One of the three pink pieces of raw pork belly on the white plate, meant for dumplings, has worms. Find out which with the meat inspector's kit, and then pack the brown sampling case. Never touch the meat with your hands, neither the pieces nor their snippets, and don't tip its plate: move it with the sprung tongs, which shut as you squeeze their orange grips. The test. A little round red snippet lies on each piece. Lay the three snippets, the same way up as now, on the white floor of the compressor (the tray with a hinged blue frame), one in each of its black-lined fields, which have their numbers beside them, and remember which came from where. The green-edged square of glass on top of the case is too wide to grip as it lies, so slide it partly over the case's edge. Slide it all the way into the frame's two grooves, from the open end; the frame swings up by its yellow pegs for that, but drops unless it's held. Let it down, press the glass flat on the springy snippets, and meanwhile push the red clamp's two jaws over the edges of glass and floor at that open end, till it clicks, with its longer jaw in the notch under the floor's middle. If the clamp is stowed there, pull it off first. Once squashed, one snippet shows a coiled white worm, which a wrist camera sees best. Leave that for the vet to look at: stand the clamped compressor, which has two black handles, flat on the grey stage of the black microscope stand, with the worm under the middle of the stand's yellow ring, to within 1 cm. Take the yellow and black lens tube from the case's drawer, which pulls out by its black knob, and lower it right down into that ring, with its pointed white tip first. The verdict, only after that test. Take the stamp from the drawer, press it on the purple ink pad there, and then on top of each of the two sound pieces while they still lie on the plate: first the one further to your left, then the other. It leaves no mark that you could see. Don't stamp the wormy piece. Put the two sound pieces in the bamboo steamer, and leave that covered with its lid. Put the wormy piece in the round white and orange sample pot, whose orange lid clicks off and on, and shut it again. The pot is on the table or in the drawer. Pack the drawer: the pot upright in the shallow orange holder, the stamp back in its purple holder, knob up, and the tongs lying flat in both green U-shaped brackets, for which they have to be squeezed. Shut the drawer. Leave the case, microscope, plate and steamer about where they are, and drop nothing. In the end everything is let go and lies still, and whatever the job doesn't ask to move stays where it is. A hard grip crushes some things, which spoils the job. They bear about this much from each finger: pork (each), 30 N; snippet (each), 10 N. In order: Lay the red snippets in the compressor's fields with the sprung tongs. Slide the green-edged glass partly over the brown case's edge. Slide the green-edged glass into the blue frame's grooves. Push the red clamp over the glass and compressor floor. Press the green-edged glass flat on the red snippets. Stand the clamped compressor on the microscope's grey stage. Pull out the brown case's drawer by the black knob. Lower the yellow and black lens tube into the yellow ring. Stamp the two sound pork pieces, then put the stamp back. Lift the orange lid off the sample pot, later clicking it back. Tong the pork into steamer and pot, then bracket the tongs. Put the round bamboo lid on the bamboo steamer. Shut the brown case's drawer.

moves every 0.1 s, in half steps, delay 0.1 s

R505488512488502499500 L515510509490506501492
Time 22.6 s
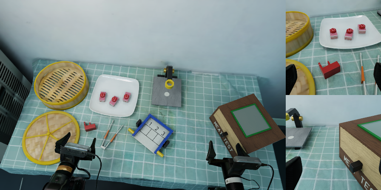C561 R583696306508523597600502491100 L442702314516537592598507480099

R508478523476504498500 L530518518478514500492
R515464541466504497494 L548528526470520500485
R522456554461504495494 L561528533466524501488
R531460562459502495493 L567526539470522502483
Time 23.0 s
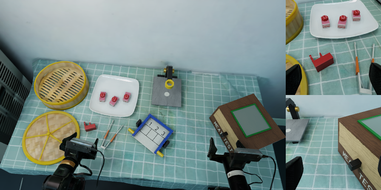C561 R584695309509536593600501490097 L445707315520549585596506474087

R535474555461500495500 L570528543472520502488
R529484542474496498500 L549514532486512501494
R521490534480492500500 L538508527492506499500
R531490542480490502500 L544516527488506499490
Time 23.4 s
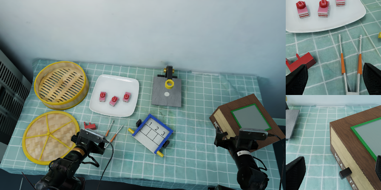C561 R589690318512555583599496488091 L455713320527565571592504461070

R548490552474488502500 L559530531484508501490
R557490558472488502500 L565534535482510501495
R562494553476484504492 L551524530490506501500
R568500547478482506492 L536512523494502498500
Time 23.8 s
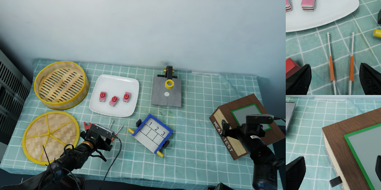C561 R595688325507566575600497494091 L462719323529572563590502456061

R572502544481480508500 L525506516
R551502532489484507500 L519500513500502498500
R552502528491484507500 L515496511
R558506527491482507500 L511494509
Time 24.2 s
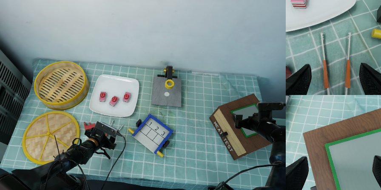C561 R608690333497575566600501503083 L465723325529576559589501455061

R565506529491482507500 L511494509
R556506524493484507500 L509494507
R545506516496486506494 L509492509
R537504513496488506494 L509494507
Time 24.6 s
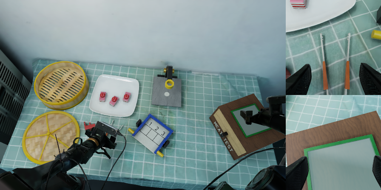C561 R617691338490578562599505510083 L466723325529576558589501455061

R531504510498488506500 L506496504
R525502510498490504500
R521502506498492504500
R519500507500494504500
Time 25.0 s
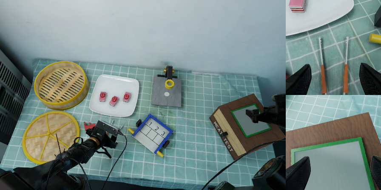C561 R623692340484579560598508516077 L467722326530575559589501454061

R518500505500494502500
R518500505500494502500
R518500505498494502500
R512500503
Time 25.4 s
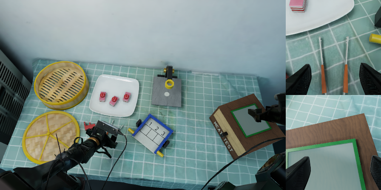C561 R626693341482579559598509518077 L467722326530575559589500454061

R506500502
R504500498
R504500496
R504500496
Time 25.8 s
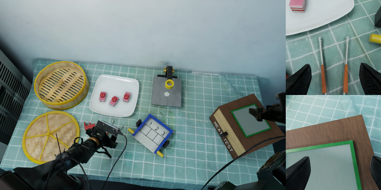C561 R627693342481579559598510519077 L467722326530575559589500454061

R504498496
R502500498
hold
hold
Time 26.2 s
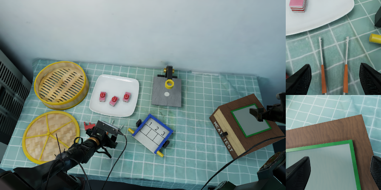C561 R627693341480579559598510519077 L467722326530575559589500454061

hold
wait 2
L500518504
L500532506
L500540506
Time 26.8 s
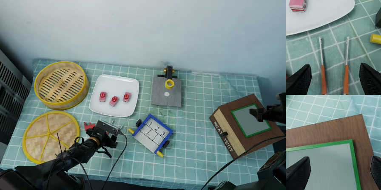C561 R627693341480579558598510519077 L467723326530575559589501455061

L496540502
L494536498
L494530496
L494526495
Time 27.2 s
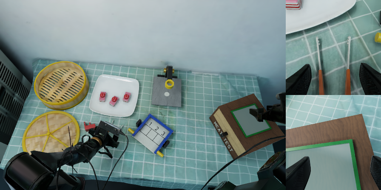C561 R627693341480579558598510519077 L468728328531574560589501454061

L491526493
L491526491
L491526489
L493522491
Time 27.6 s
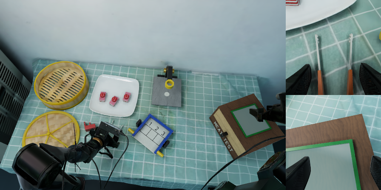C561 R627693341480579558598510519077 L468731328530574560589501454061

L493516491
L493510489
L491508489
L491508489
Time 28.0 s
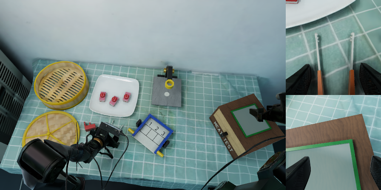C561 R627693341480579558598510519077 L468732329530574560589501454061

L493506491
L496504494
L498502498
hold
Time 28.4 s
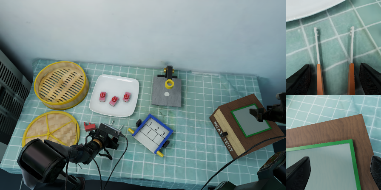C561 R627693341480579558598510519077 L467733327530575559589500454061

L500500500498500500476
L500500500498500500476
L500500500498500500488
hold
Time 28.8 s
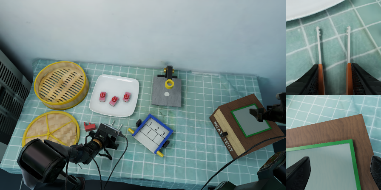C561 R627693341480579558598510519077 L467733327530575559589500454039

hold
hold
hold
hold
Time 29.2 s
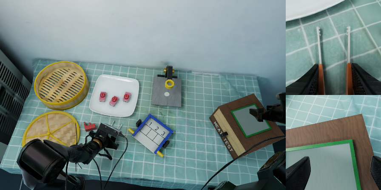C561 R627693341480579558598510519077 L467733327530575559589500454039

hold
hold
L500470504
L502438506
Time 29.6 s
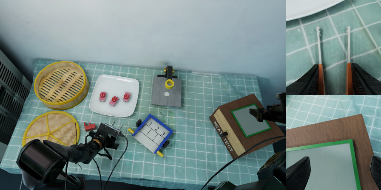C561 R627693341480579558598510519077 L467733327530576558589500454039

L512416527496500504500
L520410545489500509500
L523428562485500511500
L524448570481498512500
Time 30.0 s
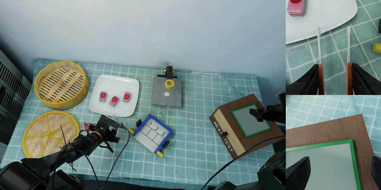C561 R627693341480579558598510519077 L469721332527579555589501455039

L524464576479498512500
L518482553485500509500
L516488555485500507500
L519490561485500507500
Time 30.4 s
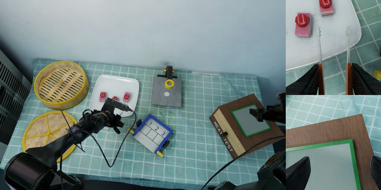C561 R627693341480579558598510519077 L472714342521586547590502456039

L520488569485500507500
L519488559487500507500
L516496549486502505500
L513500541488502505500
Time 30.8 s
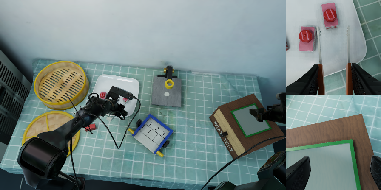C561 R627693341480579558598510519077 L475713352517591539590502457039

L511502535490502503500
L510502529492502501500
L510502525
L510500523496502500500
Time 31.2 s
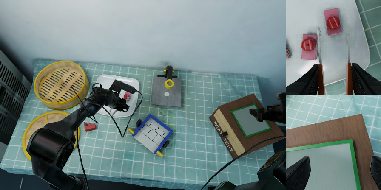C561 R627693341480579558598510519077 L476713357515593533590501457039

L510500521
L510500521496502500500
L510500521
L507500517
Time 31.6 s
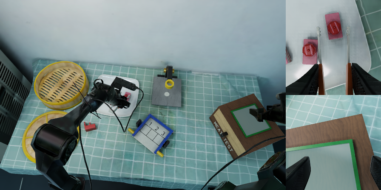C561 R627693341480579558598510519077 L476713360514594530590501457039

L507500511
L507500507
L507500507
L507500507
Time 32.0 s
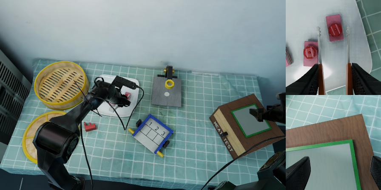C561 R627693341480579558598510519077 L476713361513595529590501456039

L507500507
L506500505
L504500504
L504498504
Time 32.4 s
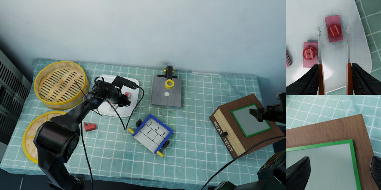C561 R627693341480579558598510519077 L477713361514595529590501456039

L502498504
L502498504
hold
hold
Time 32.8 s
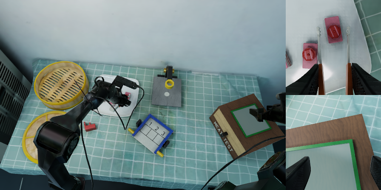C561 R627693341480579558598510519077 L477713362514594530590500456039

hold
hold
L500512500
L502524500
L502530500
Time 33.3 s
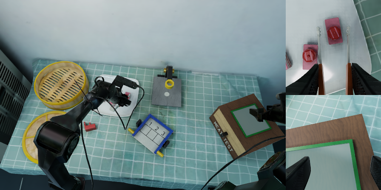C561 R627693341480579558598510519077 L477713362515594531590500456039

L500534494
L497532490
L497524490
L497522490
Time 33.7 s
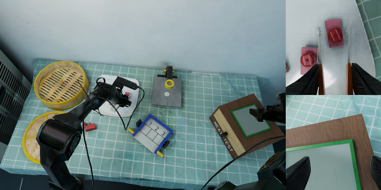C561 R627693341480579558598510519077 L478717363515594531590501456039

L497524490
L499526490
L497524488
L497518488
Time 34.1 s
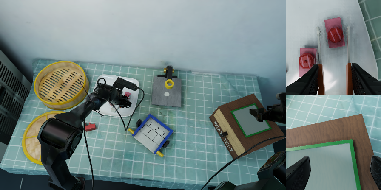C561 R627693341480579558598510519077 L478719363515594532590501456039

L497512488
L497510490
L497510490
L497508490
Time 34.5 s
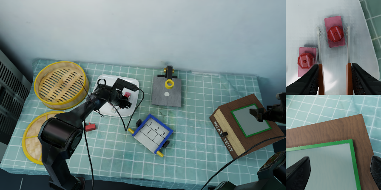C561 R627693341480579558598510519077 L478720363515594531590500456039

L500506494
L500502496
hold
L502500500498500500489
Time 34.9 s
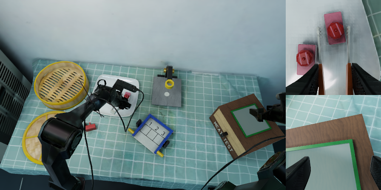C561 R627693341480579558598510519077 L477721362514594530590500456039

L502500500498500500489
L502500500500500500494
hold
hold
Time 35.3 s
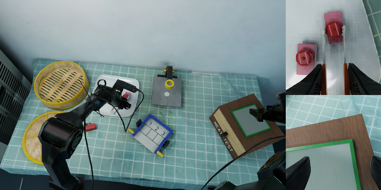C561 R627693341480579558598510519077 L477721362514594530590500456031

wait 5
L502472500
L504444500
L522448476500502500500
L538462455500506502500
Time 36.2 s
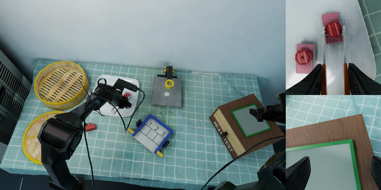C561 R627693341480579558598510519077 L478720362514595529590500456031

L545482442500506504500
L547492434498508504500
L545496430498506502500
L547494430500506502500
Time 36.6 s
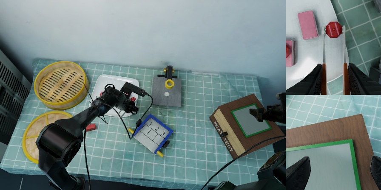C561 R627693341480579558598510519077 L486715354515595529588501452031

L528494452
L526492452502504500500
L532490445502506500500
L541488434502506500500
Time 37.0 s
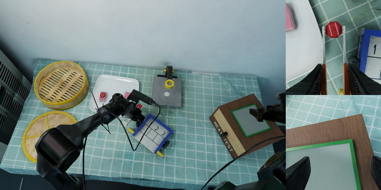C561 R627693341480579558598510519077 L494714344516595527585501448031

L528490454
L524492450500504500500
L525494440500506500500
L532494427500506500500
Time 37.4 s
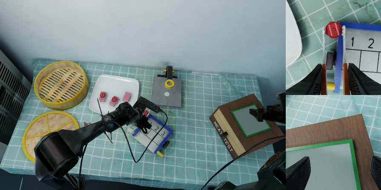C561 R627693341480579558598510519077 L501713335518595527583500444031

L522496448
L518500448500504502500
L517502442500506502500
L519504436500506502500
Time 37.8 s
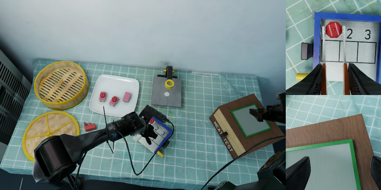C561 R627693341480579558598510519077 L507713325519595526581500441031

L516502447
L511504457500502502500
L505506465
L504506470500502502500
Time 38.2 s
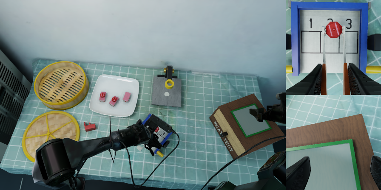C561 R627693341480579558598510519077 L511714316520595525579500438031

L500506476
L499506482
L499506484502502502500
L499506486
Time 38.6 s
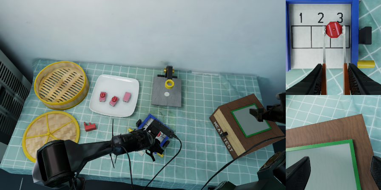C561 R627693341480579558598510519077 L513714312520595525578500438031

L499506486
L501506488
L499506492
L496504498
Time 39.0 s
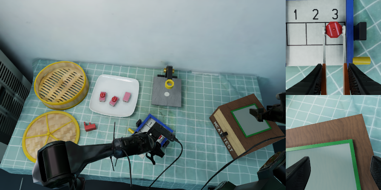C561 R627693341480579558598510519077 L514715309520595525577500437031

L494504502
L494504502
L494504502
L494504502
L496504502
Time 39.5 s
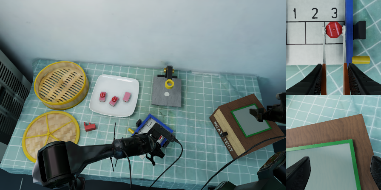C561 R627693341480579558598510519077 L513715309520595525578501437031

hold
hold
hold
hold
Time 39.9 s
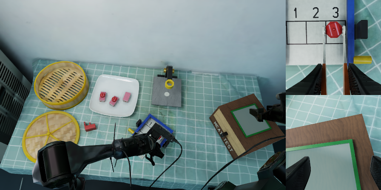C561 R627693341480579558598510519077 L513716309520595525578501437031

L502512500
L502522500
L504528500498502500500
L502528500
L502524500
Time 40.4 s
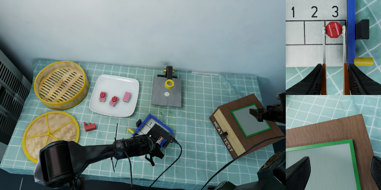C561 R627693341480579558598510519077 L513718309520595526578501437031

L502522498
L500520498
L500522500
L500518502
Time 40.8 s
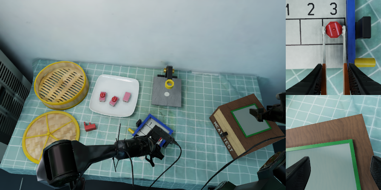C561 R627693341480579558598510519077 L514721309520595525577500436031

L500512502
L498508502
L498506502
L498506502
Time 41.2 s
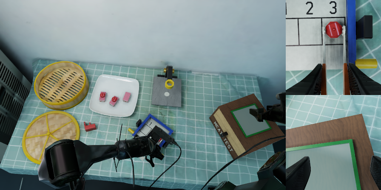C561 R627693341480579558598510519077 L514723309521595525577500436031

L498504500
hold
L498502500500498500505
L498502500500500500505
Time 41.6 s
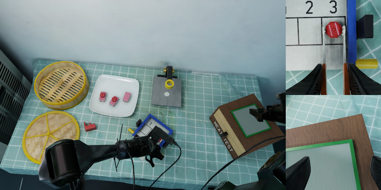C561 R627693341480579558598510519077 L514723309520595525577500436032

hold
hold
hold
hold
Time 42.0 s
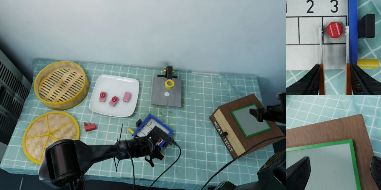C561 R627693341480579558598510519077 L513723309520595525577500436036

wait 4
L500470504
L498440506500498500500
L480434528500494498500
L464436547502490494500
L454452556502490494500
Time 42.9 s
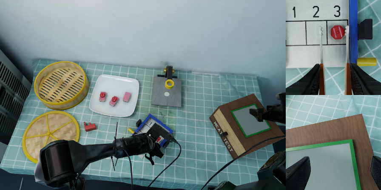C561 R627693341480579558598510519077 L512717311520595525577501437036

L449464558502490496500
L441474559500490498500
L437478561500490498500
L455484540500494498500
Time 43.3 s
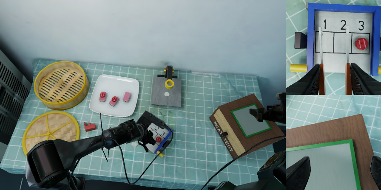C561 R627693341480579558598510519077 L504712322522594528581499441036

L457486538502494500500
L451486544502492500500
L443484559502490500500
L459486541502492498500
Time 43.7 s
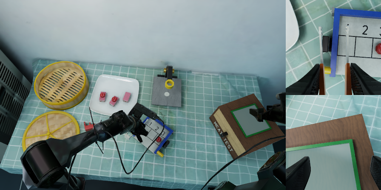C561 R627693341480579558598510519077 L496711330520593530583500445036

L459486539502494498500
L454484546502492498500
L442484557502490498500
L459484541502492498500
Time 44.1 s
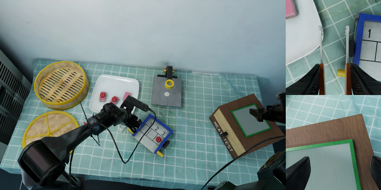C561 R627693341480579558598510519077 L489711337518593531585500448036

L459484539502494498500
L451486544502492500500
L438486553502490500500
L455490538500494500500
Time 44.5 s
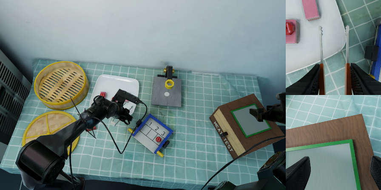C561 R627693341480579558598510519077 L479710345517593533588501452036

L455494534498494500500
L447498538498494500500
L433498546498490500500
L453498534498494500500
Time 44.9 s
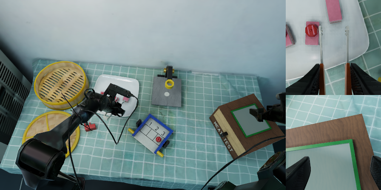C561 R627693341480579558598510519077 L470710352515593534590502456036

L454500532496494500500
L450502532496494500500
L445504535494492498500
L452504530496494498500
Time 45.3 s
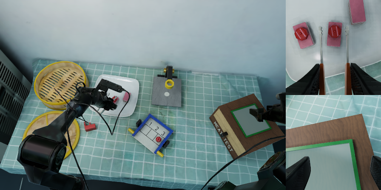C561 R627693341480579558598510519077 L461711357512594533591502460036

L462502523496496498500
L469500519496496498500
L473498516496496498500
L479498512
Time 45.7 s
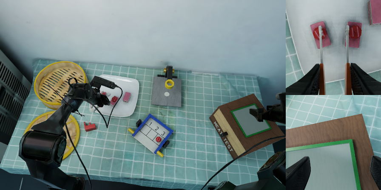C561 R627693341480579558598510519077 L454712361511594532592502462036

L483498509
L487498509496498496500
L487496509
L487496509
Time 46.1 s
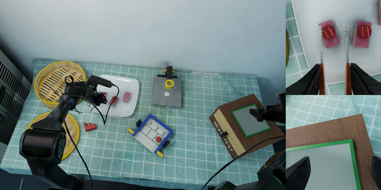C561 R627693341480579558598510519077 L450713363511594531593502463036

L489496509
L495494506
L500494504
L502492502
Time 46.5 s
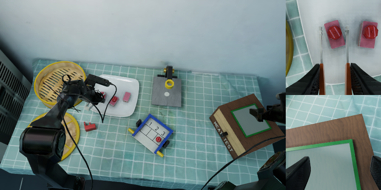C561 R627693341480579558598510519077 L448714364511595530593501463036

L502492500
L504492502
L504492502
L502494502
hold
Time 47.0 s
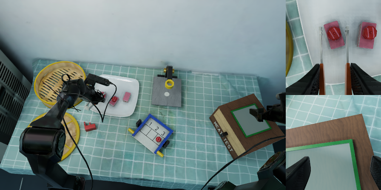C561 R627693341480579558598510519077 L448713364512595530593500463036

hold
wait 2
L500512498
L500522498
L500528498500498502500
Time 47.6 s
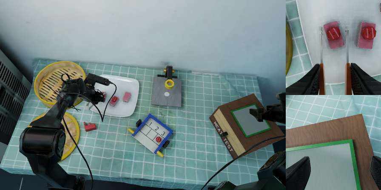C561 R627693341480579558598510519077 L448713364512595530593500463036

L498530498
L500528498
L500526498
L500526498
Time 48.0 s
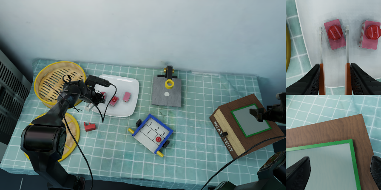C561 R627693341480579558598510519077 L448716364512595530593500464036

L502526496
L502520496
L504514496
L504510498
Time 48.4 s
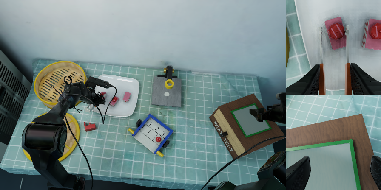C561 R627693341480579558598510519077 L447719364511595530594500465036

L504508498
L504508496
L504506496
L504506496
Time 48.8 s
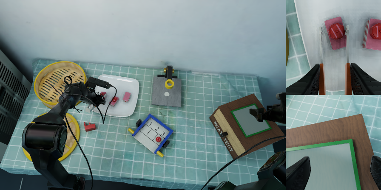C561 R627693341480579558598510519077 L448720364511595530594500465036

L502502498
hold
hold
L500500500500500500492
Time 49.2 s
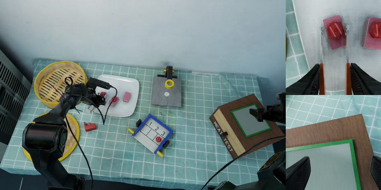C561 R627693341480579558598510519077 L448721364511595530594500465036

L500500500500500500492
L500500500500500500495
hold
hold
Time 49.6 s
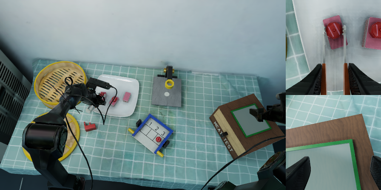C561 R627693341480579558598510519077 L448721364511595530594500465031

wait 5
L502474500
L504448498
L529442482500506500500
L550446470500508502500
L557462463500510502500
L561472457500508502500
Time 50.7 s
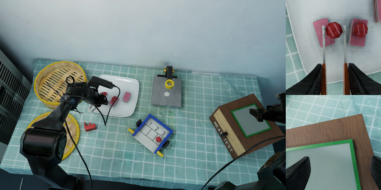C561 R627693341480579558598510519077 L453714361512595529592500461031

L562480449498508500500
L566484445498508500500
L543488460498506500500
L541488461498506502500
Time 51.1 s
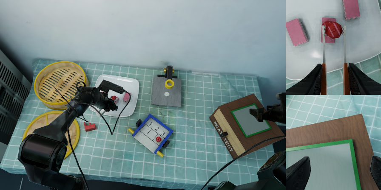C561 R627693341480579558598510519077 L465711354514595529590500456031

L547488456498508500500
L560486445498510500500
L541488461498506502500
L541488459500506500500
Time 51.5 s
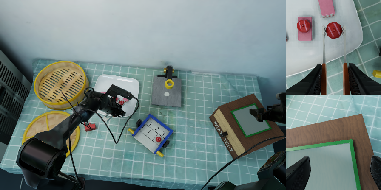C561 R627693341480579558598510519077 L474710347517595527587499451031

L544488454500506500500
L556486445500510500500
L539488463
L539490461500506500500
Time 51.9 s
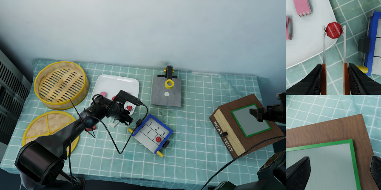C561 R627693341480579558598510519077 L483708340519595526584498447031

L544490454500506500500
L556488445502508500500
L537490461502506500500
L535494461502506500500
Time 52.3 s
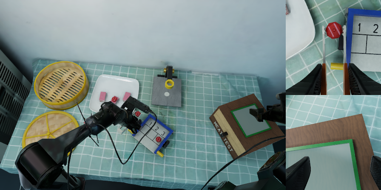C561 R627693341480579558598510519077 L492708332521594525582497442031

L537498457502508500500
L542500454502508500500
L537500463504508500500
L522498480
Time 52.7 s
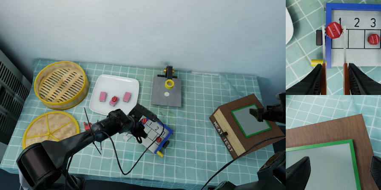C561 R627693341480579558598510519077 L498708324522595524579497438031

L507510491
L498520498502500502500
L496524498500500504500
L498522500
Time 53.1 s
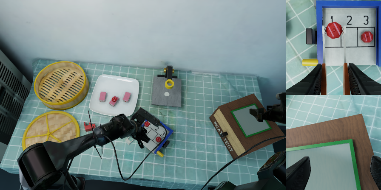C561 R627693341480579558598510519077 L500710322523594524577497437031

L498520500
L498520500502500504500
L498520500
L498518500502500506500
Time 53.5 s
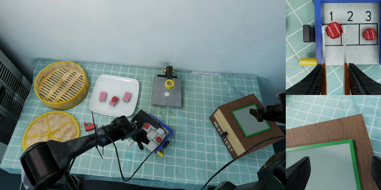C561 R627693341480579558598510519077 L500713321522595524577498436031

L498514500
L498508502
L498504504
L498504504
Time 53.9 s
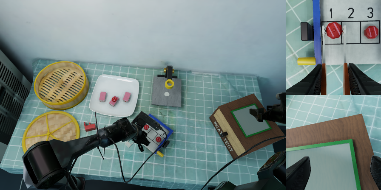C561 R627693341480579558598510519077 L500715320520595524577500436031

L498502504
L498502504
L498502504
hold
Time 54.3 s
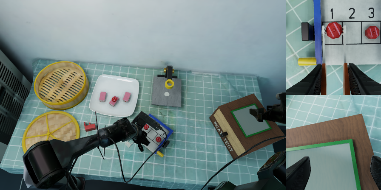C561 R627693341480579558598510519077 L500715321520595524577500436031

hold
hold
hold
L500512500
L500524500
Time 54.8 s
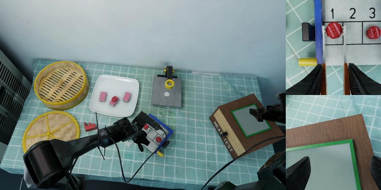C561 R627693341480579558598510519077 L500715321519595525577501436031

L498528498
L500526498
L500520500
L502518500
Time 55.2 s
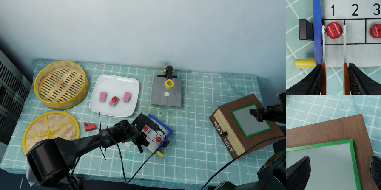C561 R627693341480579558598510519077 L499720321519595525577501437031

L500518500
L500518500
L500516500
L500510500
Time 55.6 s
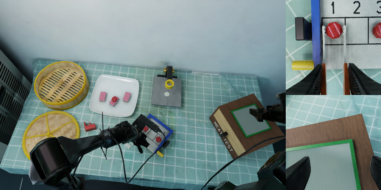C561 R627693341480579558598510519077 L499723321519595525577501436031

L500504500
hold
hold
L500500498500500500505
L500500498500500500505
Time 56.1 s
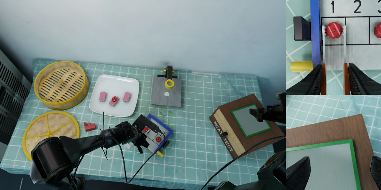C561 R627693341480579558598510519077 L499723321519595525577501436031

hold
hold
hold
hold
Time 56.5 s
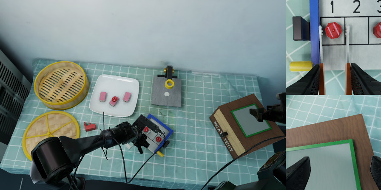C561 R627693341480579558598510519077 L499723321520595525577501436036

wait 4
L498468502
L496438504
L476414530500496498500
L460406555502494496500
L445434569502492496500
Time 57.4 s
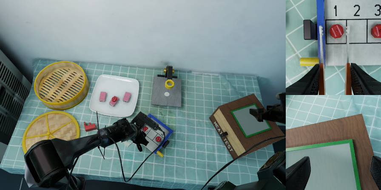C561 R627693341480579558598510519077 L498718321518595525577502437036

L441460567500492498500
L441480565498492498500
L460484547500494498500
L460488547500494498500
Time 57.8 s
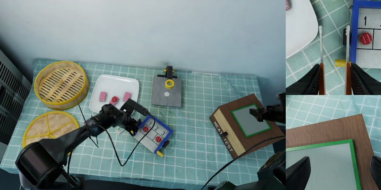C561 R627693341480579558598510519077 L487710334517595526581501442036

L454492554500494500500
L445494563500492500500
L458494550
L458498548498496498500
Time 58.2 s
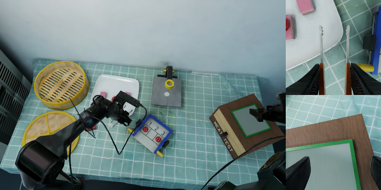C561 R627693341480579558598510519077 L480710341516595527584502445036

L454500552498496498500
L448502554498494498500
L456502548
L465502541500496498500
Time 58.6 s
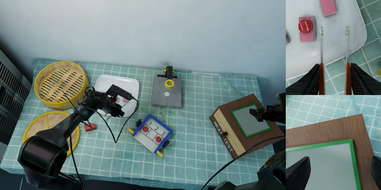C561 R627693341480579558598510519077 L472711349515595527585502448036

L473502534
L478500530
L482498526500498498500
L486498523
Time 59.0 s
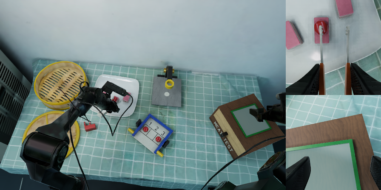C561 R627693341480579558598510519077 L465713354514595527586501450036

L488496521
L489496519500498496500
L489496519
L489496519
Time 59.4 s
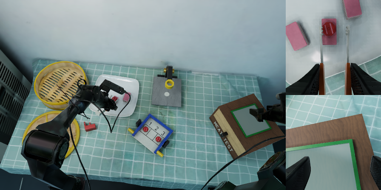C561 R627693341480579558598510519077 L463714356514595527587501451036

L493496517
L497494512
L501494508
L503492508
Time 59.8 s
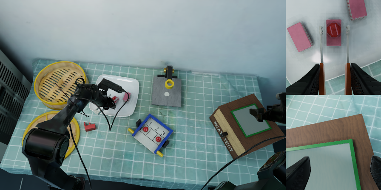C561 R627693341480579558598510519077 L461714358514595527587501451036

L503492508
L503494508
L502494504
hold
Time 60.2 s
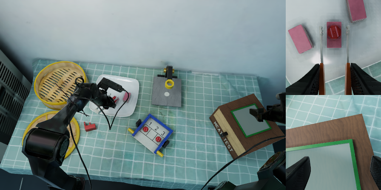C561 R627693341480579558598510519077 L462713358515595527587500451036

hold
hold
hold
hold
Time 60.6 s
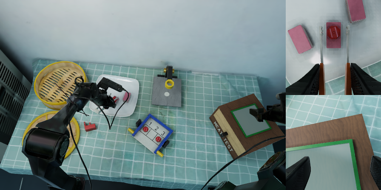C561 R627693341480579558598510519077 L462713358515595527587500451036

L500512500
L500522500
L500528500
L498530498
L498528496
L498526498
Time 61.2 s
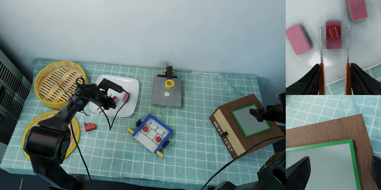C561 R627693341480579558598510519077 L462716359515595526587500451036

L500524498
L500524498
L500520496
L500516496
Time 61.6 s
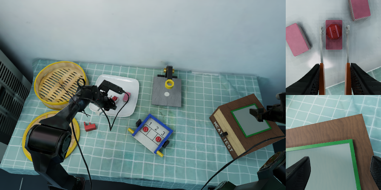C561 R627693341480579558598510519077 L462719359515595526587500451036

L500510496
L500508496
L500508496
L500508496
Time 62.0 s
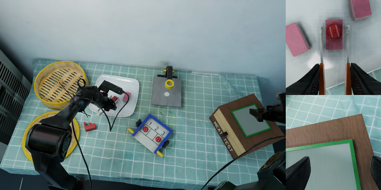C561 R627693341480579558598510519077 L462720359515595527587500451036

L500506498
L500504498
hold
L500502500500498502492
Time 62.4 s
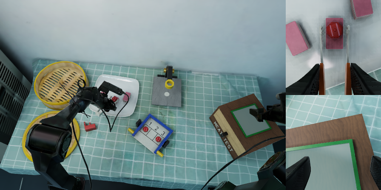C561 R627693341480579558598510519077 L462721358515595527587500451036

L500500500500498500492
L500500500500500500495
hold
hold
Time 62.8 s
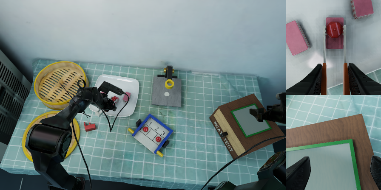C561 R627693341480579558598510519077 L461721358515595527587500451031

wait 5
L500500500500500500504
hold
L500500500500500500495
L500500500500500500493
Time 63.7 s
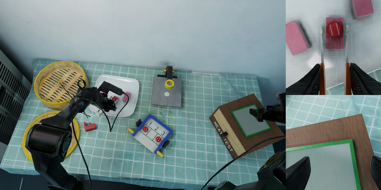C561 R627693341480579558598510519077 L461721358515595527587500451035

L500500500500500500495
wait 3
L504474500
L508448497
L535446485500502502500
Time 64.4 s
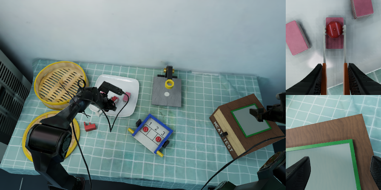C561 R627693341480579558598510519077 L462720358515595527587500452031

L560454475500504504500
L574470470500506504500
L576480468
L578482468502504500500
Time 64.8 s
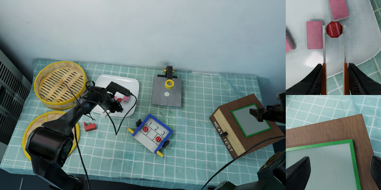C561 R627693341480579558598510519077 L471716354514596525586501449031

L580484467502504500500
L559484479
L556484477504504500500
L562488471
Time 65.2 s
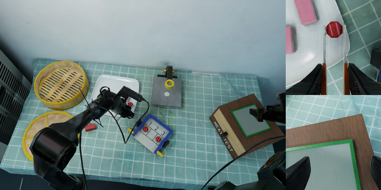C561 R627693341480579558598510519077 L483715348514596524584501446031

L573488464504506498500
L558488475
L552486468504504498500
L553482460504504498500
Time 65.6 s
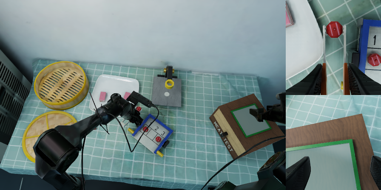C561 R627693341480579558598510519077 L492715343515596524582501443031

L562480447504506496500
L545480460504504496500
L536480453504504496500
L530484443
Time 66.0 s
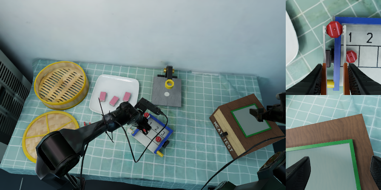C561 R627693341480579558598510519077 L501714334517596524580501440031

L529488433502504498500
L522492444
L512496455500502498500
L507500463
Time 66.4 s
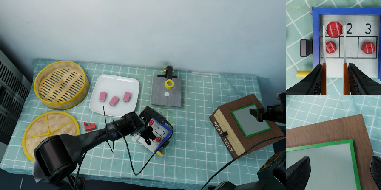C561 R627693341480579558598510519077 L505714324518596524579501438031

L503500468500502500500
L504500474
L505496482
L503496484
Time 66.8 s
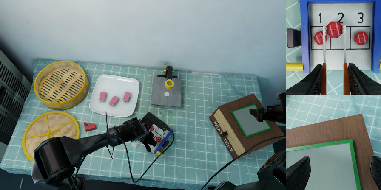C561 R627693341480579558598510519077 L506715319517596522578501437031

L503494486502500498500
L505496486
L505496486
L503494490
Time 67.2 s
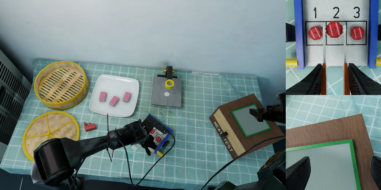C561 R627693341480579558598510519077 L506716316517596522578501437031

L502492496
L502490502
L502490502
L502490502
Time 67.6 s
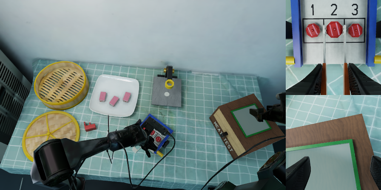C561 R627693341480579558598510519077 L506717315516596522578501437031

L502490504
L502492502
L500494502
hold
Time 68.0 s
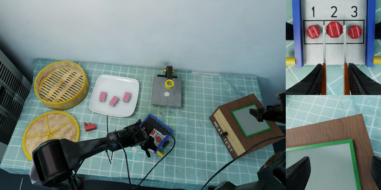C561 R627693341480579558598510519077 L506716315517596523578501437031

hold
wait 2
L500514500
L498524500498502500500
L498530500
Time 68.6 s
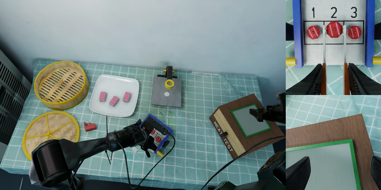C561 R627693341480579558598510519077 L506716315518596523578501437031

L498532500
L498530500
L498530500
L498528500
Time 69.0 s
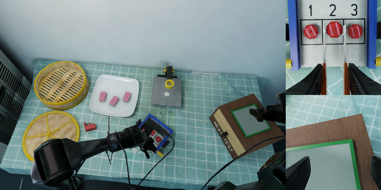C561 R627693341480579558598510519077 L507719315519595523577500436031

L498528500
L496526500
L496520502
L496514502
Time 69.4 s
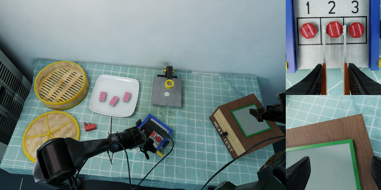C561 R627693341480579558598510519077 L507722315519596523577500436031

L496510502
L496510502
L496510502
L496510502
L496508502
L498504502
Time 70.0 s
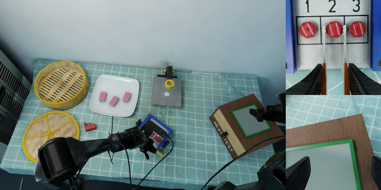C561 R627693341480579558598510519077 L506723315519596522577500436031

hold
hold
L500500500500500500505
L500500500500500500505
hold
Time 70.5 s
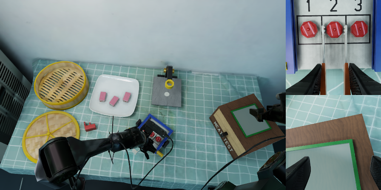C561 R627693341480579558598510519077 L506723315518596522577500436034

hold
hold
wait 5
L500470500
L498438502
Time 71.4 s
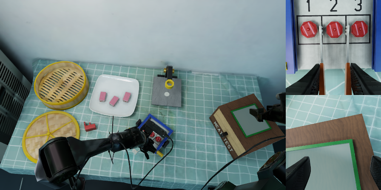C561 R627693341480579558598510519077 L506723315518596522577500436036

L496434502493500485500
L496442502487502469500
L496462506488500457500
L497474508492500450500
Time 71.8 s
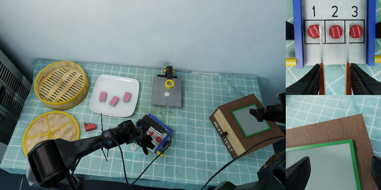C561 R627693341480579558598510519077 L505716316523595519577494437036

L493480515500494452500
L490480521506490453500
L479490516511484463500
L471500510512480469500
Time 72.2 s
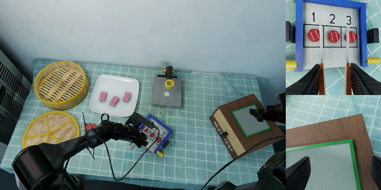C561 R627693341480579558598510519077 L503714317546587516575472439036

L451500510521474482500
L435496515527470492500
L422494522530468502500
L418496527529468506500
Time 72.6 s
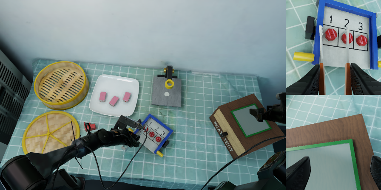C561 R627693341480579558598510519077 L494716319551579534580470448036

L436496521523476506500
L435504515517478511500
L429514512515478513500
L423520510513476515500
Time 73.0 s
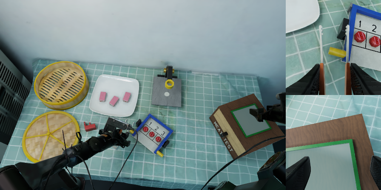C561 R627693341480579558598510519077 L482717323540577550588481457036

L430530502512482519500
L443536495508486521500
L459536489506490522500
L477526490503496514500
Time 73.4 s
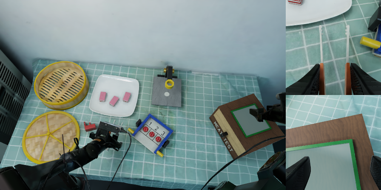C561 R627693341480579558598510519077 L470722323526577558594495465036

L489528493501498508500
L498528494
L504530494
L505522494500502502500
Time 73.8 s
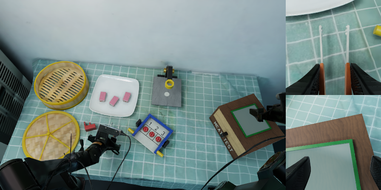C561 R627693341480579558598510519077 L467727322520578559594500467036

L506518496
L504518498
L502518498
L504518498
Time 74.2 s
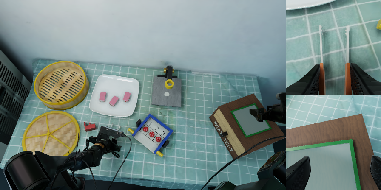C561 R627693341480579558598510519077 L468730322519579559594501467036

L504516498
L504512498
L504506496
L504502496
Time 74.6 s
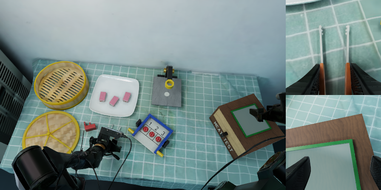C561 R627693341480579558598510519077 L468733322519579559594501467036

L502502496
hold
hold
L502500498500502498520
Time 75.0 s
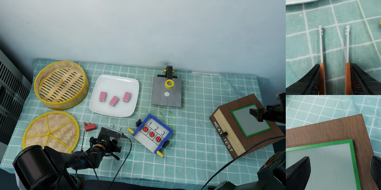C561 R627693341480579558598510519077 L468733322520578559594501467036

L502500498500502498520
L500500500500500500510
hold
hold
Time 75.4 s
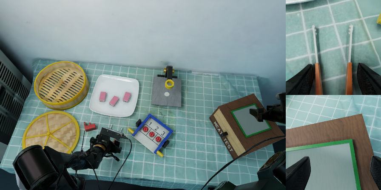C561 R627693341480579558598510519077 L468733321521578559594501466055

hold
hold
hold
hold
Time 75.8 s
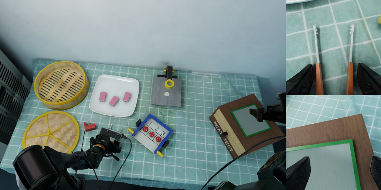C561 R627693341480579558598510519077 L468733321520578559594501466055

hold
hold
R500512494494502504500
R501530488487504507500
R501538490487502507500
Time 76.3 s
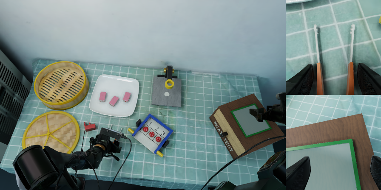C561 R627694341480579558598511519077 L468733321520578559594501467055

R499542492490500505500
R496532496
R496524496
R498518498
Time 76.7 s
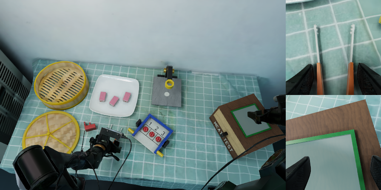C561 R627699340478581554597515518077 L468733321520578559594501467055

R498516500
R486518495
R473516492
R463516487
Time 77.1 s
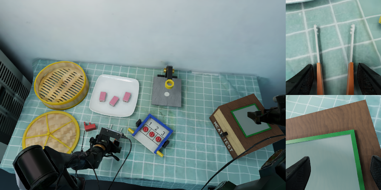C561 R627699340478581554597514519077 L468733321520578559594501467055

R452516482
R446516478496500506500
R444518478496500506500
R442520479496500506500
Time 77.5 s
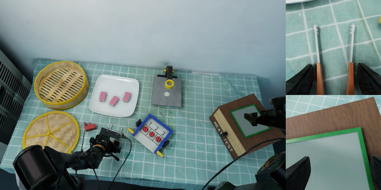C561 R623699338482581556598511517077 L468733321520578559594501467055

R440518479495498508500
R440518479495498508500
R444520478495498508500
R450520482495498508500
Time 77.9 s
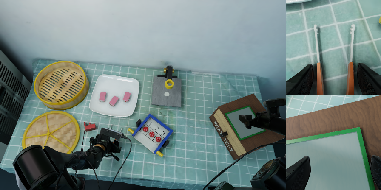C561 R617699336482581556598510517077 L468733321520578559594501467055

R457518483493498509500
R459518483493498511500
R458514481493498511500
R458514481493498509500
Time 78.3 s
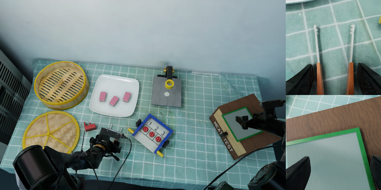C561 R613699335482581557598510516077 L468733321520578559594501467055

R461516483493496509500
R465518485495496506500
R471520484495496506500
R473518486495496506500
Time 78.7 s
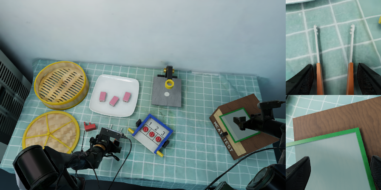C561 R611699334482580557598510516077 L468733321520578559594501467055

R475516488493498507500
R477516488493498509500
R479516488493496509500
R479518488495496506500
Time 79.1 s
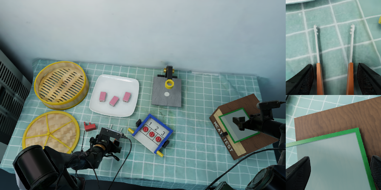C561 R610699334482580557598511516077 L468733321520578559594501467055

R479518488495496506500
R500500500500500500500
R500500500
hold
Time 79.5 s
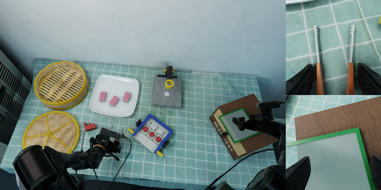C561 R610699334482580557598510516077 L468733321520578559594501467055

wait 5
R500466500506500496500 L502480500
R502432500513500491500 L502462500
R475434492511496485495 L508456497500502496500
R451446488508492477495 L514460495498502494500
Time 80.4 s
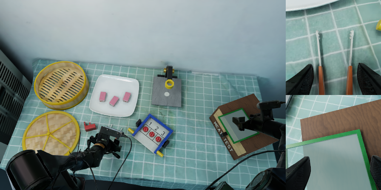C561 R609697333482580557598511516077 L468730322520578560594501467055

R434464483504490474500 L520464494497502492500
R453478486502494480500 L516474495
R459482485502496480493 L538476497501502488500
R455482484504494480493 L560472501504500478500
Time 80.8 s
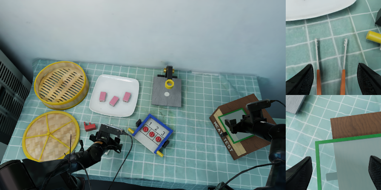C561 R597692329484581556597503524073 L470724322521577560595499468055

R440482479506492479500 L579466506506500471500
R459482487507496483500 L559474507504498480500
R461484485509494483494 L561476507504500480500
R456484481511492483494 L569476508504500476500
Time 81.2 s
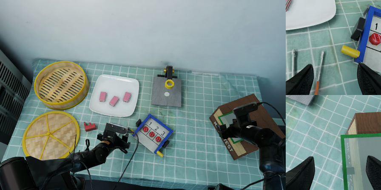C561 R586692324488584554595495530065 L481719323531573561594487468055

R444486474513488483500 L583472509504500472500
R459484483511492487500 L567478507504500478500
R461484483513490489494 L569478506502500476495
R454486478515486489494 L575478506500500474495
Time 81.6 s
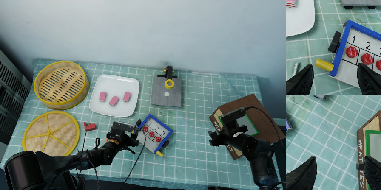C561 R577693318489584553592489537059 L492716324540567562591475468055

R443488470515482489500 L587474505500502470500
R461486483513488491500 L568480502500502476500
R463486483515488493494 L568480502500502474500
R460488479516484495494 L576480502498502472500
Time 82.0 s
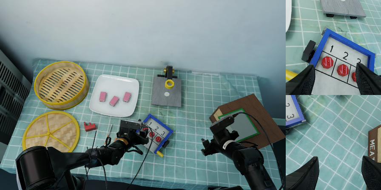C561 R569694312489584553588484544055 L503713325548562562588463469051

R451492470514480497500 L591476503497502468500
R466488483512486499500 L564482501498502476500
R468490480512486499500 L566482501496504474495
R464492477512482499500 L574482500494504472495
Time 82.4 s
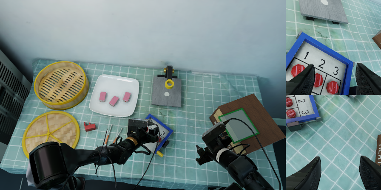C561 R562695306486582555583479553049 L514711326556556561581450470051

R458496473512480499500 L582480499493506468500
R458500471512478501491 L586478497493506464500
R455500468514478501491 L590478497491508463500
R460498473512480503500 L580480496491508467500
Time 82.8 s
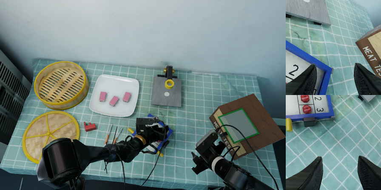C561 R555697299480581555574475563043 L527709327566548557571435472047

R458500473514480503500 L582478495489510465495
R455502470514478503500 L586478495487510463495
R460500473512482503500 L572480494489510469500
R475494488508492503500 L574478494487512469500
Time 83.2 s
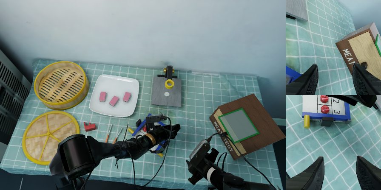C561 R550700293475579556566471570041 L539707327575540552559423475043

R486490499504498504500 L580478494485514467500
R490490505 L566480495488512471500
R492490505 L568480493486514471495
R492490505 L574480492485516469495
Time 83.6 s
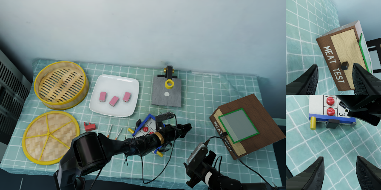C561 R547700291472577557563470571041 L551705326584531545543412479043

R492490505 L562482495488514473500
R492490505 L565482491486518471500
R492490503 L571480488483520469500
R494492502 L559482489486518475500
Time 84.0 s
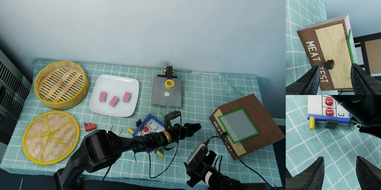C561 R547700292472577558564470571041 L564704325591520535527405485039

R496494500 L557484483486518477495
R498496500 L553484484488518479495
R498498498 L553484484488518479500
L539486485491514483500
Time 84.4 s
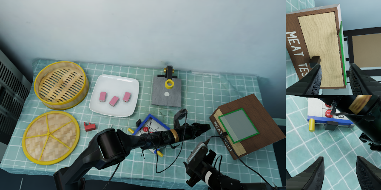C561 R547699292472577558564470571041 L573702323596511526514401492035

L531486485493512487500
L527486484493512489500
L525486484495512488500
L523488484495510490500
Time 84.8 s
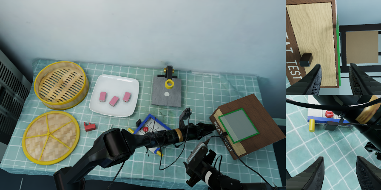C561 R547699292472576558563470571041 L578702322598507521507400497034

L521488486497508490500
L519490486497508492500
L519488482497510492500
L516488481497510492500
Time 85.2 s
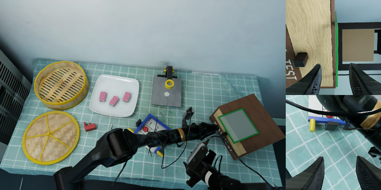C561 R547699292472576558563470571041 L581701322598503518503400500034

L513490483500508494500
L507490485500506496500
L505492488
L505492488
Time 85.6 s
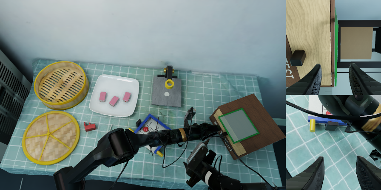C561 R547699292472576558563470571041 L583701321599502515501400501034

L505490488
L503492490
L502496494
L500496496
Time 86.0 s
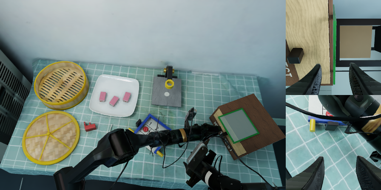C561 R547699292472576558563470571041 L583700320599501514501400501034

hold
hold
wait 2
L518500505
L535500507
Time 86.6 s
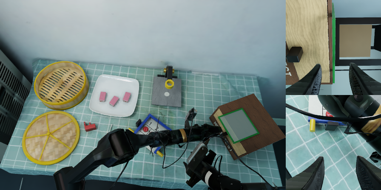C561 R547699292472576558563470571041 L583700319599501513500400501034

L537504507500498502500
L535514507500498506500
L531518508498498506500
L527518510498496506500
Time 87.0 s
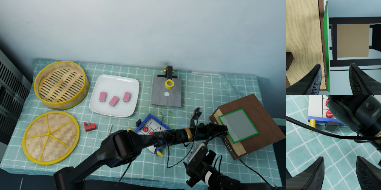C561 R547699292472576558563470571041 L589698320599498513498400500034

L521516508498498506500
L519514507
L519514507
L519514507
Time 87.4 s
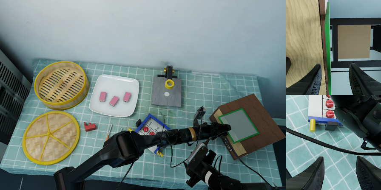C561 R547699292472576558563470571041 L593698321599499514499400500034

L518514505
L512514503
L506514502
L502514502
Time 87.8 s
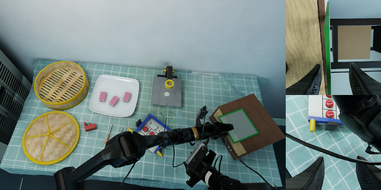C561 R547699292472576558563470571041 L595699321599499514499400500034

L500514504
L500514504
L500514504
L500512504
L500508502
hold
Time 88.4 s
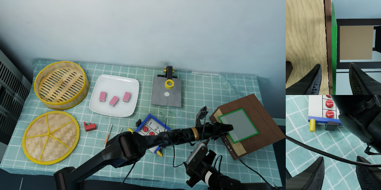C561 R547699292472576558563470571041 L595700321599501514500400500034

hold
L500498500500500500466
L500498500500500500466
L500500500500500500481
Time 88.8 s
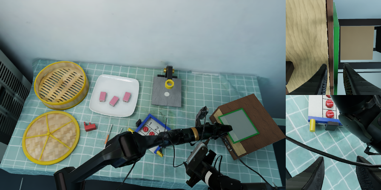C561 R547699292472576558563470571041 L596700321599501514501400500011

hold
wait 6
L480482500498496502497
L462464499496492506497
L438454505491484515497
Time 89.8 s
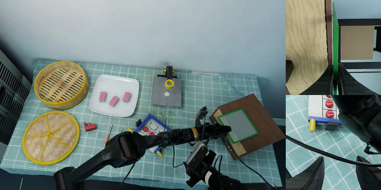C561 R547699292472576558563470571041 L594700321599502515502400501004

L427446512487478519497
L435446515489478515497
L431448512489480515497
L426446504489480515497
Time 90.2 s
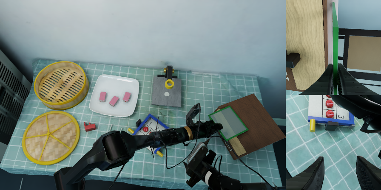C561 R547699292472576558563470571041 L583696323596516524515401508004

L424448502489482515497
L420448500489484515497
L418452501487486515497
L412456501487486517497
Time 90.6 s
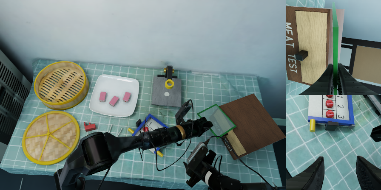C561 R547699292472576558563470571041 L573691323591528531524404516004

L436464503491488511497
L432466503491488509497
L426466502489488511497
L412464499489488515497
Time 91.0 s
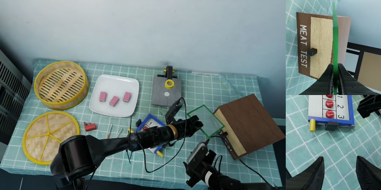C561 R547699292472576558563470571041 L560687322585541534534409525004

L436468501491490509497
L434470499491490509497
L428472498491488511497
L411470495489488513497
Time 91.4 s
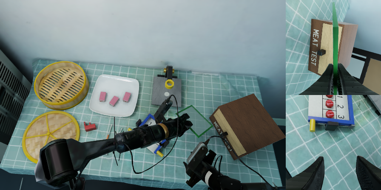C561 R547699292472576558563470571041 L548684321579550536540414533004

L434474499493490509497
R486510503502500496500 L434476497493490511497
R472522504503500492500 L427478496491490511497
R462530505505500490500 L411476495489488513497
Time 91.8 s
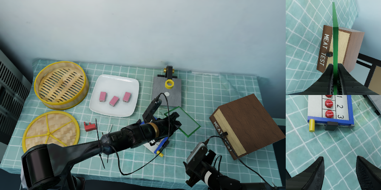C561 R546700292473576559563468571041 L537681320572559537545420540004

R466524503504498494500 L434478497495490508497
R458534503505498490500 L433480495493492509497
R448548506507500485500 L427480494491490511497
R436558507507500483500 L411480493491490513497
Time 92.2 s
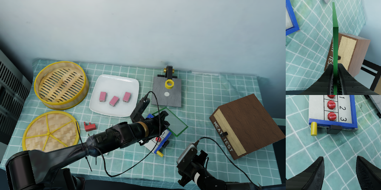C561 R542703293477576561562464569041 L526679319566565538548425546004

R450542504505500490500 L433484493493492509497
R448542506505498492500 L433486491491494509497
R450546508507500489500 L429484492489494509497
R448550508507500487500 L423484490487494509497
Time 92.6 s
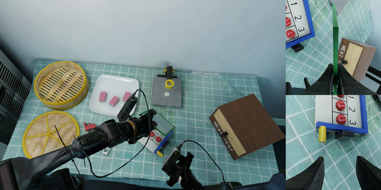C561 R532712294485575564557454568041 L513677318558573537551432553004

R454544506505500490500 L435486489489496507497
R468530503504500494500 L447486490490496505497
R480520502 L457486493492498503497
R488514501 L463486495494498500497
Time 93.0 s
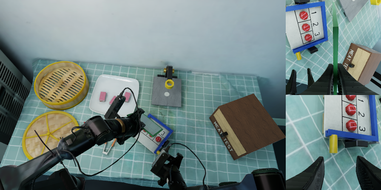C561 R526719296489574566555449566041 L502676316553578533553439559004

R492510501 L472484496496500498497
R494508500 L478484496496500498497
R494508500500500498500 L482484495
R494510500 L484484497498500498497
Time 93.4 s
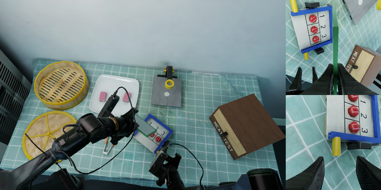C561 R525720296489574567554448566041 L497675316550581530554443562004

R494510500 L486482499
R496508500 L486482499500498496497
R496506500 L490482499
R498506500 L496482498
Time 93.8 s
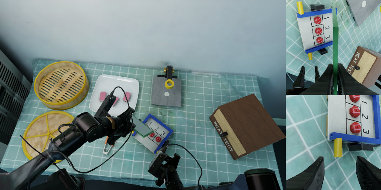C561 R524721296489574567554448566041 L494675315549582529554445564004

R498506500 L500484500
L502486500
L502486500
L502484502
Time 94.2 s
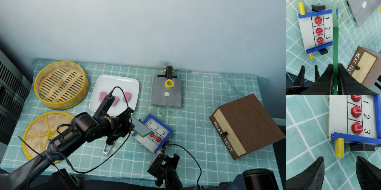C561 R524721296489574567554448566041 L494675315549582529554445564004

L502486502
L502490502
L502494500
hold
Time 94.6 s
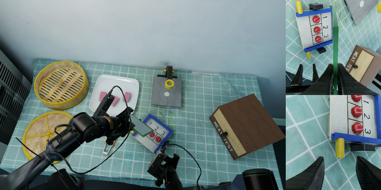C561 R524721296489574567554448566041 L494673315551581530553444564004

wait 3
R501512514502502498500
R502524524
R504526526
R504526524
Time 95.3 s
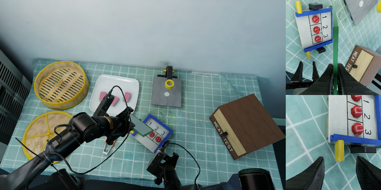C561 R524723297490574567554447566041 L494673315551581530553443563004

R506524520
R507522517
R507518513
R507516513
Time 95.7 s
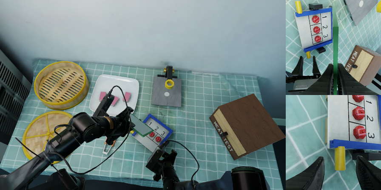C561 R523727301490573567554448566041 L494673315551581530553443563004

R507516511
R509516511
R509514511
R509510507
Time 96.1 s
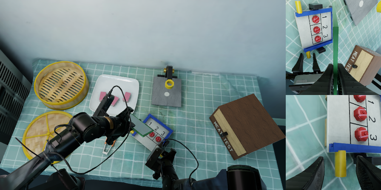C561 R522729303490573567554448566041 L494673315551581530553443564004

R510506503
R510504501
R510504501
R510504501
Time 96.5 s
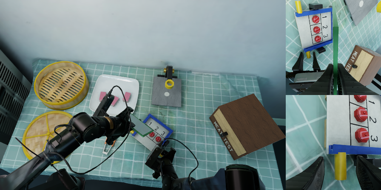C561 R522729304489573567554448566041 L494673315551581530553443564004

R510504499
R510504499
R506502500
hold
hold
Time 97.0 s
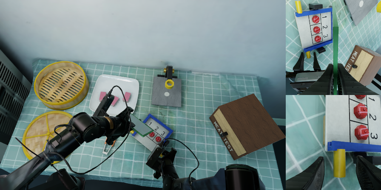C561 R524730304490574567554447566041 L494673315551581530552443564004

R500500500502502500469
R502500500502502500469
R500498500502500500484
hold
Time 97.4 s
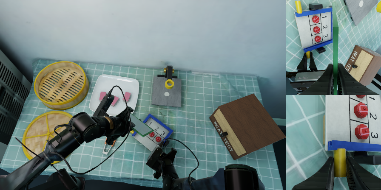C561 R524730304491574567554447566015 L494673315551581530552443564004

R500498502502502500495
R500498502502500500495
R500498502502500500505
hold
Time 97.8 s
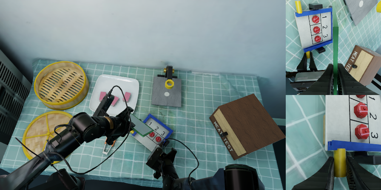C561 R524730303491574567554447565015 L494673315551581530552443564004

hold
hold
R502486502493500507500 L502500500
R502474502483500513500 L506500498
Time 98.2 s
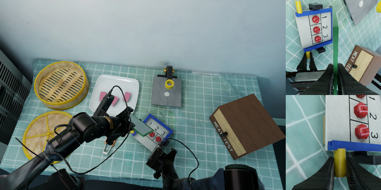C561 R524730303491574567554447565015 L494673315551581530552443564004

R500466502476498520500 L504500498
R500464500474498522500 L504500498
R498462500472498524500
R496462500472498524500
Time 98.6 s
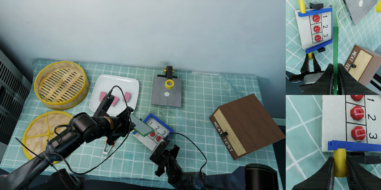C561 R524725304484580558559461570015 L494673315551580530551443564004

R494462502474496524500
R490462503476496526500
R490464505478496526500
R488466505478498526500
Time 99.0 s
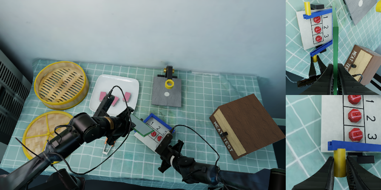C561 R526720305476585547562477575015 L495673315551580530552443564004

R489466507480498526500
R491468507484498523500
R493470509484500523500
R495470510484500523500
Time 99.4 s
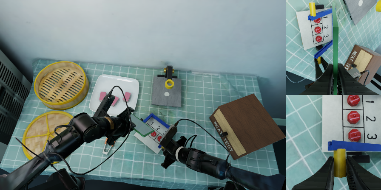C561 R527717306469588536564491576015 L495673315551580530552443564004

R497468512482500524500
R497466514482500524500
R499466516480500526500 L502502498
R501466518478498526500 L504502498
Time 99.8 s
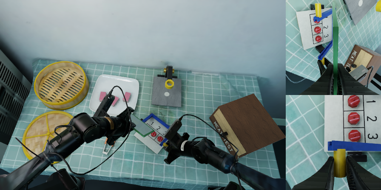C561 R528713307460588526564507576015 L495673315551580530552443564004

R501466518478500526500 L519502486
R502468520480500526500 L528502480
R497474518487500519500 L525502482
R499476518489500517500 L523502486
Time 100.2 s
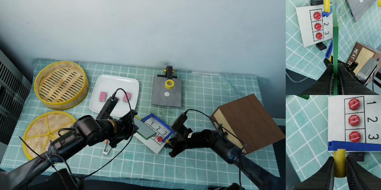C561 R530709309450585515563524574015 L498673312551581529553443563004

R499478518489502517500 L523502486
R501478518489502517500 L523502486
R499480518491500515500 L519502488
R497484516495502510500 L514506497
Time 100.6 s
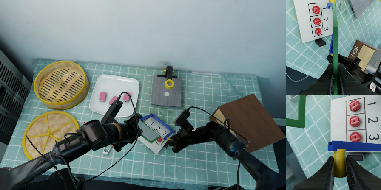C561 R531707311444583508561535571015 L501673310551581530553443563004

R495488512499502508500 L510510503
R495490510502502506500 L508514505
R495492510502500506500 L508518505
R495492510 L504518504
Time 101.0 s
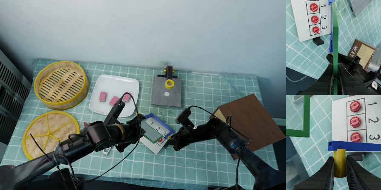C561 R531706311442581506560538570015 L503674310551580530552443563004

R495492510 L500516502
R495492510 L496514498
R497492510 L496514498
R499494510 L496514498
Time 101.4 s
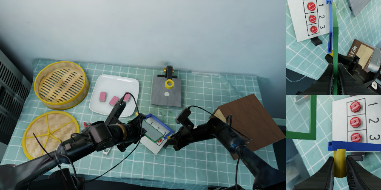C561 R531706311441581505559539570015 L504674310552580531552442563004

R499494510 L496512498
R501496508 L496510498
R501496508 L498506500
R500496506
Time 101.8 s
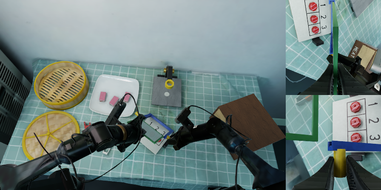C561 R530706311440580505559540570015 L504676310551580530552443564004

R500498506
R502498504
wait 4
L496504498502502496497
L494506495504506494497
L496508498504506496497
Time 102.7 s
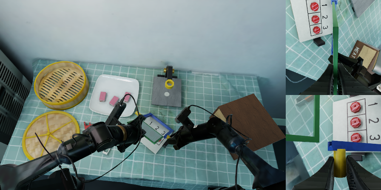C561 R531706312440580505559540570015 L504677310551581530553443563004

L500502502504502496497
L502498504
L502500506
L505504508
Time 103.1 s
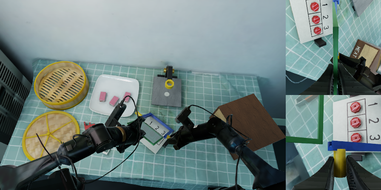C561 R531705312440580505559540570015 L504679310552580530554442561004

L504504506
L502502506
hold
hold
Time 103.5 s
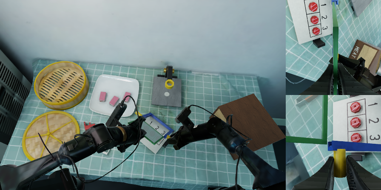C561 R531705312440580505559539570015 L504680311553579531553441561004

hold
hold
hold
hold
hold
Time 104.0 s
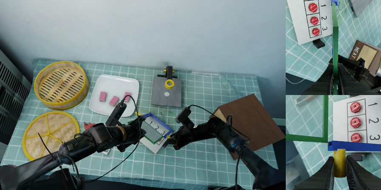C561 R531705312440580505559539570015 L504680311553579531553441561004

L502502502
L504506504
L506508505
L504510506498500498497
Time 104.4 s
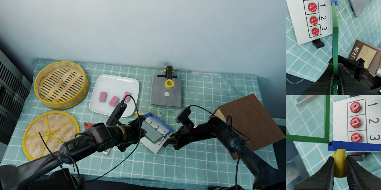C561 R531705312440580505559539570015 L504680311553579531553441561004

L502508504
L500506502
hold
hold
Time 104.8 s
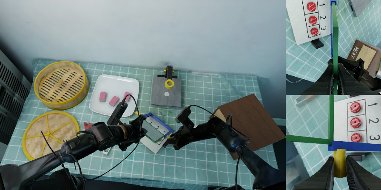C561 R531705312440580505559539570015 L505681312554578530552440561004

hold
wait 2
L502508500
L504512502500500504497
L506516504
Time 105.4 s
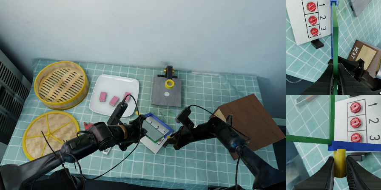C561 R531705312440580505559539570015 L505681312554578530552440561004

L506516504
L504512502
L502508500
L500504498
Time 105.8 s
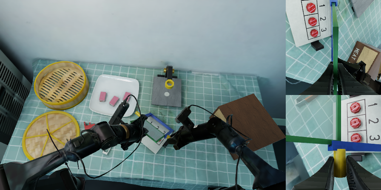C561 R531705312440580505559539570015 L506683313553579530552441561004

L500502496
L500502496
L500502498
hold
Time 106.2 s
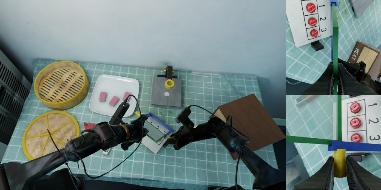C561 R531705312440580505559539570015 L506683313553579531552441561004

hold
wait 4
L507520509
L514536519500498502497
L520550526
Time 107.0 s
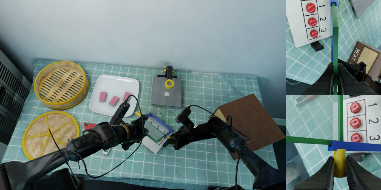C561 R531705312440580505559539570015 L507684314553579531552441562004

L521554530
L521554532
L521554532
L521552530
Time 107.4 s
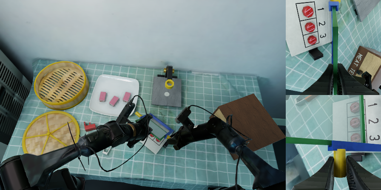C561 R531706312440580505559539570015 L511693318552580531553441562004

L518546527
L514536523
L510530519
L507524517
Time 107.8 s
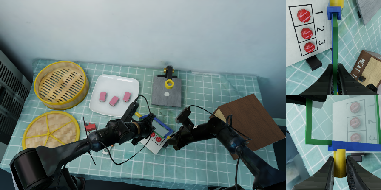C561 R531706311440580505559540570015 L515700322552580531553442562004

L505520516
L503518514
L503514512
L503514512
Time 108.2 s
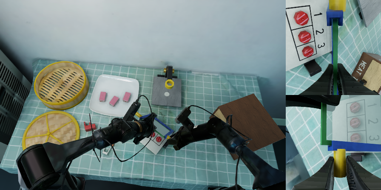C561 R531706311441580505559540570015 L516703324552580531553442562004

L503514512
L503512512
L501508508
L498502506
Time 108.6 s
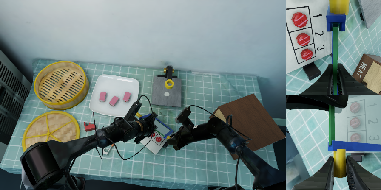C561 R531706311440580505559539570015 L517705325552580531552442562004

L496502506
L496502506
L496502506
L498502504
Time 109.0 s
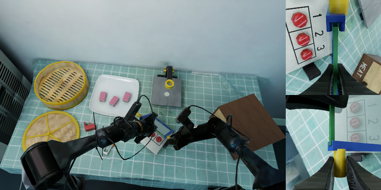C561 R531706311441580505559539570015 L517705325552580531552442562004

L498502504
L498502502
hold
hold
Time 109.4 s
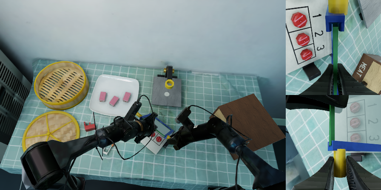C561 R531706312441580505559539570015 L517705325553579531552441562004

hold
L498502502502498500519
L498502502502498500519
L498500500500498500514
L500496498
L502494498
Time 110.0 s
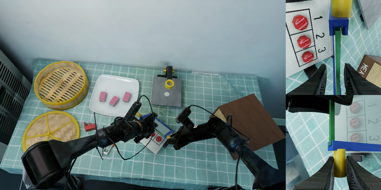C561 R531705312440580505559539570015 L517706326552580532553441561021

L502494498
L502494498
L502496500
L500496500
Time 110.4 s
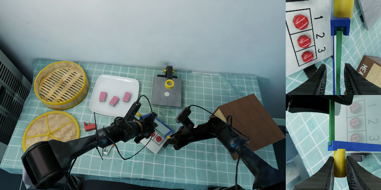C561 R531705312440580505559539570015 L517706326552580532552441562022

L500496500
L502496500
L502496500
L500496500
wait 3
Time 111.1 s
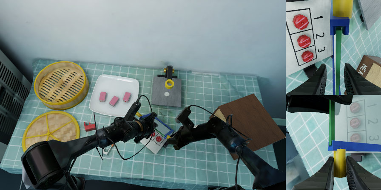C561 R531705312440580505559539570015 L517706326552580532552441562022

hold
L489476485500502502500
L477452470
L475452470
L472468476503512512500
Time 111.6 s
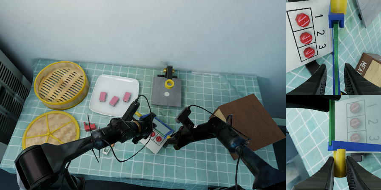C561 R531705312440580505559539570015 L514701323552580531553441561022

L467482485504524522500
L459494491506536530500
L455502496507540532500
R496506494507502493500 L456510498504540530500
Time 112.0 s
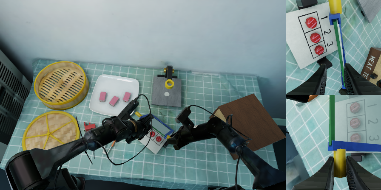C561 R531705312440580505559539570015 L509698321546584527568447551022

R491512489515504487500 L458512499504540530500
R489520485523504482500 L456514502502540528500
R491526485524504480500 L456514504502540528500
R491528487526502478500 L452518506500540528505
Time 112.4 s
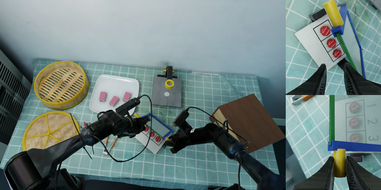C561 R529707310445583512562530572015 L501699321537591520585458531022

R491528487526502478500 L452522508500540530505
R493528489526502478500 L450524508500542530500
R493530491526500478500 L450524508498542530500
R496528494526500480500 L447524512498542530500
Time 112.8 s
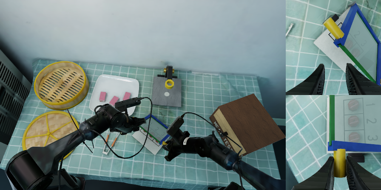C561 R526711307455586523565514575015 L494701322528595513595471510026

R496526496525500482500 L445524512498542530500
R496526496523500484500 L443524515498544530500
R494526498523500484500 L443524515498544530500
R492528499523498484500 L443522515498544528500
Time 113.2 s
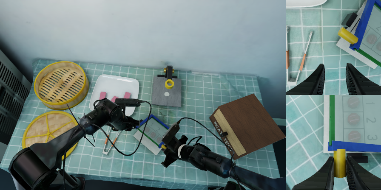C561 R526714305464588532566499575015 L486703323517598509598484489026

R492528499523498484500 L443522517498544528500
R492528497523498484500 L441520517496542528505
R494530496523498482500 L441520517496542528505
R498532498524498480500 L441518517496542528500
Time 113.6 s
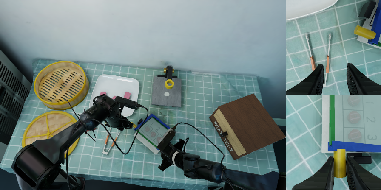C561 R525719304473586544565483574015 L477705327504600506593499462029

R500534498526498478500 L441516517494544529500
R502536500528498476500 L441514519494544529500
R502540500532498471500 L439514521494542531500
R504532502526496478500 L439514521494542531500
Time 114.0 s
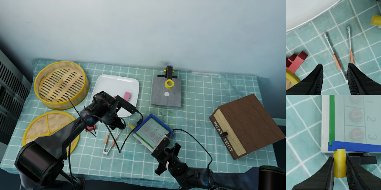C561 R523724303481582554563467571015 L468706330491599506580510441030

R504522504519496484500 L439514519494542529500
R506512504511496491500 L439512519492542529500
R508508503507496491500 L441512519492540529500
R508506503505496494500 L455514510492528523500
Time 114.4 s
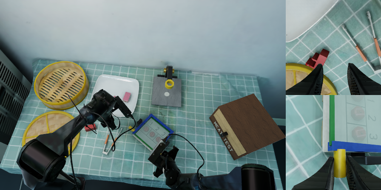C561 R523726303486579560561459568015 L459707333479597509561520423030

R508506503505496492500 L458512507492524521505
R508506503505496492500 L460512505491522519505
R508504503505498494500 L460512503491522519500
R506504504 L466514501491518517500
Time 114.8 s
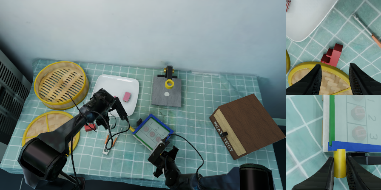C561 R523727303487578561560457568015 L455707336473596511548523415034

R506502502 L470514498491514515500
L472514498493512515500
L472514498493512515500
L472514500491512515500
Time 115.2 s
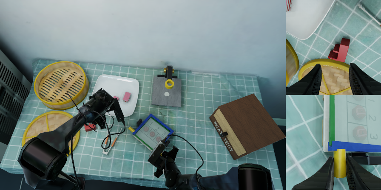C561 R524727303487578562558455568015 L451706337467594513537525410034

L474514500491512513500
L480514498493508511500
L484512495495502506500
L487514493494500504500
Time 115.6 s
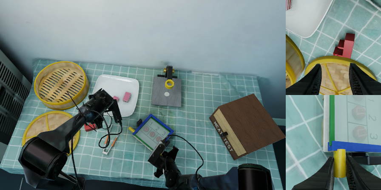C561 R524727303487578562558455568015 L448706339464592514529525408034

L489514493494500504500
L491514493494498504500
L491514493494498504500
L494512495
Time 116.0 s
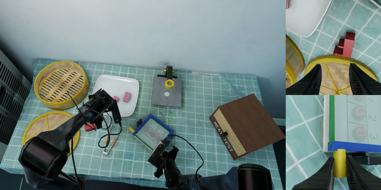C561 R524727303487577562558455568015 L448707338464592514529525408034

L494508496
L496504498
hold
hold
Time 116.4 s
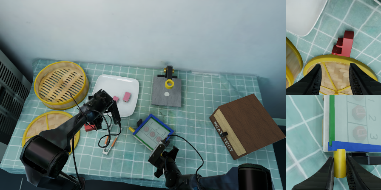C561 R524727303487577562558455568015 L447708338463592512529523407034

R500500500500500500520
R500500500500500500520
R498500498498498500511
R494502495
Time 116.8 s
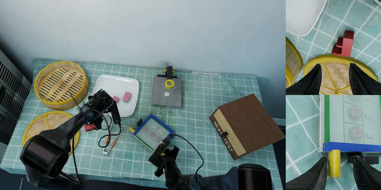C561 R525727304489576563558453567034 L447708338462592511529523407034

R494504495
R494504495
R494502495
R496502498
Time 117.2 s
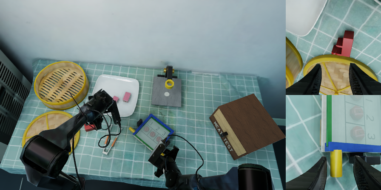C561 R524727304488577563558454567034 L447708338462592511529523407034

R498500500
hold
hold
hold
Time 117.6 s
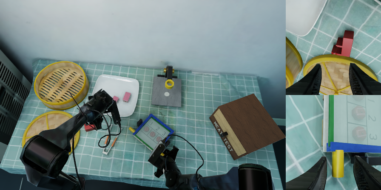C561 R524727303487578562557455568034 L447708338462592511529523407034

R501472488 L498526496494502502500
R500444478500500502500 L495554492488504505500
R502444478 L495574488482504505500
R505458484 L497574492482504503500
R507478491 L502554498488504501500
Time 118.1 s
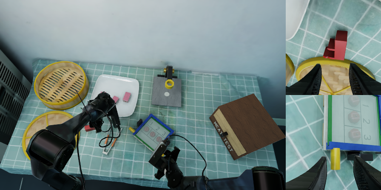C561 R524720301486578561558456569034 L445716335458591504527516405034

R506488496 L504544500484502501500
R502494500 L504540502482502501500
R500496500 L506532504484502499500
L508524505488502497500
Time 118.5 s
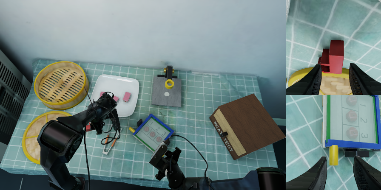C561 R524719300486578561558456569034 L444725335455589495526508404034

L510518505492500497500
L510518505492500497500
L510512505
L508512505
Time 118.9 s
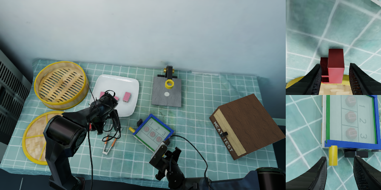C561 R524718300487577562558455568034 L444728335455589490526503404034

L508512505498500498500
L510516505498502496500
L511514507
L513508509
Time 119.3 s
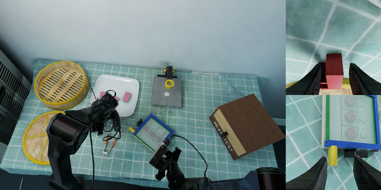C561 R524718300487577562558455568034 L444731334454588487526500404034

L513504509
L513502509
L513502509
L513502509
L511500509
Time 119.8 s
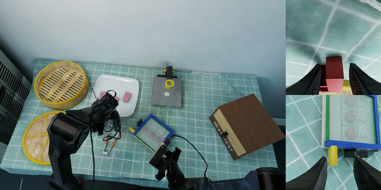C561 R524718300487577562558455568034 L444731334454588487526500404034

L506500505
L504500504
hold
hold
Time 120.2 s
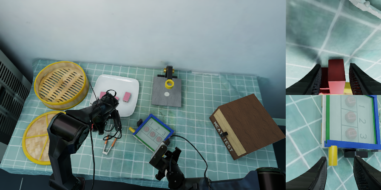C561 R524718300487577562558455568034 L445731335456589489526500403034

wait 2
L500500500498500502477
L500500500498500500477
L498500498498500500488
L498498496500500502493
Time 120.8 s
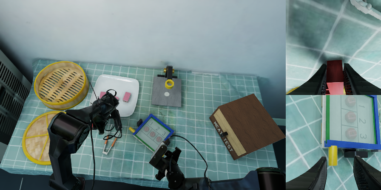C561 R524718300487577562558455568034 L445731336456589489525500403019

L498498496500498502493
L498500496500498502493
L498500498
L498498498
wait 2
L498476498510500499490
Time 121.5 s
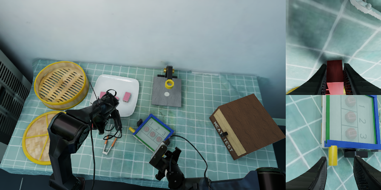C561 R524718300487577562558455568034 L445731336456589488526500403019

L498452498522500496490
L500450504535502491490
L503462514543502488490
L502482522549504486490
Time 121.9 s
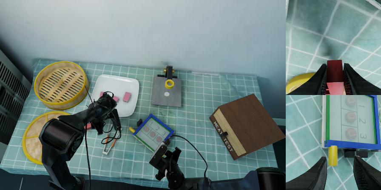C561 R524718300487577562558455568034 L445726335458590495528508404019

L500492528551504486490
L498494528551504482490
L498494528551504480490
L498490524550504476490
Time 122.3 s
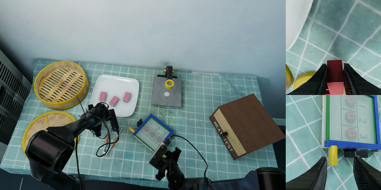C561 R524718300487577562558455568034 L444724337463591518529530409019

L500486522548502472490
L499480518545500466490
L499474516543498464490
L499472510539498461490
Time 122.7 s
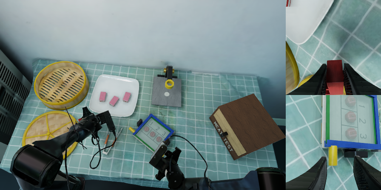C561 R524718300487577562558455568034 L442723339475588540534547419019

L501472508537496459490
L506478502532496455490
L512482499530496453490
L518486495526498452490
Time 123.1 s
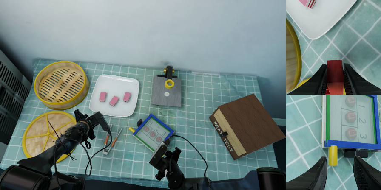C561 R524718300487577562558455568034 L440720339492582557550553432019

L524490494524498452490
L526490496524498450490
L524488500524498450490
L520482504524498450490
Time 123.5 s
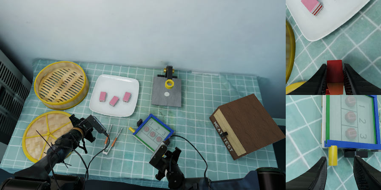C561 R524718300487577562558455568034 L442721337509575566566545439019

L519480507522498450490
L518486505514502449490
L518490505508504447490
L517492507504508446490
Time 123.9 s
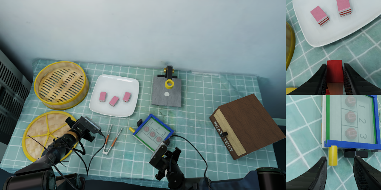C561 R524718300487577562558455568034 L442719338524564573578531446019

L515494507500514446490
L509492511502514454490
L505488516503516462490
L503488516506514469490
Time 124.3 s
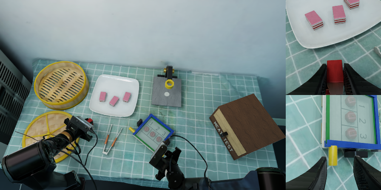C561 R524718300487577562558455568034 L443721338541558570582510443019

L503488512506510479490
L507486507507506487490
L506484505505504492490
L506486505505504494490
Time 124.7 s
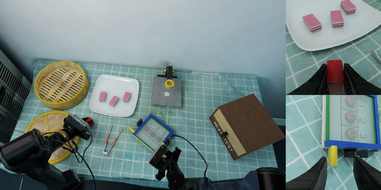C561 R524718300487577562558455568034 L442721339551553568580501440019

L504486506506504496490
L504486506508504495490
L504488504506502496490
L502492502
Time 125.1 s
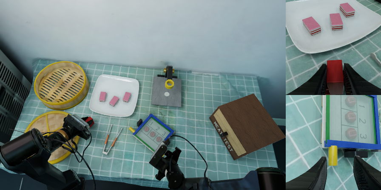C561 R524718300487577562558455568034 L443720340552551568579500439019

hold
hold
hold
hold
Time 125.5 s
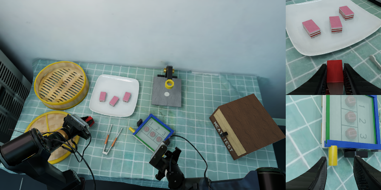C561 R524718300487577562558455568034 L443719340553550568579500439019

L500508500
L502514500
L502516500
L502516502
L502516500
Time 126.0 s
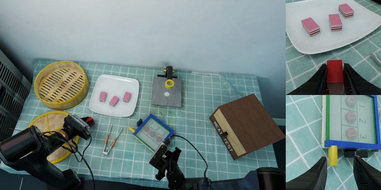C561 R524718300487577562558455568034 L443721340553550568579501438019

L504516498
L504512498
L506508496
L508504495
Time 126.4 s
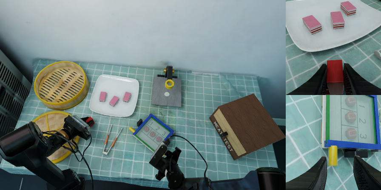C561 R524718300487577562558455568034 L442723341553550569579502438019

L508504495
L507504493
L507504493
L505502494
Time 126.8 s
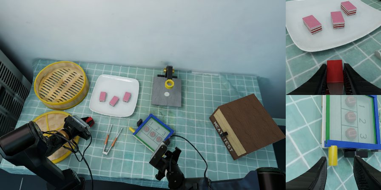C561 R524718300487577562558455568034 L442723341553550569579501439019

L504502496
hold
hold
hold
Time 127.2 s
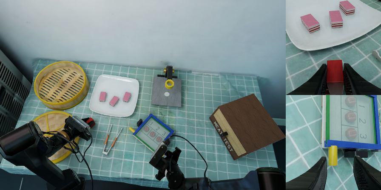C561 R524718300487577562558455568034 L443724340553550569579500439019

hold
L500506500
L500512500
L500510500
L500508500
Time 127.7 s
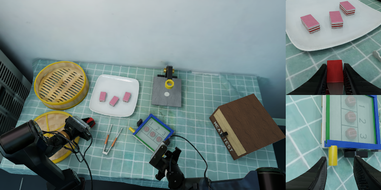C561 R524718300487577562558455568034 L443724340553549569579501439019

L498508498
L498508498
L498508498
L498508498
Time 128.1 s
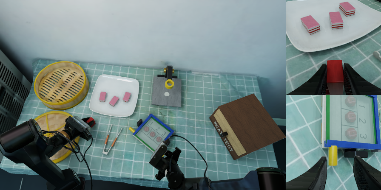C561 R524718300487577562558455568034 L443724341553549569579501439019

L498506498
L498506498
L498506498
L498506498
L498506498
L498506498
L498506496
L498506496
L498506498
L500504498
hold
R500498502493508509500 L500502498498500500515
R500496506483516515500 L500502500498500500515
R497492508476524524500 L500498502502500500519
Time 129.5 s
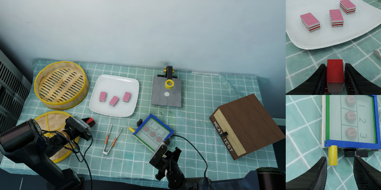C561 R524718300487578561560457568034 L443726340552551568579500439027

R495488506470526530500 L504488504506502498510
R493486507471528534494 L504488504506502500505
R491486507471528534494 L502488504506502500500
R489488509473530534494 L493470493
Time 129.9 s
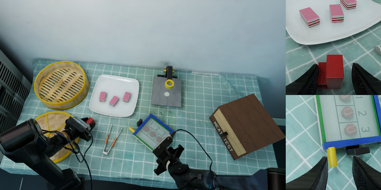C561 R525717302486584553573473563031 L443726340552552568580499439041

R489488509475530534500 L484450481
R487488511475532534500 L481440489500488496500
R487488513475532534500 L482440503493476493500
R485488515477534534495 L482456526489462491500
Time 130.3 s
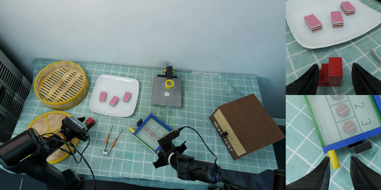C561 R525716303482588543587494549026 L441721338552551569580500440041

R485488517479534534495 L483472541487454489500
R486488521479536532495 L484482549487450491500
R488488523479536532500 L480484552487448491500
R490490525479536532500 L476486550487448491500
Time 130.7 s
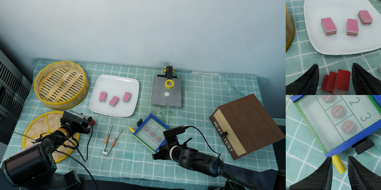C561 R524716306476591534595515527019 L439717343537556574592490462041

R490494525480536532500 L474484548485448493500
R490496527480538530495 L475484542483450493500
R492496531480538530495 L475484536482450495500
R493498533482540528495 L478484526482452495500
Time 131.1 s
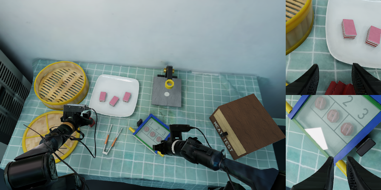C561 R524716308470591529595530506016 L437717348520563575598485486041

R495498535482540528500 L482482520480452496500
R495500537482540528500 L483482511480452498500
R497502538480540526500 L485482507482452499500
R497504540480540526500 L488482499484452501500
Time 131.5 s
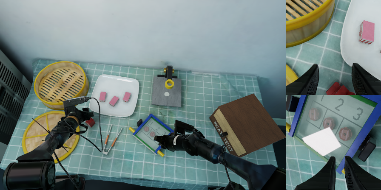C561 R524717313464590524588542478012 L434717350500575566598485516041

R499508540480540524500 L492480497486450501500
R501510540478540524495 L499478490488450501500
R501512540476538522495 L505480486488450503500
R503508534480532520500 L516486477486450501505
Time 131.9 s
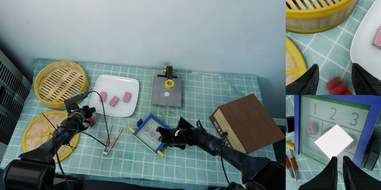C561 R523719318458588520575547453005 L434716348483581556590490542041

R502506524483524515500 L522490470484448499505
R501502516491514509500 L514492479488464499500
R501500510496508504500 L514494481490468497500
R501498508 L519496482490474497500
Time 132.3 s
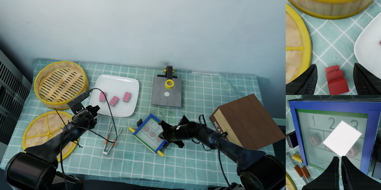C561 R524720322454587518565547440003 L437716343471585544577494563046

R502498506 L521494482490474497500
R502498506 L517494485490478497500
R502498506 L515494489492480497500
R502498504 L515494493492484497500
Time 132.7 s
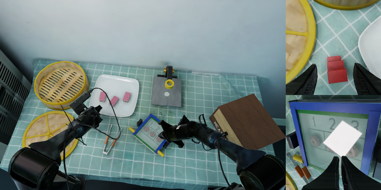C561 R524720322454587518564547440003 L440716340467588534569498572046

L515494493492484497500
L515494493492484497500
L515494493494486496500
L512494497496490498500
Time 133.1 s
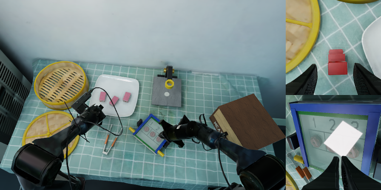C561 R524720322454587519564547439003 L442717339466590527563501578046

L506494500500494498500
L504492504
L504492504
L504492504
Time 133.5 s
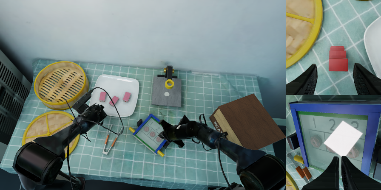C561 R524720322454587519564547439003 L443717338466591524560502580046

L502492504
L502492504
L502494504
L502496502
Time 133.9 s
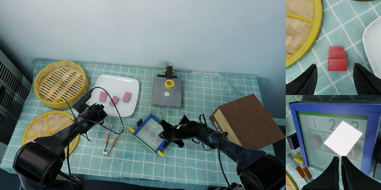C561 R524720322454587519564547439003 L443716338466591524560501580046

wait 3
L496518504500502500500
L495534508
L493540511500504500500
L493542507
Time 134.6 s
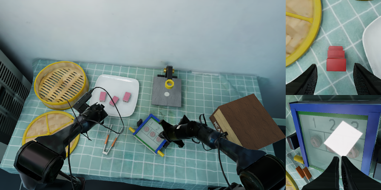C561 R524720322454587519564547439003 L443718339466591524560501580046

L490540505
L490536503
L490532501
L492530499
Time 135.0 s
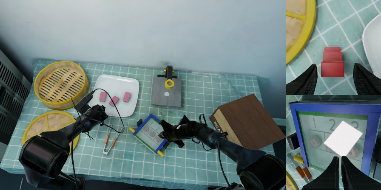C561 R524720322454587519564547439003 L443722340467591525561500579046

L492530499
L492530497
L494528496
L494522496
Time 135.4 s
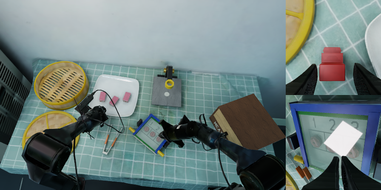C561 R524720322454587519564547439003 L443726340467591526561500579046

L494516496
L494512496
L494512495
L494512495
L494512495
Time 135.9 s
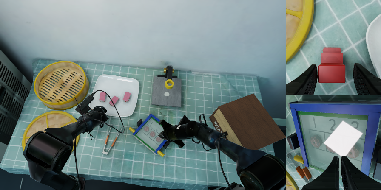C561 R524720322454587519564547439003 L443727340467591526561500580046

L494510496
L496506498
hold
hold
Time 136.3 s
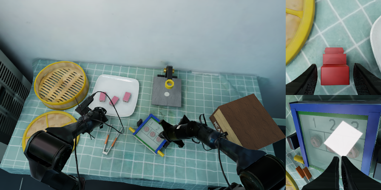C561 R524720322454587519564547439003 L442728340466591525561501579046

hold
L500500500500502500477
L500500500500502500477
L500500500500502500488
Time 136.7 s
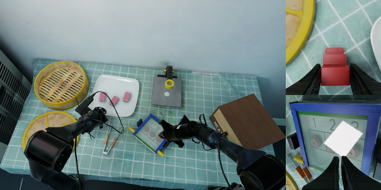C561 R524720322454587519564547439003 L442728340466591525562501579032

L500500500500502500493
L500498500500502500493
L500498500500500500494
L500500500500500500504
L500500500500500500490
hold
L500500500500500500504
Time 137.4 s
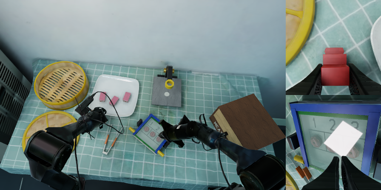C561 R524720322454587519564547439003 L442728340466591525562501579030

R500516498 L506478496500506500500
R498534496498498500500 L513456493500514500500
R498532496 L531456481498528500500
R500526500 L546470472498538500500
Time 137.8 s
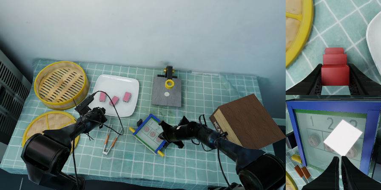C561 R523722321453586517564547439003 L443725339468591527566501575030

R502514502 L560482467498546500500
R502510504 L561488463498548500500
R502510502 L567488464498548498500
R502510504 L569488464498548496500
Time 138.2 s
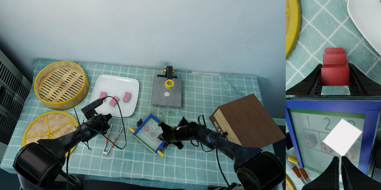C561 R523723321452586517564547439003 L451722334474591533582503557030

R502510504 L571490464500550496500
R502508502 L571490462500550496500
L571492462500550496500
L571492462500550494500
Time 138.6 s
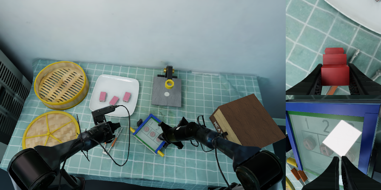C561 R524724321453587517564547439003 L461721328484591537595504532030

L573494460500550494500
L573494460500550494500
L573494458500548496500
L573494458502548496500
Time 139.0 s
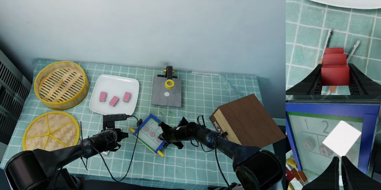C561 R524725321453587517564547439003 L471721322496592539600503504030

L571496456502550496500
L571498456500550494500
L571500456500550496500
L573502456500550496500
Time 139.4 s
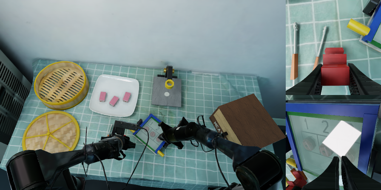C561 R524725321453587517564547439003 L481721316507592539597502476030

L571506454502550496500
L567508458502546496500
L554504468500534496500
L544504472500530496500
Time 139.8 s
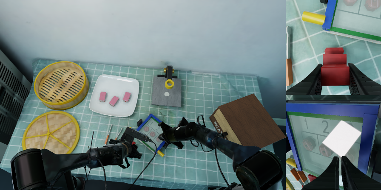C561 R524725321453587517564547439003 L490723309518592536588501452030

L540502477502528496500
L540502477502526496500
L535502481500520496500
L527504490500512498500
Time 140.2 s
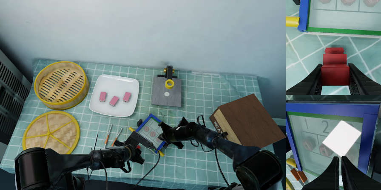C561 R524725321453587517564547439003 L495724306523591533580502440030

L524506498500508498500
L524508502
L527506506502504494500
L527504508502504494500
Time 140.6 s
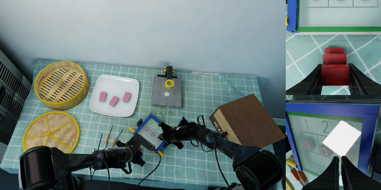C561 R524725321453587517564547439003 L496726305523592532577502437030

L525500508502502494500
L521498506
L518494505
L518492505
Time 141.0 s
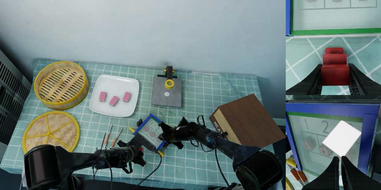C561 R524725321453587517564547439003 L497728306524592532576503435030

L518490505
L516490503
L514492503
L508496501
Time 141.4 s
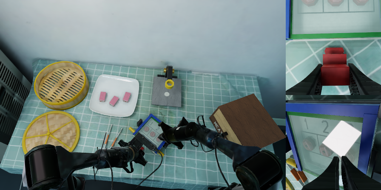C561 R524725321453587517564547439003 L499727306525591532576502435030

L504498500
hold
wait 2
R500504502 L502500502
R500510502 L506500505
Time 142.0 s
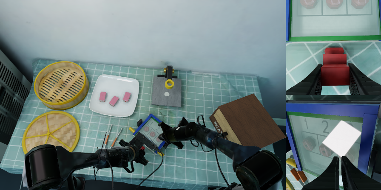C561 R524725321453587517564547439003 L499727306526591532576501435030

R500516504 L509500507
R500512504 L507500507
R500506504 L502500504
R502506502
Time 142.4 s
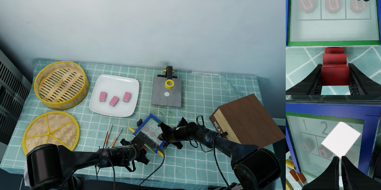C561 R523726322453586517564547439003 L501727307526591533576501435030

R504506500
R504504500
R504504500
R504504500
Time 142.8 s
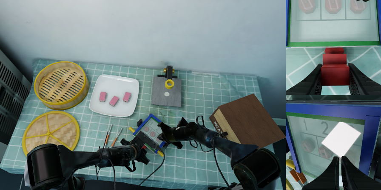C561 R523726322453586518564547440003 L501727307526591532576501435030

R504504500
R504504500
R504504500
R502504500
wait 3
R502506500
R502510500
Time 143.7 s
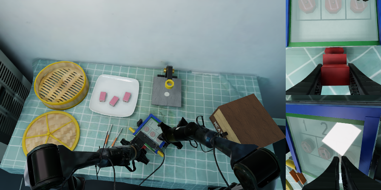C561 R523726322453586518564547439003 L501727307526591532576501435030

R502512500
R502510500
R502510500
R502512500
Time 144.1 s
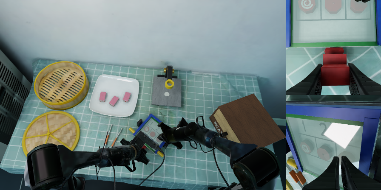C561 R523727322452586518564548439003 L501727307526591532576501435030

R504514498
R504516498
R504516498
R504518498
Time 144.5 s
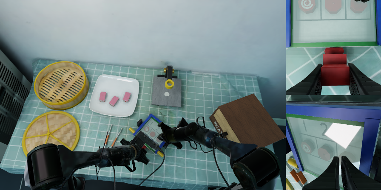C561 R523727322451585518563549440003 L501727307526591532576501435030

R506518498
R506520498
R506520496
R506522496
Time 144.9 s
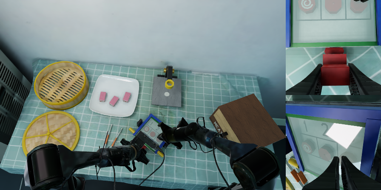C561 R523727322451585519563549440003 L501727307526591532576501435030

R506522496
R506522496498502494500 L504500506
R506522496498500494500 L509500509
R508524495498500494500 L511500513
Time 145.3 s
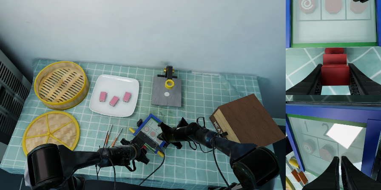C561 R523727322451585519563550440003 L501727308526591532576501435030

R507524493496502494500 L513498515
R507524493496500494500 L509498509
R507524493496500494500 L509498509
R507524493496500494500 L511498511
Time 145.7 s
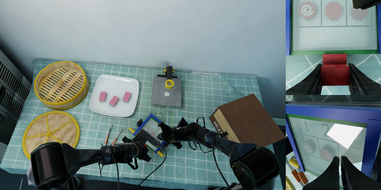C561 R523727323451585519563550440003 L502727310526591532576501435030

R507524493496500494500 L509498509500500498490
R508524495498500494500 L509498509500500498504
R507524493498500494500 L513498513
R507524493498500494500 L511496513
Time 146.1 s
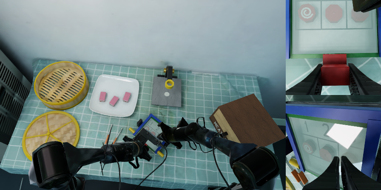C561 R523727323451585519563550440003 L503727310526591532576501435030

R507524493496500494500 L511494511
R507524493496500494500 L509494507502502498490
R507526493496500494500 L506496505
R507526493496500494500 L502498502500500500504
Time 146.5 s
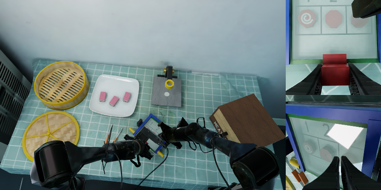C561 R523727323450585520562550440003 L504727312526591532576501435030

R507524493496500494500
R507524493496500494500
R507524493496500494500
R507524493496502494500
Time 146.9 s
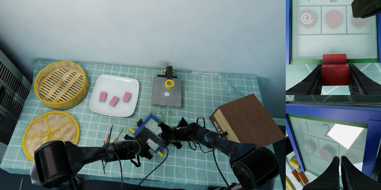C561 R523727323450585520563551441003 L504727312526591532576501435030

R507524493496502494500 L502498502502500498518
R507526493496500494500 L502498502502500498518
R507526493496500494500 L502500500500500500511
R507524493496500494500
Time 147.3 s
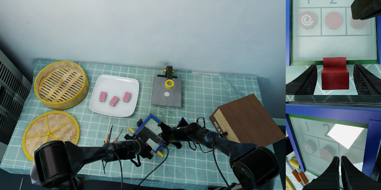C561 R522727323450584520562551441003 L505727312526591532576501435046

R507524493496500494500
R507524493496500494500 L496504496
R507526493496502494500 L496504496
R507524493496502494500 L496504498
R509524493496500494500 L496504498
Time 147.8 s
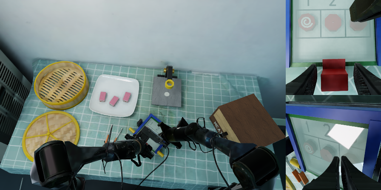C561 R522727323450584520562551441003 L505726312527591532576501435046

R509526491496500494500 L496504498
R509526491495500492500 L496504498
R509526491495500492500 L496502498
R509526491496500494500 L496502498
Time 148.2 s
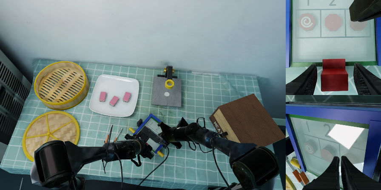C561 R522727323450584520562551440003 L505727312527591532576501435046

R509526491496500494500 L496502498
R509528491495500492500 L496502498
R507502491495500492500 L494476495
R505476494494502495500 L491450489
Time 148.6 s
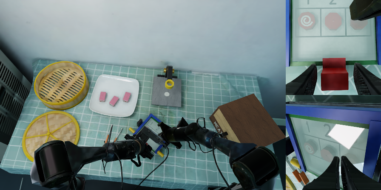C561 R522727323450584520562551440002 L505727312526591532576501435046

R505456494494502495500 L491436489
R501436492 L497430490
R496442496 L505448494
R490454501502496504500 L510466495
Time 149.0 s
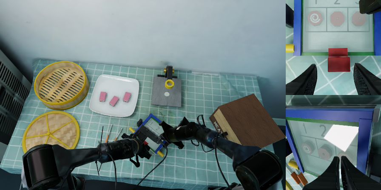C561 R525725322455587518563545437002 L502720311524592532577502436046

R488468503504496504500 L510480497
R488472503504496504500 L510484499
R488472503504496506500 L510484499
R486472503504496506500 L510484499
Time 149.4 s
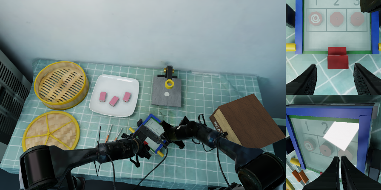C561 R525722322455588518563545437002 L502718310524592531577502436046

R488476503504496504500 L510486499
R492486501 L506490502
R496494500 L502496500
hold
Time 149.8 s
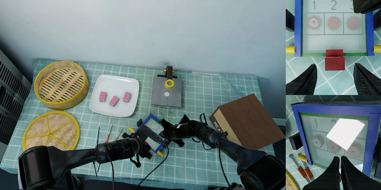C561 R524719323454586519563547438002 L503716310526591532577501436046

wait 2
R504496494506488496505 L495484508503498488500
R507494487511478493505 L487466517508496475500
R511490483517466489506 L482452524511494465500
R513492481519460486506 L478446526515492459500
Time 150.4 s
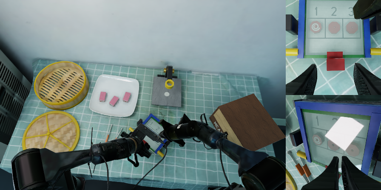C561 R524718322454587519568548445005 L502712311533588535577496436046

R514496477521458484507 L480450522515492461500
R514498477521458484500 L481456518513492465500
R514500479521458482506 L489474511508496479500
R513500483521458482500 L495490506503498490500
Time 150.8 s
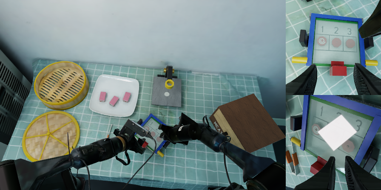C561 R525716319456588519581548467014 L499704314548577542578485439046

R513502483521456482506 L496500504
R513502483521456484500 L496504504
R513504483519456484506 L498506502
R513506485519456482500 L498506502
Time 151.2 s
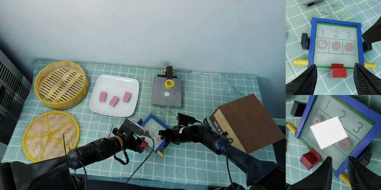C561 R527715317458589519590544494021 L499703315550575543578484439046

R515506483521456482506 L498504502
R515506483521456482500
R517508483521458482506
R517508485520458480500
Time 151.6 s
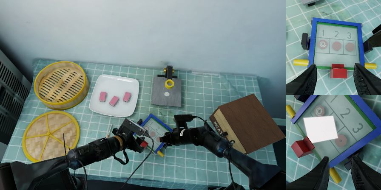C561 R528715315461590519591535520029 L499703315550575543578483439046

R517508485520458480506
R515508487521458482500
R515510487521458482506
R515510487521458482500
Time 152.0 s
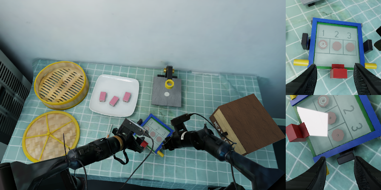C561 R531715313465591521586523545037 L499703315550575543578483439046

R515510489523458482506
R513508493523458482500
R513508493521460484505
R512508495521464486500
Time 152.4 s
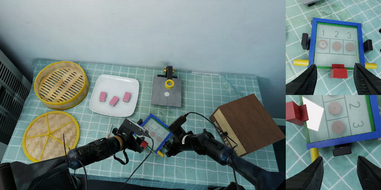C561 R533716310469592522575509566044 L499703315550575543578483439046

R508506497513476491500
R504504500508488495500
R502502502504496500500
hold
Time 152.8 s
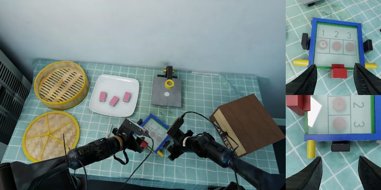C561 R534717309471593524566502575046 L499703315550575543578483439046

hold
hold
hold
hold
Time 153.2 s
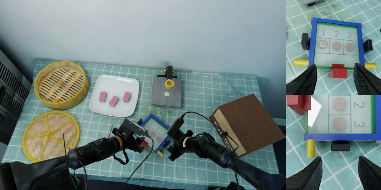C561 R534717309470592524565501576046 L499703315550575543578483439046

hold
hold
hold
R493518507
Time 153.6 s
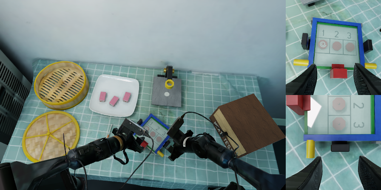C561 R534717309470592525565501576046 L499703315550575543578483439046

R489532511
R489536511
R489536509
R489532507500502500500
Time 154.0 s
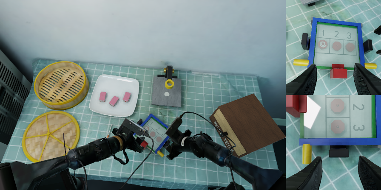C561 R533720311470592526565500576046 L499703315550575543578483439046

R491530507
R492526505
R494518502
R494518500
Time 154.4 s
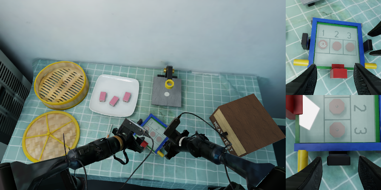C561 R532724313470591527566500575046 L499703315550575543578483439046

R496520500
R494522502
R494522500
R496516500
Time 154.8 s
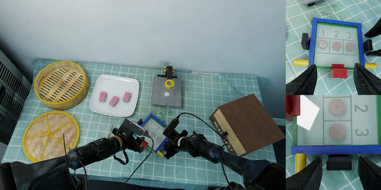C561 R531726313470591527566500575046 L499703315550575543578483439046

R498512498
R500508498
R500508496
R500508496
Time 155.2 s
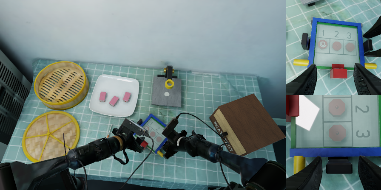C561 R531727314470591527566500575046 L499703315550575543578483439046

R500508496
R500506496
R500506498
R500504498
R500504498498500498460
R500504498498500498460
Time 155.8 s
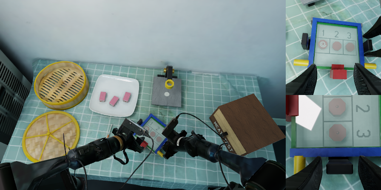C561 R530728313470591527565500576039 L499703315550575543578483439046

R504504500498500498469
R504504500498500498471
R504504500498500498471
R504504500498500498471
R504504500
R504504500
R504504500
R504504500
R504504500
R504504500
R504504500
R504504500
R506476500
R508448499500500498490
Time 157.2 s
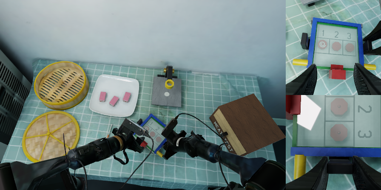C561 R530727313469591526565500576030 L499703315550575543578483439046

R535442511512500495490
R557440530528500494490
R545450540530500498490
R529440564528500504490
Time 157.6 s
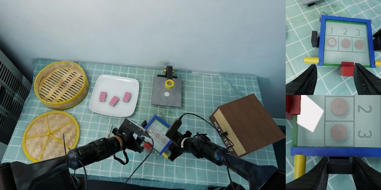C561 R537724311475593526564495577030 L499703315550575543578483439046

R517426587525502508490
R492426603521502512490
R469430611517504517490
R462444597513504517490
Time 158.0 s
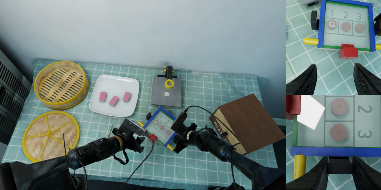C561 R540719321475592531564492577030 L499703315550575543578483439046

R458448578503498518490
R453446564496490520490
R472452550495476512490
R495462539498464506490
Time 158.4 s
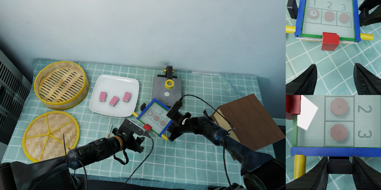C561 R534716330468591526562500579030 L499703315550575543578483439046

R524472544504458500490
R540478553504454498490
R548476570506464500490
R549472580508474501490
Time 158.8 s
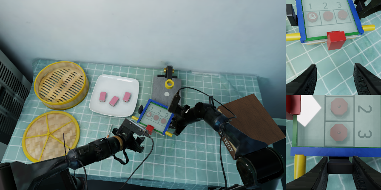C561 R537717334464592514544504590030 L499703315550575543578483439046

R540468573510484503490
R540468573510492505490
R544468575508496505490
R540468569508500505490
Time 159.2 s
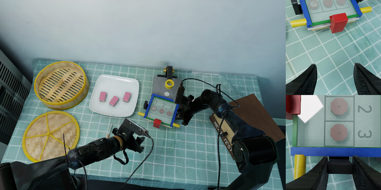C561 R546718346463593510533503594030 L499703315550575543578483439046

R544468569508502505490
R541468565508504505490
R541468561508504505490
R530468546508504505490
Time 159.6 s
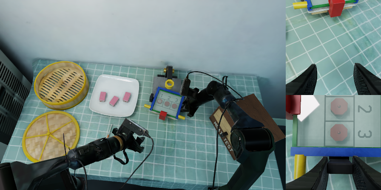C561 R552718355463592511534502594030 L499703315550575543578483439046

R525466538508502503490
R521466534508502503490
R519464535508502505490
R519464531508504503490
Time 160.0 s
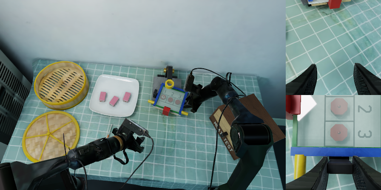C561 R557719361463592512536502593030 L499703315550575543578483439046

R516464527508504503490
R514464525508504503490
R514464525506502504490
R514464525506502504490
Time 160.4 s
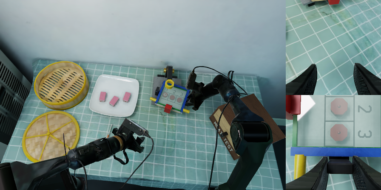C561 R560719364463592513537502593030 L499703315550575543578483439046

R514464523508502503490
R511464517508502503490
R507464513508502503490
R505464512508502503490
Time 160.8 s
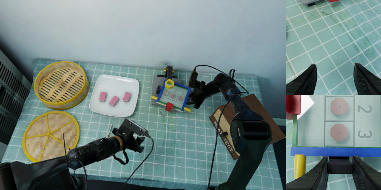C561 R561719366463592513537502593030 L499703315550575543578483439046

R503464512506502504490
R503464512506502504490
R503464512508502503490
R503468510506502502490
R500474506506502502490
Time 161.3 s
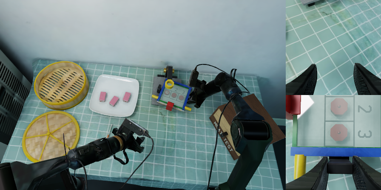C561 R562718366462592514537501593030 L499703315550575543578483439046

R498480504
R498490502
hold
hold
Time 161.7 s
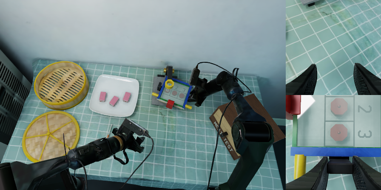C561 R562715367462591516538499593030 L499703315550575543578483439046

hold
R500510502
R502516504500498500490
R502520506
R504524504498496500490
R504526504
R502526504
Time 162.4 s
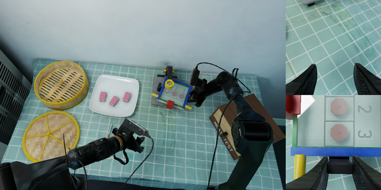C561 R562717367461591515537500593030 L499703315550575543578483439046

R502524504
R500520504
R500518502
R502516500
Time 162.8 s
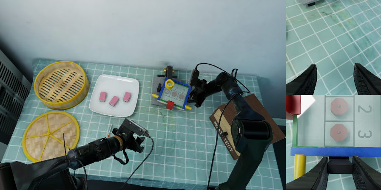C561 R562718368461591515536500593030 L499703315550575543578483439046

R502516498
R502514498
R502512498
R500508500
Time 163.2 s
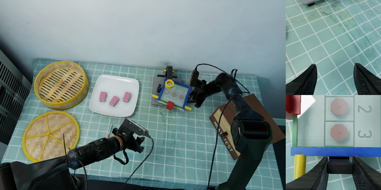C561 R562720367461591515536500593030 L499703315550575543578483439046

hold
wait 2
R500504500
R500508500
R500508500
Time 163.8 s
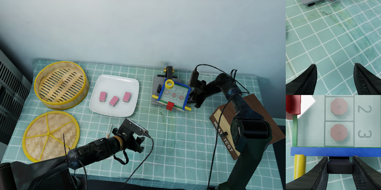C561 R562720367461591515536500593030 L499703315550575543578483439046

R500506500
R500506500
R500508500
R500506500
R500506500
R500506500
R500506500
R500506500
R500504500
R500504502
R502504502
R502504500
R502504502
R502504502
hold
R500504500500500498514
R500504500500500498513
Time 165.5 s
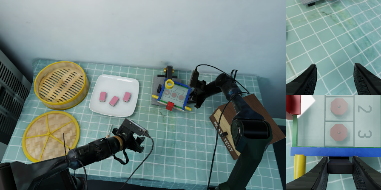C561 R562720367461591515536500593031 L499703315550575543578483439046

R502504502500500498511
R499504490
R499504490
R499504492
R499504492494498500506
R499504492496498500506
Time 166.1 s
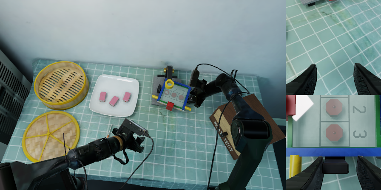C561 R563720369461591518537498593043 L499703315550575543578483439046

R499504492
R499504492
R500502494
R500502494
R500502494
R500502494
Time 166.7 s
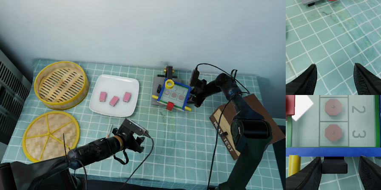C561 R563720369462591518537498593048 L499703315550575543578483439046

R509474491
R521444486
R531426465499490490500
R544408454509482481500
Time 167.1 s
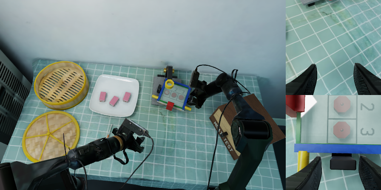C561 R563719365461591512535502594048 L499703315550575543578483439046

R543422442512474473500
R536446429512470471500
R526470448508476477500
R524478448506476477495
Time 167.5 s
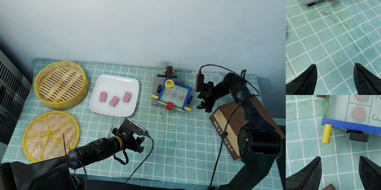C561 R570709355472595509522497598048 L499703315550575543578483439046

R523476442508472475495
R520478452508476479500
R526476450508474477500
R534476445508472475500
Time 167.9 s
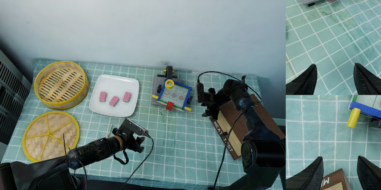C561 R573708345482598506508495600043 L499703315550575543578483439046

R529478456508476479500
R536480453508476477495
R544482448506474475495
R539484459506476479500
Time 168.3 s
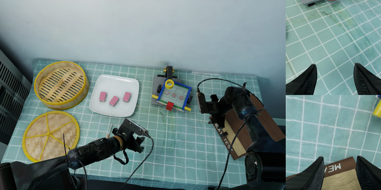C561 R578707335493600504493495600040 L499703315550575543578483439046

R543488462506476477500
R541494467506478479500
R542496469506478479500
R537494481509482485500
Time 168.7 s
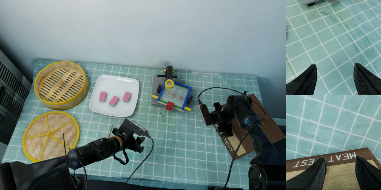C561 R584707327503600502481498598039 L499703315550575543578483439046

R531494489511486487500
R526496496511488489500
R522498500509490491500
R520496502509492493500
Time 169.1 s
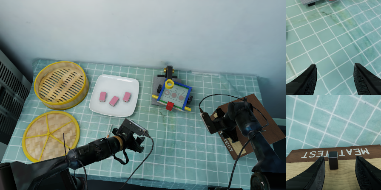C561 R588708321510600501472501596039 L499703315550575543578483439046

R518496505509492493500
R518494505511492493500
R516494505511492493500
R516494505511494493500
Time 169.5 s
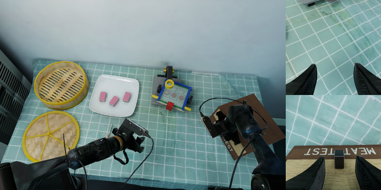C561 R591710319513599502467503594039 L499703315550575543578483439046

R513492509510496495500
R509490511510498497500
R505488516510500499500
R505488516510500499500
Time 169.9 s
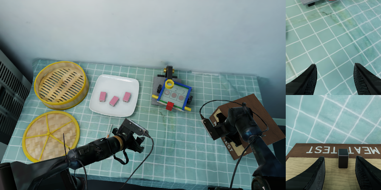C561 R592710318515599502465504594039 L499703315550575543578483439046

R505488516510500499500
R505488516510500499500
R505490514510500499500
R503490510506500500500
R500494506
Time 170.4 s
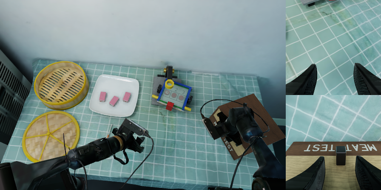C561 R592710319516599505465501594039 L499703315550575543578483439046

R500496504
hold
hold
hold
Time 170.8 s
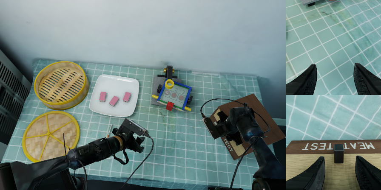C561 R592709320516599506465500594039 L499703315550575543578483439046

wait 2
R504516500
R506528504
R508536503
R508538499
R506530498
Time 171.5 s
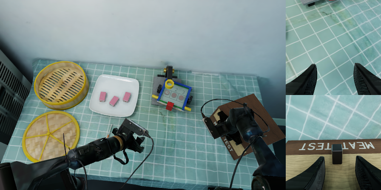C561 R593711321516598507465499594039 L499703315550575543578483439046

R504526498
R502526498
R502528496498500500500
R504528496
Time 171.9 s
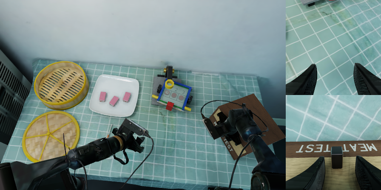C561 R594714321516598508465498594039 L499703315550575543578483439046

R504528496
R502522496
R500516494
R500512494
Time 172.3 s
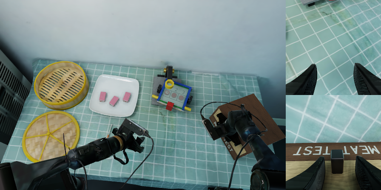C561 R595717321516598508465498594039 L499703315550575543578483439046

R500512494
R500512494
R500512494
R500510496
R500506496
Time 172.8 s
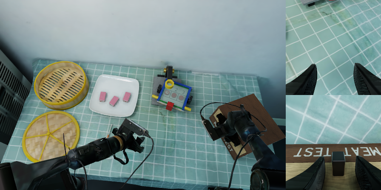C561 R594718321516598507465499594039 L499703315550575543578483439046

hold
hold
hold
R500500500500500498471
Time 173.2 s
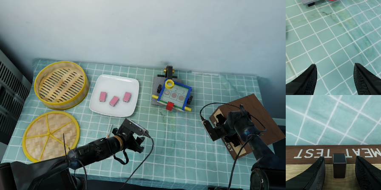C561 R594718321516599507465499594039 L499703315550575543578483439046

R500500500500500498471
R500500502500500500485
R500498502500500500494
R500498502500498500494
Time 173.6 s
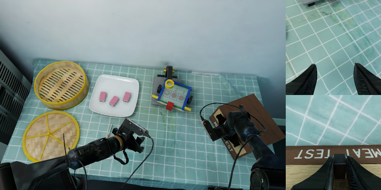C561 R594718320516598506465499594016 L499703315550575543578483439046

R500500500500498500494
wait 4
R477500492
R452500482
R434502473
R423502470
R423502468
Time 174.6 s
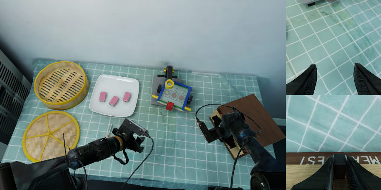C561 R589718318517598506465500594016 L499703315550575543578483439046

R421502468
R423500468
R423500468
R423500468498502504490
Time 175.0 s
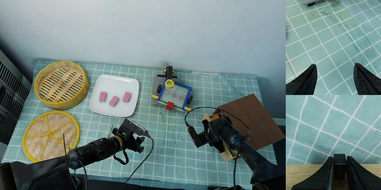C561 R577718314518598506465500594016 L499703315550575543578483439046

R423500470
R427500472
R436500473
R444500478
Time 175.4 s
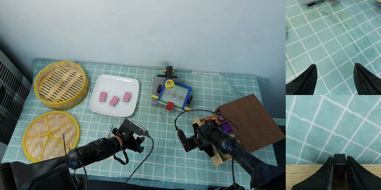C561 R566718310518598507465500594016 L499703315550575543578483439046

R461500485
R467498487
R469498486
R469500486
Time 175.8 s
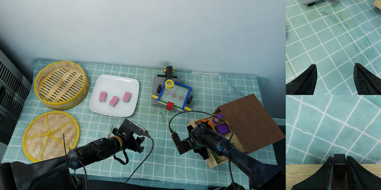C561 R561718308518598507465500594016 L499703315550575543578483439046

R469500488
R471498488
R473498488
R473498488
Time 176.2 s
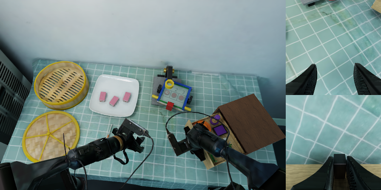C561 R558718307518598507465500594016 L499703315550575543578483439046

R477500492
R481500493
R486498495
R488500495
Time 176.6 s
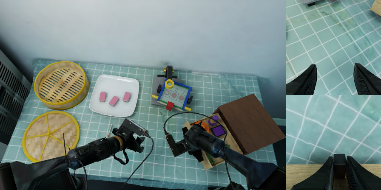C561 R556718306518598507465500594016 L499703315550575543578483439046

R490500495
R490500495
R492498497
R494498496
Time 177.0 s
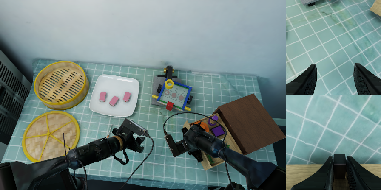C561 R556718306518598507465500594016 L499703315550575543578483439046

R496500496
R496500498
R496500498
hold
R498500498500500502514 L512484523504504502500
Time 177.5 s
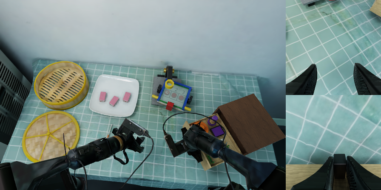C561 R555718306518598507465500594016 L499703315550575543578483439046

R498500498500500502513 L524468544508508503500
R500500498500500502510 L526466544508508503500
R504498504502500500507 L528460550510510503500
R506498505502498498506 L529458556508512503500
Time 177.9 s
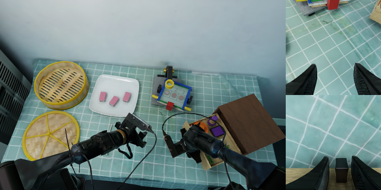C561 R554719304516599505466501594030 L502700321551574544576487436046

R506498505 L526462550508512503500
R506498504 L526460554508514501500
R504498504 L527458560508514501500
R504498504 L524462554508514501500
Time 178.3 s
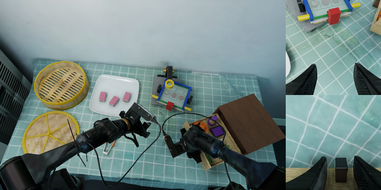C561 R554718305516599505465501594034 L506694330552573544572491431046

R500480500502500500500 L525460558508516499500
R494460498 L523460564508520499500
R492454499502500502500 L521462561508520499500
R486442501507498507500 L521462564510522495500
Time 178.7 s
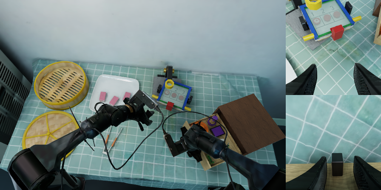C561 R554716306515599508465498594034 L509690339555572543566494425046

R478430504513496515500 L522462568509524493500
R472426506516496519500 L520462569509524493500
R483424511520496518500 L520464571511526491500
R495426514520496518500 L518464573511530489500
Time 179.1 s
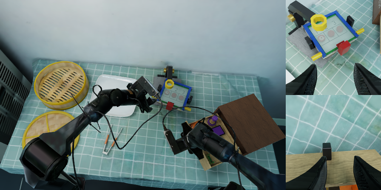C561 R550704308507598518463486592034 L512685353562568539556497417046

R501430516519498516500 L516466571513530487500
R531450516515500507506 L513470559511528487500
R559470513510502499506 L510472547511524487500
R577484512505504494500 L509474541509522487500
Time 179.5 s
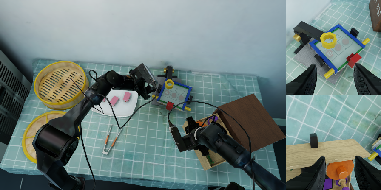C561 R551694312500596529463473589037 L514682364570563534545499411046

R582510497497504488500 L508478525507516489500
R577530488491504485500 L507482509504510494500
R567538483487504483500 L508486497502506496500
R553532486489504487500 L508486495
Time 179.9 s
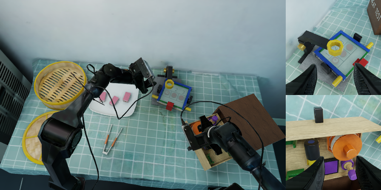C561 R564693313505595530464474590040 L514681371575558531538501408046

R537532485491504491500 L506486496
R527532486491504493500 L506486496
R517530489492504495500 L506488496
R513526491494502495500 L504492496
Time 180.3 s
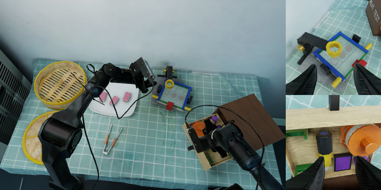C561 R571699310512596524464481592040 L514680370576558531537501407046

R511524493494502496500 L502494498
R509524493494502496500 L500496498
R510524495494502496500
R508524495494502496500
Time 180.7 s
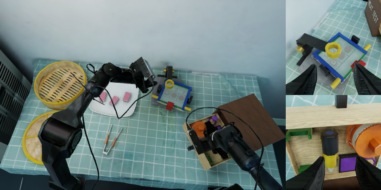C561 R573701309514597522465484592040 L515679370576557530537500407046

R507522493494502496500
R506516496
R504512498
R502510500
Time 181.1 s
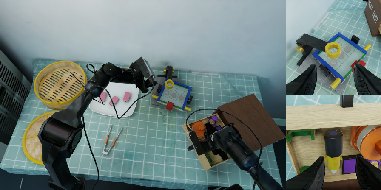C561 R574704308515597520464486592040 L515679370576557530537500407046

R502508498
R502508498
R502508498
R502506498
R500504500
hold
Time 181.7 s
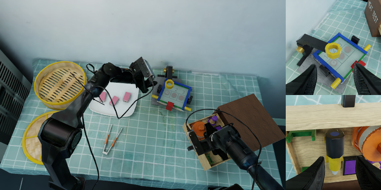C561 R574705308516597519465487593040 L515679370576557530537501407046

hold
hold
hold
R502518498492500499500
R502532498484500497500
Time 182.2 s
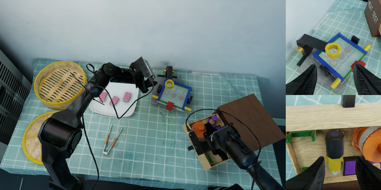C561 R574705308516597518465488593040 L515679370576557530537501407046

R502530498486500499500
R498528498488500499500
R496526498490500501500
R496526498490500501500
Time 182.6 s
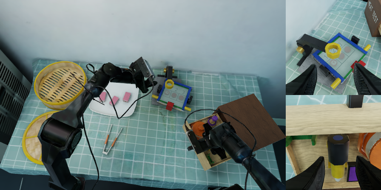C561 R575710308518598511465496594040 L515679370576557530537501407046

R496524496492500501500
R496520496
R498520496
R496518498
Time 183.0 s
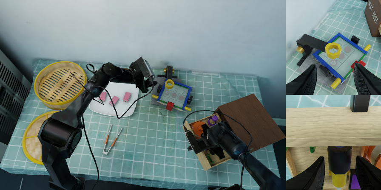C561 R575714308519598508465499594040 L515679370576557530537501407046

R496518498
R498512498
R498506498
hold
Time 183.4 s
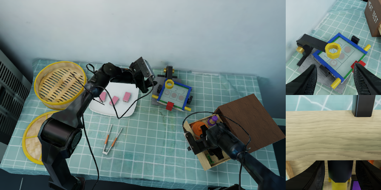C561 R575716308518598507465500594040 L515679370576557530537501407046

hold
R498502498500502502487
R498502498500502502487
R498500498500500502493
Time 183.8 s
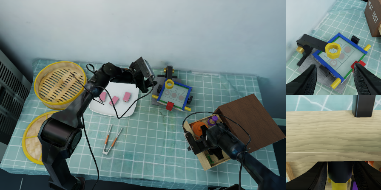C561 R575716308518598508465499594034 L515679370576557530537501407046

R500500498
hold
hold
R500500498500500500507
hold
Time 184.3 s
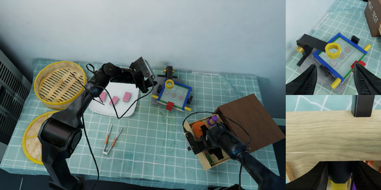C561 R575716308518598508465499594030 L515679370576557530537501407046

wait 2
R500468498500502500500
R498436498502504502500
R493420511517512507500
R488420521529518512500
R483432534537524515500
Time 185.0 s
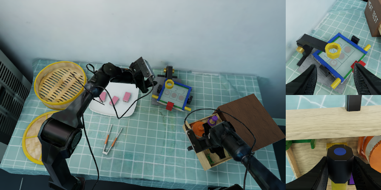C561 R574709308516598512469494595030 L515679370576557530537500407046

R477438540539526517500
R470444551542526519500
R465446561546526520500
R459450569546524522500
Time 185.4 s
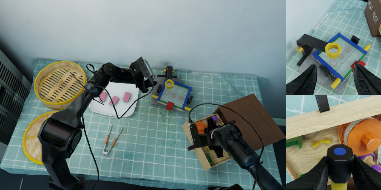C561 R571701313511596527485475596030 L515679370576557530537500407046

R458450574546524522500
R454452576546522524500
R452454576546522526500
R448458576543520531500
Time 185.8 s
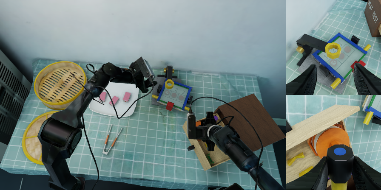C561 R565696322505588546503453588030 L515679370576557530537500407046

R446462577541520533500
R444466573537516537500
R440468571533514539500
R437468567530512544500
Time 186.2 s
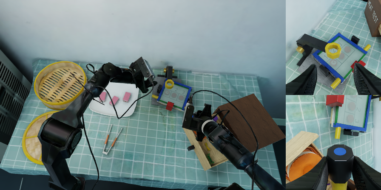C561 R558692333497577563523439576030 L515679370576557530537500407046

R437466565528510546500
R439460565526508548500
R441458565524506548500
R447454566522504550500
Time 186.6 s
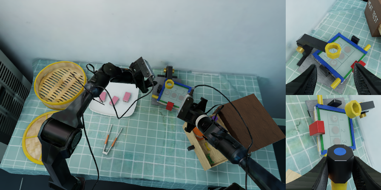C561 R550690342487568572541438566030 L515679370576557530537500407046

R449448568520504553500
R453444570520502553500
R457442570518504553500
R463444569518502555500
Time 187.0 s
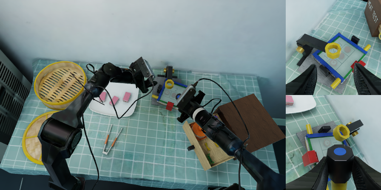C561 R543686353472555579561447559030 L515679370576557530537500407046

R467446569517502557500
R469450569515500557500
R469452567514498555500
R473456566512494553500
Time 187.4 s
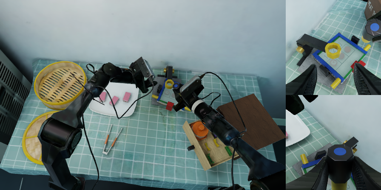C561 R539682362463543582575463554030 L515679370576557530537500407046

R475460566512490553500
R481466564506486554500
R482472556504480548500
R485474537503482534500
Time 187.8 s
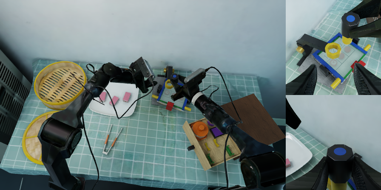C561 R537680373450527582583487555030 L515679370576557530537500407046

R486486523504484522500
R487494517503486516500
R489498515503488514500
R491492511505492510500
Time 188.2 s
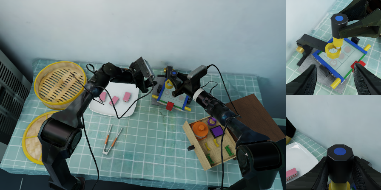C561 R536682377442522578580499560030 L515679370576557530537500407046

R491492507506494505500
R492496505506496502500
R492500505506496500500
R494504504
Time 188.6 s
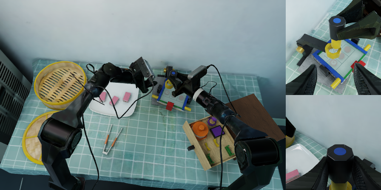C561 R536683378440520577579502561030 L515679370576557530537500407046

R494504504
R494498502
R494494502
R496490502
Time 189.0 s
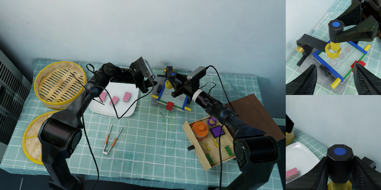C561 R536685378439520577579501562030 L515679370576557530537500407046

R496492502
R494492502
R494490502
R496490502
R496490502
R496490502
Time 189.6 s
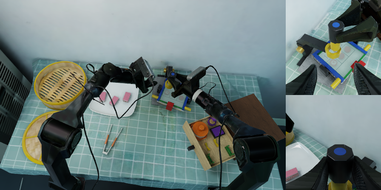C561 R535685378439520577578501562030 L515679370576557530537500407046

R498492502
R498492502
R498496500
hold
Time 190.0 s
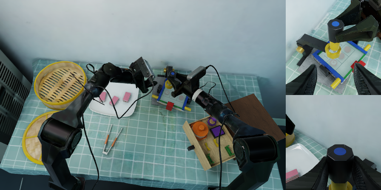C561 R535685379439519577578500562030 L515679370576557530537500407046

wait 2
R498506500
R500512500
R500512500
R500516500
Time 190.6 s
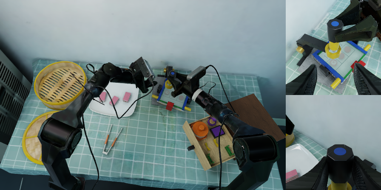C561 R535685379439518577578500562030 L515679370576557530537500407046

R498520498
R498518498
R500522498
R500524496
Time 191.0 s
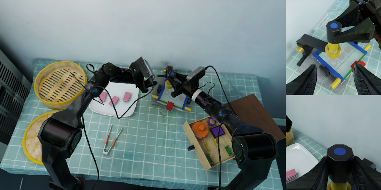C561 R535686379439518577578499562030 L515679370576557530537500407046

R500522496
R500516496
R500512496
R500512496
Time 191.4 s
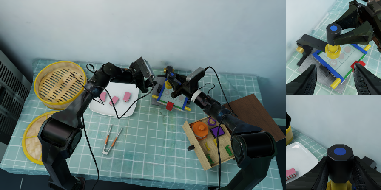C561 R535688379439518577578499562030 L515679370576557530537500407046

R500512496
R500512496
R500510496
R500508498
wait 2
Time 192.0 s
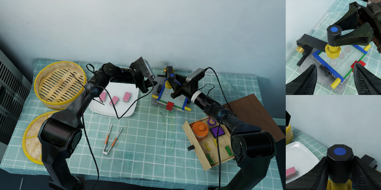C561 R535689379439518577578500562030 L515679370576557530537500407046

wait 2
R500514498
R500522500
R498524500
R498522500
R500520500
R500518500
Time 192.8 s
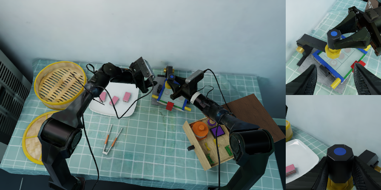C561 R535692379439519577578500562030 L515679370576557530537500407046

R498514500
R500514500
R498516500
R500510500
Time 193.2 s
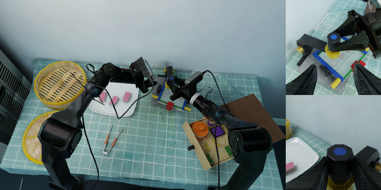C561 R535695379439519577578501562030 L515679370576557530537500407046

R500506500
hold
hold
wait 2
R500498500500500500518
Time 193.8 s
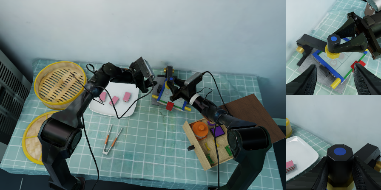C561 R535696379439519577578500562030 L515679370576557530537500407046

R500498500500500500518
R500498500500500500510
hold
hold
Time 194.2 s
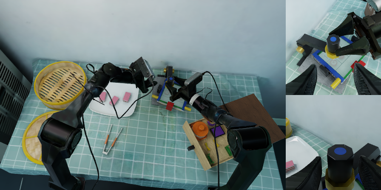C561 R535696379439519577578500562047 L515679370576557530537500407046

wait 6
R504498496
R505498494
R519494466500502498500
R531490441502502494500
R535486439502502494500
R517486434505506486500
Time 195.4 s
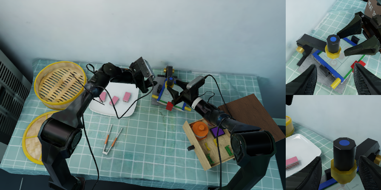C561 R537696374439520577579501562048 L515679370576557530537500407046

R494488428504510478500
R484492421504514472500
R481496419502514470500
R487500419500512470500
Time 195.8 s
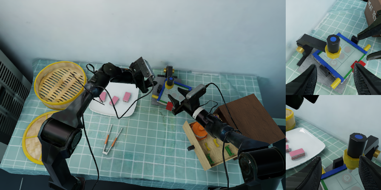C561 R537693362444524579580492559048 L515679370576557530537500407046

R491502418500510470500
R495504442498506478500
R501502440496500478500 L521504492498500502500
R504498431496496476500 L541508485
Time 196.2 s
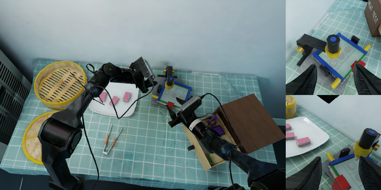C561 R534691349451531582580478556048 L515679370576557530537500407046

R503498415496492472500 L557510479498498504500
R505502435494494478500 L549510486
R509504439494490478500 L557512485500496506500
R513502433494488476500 L567516483498496506500
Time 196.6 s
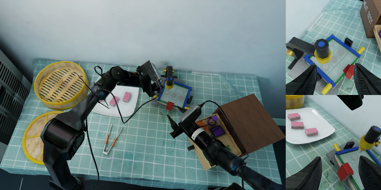C561 R534689336452538579574469559048 L522680366576559529536500407046

R514500421496484472500 L580518477498496506500
R509502437496486476500 L565516483
R515506437496486478500 L565516483
R519506432496484478500 L571518480500496504500
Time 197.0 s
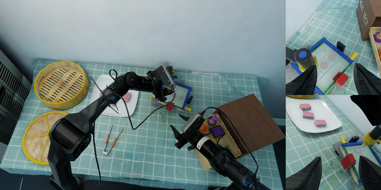C561 R536688325451544575565461565048 L532683361574562528536499407046

R524506422496482474500 L580520477
R519508440496486478500 L565516481
R519508438494484478500 L564516479
R521506432494482478500 L570516476
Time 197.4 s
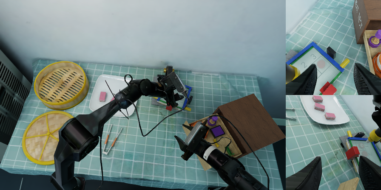C561 R538687316449549571555455570048 L542685357572563528537499407046

R524504422496478476500 L580518473504496500500
R517502440497484482500 L564516477
R519500442497482484500 L564516475
R525498440495482484500 L568516474
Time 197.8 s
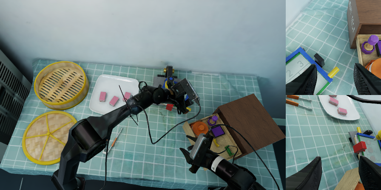C561 R542687303447555565542451576048 L553689351571564528538499407046

R530498429494478480500 L578518470504496498500
R521500442495482486500 L564516473
R515500457495486490500 L564516471
R509500465495488492500 L568518470504496496500
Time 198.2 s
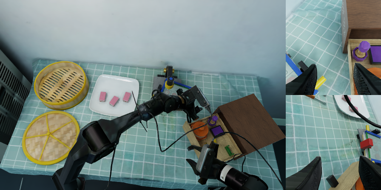C561 R546687294446560559530449580048 L563693346570565529538500408046

R507498467496490494500 L572516468506496496500
R506498471498492496500 L564516469506498496500
R503498482498494498500 L556512473506500496496
R499496490 L547506480504500494500
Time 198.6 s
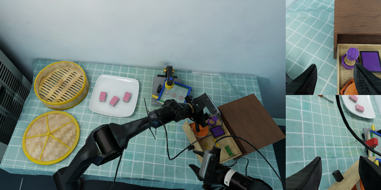C561 R547687289445562555525449582048 L572697340570565530540501408046

R498496494 L541504485504498494500
R498496496 L537502487504498494500
R500496496 L533500487505500494500
R500496498 L529498490506500496500
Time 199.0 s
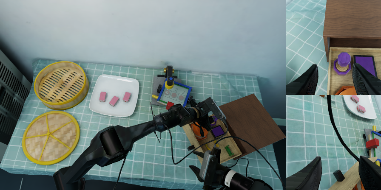C561 R547687289444563554524449583048 L576699338570564531540500408043

L527496490505500494500
L527496490504500494500
L527500490504502496500
L525498492504500496500
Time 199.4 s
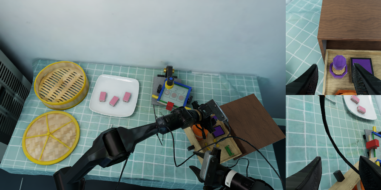C561 R547686288444563554523449583048 L578700336570564532541500409043

L519496492
L514496495
L512496495
L512496495
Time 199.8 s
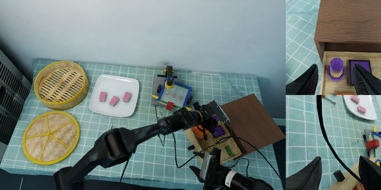C561 R547686288444563554523449583048 L580700336571563532541501409043

L512496495
L510496497
L508494499
L504496502
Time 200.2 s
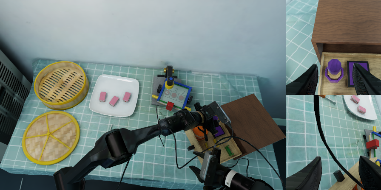C561 R547686288444563554523449583048 L581700335571563532541501409043

L502496500
hold
hold
hold
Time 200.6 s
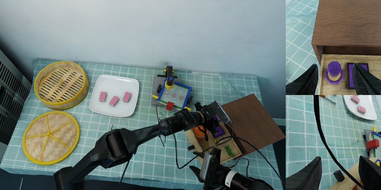C561 R547686288444563554523449583048 L582700335572562533541501409043

L506516504
L513530507
L513536509
L511534509
L511526507
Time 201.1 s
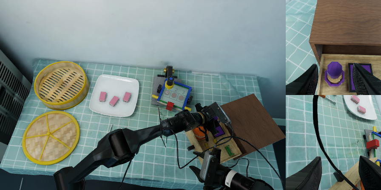C561 R547686288444563554523449583048 L583704336571562533541501409043

L511518507
L508512505
L506512505
L506512505
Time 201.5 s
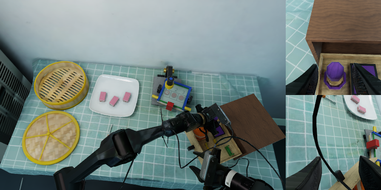C561 R547686288444563554523449583048 L585708337571562533541501409043

L506514505
L504512504
L502508502
hold
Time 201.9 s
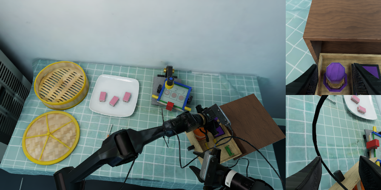C561 R547686288444563554523449583048 L585710337571562533541501409043

hold
hold
L500500502500502500460
L500500502500500500460
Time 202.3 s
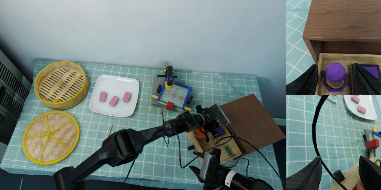C561 R547686288444563554523449583048 L586710337571562533541501409036

L500500502500500500472
L498500504500500500480
L498500504500500500480
L500500502500500500480
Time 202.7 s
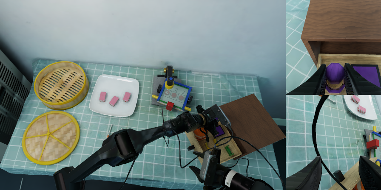C561 R547686288444563554523449583048 L586710337572562532540501408021

hold
hold
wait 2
L498476500
L498452500
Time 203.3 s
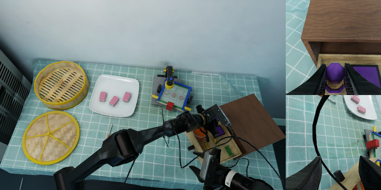C561 R547686288444563554523449583048 L586710337572562532540501408021

L496444498
L496440500
L503454482500502498490
L509474465500504500490
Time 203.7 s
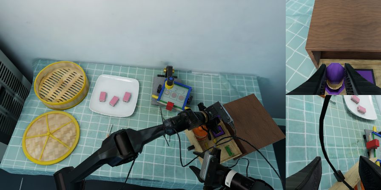C561 R547686288444563554523449583048 L586704337572562532540501408021

L516490447500508500490
L521496434500510502490
L519496438500510500490
L513508457500508500490
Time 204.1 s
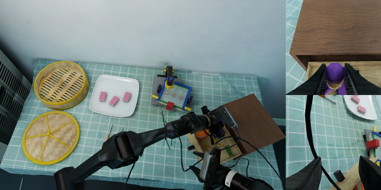C561 R547686288444563554523449583048 L589703330573562529536501407021

L506518475
L501522488
L501524488
L501522488
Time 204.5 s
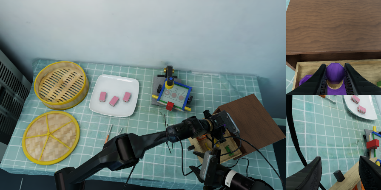C561 R547686288444563554523449583048 L590704327574561528534501406021

L501522488
L499526490
L499528490
L499530490
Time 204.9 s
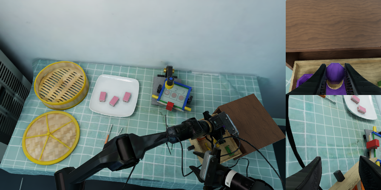C561 R547686288444563554523449583048 L590706327574561528534501406021

L499524490
L499516490
L499516490
L499516490
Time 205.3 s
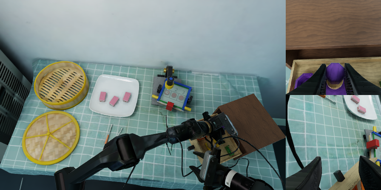C561 R547686288444563554523449583048 L591708327575560528534501406021

L497516490
L497516490
L497516490
L497514490
L495514492498502506490
L495514492498502506490
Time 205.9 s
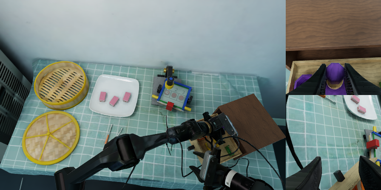C561 R547686288444563554523449583048 L591708327575559528534502406021

L496514494
L496512494
L496512494
L496512494
L498510496
L498508496
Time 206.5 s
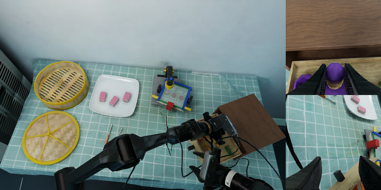C561 R547686288444563554523449583048 L591708326575560528533502406021

L498508498
L498508498
L498508500
L498506500
L498508500
L498470500
L498434500
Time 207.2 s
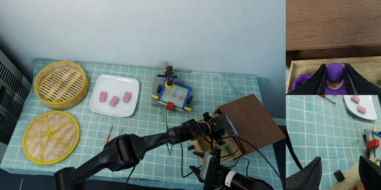C561 R547686288444563554523449583048 L591708326575560527533502406021

L498432502
L503428508504498494490
L509430517507496485490
L514430521509496481490
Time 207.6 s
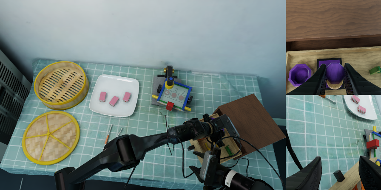C561 R547686288444563554523449583048 L588708323569569523532500405021

L503408534510490473490
L490386545511484465490
L459364566512476455490
L469370563513480457490
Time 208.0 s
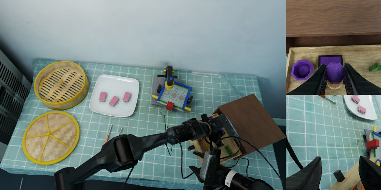C561 R547686288444563554523449583048 L586705323569567525535499406021

L452362578514476451490
L444380579514476455490
L432396578513476457490
L432406576513478459490
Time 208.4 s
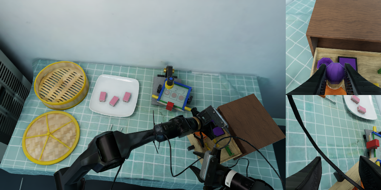C561 R547686288444563554523449583048 L578698329574559533544496410021

L451412562513484465490
L451418558511482465490
L445422559511482465490
L433428564511478465490
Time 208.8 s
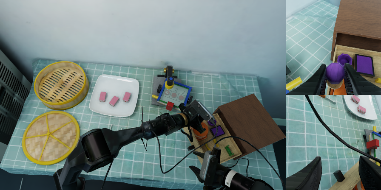C561 R547686288444563554523449583048 L565696337574553541552492415021

L449426558511482467490
L446428557514484469490
L440430555514482471490
L430434558514480471490
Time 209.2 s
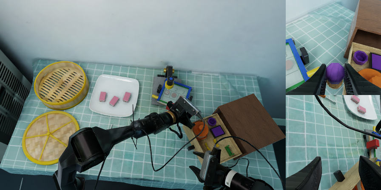C561 R547686288444563554523449583048 L555697342573549547560488421021

L446432553514484473490
L444434551514484475490
L438438551514484477490
L428442554514484479490
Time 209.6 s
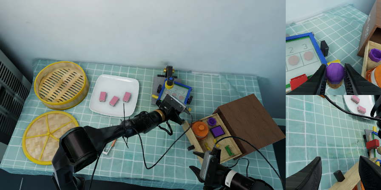C561 R547686288444563554523449583048 L545698346570548553565485426021

L446440547516488479490
L445442545516488481490
L439444545517488483490
L430448548515488487490
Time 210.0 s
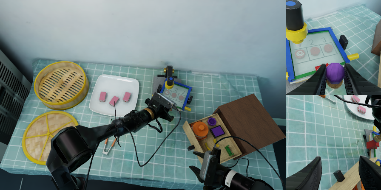C561 R547686288444563554523449583048 L534700351566548557571484431021

L445444543515490485490
L447448540515490489490
L441452539515490491490
L429456544515488493490
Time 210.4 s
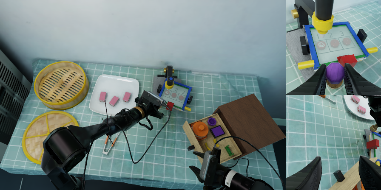C561 R547686288444563554523449583048 L522703355561550561575486436021

L445452539515490491490
L445454537515490493490
L439456539513490493490
L429462542512488497490
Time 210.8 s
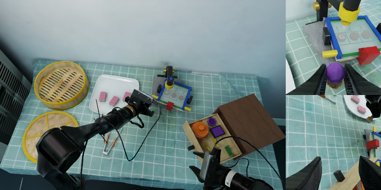C561 R547686288444563554523449583048 L511705358555554564580488441021

L445460537512490495490
L443464535512490497490
L437466535512488497490
L425468538510484501490
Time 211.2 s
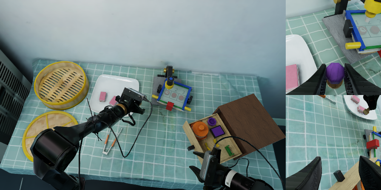C561 R547686288444563554523449583048 L498708361547558567585491448021

L442464533512488499490
L442466533512488499490
L437468535512488501490
L431468538512486503490
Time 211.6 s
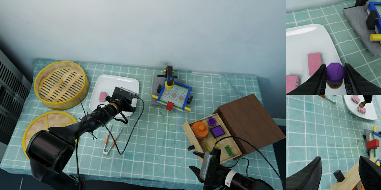C561 R547686288444563554523449583048 L486711363538562568589494456021

L441466537512490503490
L453464534514492501490
L462462531516494499490
L470460528516494497490
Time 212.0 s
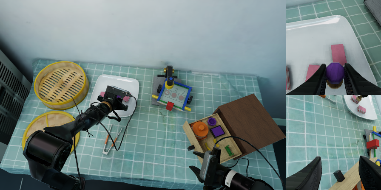C561 R547686288444563554523449583048 L477713365530566569592498461021

L474460528516496497490
L478458530516496495490
L482458528516496495490
L486458527516498495490
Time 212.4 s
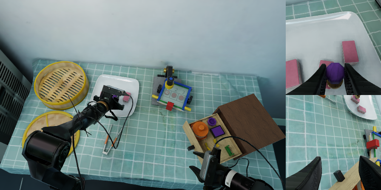C561 R547686288444563554523449583048 L471715366526567569593500464021

L486458527516498497490
L486458527516498497490
L490458527516498495490
L496456526518500495490
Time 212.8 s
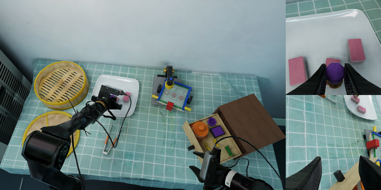C561 R547686288444563554523449583048 L468715367523569569594501467021

L500456526518500495490
L502456524518502495490
L502456524517502493490
L504456524517500493490
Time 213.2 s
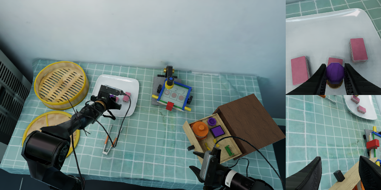C561 R547686288444563554523449583048 L468715367523569569594502466021

L506458522515502493490
L507466517514502495490
L503476514510500495490
L505486510506500498490
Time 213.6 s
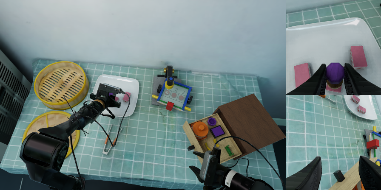C561 R547686288444563554523449583048 L468712369524565572594502466021

L500492506
L500496504
hold
hold
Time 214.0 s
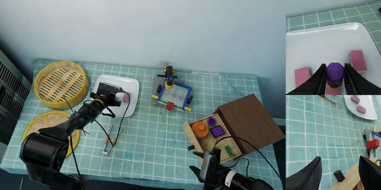C561 R547686288444563554523449583048 L468710370525562574594501467021

hold
hold
L500516500
L500528500
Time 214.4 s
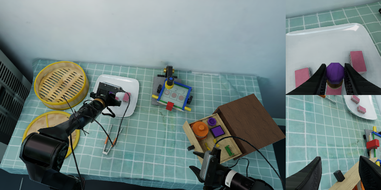C561 R547686288444563554523449583048 L468710370525562574594501467021

L502530500
L500538496
L499544492496500500490
L501544490
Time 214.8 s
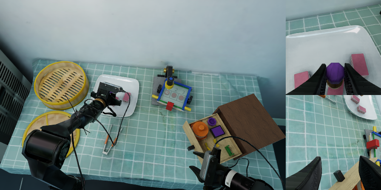C561 R547686288444563554523449583048 L468712372525560576594501467021

L501540488
L499538488
L499538488
L499540488
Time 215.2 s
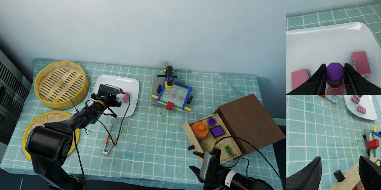C561 R547686288444563554523449583048 L468715372526560576595501468021

L501534488
L499528488
L499524488
L499522488
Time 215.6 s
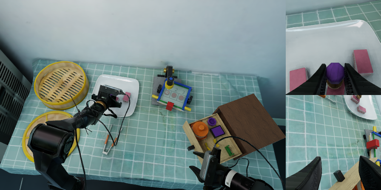C561 R547686288444563554523449583048 L468717372525560576595501468021

L501522488494502502490
L501522488494502502490
L499518490
L501514492
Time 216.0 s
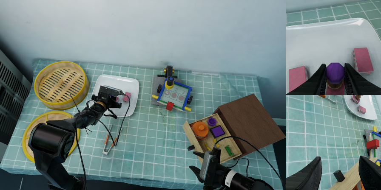C561 R547686288444563554523449583048 L468718372525560576595501468021

L499514492
L499512492
L499512492
L499512492
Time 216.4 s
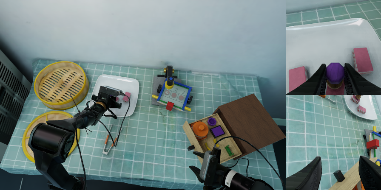C561 R547686288444563554523449583048 L468718371526560576594501467021

L500512494
L500512494
L500510494
L500478494
L500444494
L500436496
L500432506
L506434520512500495490
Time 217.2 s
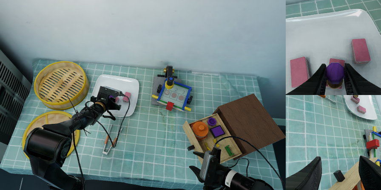C561 R547686288444563554523449583048 L467717368524567571594502467021

L508440523515500493490
L520446528515502493490
L533448533515504493490
L551448540515508493490
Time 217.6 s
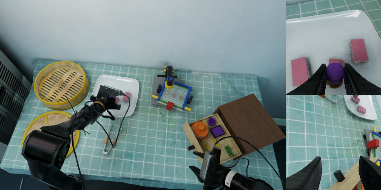C561 R547686288444563554523449583048 L468715368525567570594502465021

L560454541513508493490
L555458540511508493490
L539460533511504493490
L533460531511504493490
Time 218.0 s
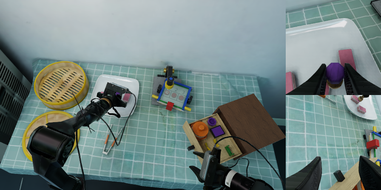C561 R547686288444563554523449583048 L475714370528566570592502461021

L532460529512504495490
L533458531511504493490
L530456530511504493490
L527456530511504493490
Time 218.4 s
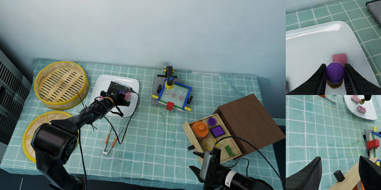C561 R547686288444563554523449583048 L479715372530566569591501459021

L526456528511504493490
L526458528511504493490
L526458526511502493490
L520456524511502493490
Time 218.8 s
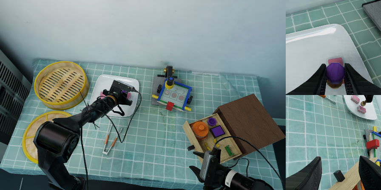C561 R547686288444563554523449583048 L482715373532566568590502457021

L514456523511500493490
L512456523511500493490
L510456521511500493490
L510456521511500493490
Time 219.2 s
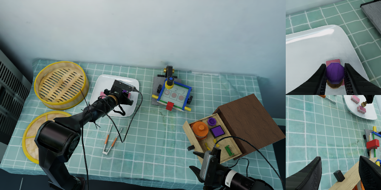C561 R547686288444563554523449583048 L483715374532566568590501456021

L510456521511500493490
L507460517510500495490
L505470512508500495490
L503480508506498498490
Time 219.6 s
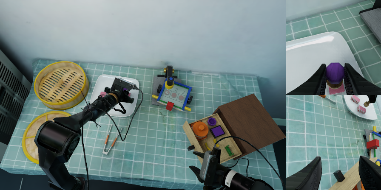C561 R547686288444563554523449583048 L484712376533564570590501456021

L500488504
L500494502
L502496500
hold
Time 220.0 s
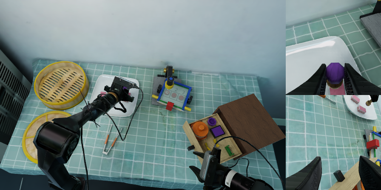C561 R547686288444563554523449583048 L484710376533562571590502457021

hold
hold
L502516500
L502530500
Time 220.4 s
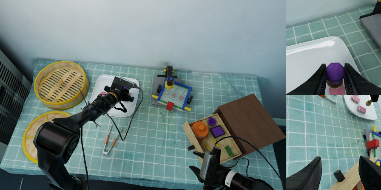C561 R547686288444563554523449583048 L484710376533562571590501457021

L500532500
L498542494
L495546492
L497546492
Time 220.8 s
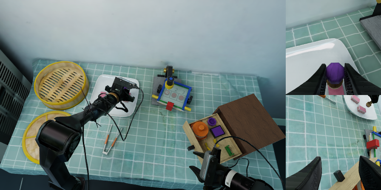C561 R547686288444563554523449583048 L485712377534560573590501457021

L497544492
L497536492
L495534492
L495536490
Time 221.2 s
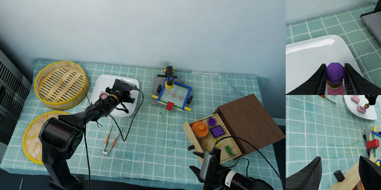C561 R547686288444563554523449583048 L485715377534560572590501457021

L495540490
L495536490
L495530490
L495526490
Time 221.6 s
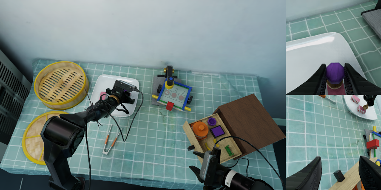C561 R547686288444563554523449583048 L485717377534560572590501457021

L495524490
L495524490
L495524490
L495520492
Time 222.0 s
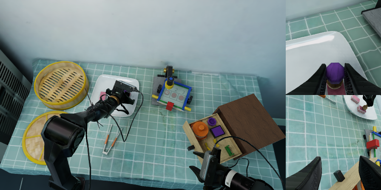C561 R547686288444563554523449583048 L485718377534560572590501457021

L498516494
L498514494
L496514494
L496514494
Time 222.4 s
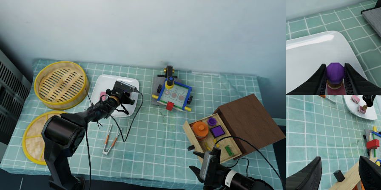C561 R547686288444563554523449583048 L485718377534560572590501457021

L498514494
L498512494
L498512496
L496476494
L496440496
L496436496
L498434506
L505436516511500493490
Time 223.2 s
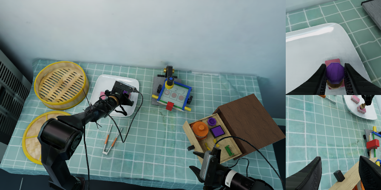C561 R547686288444563554523449583048 L483717374532566568590502456021

L510440519513500491490
L535432509517506487490
L560422499521512482490
L579412490522516478490
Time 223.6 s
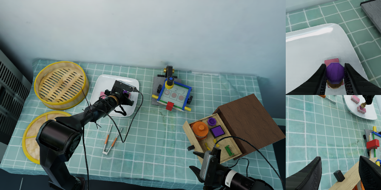C561 R547686288444563554523449583048 L484716373533566567590501456021

L591408485522520476490
L591408483522518474490
L571418488520514478490
L573418490520516478490
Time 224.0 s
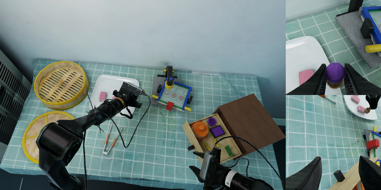C561 R547686288444563554523449583048 L495711369542561567586497448021

L579418488520516476490
L591414485520518472490
L578416492520514474490
L580418494520512474490
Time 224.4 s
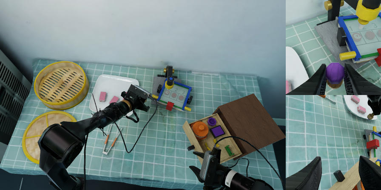C561 R547686288444563554523449583048 L506707365552556565580494441021

L584422491518512472490
L595422488518514472490
L578428494516512475490
L578428496518512478490
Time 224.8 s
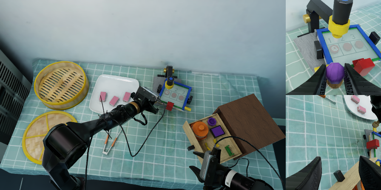C561 R547686288444563554523449583048 L517703361561548563575489435021

L584428495518512480490
L596426490518512480490
L578428494517510483490
L576432494517510487490
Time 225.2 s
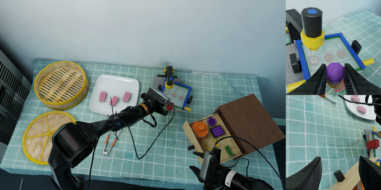C561 R547686288444563554523449583048 L531701358568543560570488429021

L582434493515510491490
L593434488515512493490
L573440490514510495490
L571444488512510497490
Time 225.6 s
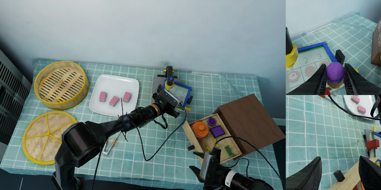C561 R547686288444563554523449583048 L542698356571540557566490425021

L577446486510512499490
L589444481508514499490
L571444484508510497490
L571446482508512499490
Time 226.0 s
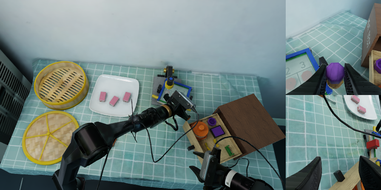C561 R547686288444563554523449583048 L555698352574543553560494420021

L576448478508512503490
L586448473506514505490
L568448476506512504490
L566454475504512506490
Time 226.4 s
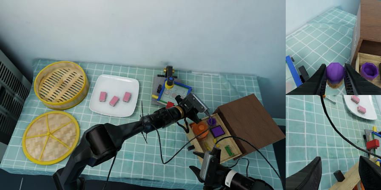C561 R547686288444563554523449583048 L566698348574548547555498416021

L570460472503512508490
L577464466501514510490
L562460471500512506490
L548468474498512504490
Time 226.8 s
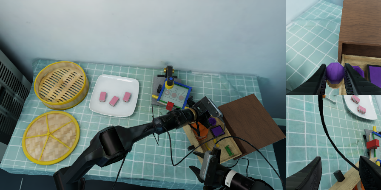C561 R547686288444563554523449583048 L577700343572556541548502412021

L540472479498510502490
L537474481498510500490
L533472481498510498490
L525462488500508494490
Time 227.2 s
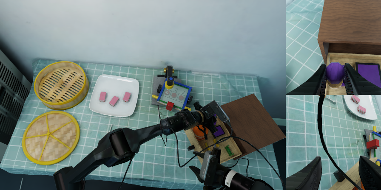C561 R547686288444563554523449583048 L582705338569563534543502410021

L520458494501504492490
L514458501503502490490
L512464503505500490490
L512470501505500490490
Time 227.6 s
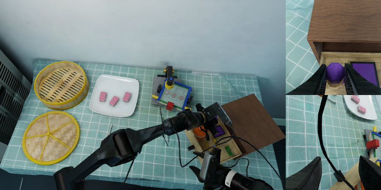C561 R547686288444563554523449583048 L584707337569565531540501408021

L512474503503500490490
L510480503503500490490
L508482501503500492490
L506482502503500492490
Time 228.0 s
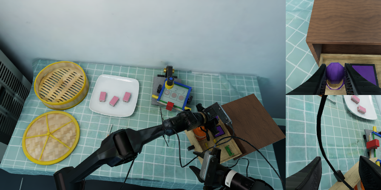C561 R547686288444563554523449583048 L585707337570563532540501408021

L504482502504500494490
L504480502
L502478500
L502476500
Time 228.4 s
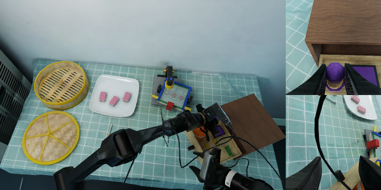C561 R547686288444563554523449583048 L585708337571562532540501409021

L502476500
L502476500
L502478502
L502478500
L502480502
L502480502
L502484502
L502488502
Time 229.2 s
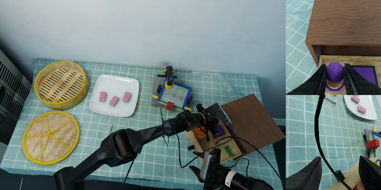C561 R547686288444563554523449583048 L585706337572562532540501409021

L502492502
L502494502
L502494502
L502496502
L502494502
L502496502
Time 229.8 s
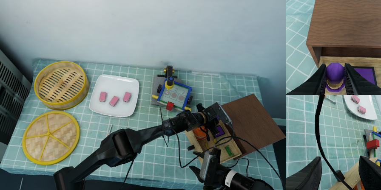C561 R547686288444563554523449583048 L585706337572561532540501409021

hold
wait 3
L498510500
L496516502
L496516502500500502490
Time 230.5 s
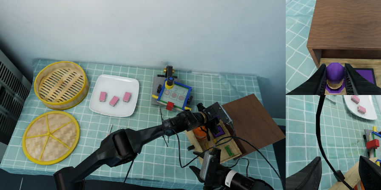C561 R547686288444563554523449583048 L585705337572561533540501408021

L496522502
L498524502
L498528504
L498532502
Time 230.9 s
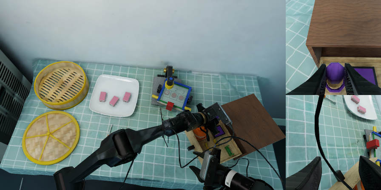C561 R547686288444563554523449583048 L585706337572561533540502408021

L498530502
L498528502
L498524502
L498522502
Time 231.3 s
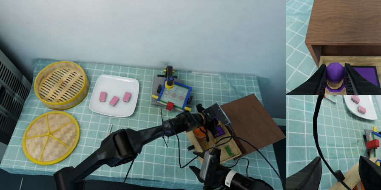C561 R547686288444563554523449583048 L585707337572561533540502408021

L498520502
L498518502
L498514502
L498508502
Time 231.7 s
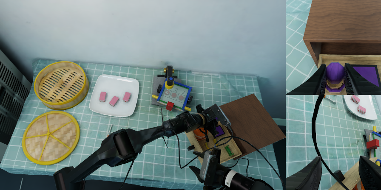C561 R547686288444563554523449583048 L585709337572561533540502408021

hold
hold
hold
L498500500498500500514
hold
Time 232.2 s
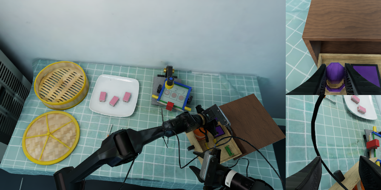C561 R547686288444563554523449583048 L585710337572561533540502408022

L500500498500500502496
L500498500500500502488
L498498500500500502494
L500498502
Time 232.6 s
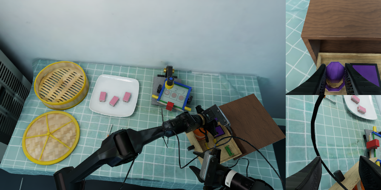C561 R547686288444563554523449583048 L585710337572561532540501408022

hold
hold
L500498500500500500518
L500498500500500498518
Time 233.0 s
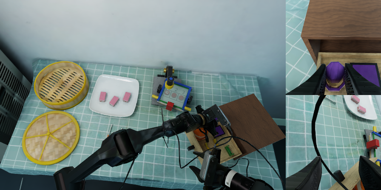C561 R547686288444563554523449583048 L585710337572562532540501408022

L502498500500500498510
hold
hold
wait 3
L498492500
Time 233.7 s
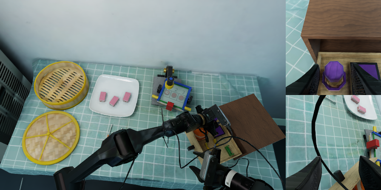C561 R547686288444563554523449583048 L585710337572562532540501408039

L494486498
L477464492
L463438489500498498500
L461428489
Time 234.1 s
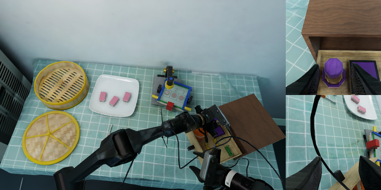C561 R547686288444563554523449583048 L583709336571563532540501408039

L447436488502494496505
L429454488502492494505
L419464487502492494500
L443472495504494494500
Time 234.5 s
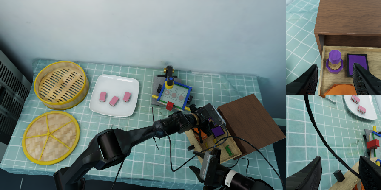C561 R547686288444563554523449583048 L574699333572561533542501409044

L441476493504494494507
L433482487501494492507
L416486485503492492500
L439486491504494494500
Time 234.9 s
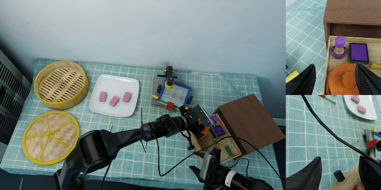C561 R547686288444563554523449583048 L565697331572559536544500410050

L439490489504494494508
L433496485504494494508
L418500483502494494500
L441498489502496494500
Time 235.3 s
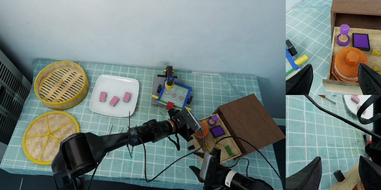C561 R547686288444563554523449583048 L554696329573557539547500412057

R500502506498504498500 L441504489504496496507
R501502512494506498500 L435510485504496496507
R501502516492508497500 L420518480504494496500
R501500512494506498500 L441510487502494496500
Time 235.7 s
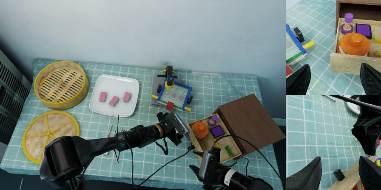C561 R547687289446565554524451584048 L541698325573555541549500413063

R502504520490510499500 L441512487502494496508
R504506530484514497500 L435516485504496496508
R507508538478516496500 L422524482504494496500
R502506526484510497500 L443518487
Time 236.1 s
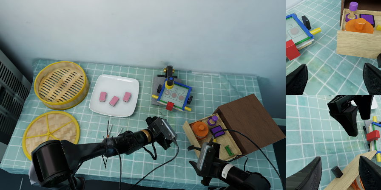C561 R548688294452569554530456584048 L530702323572553544552500415070

R504508528482508497500 L445518484502496496507
R511510533480512498500 L436518483502496496507
R516512543476514498500 L424526480
R510508529482510499500 L445518484
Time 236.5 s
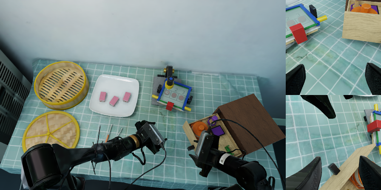C561 R550689300457576549536464586048 L520705320572552547554500416077

R515510533482510499500 L444518482502498498508
R521512540478512500500 L436518481504498496508
R528516550474514500500 L422526480
R519512533482508501500 L443518485
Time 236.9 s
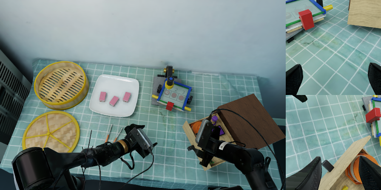C561 R553691307462581544543474586048 L509709317571551548556501417084

R525514536480508504500 L457514485
R533516541476510504500 L465510487
R536514547476510506500 L465510487
R527512534482508505500 L473508488
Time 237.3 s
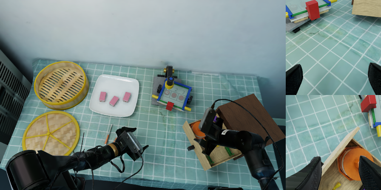C561 R558693314464585538549483586048 L502712316571550549556501417084

R522512526484504505500 L483504491
R518508521486504505500 L494502495
R518508519488502505500 L496500494
R513508513490502505500 L498502494
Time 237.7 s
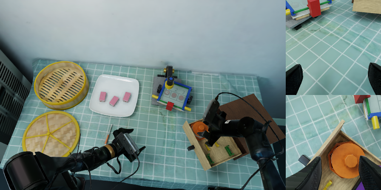C561 R563696321464588530554493584048 L499713315572549549556501417084

R509506509492502505500 L498502494
R507504507492502503500 L498502496
R507504507492500503500 L498502496
R507502507492500503500
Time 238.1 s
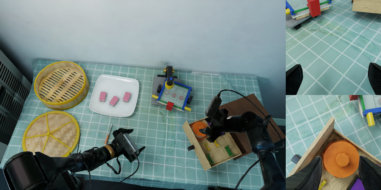C561 R566697324463589528556496583048 L499713315572550549556501417084

R508504505492502505500
R504502502494500502500
hold
R496500496
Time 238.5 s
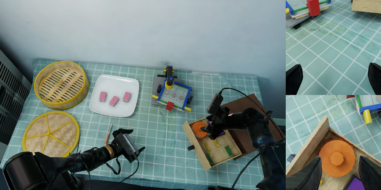C561 R568697326463589526557499582048 L499713314572550548556500417084

R496500494
R496500494
R496500494
R498500496
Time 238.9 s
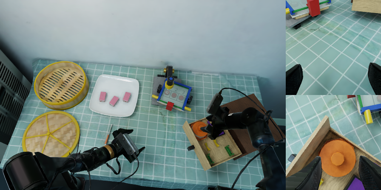C561 R567697326463589525557500583048 L499713314572550548556500417084

hold
hold
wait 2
R496520502
R492534505
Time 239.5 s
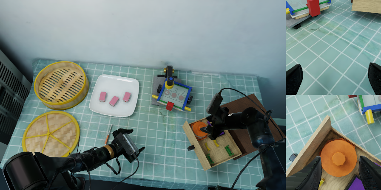C561 R567697325462589525556500583048 L499713314572550548556500417084

R492540503
R494540504
R496534506
R498532506
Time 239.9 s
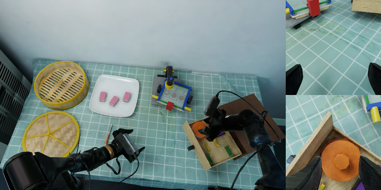C561 R566703325462589524556502583048 L499713314572550548556500417084

R498528504
R498524502
R500524502
R500524502
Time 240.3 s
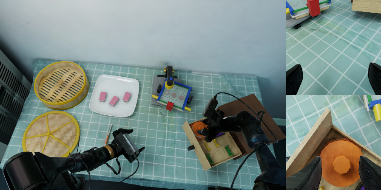C561 R566706325462589524556502583048 L499713314572550548556500417084

R500522502
R500516502
R500510502
R500508500
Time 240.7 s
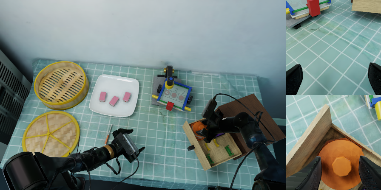C561 R566709326462589524556502583048 L499713314572550548556500417084

R500506500
R500506500
hold
hold
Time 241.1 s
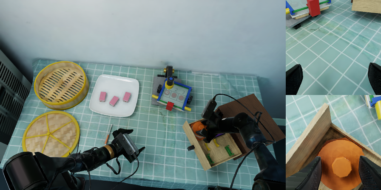C561 R566709326462589524556501583048 L499713314572550548556500417084

hold
R500500500500500500467
R500500500500500500467
R500500500500500500481
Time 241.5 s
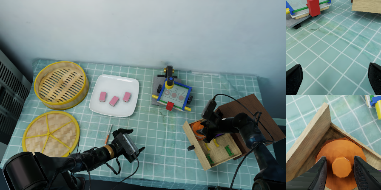C561 R566710326462589525556501583028 L499713314572550548556500417084

R500500498500500500492
R500500498500500500492
R500500498500500500492
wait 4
R502500498
R504500498
hold
hold
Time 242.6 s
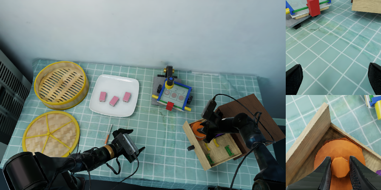C561 R566710326462589525556501583023 L499713314572550548556500417084

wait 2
R502478498 L519522509498500504505
R502456498 L538542519495500508505
R502452500 L542544523497500508500
R502458502 L540530527498500506500
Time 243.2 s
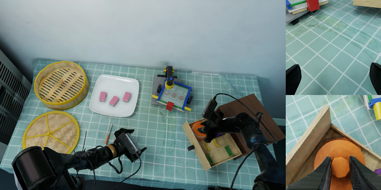C561 R566707325462589525556500583023 L501717315570553547556500417088

R504468502 L536522529500498504500
R499468534506496498490 L526514522
R493462563512492497490 L517508515
R490466569514490497490 L511502507
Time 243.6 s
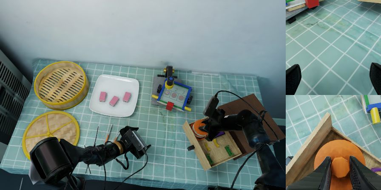C561 R566703326462589524555501583023 L505721319569555547557500418088

R478472572512486497490 L508500505
R468476575512484495490 L508500503
R460476581514482495490 L508500503
R473480560512488495490 L506500504
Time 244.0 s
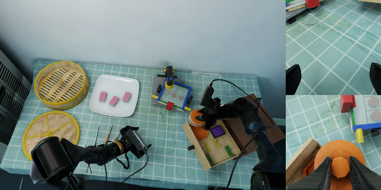C561 R562699338461588526548495588023 L505721319569555548557501418088

R460484547512486497490 L504500502
R441484541512480497490
R423484542514474497490
R417490521512472499490
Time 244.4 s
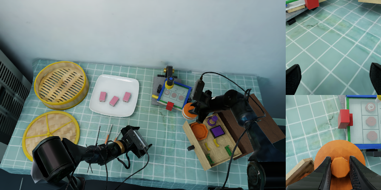C561 R554698344459588525539491592023 L506721320569555548557501418088

R418498501508472499490
R418502485506472500490
R441498491506482500490
R447506484504482502490
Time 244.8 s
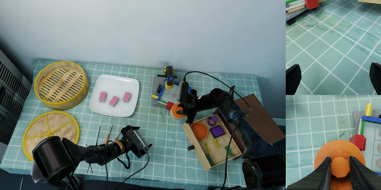C561 R541699342456587520523489597023 L506721320569555548557501418088

R444516472500480500490
R435524463498476500490
R450516472498482500490
R450522474498480500490
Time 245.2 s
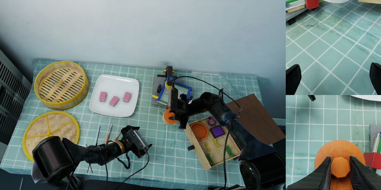C561 R532702336454588513510490599023 L506721320569555548557501418088

R446528472496478500490
R435536465494474500490
R452526476496482500490
R452528478496480500490
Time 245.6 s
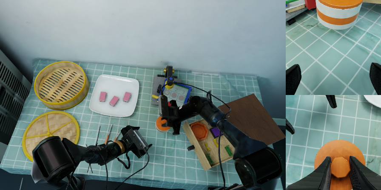C561 R526707331454588505499494600023 L506721320569555548557501418088

R448534480496478498490
R444538480494476498490
R453524488496482500490
R466522497500488502490
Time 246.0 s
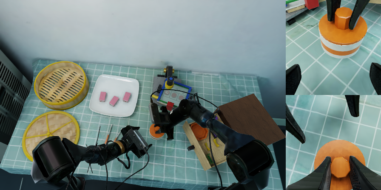C561 R518715325456589493485500599023 L506721320569555548557501418088

R474522502502492502490
R478524506502494502490
R482522505
R484518503500496500490
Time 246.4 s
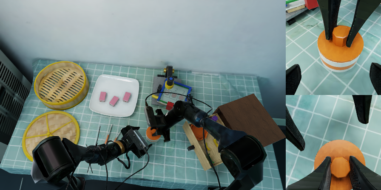C561 R515719324456589490480501598023 L506721320569555548557501418088

R488510503
R490510505
R491510507
R491512509
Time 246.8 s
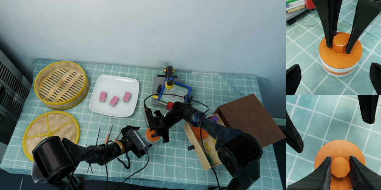C561 R514722323457590488478502598023 L506721320569555548557501418088

R491514507
R492510505
R492506505
R492500505
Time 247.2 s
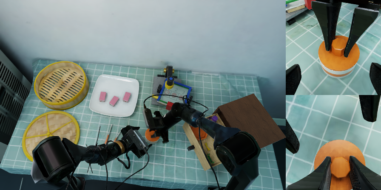C561 R514724324457589489478502598022 L506721320569555548557501418088

R492500505
R492500505
R492500505
R494500504
R494498504
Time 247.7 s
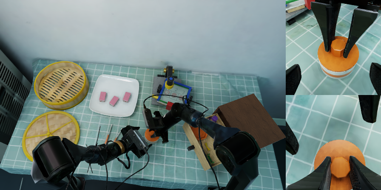C561 R514724324456589489478501598022 L506721320569555548557501418088

R496500504
R498500504
R498500502
hold
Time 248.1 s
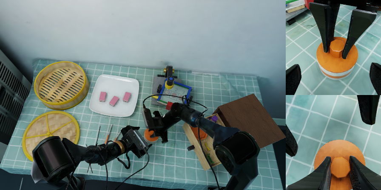C561 R513724324456589489478501598022 L506721320569555548557501418088

L514518505
L525534508500502500500
L525532508
L523526510
L521520510
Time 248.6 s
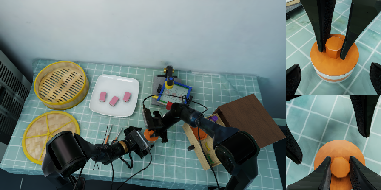C561 R513724324456589489478501598022 L509726320569556547556501417088

L519518511
L517516509
L512510505
L510508505
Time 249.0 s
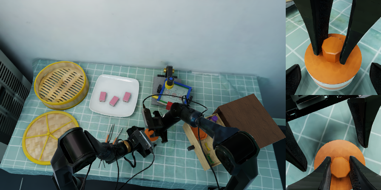C561 R513724324456589489478501598022 L512730322569556547556501417088

L511506507
L513506509
L513508511
L511506507500502498500
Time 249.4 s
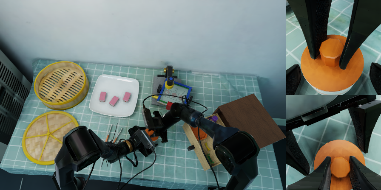C561 R513724324456589489478501598022 L514731323569555547556501417088

L506502505
hold
hold
hold
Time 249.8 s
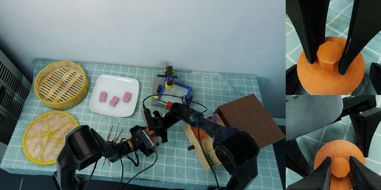C561 R513724324456589489478501598022 L515732323569555546555501416088

L498500502500500500474
L498500502500500500474
L498500500500500498486
L502500496500500500495
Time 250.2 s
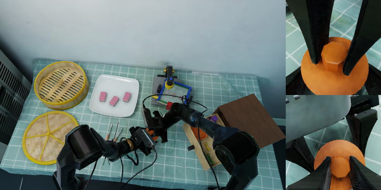C561 R513724324456589489478501598022 L515732324569555547556501417069

L502500498500500500495
L500500498500500500495
L502500496500500500505
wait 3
R502492500
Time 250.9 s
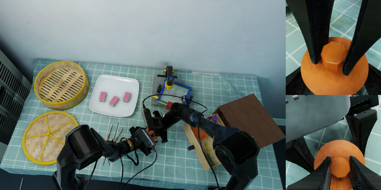C561 R513724324456589489478501598022 L515732324569555547556501417069

R502486498
R502480498
R500472498
R498458500
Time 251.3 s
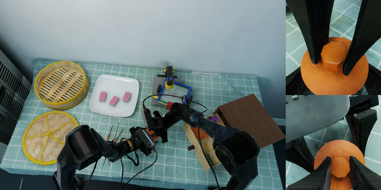C561 R513724324457589489478502598022 L515732324569555547556501417069

R498444502
R496450502 L496504500
R496460502 L494506500
R500478498 L494504502
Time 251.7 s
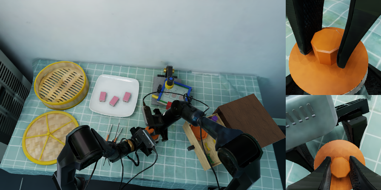C561 R513719324457590490479501598022 L516731324570554547555500417069

R501488492 L494502504
R501490492 L496500504
R501490492 L498500504
R502490494 L498500502
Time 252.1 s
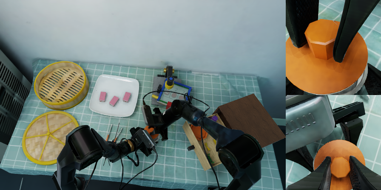C561 R513718325456589491480500598022 L515732323569555547555501417069

R502494496
hold
hold
hold
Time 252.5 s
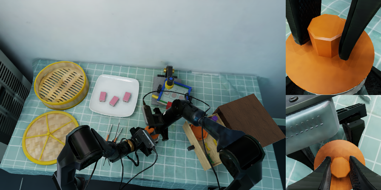C561 R513717324456589490478500598022 L515732324569555547556501417068

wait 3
R519482516502508502490 L500500500500502500515
R537466535506514504490 L500500500500502500515
R541464539506514505490 L500500500500500500509
R546458542508516505490 L500500498500500500510
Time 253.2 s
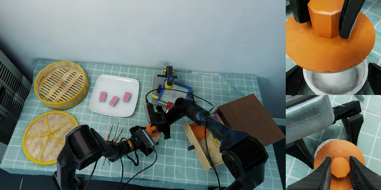C561 R516714327455589493482498598022 L515732324569555546555501417082

R550454544508518505490 L500500498500500500510
R552448546510518505490 L500500500500500498505
R556446548512520505490
R556446548512520505490
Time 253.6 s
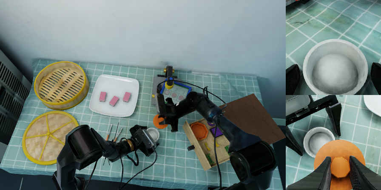C561 R524706334452588503492493599022 L515732324570555546555501417091

R552452542510518505490
R539464531506514505490 L489490493
R528476522504510504490 L479480486
R515486513502506502490 L462460477498496502500
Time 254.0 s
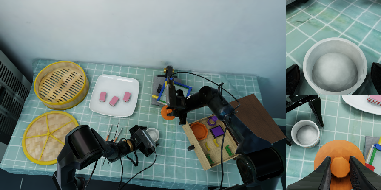C561 R531699340450586512501487599022 L514732323569555546555501416091

R507492507 L450446474498494502500
R502496504 L446450472498492504500
R502498504 L432466479495480508495
R502498504 L421480486491468511495
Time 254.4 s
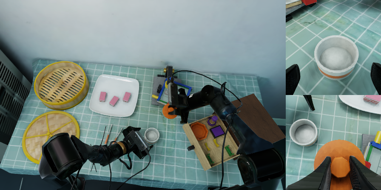C561 R532698341450586513502486599022 L506723319568555548558501418090

R502498504 L439492493493472509500
R500498504 L434498499491468509492
L426498502489466509492
L442498501491474507500
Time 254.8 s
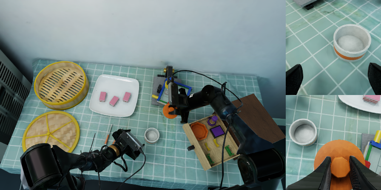C561 R533698341450586513503486599022 L497721318558560556568502427084

L438502501489472507491
L430500504487468507492
L442500503488474505500
L442504499488474505492
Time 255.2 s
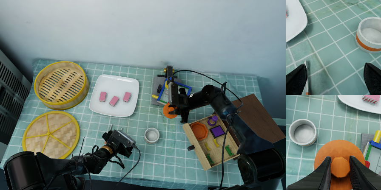C561 R533697342450586513503486599022 L484721320543565563581502442073

L446504498488476503492
L444504501488476503495
L456504500490480501500
L466504497492484501493
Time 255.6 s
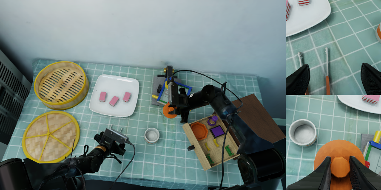C561 R533697342450586513503486599022 L476721320534568565587503452065

L472502496492486499494
L476502498492488499500
L480502498494490498500
L484502495494492498500
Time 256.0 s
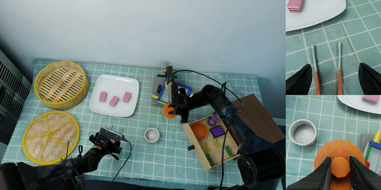C561 R533697342450586513503486599022 L470721321527570566592502460059

L484502495494492498500
L484502497494492498500
L490502495494494498500
L496500494
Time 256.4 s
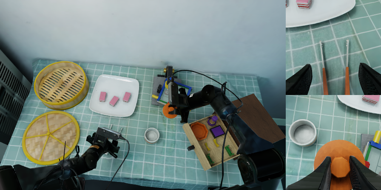C561 R533697342450586513503486599022 L467721321523572566593503465059

L502500494
L506500496
L506500496
L506500496
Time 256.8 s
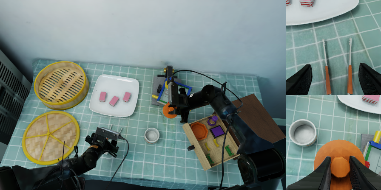C561 R533697342450586513503486599022 L466721321522572566594503465059

L506498498
L504498498
hold
hold
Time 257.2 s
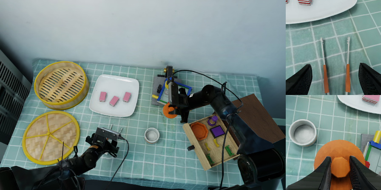C561 R533697342450586513503486599022 L467721320523573565594501465059

hold
hold
L504514506
L505528512
L505538512
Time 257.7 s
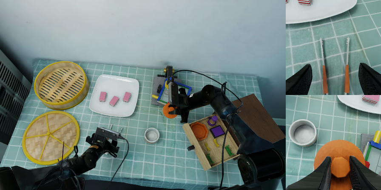C561 R533697342450586513503486599022 L467722320524573565594500466059

L501538510502500502500
L499532508
L499526508
L496522506
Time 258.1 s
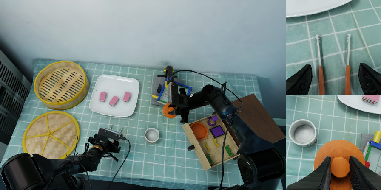C561 R533697342450586513503486599022 L468728322523573564594500465059

L496520504
L496520502
L496520502
L496518502
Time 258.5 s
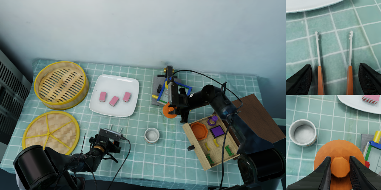C561 R533697342450586513503486599022 L468731322523573564594501466059

L498512500
L496506500
L496502500
L496502498
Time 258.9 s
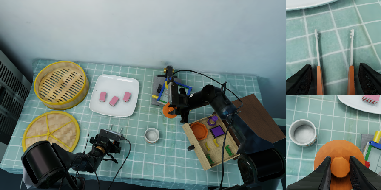C561 R533697342450586513503486599023 L468733322523573564594500466059

L496504498
L496504498
L496502500
hold
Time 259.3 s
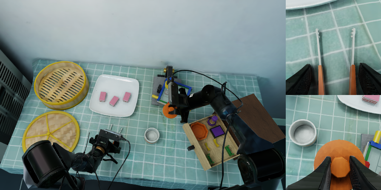C561 R533697342450586513503486599023 L468733322522573565594501466059

L500500500502500500479
L500500500502500500479
L500500500500500498489
hold
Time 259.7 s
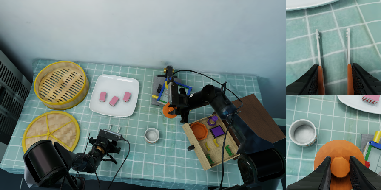C561 R533697342450586513503486599023 L467733322522572565594501466040

hold
hold
hold
hold
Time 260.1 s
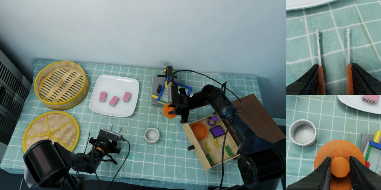C561 R533697342450586513503486599023 L468733322523572565594501465040

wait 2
L500474500
L502448502
L507440515504508500500
L515442531508514495500
L524446552507512491500
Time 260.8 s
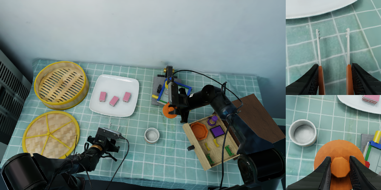C561 R533697342450586513503486599023 L467728322523573565594501466040

L536446567505508490500
L535452565503504488500
L538460569493498489500
L540470571485494493500
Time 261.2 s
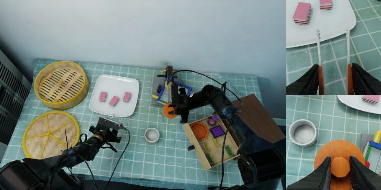C561 R533697342450586513503486599023 L471720332530570565592496462040

L542472577479492494500
L530480554486494495500
L525486558482494497500
L524488568478494500500
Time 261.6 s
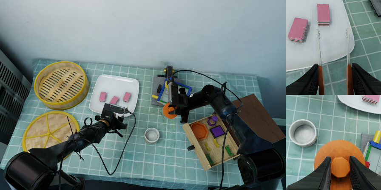C561 R533697342450586513503486599023 L476716343530575559593490466040

L526486578476494500500
L521486559482496499500
L512496549484498505500
L508504544485502509500
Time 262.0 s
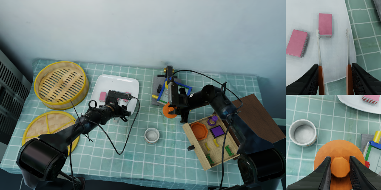C561 R533697342450586513503486599023 L479715353527582551595487471039

L506504544485502511500
L505502540489502509500
L505500534491502507500
L504498526495502506500
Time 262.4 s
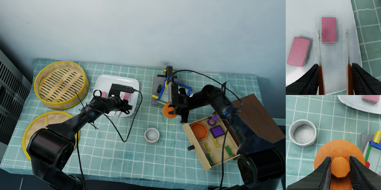C561 R533697342450586513503486599023 L480717359523587543595490471039

L504498522497502508500
L506500522499502512500
L506502522499502514500
L508502521499502514500
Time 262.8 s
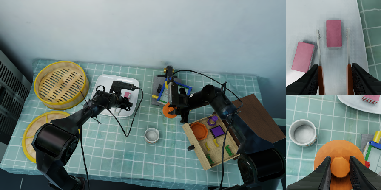C561 R533697342450586513503486599023 L479718362517590540596494472039

L511500517499504512500
L511496513501504508500
L511494507
L512492505
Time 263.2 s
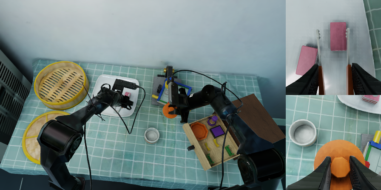C561 R533697342450586513503486599023 L478719364512591539596500471039

L512492505
L512492505
L510494503
L506496502
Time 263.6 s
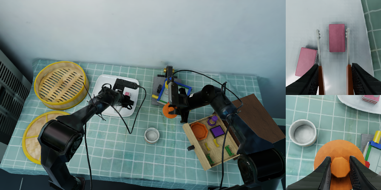C561 R533697342450586513503486599023 L479719364512591540595501470039

hold
hold
hold
L500512500
L500522502
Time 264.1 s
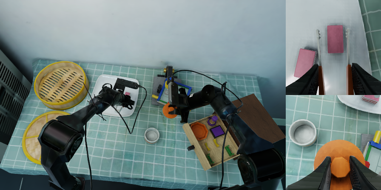C561 R533697342450586513503486599023 L480718364512591540595501470039

L502528502
L502526500
L502524498
L500524496
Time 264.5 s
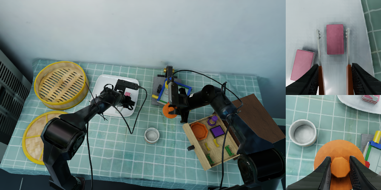C561 R533697342450586513503486599023 L480722365512591540595501470039

L498524498
L498524498
L498520498
L498514496
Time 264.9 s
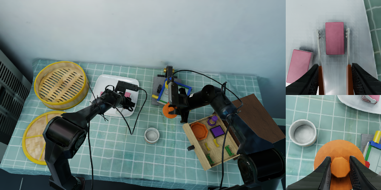C561 R533697342450586513503486599023 L480724365512591540595501470039

L498508496
L498506496
L498506498
L498506498
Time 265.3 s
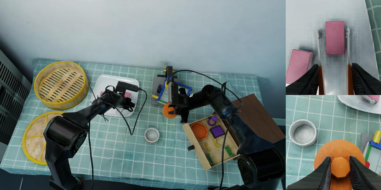C561 R533697342450586513503486599023 L480725365512591540595501470039

L498504498
hold
hold
hold
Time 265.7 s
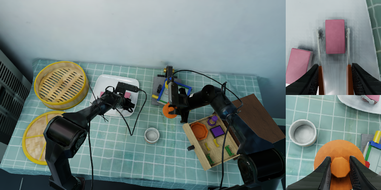C561 R533697342450586513503486599023 L480726364512591540595501470039

L500500500500498498491
L500500500500498498491
L500500500500500498495
hold
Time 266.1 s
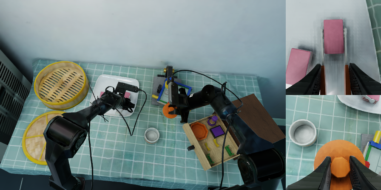C561 R533697342450586513503486599023 L480726364512591540595501470033

hold
hold
hold
hold
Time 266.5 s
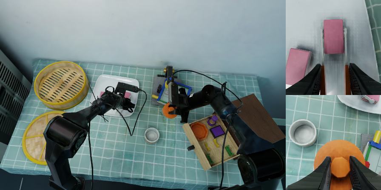C561 R533697342450586513503486599023 L480726364513591540595500470033

hold
hold
L498474500
L496450500
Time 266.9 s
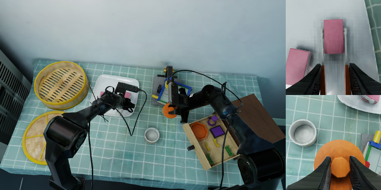C561 R533697342450586513503486599023 L481726364513591540595500470033

L473422508502492498500
L451402520506484496500
L432412530508480497500
L426432530508480499500
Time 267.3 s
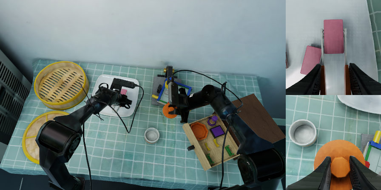C561 R533697342450586513503486599023 L477718364512591540596499473033

L422448530506482500500
L420456533506482502500
L421458535506482502500
L421458535504482502500
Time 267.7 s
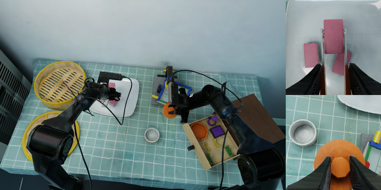C561 R533697342450586513503486599023 L462710369506590543599500486033

L448466524504490500500
L446468524504490500500
L440468527504488500500
L425466534504484502500
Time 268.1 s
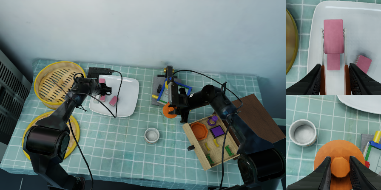C561 R533697342450586513503486599023 L452707373503590544600501493033

L417468535504482502500
L417474535502482502500
L416480533500482502500
L416486533500482500500
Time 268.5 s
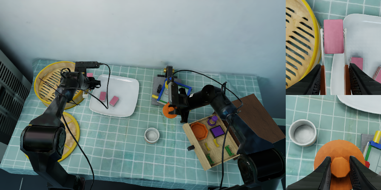C561 R533697342450586513503486599023 L440704378498589546600501502033

L416490533500484500500
L417494535498484500500
L421506537496484498500
L427514536496484498500
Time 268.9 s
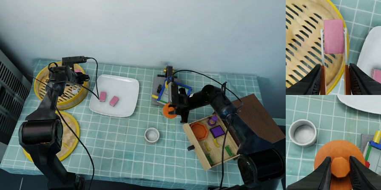C561 R533697342450586513503486599023 L424703383493589545599501513033

L436520531496486498500
L452516526496490498500
L462514521498492498500
L471512518498494498500
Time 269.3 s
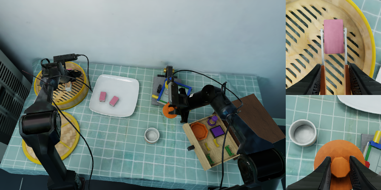C561 R533697342450586513503486599023 L414708388490590542598501521033

L475510518498494498500
L479506516
L483504513500496500500
L485502511
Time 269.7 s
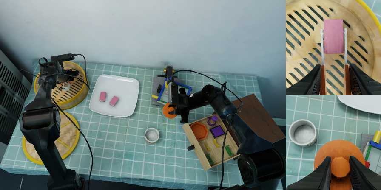C561 R533697342450586513503486599023 L411711390490591540597501523033

L485502513500496500500
L483500513
L485498513500496500500
L489496509
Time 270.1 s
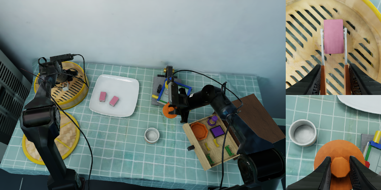C561 R533697342450586513503486599023 L409713391490592539597501525033

L495494508
L496492506
L496492504
L496490504
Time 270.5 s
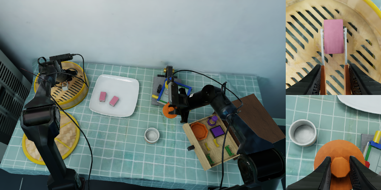C561 R533697342450586513503486599023 L408713391489592539597501525033

L496490504
L496492504
L496496502
hold
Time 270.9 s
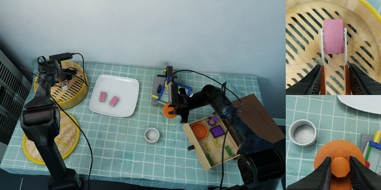C561 R533697342450586513503486599023 L408712392489591539597500525033

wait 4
L500512500
L502522500
L502528500
L502530498502498500500
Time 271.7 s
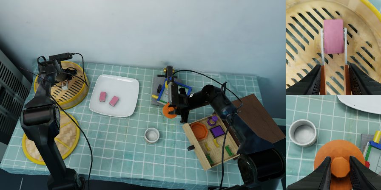C561 R533697342450586513503486599023 L408713392489592539597500526033

L502528498
L504526500
L504524500
L504524500
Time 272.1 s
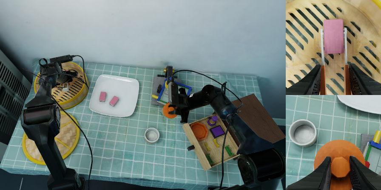C561 R533697342450586513503486599023 L407717392489591539596500527033

L504522500
L504516500
L506510500
L506508500
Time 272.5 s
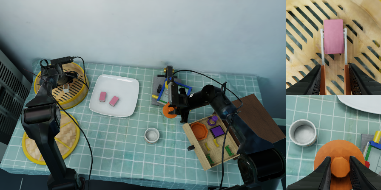C561 R533697342450586513503486599023 L407719392489591539596500527033

L506506500
L504506500
L504504500
hold
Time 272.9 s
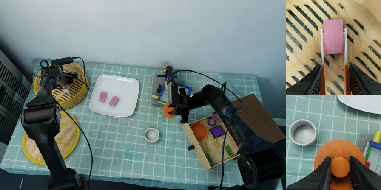C561 R533697342450586513503486599023 L407720391489591539596500527033

L502500500500502502505
L502500500500502502505
hold
hold
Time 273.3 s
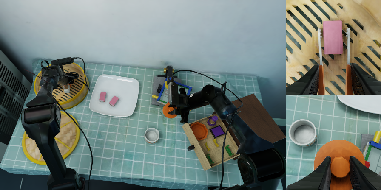C561 R533697342450586513503486599023 L407720392489591540596500527038

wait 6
L502472500
L502448500
L526424498508510501500
L546408498518518505500
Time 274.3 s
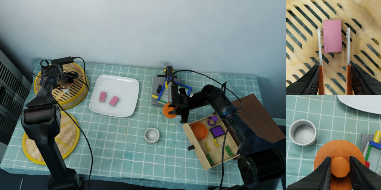C561 R533697342450586513503486599023 L408717391488591539597501526038

L570422492520526504500
L581446485516530505500
L577466486512528503500
L578484478508528501500
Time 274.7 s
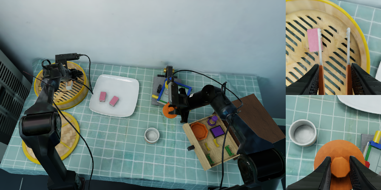C561 R533697342450586513503486599023 L416706390491587548599502515038

L578494474504528502500
L582502469502530502500
L579508465500530500500
L577512462498528500500
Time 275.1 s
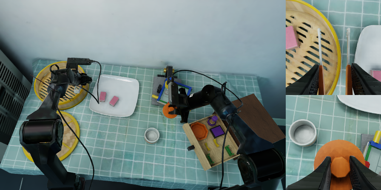C561 R533697342450586513503486599023 L431705384498586551600504496038

L575516460498528500500
L575518456496528500500
L572520452494528500500
L570520450494528500500
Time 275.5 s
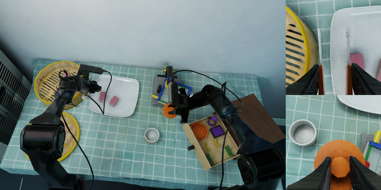C561 R533697342450586513503486599023 L443709377506588548598505479038

L564524447490528499500
L558524449490526499500
L549522456490522499500
L541520461490518499500
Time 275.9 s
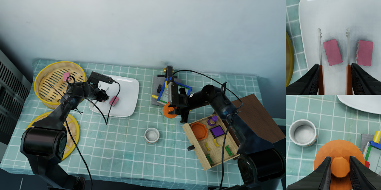C561 R533697342450586513503486599023 L452712369512590542594505465038

L526512474492510499500
L522510474492510499500
L520510476492508497500
L520510474492510497500
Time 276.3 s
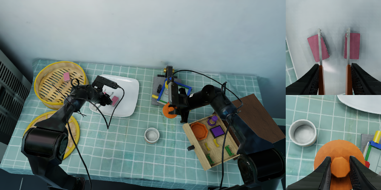C561 R533697342450586513503486599023 L457715365514591538590504457038

L518510476492508499500
L518508478492508499500
L516508481492506499500
L514510481492506499500
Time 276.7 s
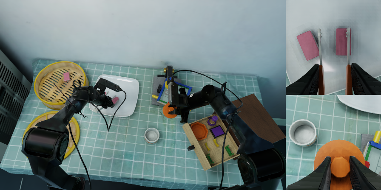C561 R533697342450586513503486599023 L460716362516592535588502453038

L514510481492506499500
L511508483492506499500
L509506487494504498500
L505506490494502498500
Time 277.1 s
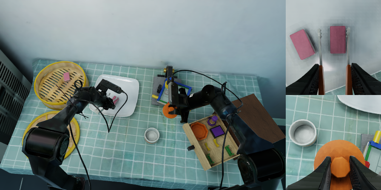C561 R533697342450586513503486599023 L461717360517593533587502450038

L505506492
L503506492
L503504492
L504504494
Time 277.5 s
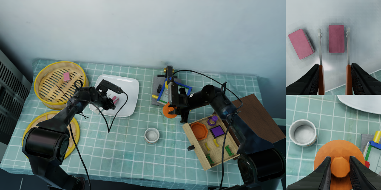C561 R533697342450586513503486599023 L461717360517593532586501449038

L502504496
hold
hold
hold
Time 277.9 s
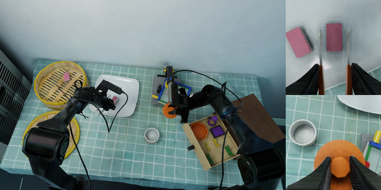C561 R533697342450586513503486599023 L462717359518594531586500449038

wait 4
L500512502
L500520502
L500526504
L500524506
L500520506502498502500
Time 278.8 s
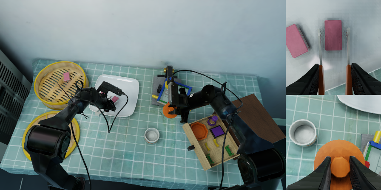C561 R533697342450586513503486599023 L462720359518594529586499449038

L500516506
L500516504
L498518504
L498514504
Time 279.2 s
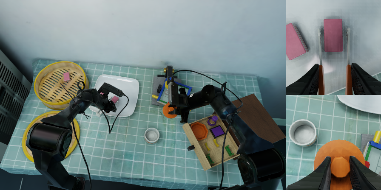C561 R533697342450586513503486599023 L462723359517594529586500449038

L500508504
L500504504
L500502504
L500500504
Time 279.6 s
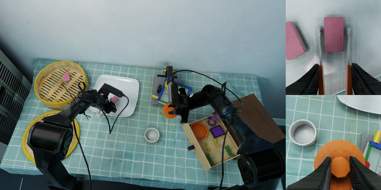C561 R533697342450586513503486599023 L462725359517594529586500450038

L500500504
hold
L500500502500500500492
L500500500500500500492
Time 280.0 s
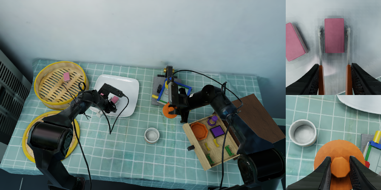C561 R533697342450586513503486599023 L462725359517594530586500450037

L500500500500500500495
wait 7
L498474502
L496448502
L473422518499488508500
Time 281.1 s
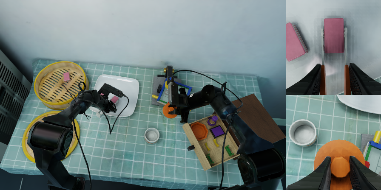C561 R533697342450586513503486599023 L462724359517594529586500450033

L451404536499476514500
L426408550500464522500
L408414554500458524500
L408426550500460524500
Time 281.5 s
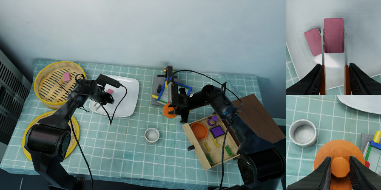C561 R533697342450586513503486599023 L456712365507595529591506459033

L411440543498462524500
L425456534496468520500
L422464532497468516500
L414468533499468514500
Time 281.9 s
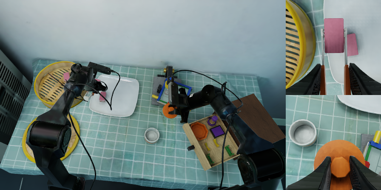C561 R533697342450586513503486599023 L444703372491595528596516477033

L410470533499466512500
L406478532503468508500
L404488530504470504500
L402494530506472500500
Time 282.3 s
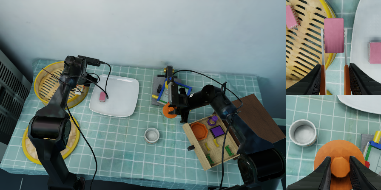C561 R533697342450586513503486599023 L434700377482595526597521491033

L430494522506480500500
L431500520508482495500
L430508524509482491500
L418512531513482487500
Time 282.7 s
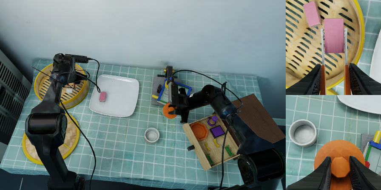C561 R533697342450586513503486599023 L420702380480595524598519504033

L436506525511486491500
L436508525511488491500
L434512525513488489500
L430514526515486489500
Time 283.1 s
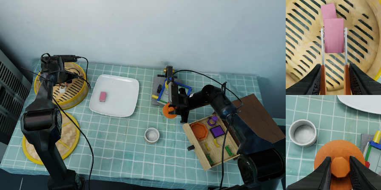C561 R533697342450586513503486599023 L410706383484595526598513513033

L434510523513488491500
L445506520513490493500
L455502520511492493500
L459498517512492495500
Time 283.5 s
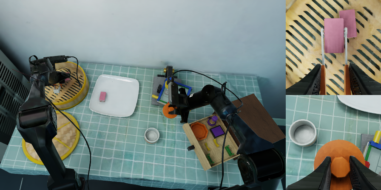C561 R533697342450586513503486599023 L402710384488595529598506520033

L463496515510492497500
L469494515508494499500
L471492514508496499500
L473490514508496499500
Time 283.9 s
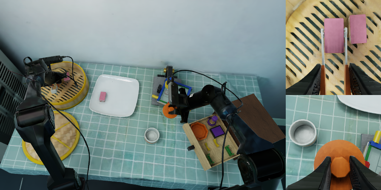C561 R533697342450586513503486599023 L397713386490595531597502524033

L473490512508496497500
L473490512508494499500
L477490512508496499500
L483488509506498502500
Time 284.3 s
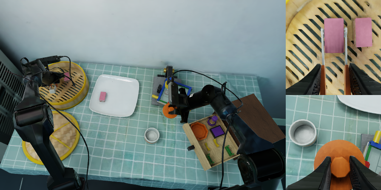C561 R533697342450586513503486599023 L395714386491594532597500525033

L487486509506498502500
L487484509506498502500
L487484509506498502500
L487484509506498502500
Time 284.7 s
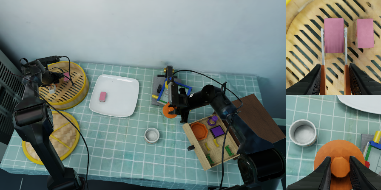C561 R533697342450586513503486599023 L394714387492594533597500526033

L491486507
L494492504
L498494502
L500496500
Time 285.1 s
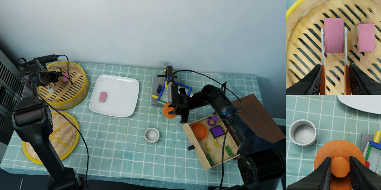C561 R533697342450586513503486599022 L393713388491593534596500527033

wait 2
L500510500
L502520498
L502528498498500500500
L504532494
L505534492
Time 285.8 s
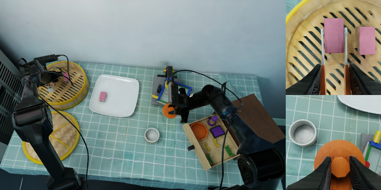C561 R533697342450586513503486599022 L392713389490593536596500527033

L505536492
L505536494
L507536493
L507532493
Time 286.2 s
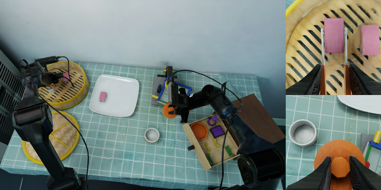C561 R533697342450586513503486599022 L392716388490593536596500527033

L507526493
L507520493
L509518493
L509518493
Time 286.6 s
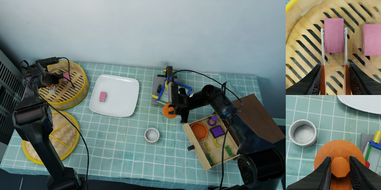C561 R533697342450586513503486599022 L392717388490593536596500527033

L509518493
L507514493
L504508496
L504504500
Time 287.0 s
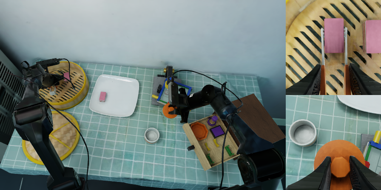C561 R533697342450586513503486599022 L392719387490593535596500527033

hold
L502502500498500500505
L500500500500500502505
hold
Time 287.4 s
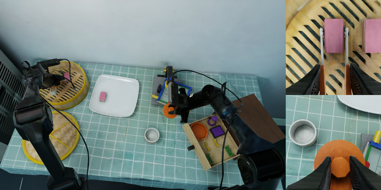C561 R533697342450586513503486599022 L393720387491593534596500527036

hold
hold
hold
hold
hold
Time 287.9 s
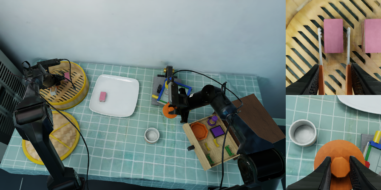C561 R533697342450586513503486599022 L393720387490593534596500527038

hold
hold
L502474500
L504450498
L529438492500504500500
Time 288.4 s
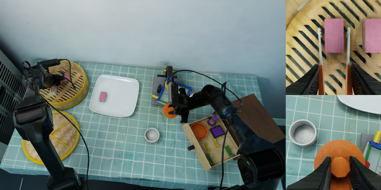C561 R533697342450586513503486599022 L393719387490593534596500527038

L553434486502508500500
L559448487502510500500
L569464480500512500500
L574476474498512500500
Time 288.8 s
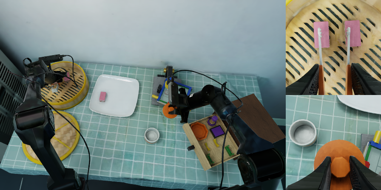C561 R533697342450586513503486599022 L400709386490592537597501523038

L578480472500512500500
L582480473502512500500
L582478475504512500500
L578478478504512500500
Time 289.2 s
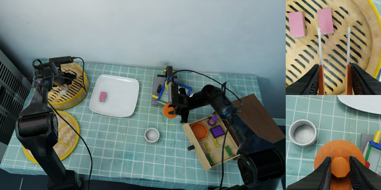C561 R533697342450586513503486599022 L413706382493593537599501516038

L578480478504512500500
L580484475504512500500
L580486475506512500500
L580494473504514500500
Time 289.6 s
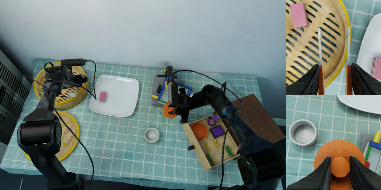C561 R533697342450586513503486599022 L427704378496592539600500508038

L578500472504514500500
L576504470504514500500
L570522468502512500500
L560534469500510500500
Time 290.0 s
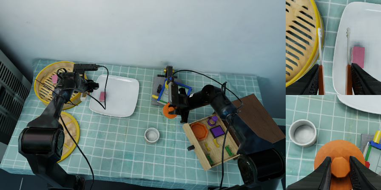C561 R533697342450586513503486599022 L439704373499592540600500501038

L548538470498508500500
L534530477500506500500
L525526484500504500500
L517524489500504500500
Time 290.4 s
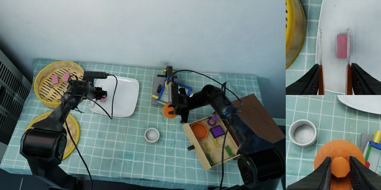C561 R533697342450586513503486599022 L448711367502592539600500495038

L513522491
L509520493
L507520493498502500500
L507520493
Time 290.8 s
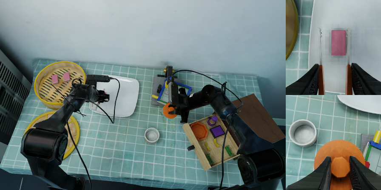C561 R533697342450586513503486599022 L450714366502592539600500493038

L507520493
L507522493496502500500
L505522494
L504518496
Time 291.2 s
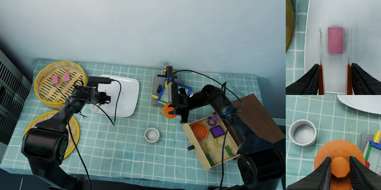C561 R533697342450586513503486599022 L451716365503592539600500492038

L502512498
L500510498
L500508498
L500508498
L500508500
L500508500
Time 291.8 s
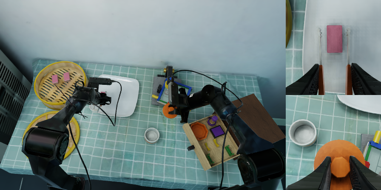C561 R533697342450586513503486599022 L452717364503592538600500492038

L500504500
hold
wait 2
L500512500
L500522500498500500500
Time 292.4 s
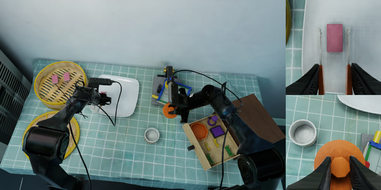C561 R533697342450586513503486599022 L452718364503593538600501492038

L500528500
L500526498
L500520498498502500500
L500518498
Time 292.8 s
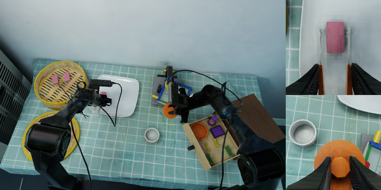C561 R533697342450586513503486599022 L452721364502593537600501492038

L500518498
L500518498
L500516498
L500510498
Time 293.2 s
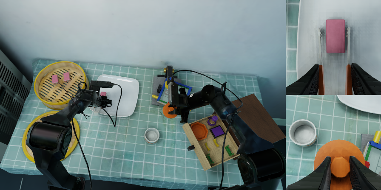C561 R533697342450586513503486599022 L452724364502593536600501491038

L502504498
hold
hold
L500502498500500498492
L500502498500500498492
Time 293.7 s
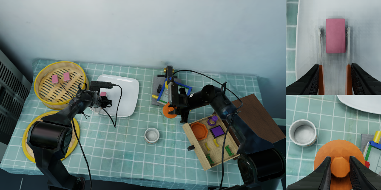C561 R533697342450586513503486599022 L452725364502593536600501491037

L500500498500500500495
hold
hold
hold
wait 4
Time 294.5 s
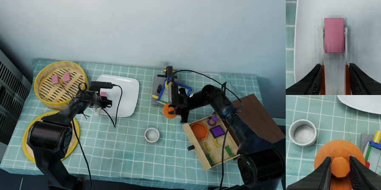C561 R533697342450586513503486599022 L452725364503593537600500491033

L500476498
L502450498
L524442480498512500500
L548442470498524500500
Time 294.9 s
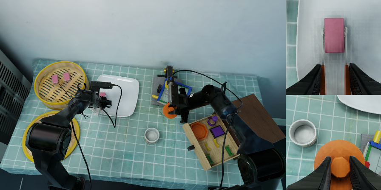C561 R533697342450586513503486599022 L452724363502594535600501491033

L554454470500526502500
L561466463500530502500
L567472456500530500500
L570476448498532500500
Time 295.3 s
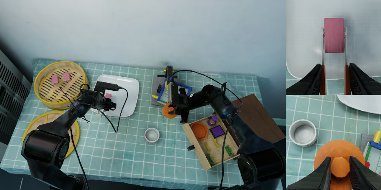C561 R533697342450586513503486599022 L460717357506594533597502478033

L572482442496534500500
L571484440496532500500
L571484440496532498500
L571486440496532498500
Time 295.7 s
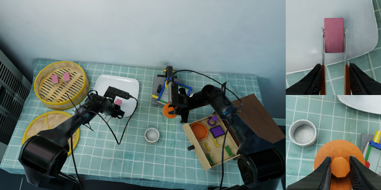C561 R533697342450586513503486599022 L471714348511595530592502460033

L571486440496534498500
L570486442494532500500
L569486440494532500500
L571486440494532500500
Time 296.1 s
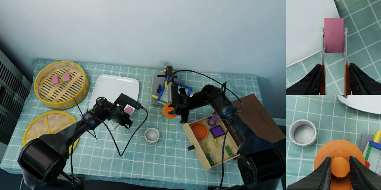C561 R533697342450586513503486599022 L482714338515596525583501445033

L572480446498532498500
L572478446498532498500
L568478448498532498500
L562480453498528498500
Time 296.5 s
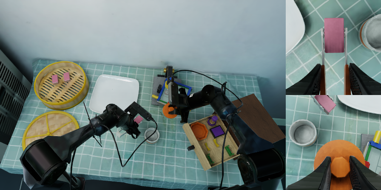C561 R533697342450586513503486599022 L490713329517597520574501432033

L549484464498522498500
L542488471498518500500
L536492475498516500500
L532492477498514500500
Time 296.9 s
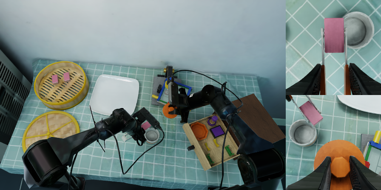C561 R533697342450586513503486599022 L498711323519597517564501423033

L529492482498512500500
L525492486500510500500
L523494488500510500500
L521494488500510500500
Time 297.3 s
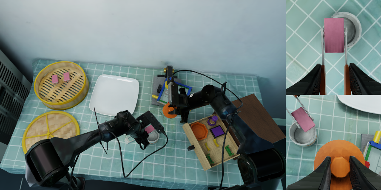C561 R533697342450586513503486599022 L501711319519597515560500420033

L521494488500510500500
L519494490500508500500
L516494495500506500500
L512494499
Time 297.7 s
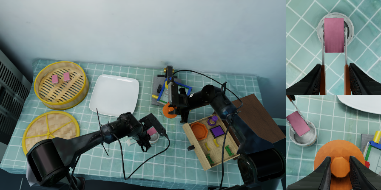C561 R533697342450586513503486599022 L503711317520597514557500418033

L510494501
L508494501
L508494501
L508492501
L506494502
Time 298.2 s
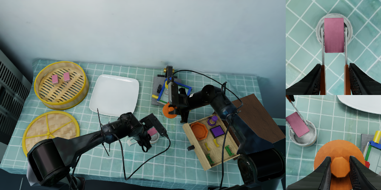C561 R533697342450586513503486599022 L504711317520597514556500417033

L504496502
hold
hold
hold
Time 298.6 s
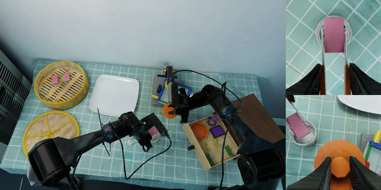C561 R533697342450586513503486599022 L505710317520597514555500417033

hold
L500508500
L500516502498500500500
L500522502
L502526502498498498500
L502528502
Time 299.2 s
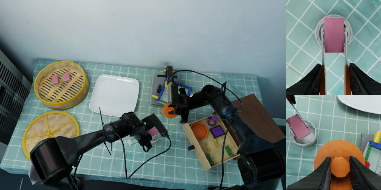C561 R533697342450586513503486599022 L505712317519597513554501416033

L500528500
L504526504
L509522507
L508522505
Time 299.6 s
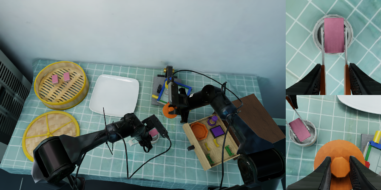C561 R533697342450586513503486599022 L506715317519597512554500416033

L506522505
L504516504
L500516502501498492500
L496518498503498490500
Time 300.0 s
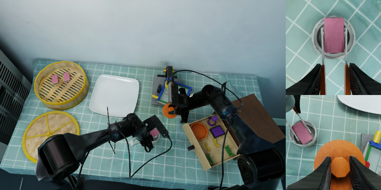C561 R533697342450586513503486599022 L507718318519597512554500416033

L494516498503496490500
L494512500507496487500
L494508500509496485500
L494506502509496485500
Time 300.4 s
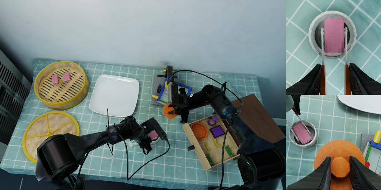C561 R533697342450586513503486599022 L506721317523596514553500415033

L498502502505496488500
L498498504503496492500
L498496504502496494500
L496496504502496496500
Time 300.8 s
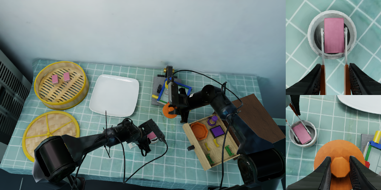C561 R533697342450586513503486599022 L506723317527595516553500415033

L496496502502496496500
L496496502502496496500
L498496502
L500496502
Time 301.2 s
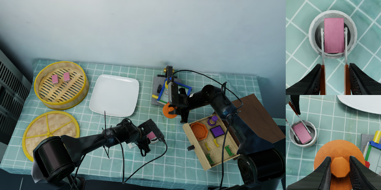C561 R533697342450586513503486599022 L505722317528595517554500416033

hold
hold
hold
hold
L500500500500498500505
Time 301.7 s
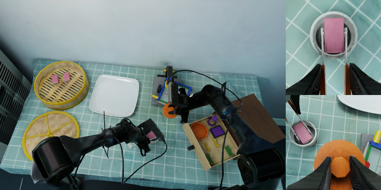C561 R533697342450586513503486599022 L505722317528594518554500416033

L500500500500498500505
hold
hold
hold
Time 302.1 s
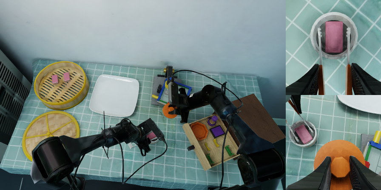C561 R533697342450586513503486599022 L506722317528594518555499417038

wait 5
R531494506504510500490 L498484500
R559490511508520499490 L498464500
R571488510508524497490 L498456500
R577484514510526497490 L500456500
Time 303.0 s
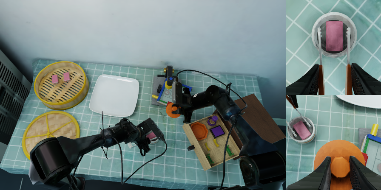C561 R536697342451586516507486599022 L505720317528594518555499417038

R581482513512528497490 L502460502
R589484515514530495490 L502462502
R567488511510522495490 L502470502
R567488511510524495490 L518470499500502498500
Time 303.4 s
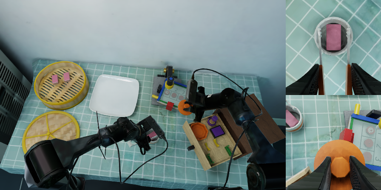C561 R550693345455585529523480595022 L505714317528594518555499416038

R575488508512526495490 L536468495500504496500
R587484509514530495490 L548462492502504494500
R565488509510522495490 L537474491
R563488507510522495490 L545474488500504498500
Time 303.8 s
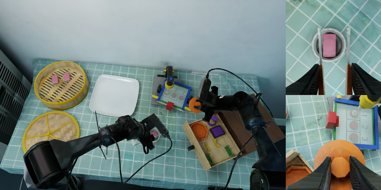C561 R562691346461583539536475590022 L510708317532593519554499416038

R569488506510524495490 L557468487502506498500
R581486507512528495490 L573458484502506496500
R565488507510522495490 L559466487502504496500
R565488505512522495490 L559468485502504496495
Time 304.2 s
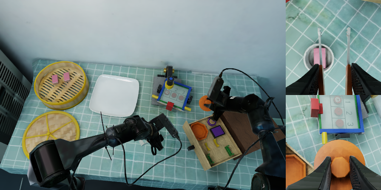C561 R572689347468582547547471583022 L519703315535592520552498415038

R571486504512524495490 L565468485502506496495
R581484504514528495490 L575462484502506494500
R563486505512522495490 L561470487502506496500
R563486505512522495490 L563476485502506496500
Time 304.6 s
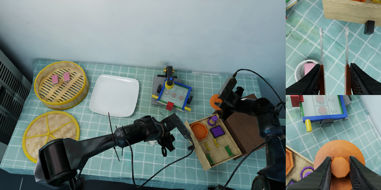C561 R583687348476580555557466575022 L530697314539590520550498413035

R569484504512524497490 L569478482504506494500
R579482504514528495490 L581476481504506494500
R560484503512522495490 L563480485502506496500
R546486502510518497490 L565486485502506496494
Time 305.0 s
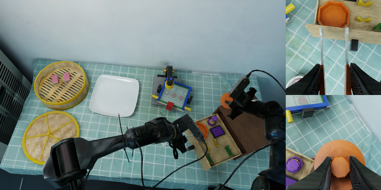C561 R594685349485577561565461565022 L541693312544587521547498412035

R538490501508516497490 L573492482504506496494
R538490501508514497490 L586492477504508494500
R528492502506512498490 L567494481504506496500
R518492501504508498490 L565500481504506496500
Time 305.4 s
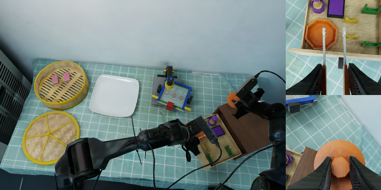C561 R600684349490576564569458559022 L551691310547586521545498410031

R510494501 L571504480504506496500
R508494499 L584506477504506496500
R506496500 L564506479502506498500
R506496502 L564510477504506496494
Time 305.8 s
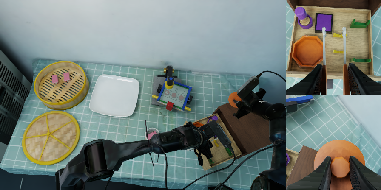C561 R601684349492575565570458557022 L565692307551583522541498409031

R506496502 L568512476504506496494
R506496500 L574512476504506494500
R504498500 L564512477504504496500
L551512480504504496500
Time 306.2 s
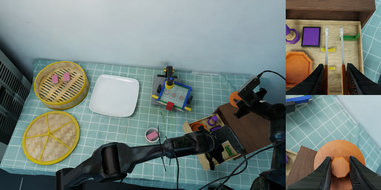C561 R602683349493575566571457556022 L574694304554581522539499408027

L541510483
L535508485504504496500
L529508486
L525506488
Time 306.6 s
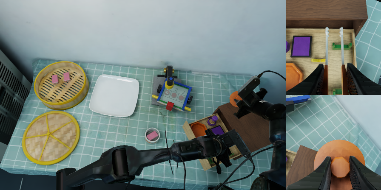C561 R602683349493575566571457556022 L582696302556580522537499407027

L523502488
L519502488502502498500
L517504489
L519504488
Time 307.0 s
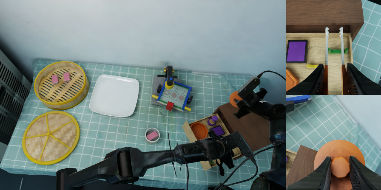C561 R602683349493575566571457556022 L586698301558579522537500407027

L515502489502502498500
L507500491
L505498494
L505498494
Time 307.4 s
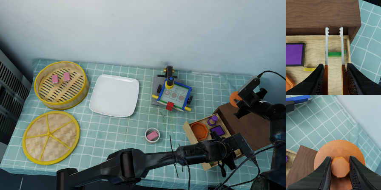C561 R602683349493575566571457556022 L587698300558578523536500407027

L504498494
L504498494
L504498494
L504498496
hold
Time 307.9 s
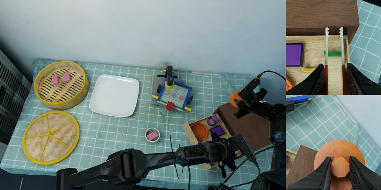C561 R602683349493575566571457556022 L588698300558578523536500407027

hold
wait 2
L498512502498500502500
L498524504
L498538504498500504500
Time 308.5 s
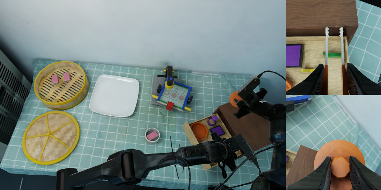C561 R602683349493575566571457556022 L588699299559578523536500407027

L498550504
L500554504498500504500
L500552506
L501536508
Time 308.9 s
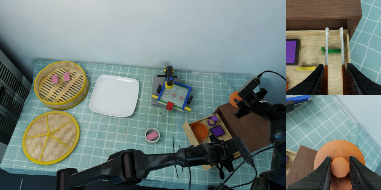C561 R602683349493575566571457556022 L588704299557579522535501406027

L501532508
L499530508
L499526508
L499524508
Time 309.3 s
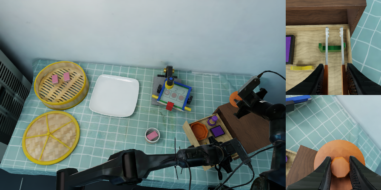C561 R602683349493575566571457556022 L588710299556580521535501406027

L499520508
L499520508
L499522508
L499524508
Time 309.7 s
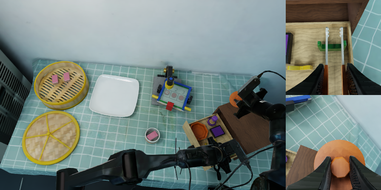C561 R602683349493575566571457556022 L588712299557579521535500406027

L497524508
L497520508
L497514508
L499508508
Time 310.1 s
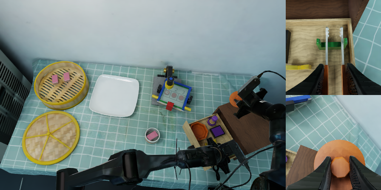C561 R602683349493575566571457556022 L588714299557580521535500406027

L497508508
L497508508
L499508508
L498506506
L498502504
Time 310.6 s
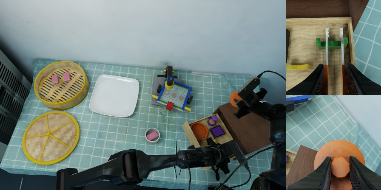C561 R602683349493575566571457556022 L588715299557580521535501406027

L498502504
hold
L498502502498500502518
L498500500498500502518
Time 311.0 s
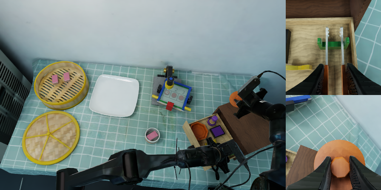C561 R602683349493575566571457556022 L588715299557579522535500406031

L500500498500500502509
hold
hold
hold
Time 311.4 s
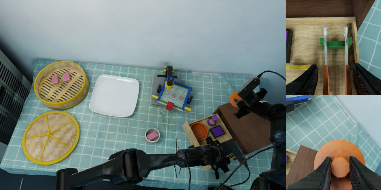C561 R602683349493575566571457556022 L588716300556580522536501407044

hold
hold
hold
hold
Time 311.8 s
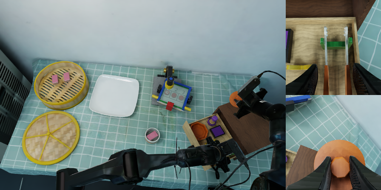C561 R602683349493575566571457556022 L588715300556580522536501407044

L498470498
L498440496
L498446496
L492434499499500492500
L486426501499500488500
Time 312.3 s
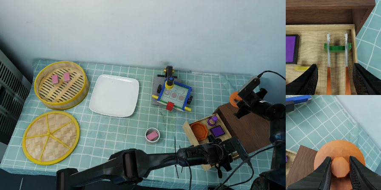C561 R602683349493575566571457556022 L588710301555580523536501407044

L488430503499500488500
L469444517495496492500
L446466528492494499500
L427478542488490503500
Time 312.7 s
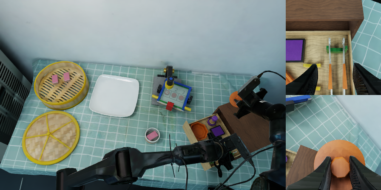C561 R602683349493575566571457556022 L584700301558578522537499407044

L448482532492492501500
L448482530492492501500
L438484531492492501500
L427486534490490503500
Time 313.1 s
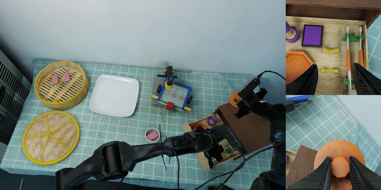C561 R602683349493575566571457556022 L575698306555581521541496409044

L446486528494492500500
R482506499498494500490 L444486529494492500500
R464512501494488502490 L434490529494490500500
R450516502492482503490 L422490530492490503500
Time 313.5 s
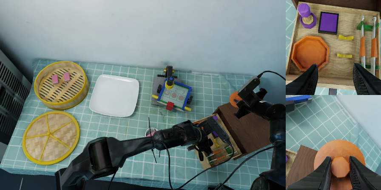C561 R601683349493575566570457557022 L563697311550584520546494412044

R458512499492484503490 L444490527496492500500
R446520500490480503490 L442490527496492500500
R430526502488476501490 L432494528494490500500
R416532503486470501490 L422494528494488500500
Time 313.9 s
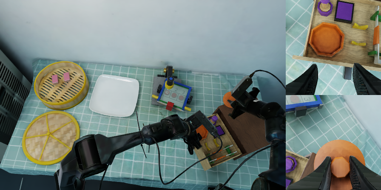C561 R594685349487577563565459564022 L552696316547586520551492414044

R436526499486478501490 L442494525496490498500
R436528497486478503490 L442494523496490498500
R428526498486476503490 L434496523496490500500
R416528499486472501490 L420498525496488500500
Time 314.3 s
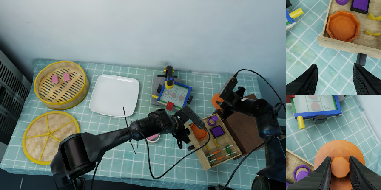C561 R584688349480580557557462573022 L543695319545587520555491417044

R436520499488478501490 L439496521498490500500
R436520497488478501490 L439498519498490498500
R428522498488476501490 L432500522496488498500
R413528495486472501490 L418502523496486500500
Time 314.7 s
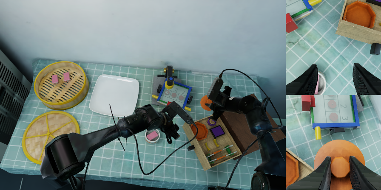C561 R573692349473583549548467582022 L532695323542588521560490421044

R433522495488480501490 L439500519498488498500
R435522493488480501490 L439502517498488498500
R429524492486476501490 L431504518496486498500
R417528489486472499490 L417504521496484500500
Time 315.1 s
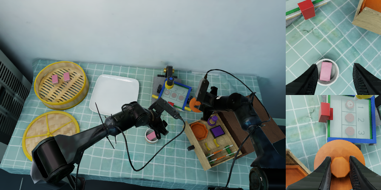C561 R561696348467586540536473589022 L519695327540589522566489426044

R437522489488478499490 L437502515498488500500
R439524485488478499490 L437504511498488500500
R434526483486476499490 L427508510498486500500
R422532478486472499490 L413512513496484500500
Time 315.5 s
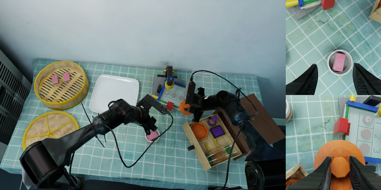C561 R550700347463588530524478595022 L508695330537590524571489431044

R440524481488478501490 L435508509498488500500
R448526474488476501490 L436508507498488500500
R447528468488474501490 L428510506498486500500
R439532461486470501490 L414514509498482500500
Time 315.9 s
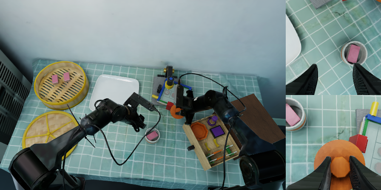C561 R541705344460589520512483598022 L497696332535590526576489437044

R449524466488476503490 L434512505498486500500
R455524462486476503490 L436512503498486500500
R456528453486474503490 L428512502498484500500
R455534443484472503490 L414514501498480500500
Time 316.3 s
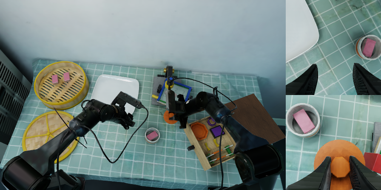C561 R535708339458590512501487599022 L487698333532591528581489442044

R464528453486478503490 L436512499498486500500
R468528450484478503490 L435512495498486500500
R468528450484478503490 L427514494498484502500
R465532445484474503490 L413518495498480502500
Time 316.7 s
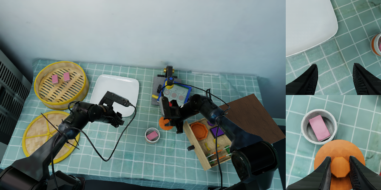C561 R529713333456590501488493599022 L473699335529591531587489451044

R472526452486480503490 L435516493498484502500
R483516467490488503490 L435516491496484500500
R490508481492494501490 L429516490498482500500
R493504485494496500490 L415520487498478502500
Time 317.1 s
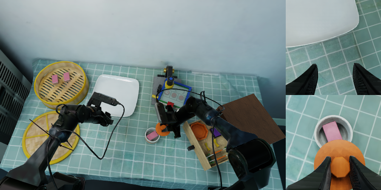C561 R526716328456590494480497598022 L461701335524591534591491460044

R495504486494496500490 L439516487498484502500
R495502486494496500490 L439516487498484502500
R495502488494496500490 L431518486498482500500
R495502492 L416520485498476502500
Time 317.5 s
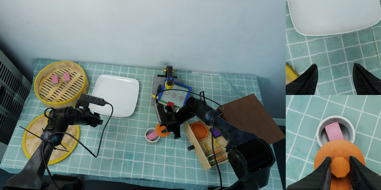C561 R526716327456590492479498598022 L450702335519591536595492470044

L441516485498482500500
L440516483498482500500
R498498502 L432518483500480502500
L420520480500476502500
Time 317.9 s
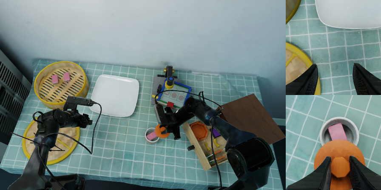C561 R525717326456589490478500598022 L439704334514592538598494480044

L441516485500482502500
L441516485500482502500
L432516483502478504500
L418520481502474504500
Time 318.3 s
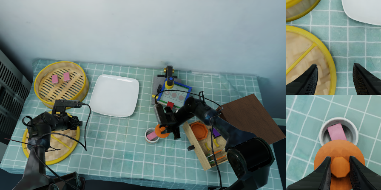C561 R525717326456589490478500598022 L428706331508592538599495490044

L439516485502480502500
L439518485500480502500
L434520481500478502500
L428522478500476502500
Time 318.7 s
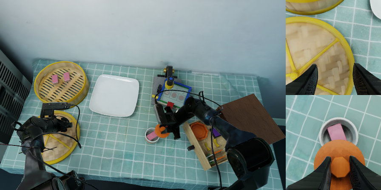C561 R525717326456589490478500598022 L415707329500591541600498504044

L438520481500480502500
L451518484500484500500
L461518485500486500500
L467516489500488500500
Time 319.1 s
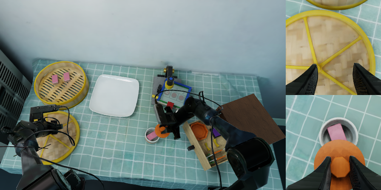C561 R525717326456589490478500598022 L405709326495591541599500514044

L471514490500490500500
L477512490500490498500
L479510492502492498500
L481510493502492500500
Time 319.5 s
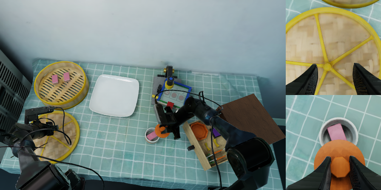C561 R525717326456589490478500598022 L400710325492591540598500518044

L482510495502492500500
L482510495500492500500
L488510495500494500500
L492508497
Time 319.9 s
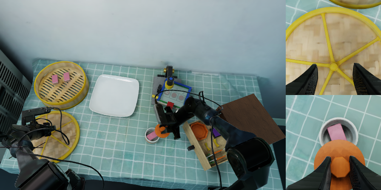C561 R525717326456589490478500598022 L398710324491591541598500521044

L494506498
L498506498
L498506498
L498506498
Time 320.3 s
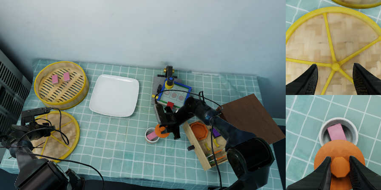C561 R525717326456589490478500598022 L397711324490591541598501521044

L500506498
L502506498
L502504498
L502504498
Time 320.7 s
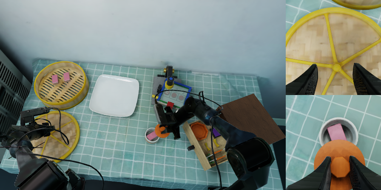C561 R525717326456589490478500598022 L397711324490591541597501523044

hold
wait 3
R476496506500496500490
R451492510500492500490 L500502498
R433490509500490500490
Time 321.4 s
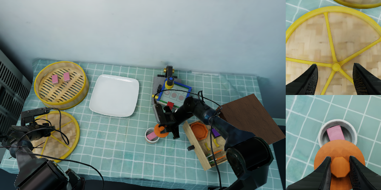C561 R523716326456589490477499597022 L397711324490591541597500523044

R436494507500490500490
R448498506500492498490
R462500505500494498490
R470502504
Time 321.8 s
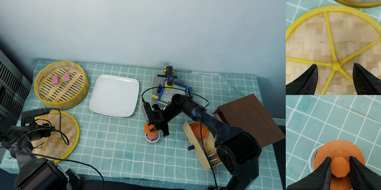C561 R512715328455589487471499596022 L397712324490591541597500523044

R476504504500496498490
R480504504
R484504503502496498490
R486504503
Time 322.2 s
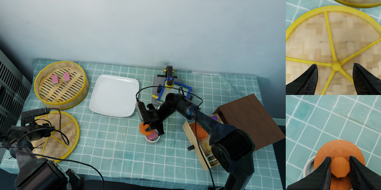C561 R507716328456588486469499595022 L397712324490591541597500523044

R486504503502496498490
R486504503
R490502503
R496502502
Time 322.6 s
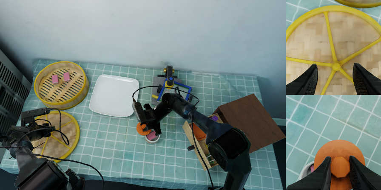C561 R504716328456589486467499594022 L397712324490591541597500523044

hold
R504502502
R504500502
R504500502
hold
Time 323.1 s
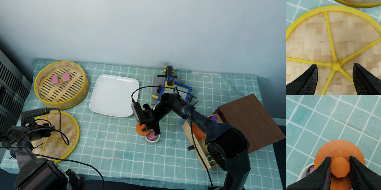C561 R503716329456589485467499594022 L397712324490591541597500523044

hold
hold
hold
hold
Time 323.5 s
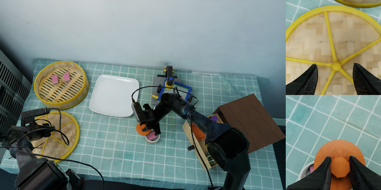C561 R504717329457589486467499594022 L397712324490591541597500523044

R516502495500504500490
R529504490500510500490
R539506487500514500490
R537506491502516502490
R530502498502514502490
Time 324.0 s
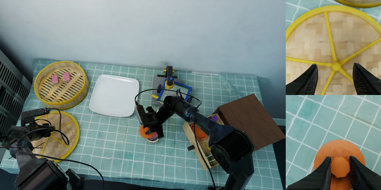C561 R507717325458589484468502595022 L397712324490591541597500523044

R518500501502510504490
R514500501502508504490
R514500501502508504490
R516500501502508502490
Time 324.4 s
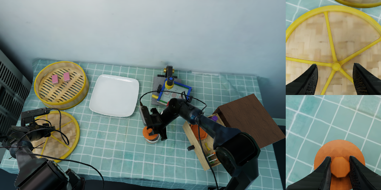C561 R512718324457589487473502596022 L397712324490591541597500523044

R518500499502508502490
R518500499502510502490
R516500501502508502490
R508500503504506504490
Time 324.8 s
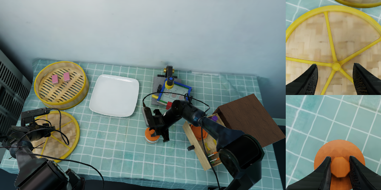C561 R514718323457590488476502597022 L397712324490591541597500523044

R504498506504506504490
R502500506502504504490
R502498506
R502498506
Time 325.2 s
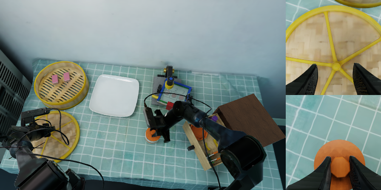C561 R515718323456589489477501597022 L397712324490591541597500523044

R502500504
hold
hold
hold
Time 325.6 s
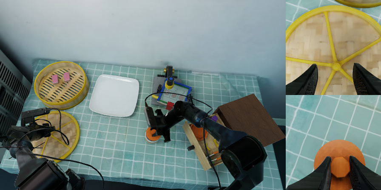C561 R515718323456589490478500598022 L397712324490591541597500523044

hold
R498506502 L502520502
R498512500 L504536504
R498514500 L504544504
R498514500 L504534504
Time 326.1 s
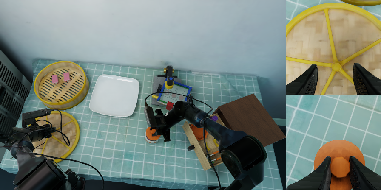C561 R515718324455589491479499598022 L397715324490591541597500524044

R498516498 L502528506
R498518498 L502524506
R498520496 L504524504
R498518496 L504522504
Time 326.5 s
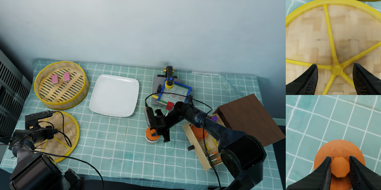C561 R515719324455589491479499598022 L397720324490591541597500524044

R498518496 L504520504
R496520496 L504518504
R496524494 L504516502
R496520494 L504512502
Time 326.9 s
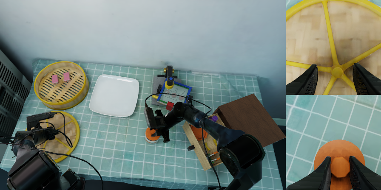C561 R515721324455589491479499598022 L397723324489591541597500524044

R496516494 L504508502
R498510494 L504504502
R498510494 L504504502
R498510494 L506504502
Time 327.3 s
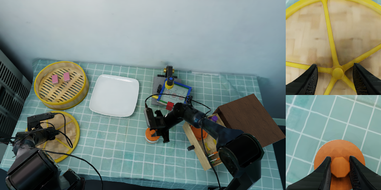C561 R515722324455589492479499598022 L397724324489590541597501524044

R498510494 L506502502
R498508496 L504502502
R500506498
hold
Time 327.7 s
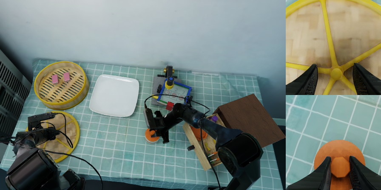C561 R514723324455589491479500598022 L397724324490591541597500523044

hold
L500500500500500498460
L500500500500500498460
L500500500500500500470
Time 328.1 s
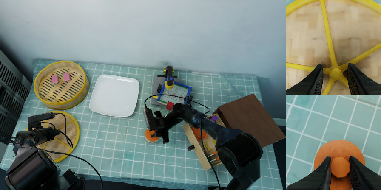C561 R514723324455589491479500598022 L397724324490591541597500523030

L502494500500500498486
L500492500500500500486
L502494500500500500486
L500494500
L500494500
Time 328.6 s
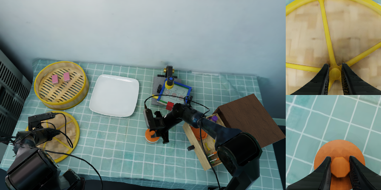C561 R514724323455589490479500598022 L397724324490591541597500523015

R498494500 L500494500
R498494500 L500494500
R498494500 L498494500
R500494500 L498494500
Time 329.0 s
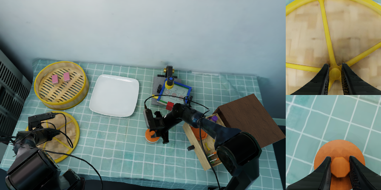C561 R514724323455589490479501598022 L398724324490591540597501523015

R500494500 L498496502
R500496500 L498496502
R500496500 L498496502
L498496502
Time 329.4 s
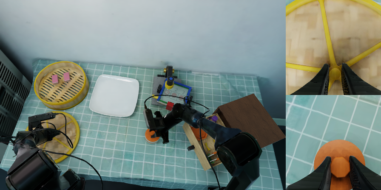C561 R514724323455589490479500598022 L398724324490591540597501523015

L498498502
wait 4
R500504500
R500506502
R500508502
R500510500
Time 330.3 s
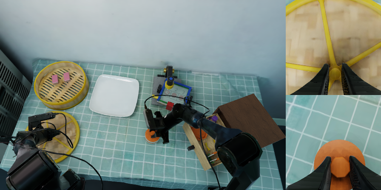C561 R514724323455589490479500598022 L398724324490591540597501523015

R500514500
R498512500
R498512500
R498516500
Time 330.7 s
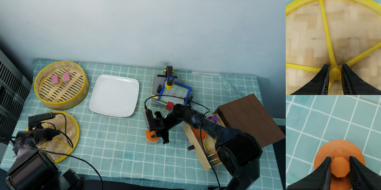C561 R514724323455589491478499598022 L398724324490591541597501523015

R498520500
R500500500500500500490
hold
hold
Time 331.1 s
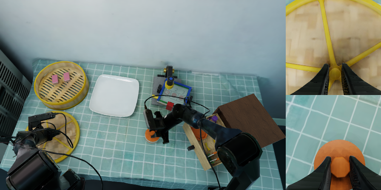C561 R514724324455589491478499598022 L398723324490591541597501523015

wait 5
R500490500 L500470500
R500476500 L498440500
R500472500 L500434498
R500462502 L501430492
R502454504500502502490 L501426492
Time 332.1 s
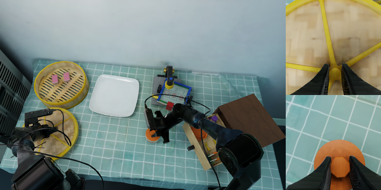C561 R515723324456589492479498598022 L398716325490590542598500522015

R504456504 L499426492
R534442521504514504490 L497422492
R561428539510524505490 L499420492
R574428550510528505490 L498446494
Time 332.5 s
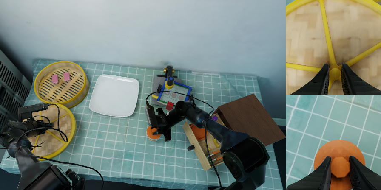C561 R517715326455589495482496598022 L398702325491591541598500521015

R572438548508526505490 L498474496
R568448543506522504490 L498494498
R547460530504516504490 L496500500
R547460534504516502490 L494498525
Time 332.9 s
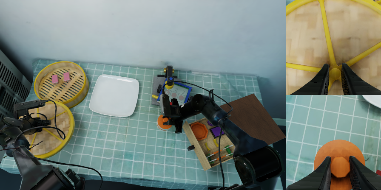C561 R527707333453588506496491600022 L398697325491591541598499522015

R553460540504520500490 L494498547498500500490
R564456549506522500490 L491500563
R549464540506518500490 L488500551
R555468536504520500490 L488500555
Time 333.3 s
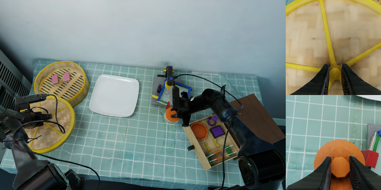C561 R537701340455588514507488599022 L398697332493591540598498521015

R563472533504524500490 L489500563500498502490
R575470538504530500490 L490502575
R557476530504522500490 L488502555
R561484511502524500490 L491502559
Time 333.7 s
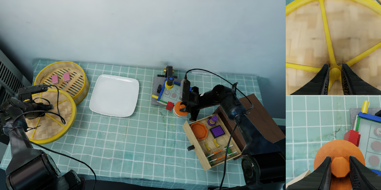C561 R547698346458588521520486597022 L398697341494592539598498521015

R570494492500528500490 L491502567
R577498486498532500490 L492502577
R569506462494530502490 L492502579500496504490
R556508445492530505490 L494502579
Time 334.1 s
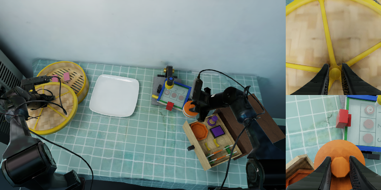C561 R558698344462589526534488593022 L398697352494592539598498522015

R549510432491530507490 L494502579
R532504451495522506490 L495502557
R518508450493520509490 L497502560
R507512439489522511490 L500504570500496504490
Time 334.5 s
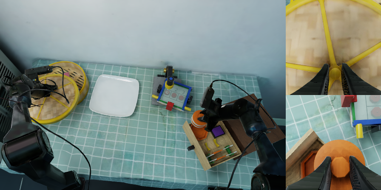C561 R565699335464590526545492589022 L398697362493592539597498523015

R503512438487522511490 L502506572
R501520460493514509490 L504506576
R499524484496508506490 L502508572500498504490
R498526498500504504490 L502506568
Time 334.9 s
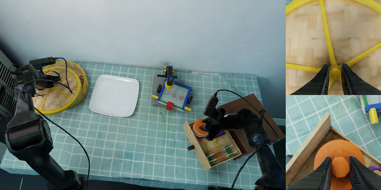C561 R566703325464590524554499584022 L398699375492592539597499524015

R500518506 L502504546
R501510508 L501502538502496504490
R500504506 L501502534
R500502506 L499502534
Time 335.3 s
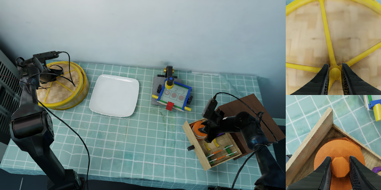C561 R566705325464590525555499584022 L399700383491592539597499525015

R498502506 L500502530
R498502504 L500500524
R500500504 L500500522
L500500520
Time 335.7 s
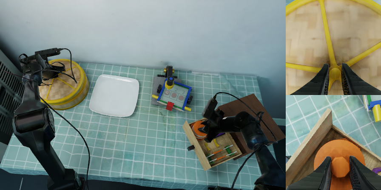C561 R566706325463590525555499583022 L399700388490592539597499526015

L500500520
L498500520
L497498514
L497498508
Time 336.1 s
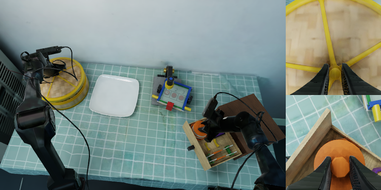C561 R566706325463589525556500583022 L400701390490592539597499526015

L498498504
L498496502
L498496502
L496498502
L496498502
L498496502
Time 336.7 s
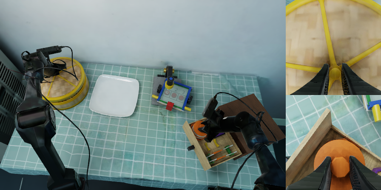C561 R566706325463589525556500583022 L400701391490592539597499526015

L500496504
L500496504
L498498502
L498498502
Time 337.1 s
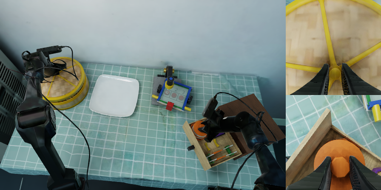C561 R566706325463589525556500583022 L400701391489592539597500526015

hold
R500502500 L498504500
R500506500 L500510500502500502490
R500508502 L502516498
R500510502 L502522494
R500508500 L504516494
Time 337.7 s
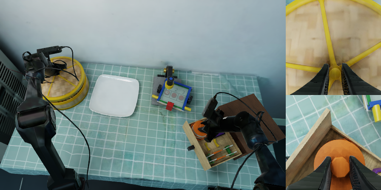C561 R566706326463589525555500583022 L399702392489591540597501526015

R500508500 L504508494
R500506498 L504504496
R500506498 L504502496
R500506496 L504502496
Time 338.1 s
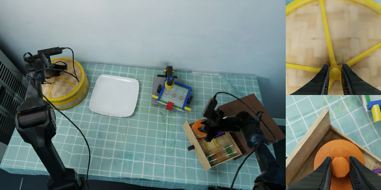C561 R566706326463589525555499583022 L400703392489591540597501526015

R500504498 L502502494
R500504498 L502502496
hold
hold
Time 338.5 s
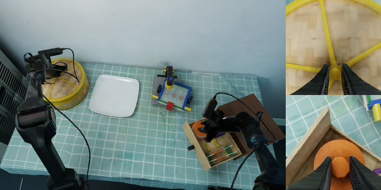C561 R566707326463589525556500583022 L400704391489591540597501526015

hold
hold
R498504500 L500504500
R498508500 L500510500
R500506500 L500514500
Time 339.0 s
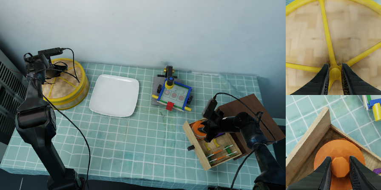C561 R566707326463589525556500583022 L400704391489591540597501526015

R498504498 L500514500
L500512500
L500508500
L500504502
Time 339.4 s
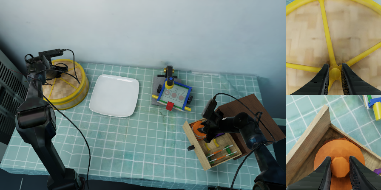C561 R566708326463589525556500583022 L400705391488591540596501526015

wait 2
R500506500 L500508502
R500510500 L500512502
R500510500500500500514 L500510500500500500514
R500506500500500500505 L500510500
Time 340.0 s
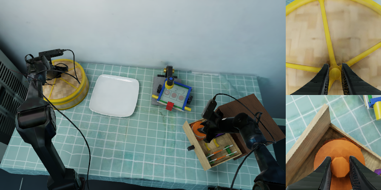C561 R566709326463589526556499583024 L400705391488591540596501526016

L500510498498500500496
L502512496498500498487
L502512494496500498493
L502512494
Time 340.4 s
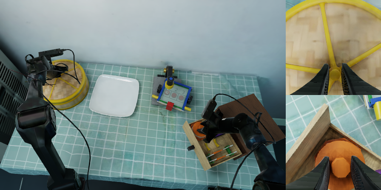C561 R566709326463589526556499583027 L400705392488590542596501526015

L502512494
L502510494
R500500500500500500518 L502510496496500498520
R500500500500500500518 L502510496496500498520
R500500500500500500509 L502508496498500498511
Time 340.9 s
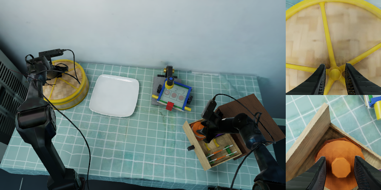C561 R566709326463589526556499583040 L400706392488590541596501526029

L500506498
hold
hold
L500498502500500500516
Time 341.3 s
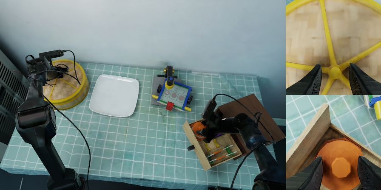C561 R566709326463589526556499583044 L400707391488591540596501526034

L500498502500500500516
L500498502502500500508
L500496502
L500496502
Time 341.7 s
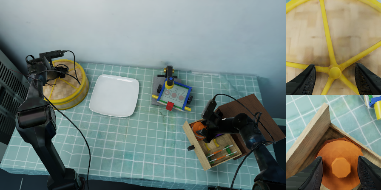C561 R566709326463589526556499583044 L400707391488591540596501526049

L500496502
R502492498 L498496502
R502482496 L500496502
R503454492 L500484498
R509426491500504500500 L502474496
R509426491 L502470494
R497442486500516496500 L503448486
R482456481498528494500 L504426480
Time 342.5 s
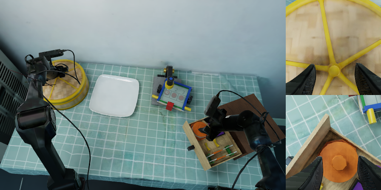C561 R566701326463589527557499582044 L400705391488591541596501526049

R480468482498528494500 L503424482
R478476482500530496493 L502418478
R475482486502532496493 L500416474
R477486488504532496500 L498422472
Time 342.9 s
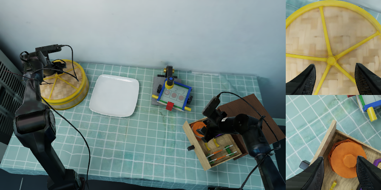C561 R562696322469591530568499573040 L402694388489591541597500525049

R475490484504536498495 L498424472498496502521
R472492480504540500495 L498426472498496502521
R470492478504544502493 L496436476498496500520
R472492480506544502495 L496446478498496502511
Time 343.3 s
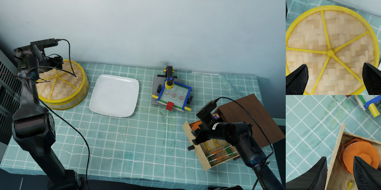C561 R556695318477591534581499559032 L403682385490591541597500525072

R474496482506544504494 L493466485498496502505
R476498482508544503500 L491480489
R480502482508544503494 L491488493
R484504481510544503495 L491490493
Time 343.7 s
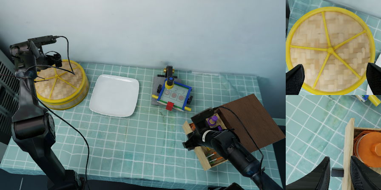C561 R551696314485591539592498539025 L403678384490591541597500525079

R490508481510546505493 L491490493
R494514478510546505495 L491490493
R504522480510548503493 L492492495
R511528481512548501495 L494494496
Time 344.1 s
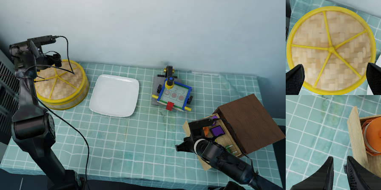C561 R548699310492589545598499520017 L403678384489591540597500526079

R517534485514546499494 L496496498
R521532488514542497500
R521526492512534497500
R518516499510526497500
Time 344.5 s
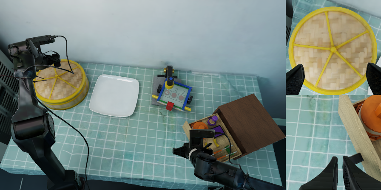C561 R548704306502586550600500496007 L402677383488591540596501527079

R516512501510520497500
R516510501510516497500
R518510501508516495500
R518510501508516495500
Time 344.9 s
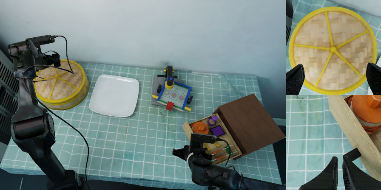C561 R550708305508585552599501484007 L402677383488591540596501527079

R518510501508516495500
R516508501508514495500
R512502503508510495500
R510496505506504496500
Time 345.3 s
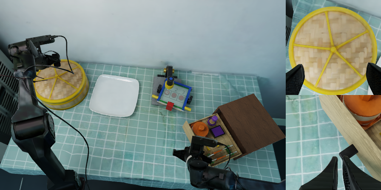C561 R551710304512584553597501477007 L402677383488591540596501527079

R511494507506502496500
R511494507506502496500
R511494507506502496500
R508494505
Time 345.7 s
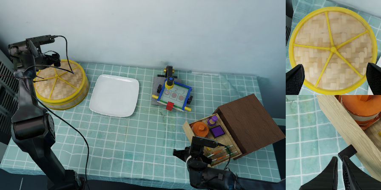C561 R552711304514583554597500475007 L402677383488591540596501527079

R504496504
hold
hold
hold
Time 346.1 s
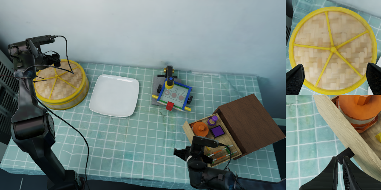C561 R553710305515582555597499474007 L402677383488591540596501527079

hold
R512500505
R527500510
R539500517
R544500521
R552500524498494504500
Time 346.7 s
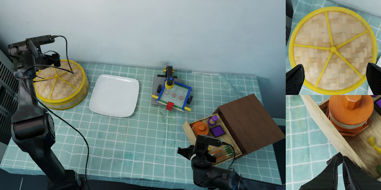C561 R557710306517582555596499473006 L402677383488591540596501527079

R566500525
R572500526
R572500526
R570498524
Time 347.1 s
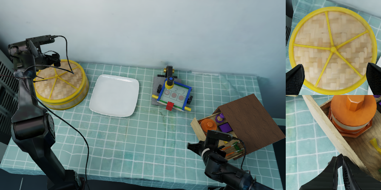C561 R568710311514582555597500475006 L402677383488591540596501527079

R568498525502498500500
R568498525
R566498527
R564496527
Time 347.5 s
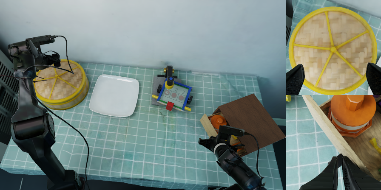C561 R580710315515582555597500474006 L402677383488591540596501527079

R558496525
R538494523
R532490523506498500500
R530488524508500499500
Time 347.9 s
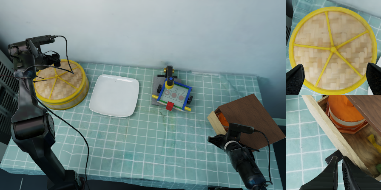C561 R588711317514583553597500475006 L402677383488591540596501527079

R530486526508500499500
R526486524508500499500
R522486524508502499500
R522486524508502499500
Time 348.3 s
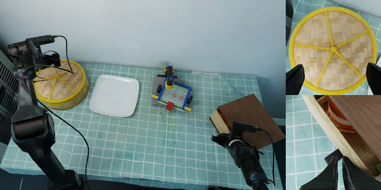C561 R592711318514584553597499475006 L402677383488591540596501527079

R520484524508502499500
R520484524510502499500
R522484524510502499500
R522484524510502499500
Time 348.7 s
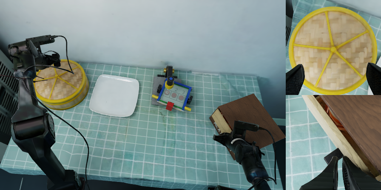C561 R594712318514585551597499475006 L402677383488591540596501527079

R518482523510502499500
R514482521510502499500
R512482521512502499500
R510482521512502499500
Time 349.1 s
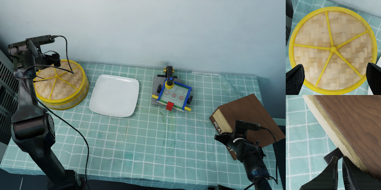C561 R595712319513585551597500476006 L402677383488591540596501527079

R510482521512504499500
R510482521512504497500
R510484519510504497500
R507484515508502499500
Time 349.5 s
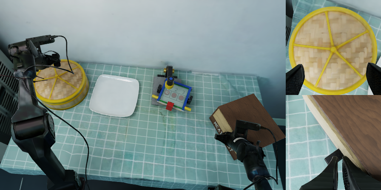C561 R596712320513584553597500475006 L402677383488591540596501527079

R505488512
R503490508
R502492506
R504494506
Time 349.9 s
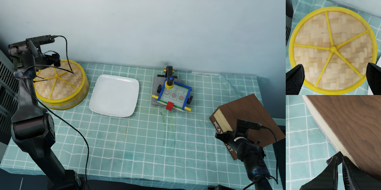C561 R596711320513583554597501475006 L402677383488591540596501527079

R502494506
R482486495
R463480487
R458470477500500500509
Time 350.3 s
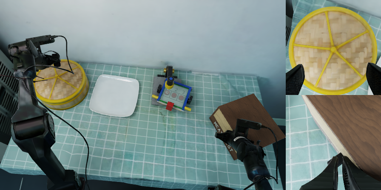C561 R596710321514583554597501475006 L402677383488591540596501527079

R461476461492500501509
R470482452488500501522
R474482450486500501518
R476482452486500501527
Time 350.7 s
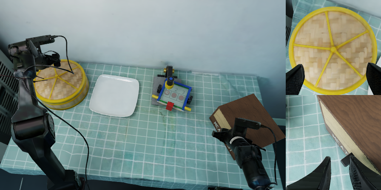C561 R590701320514579559597502475028 L402677383488591540596501527079

R476482452486500499519
R485496459488502499509
R495508466488502499500
R500518474488502499500
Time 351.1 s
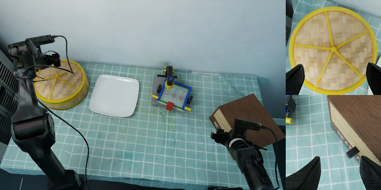C561 R586696317513580559597502475050 L402677383488591540596501527079

R500520476488500499500
R500520476488500499500
R502520476488500499500
R500518480490500499500
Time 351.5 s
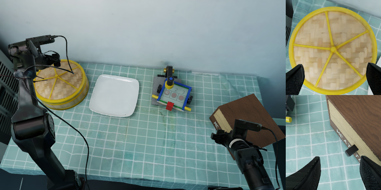C561 R586696316514580558597501475050 L402677383488591540596501527079

R499514486492500499500
R499510492
R500506496
R502504498
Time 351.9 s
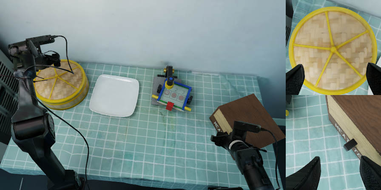C561 R586697314514582555597500475050 L402677383488591540596501527079

hold
hold
hold
hold
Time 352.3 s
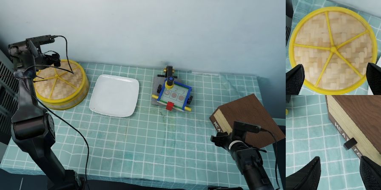C561 R586698314514583554597500475050 L402677383488591540596501527079

hold
hold
hold
hold
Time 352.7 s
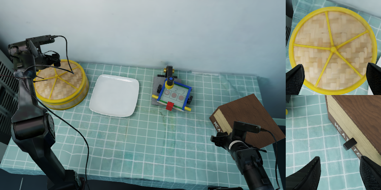C561 R586698314514583554597500475050 L402677383488591540596501527079

hold
hold
hold
hold
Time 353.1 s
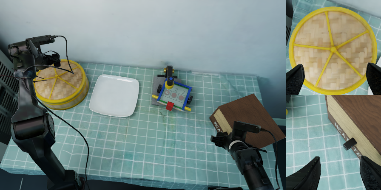C561 R586698314514583554597500475050 L402677383488591540596501527079

hold
hold
hold
hold
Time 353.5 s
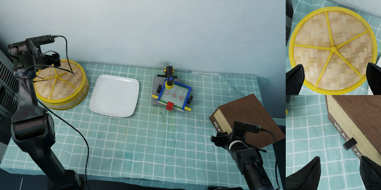C561 R586698314514583554597500475050 L402677383488591540596501527079

done
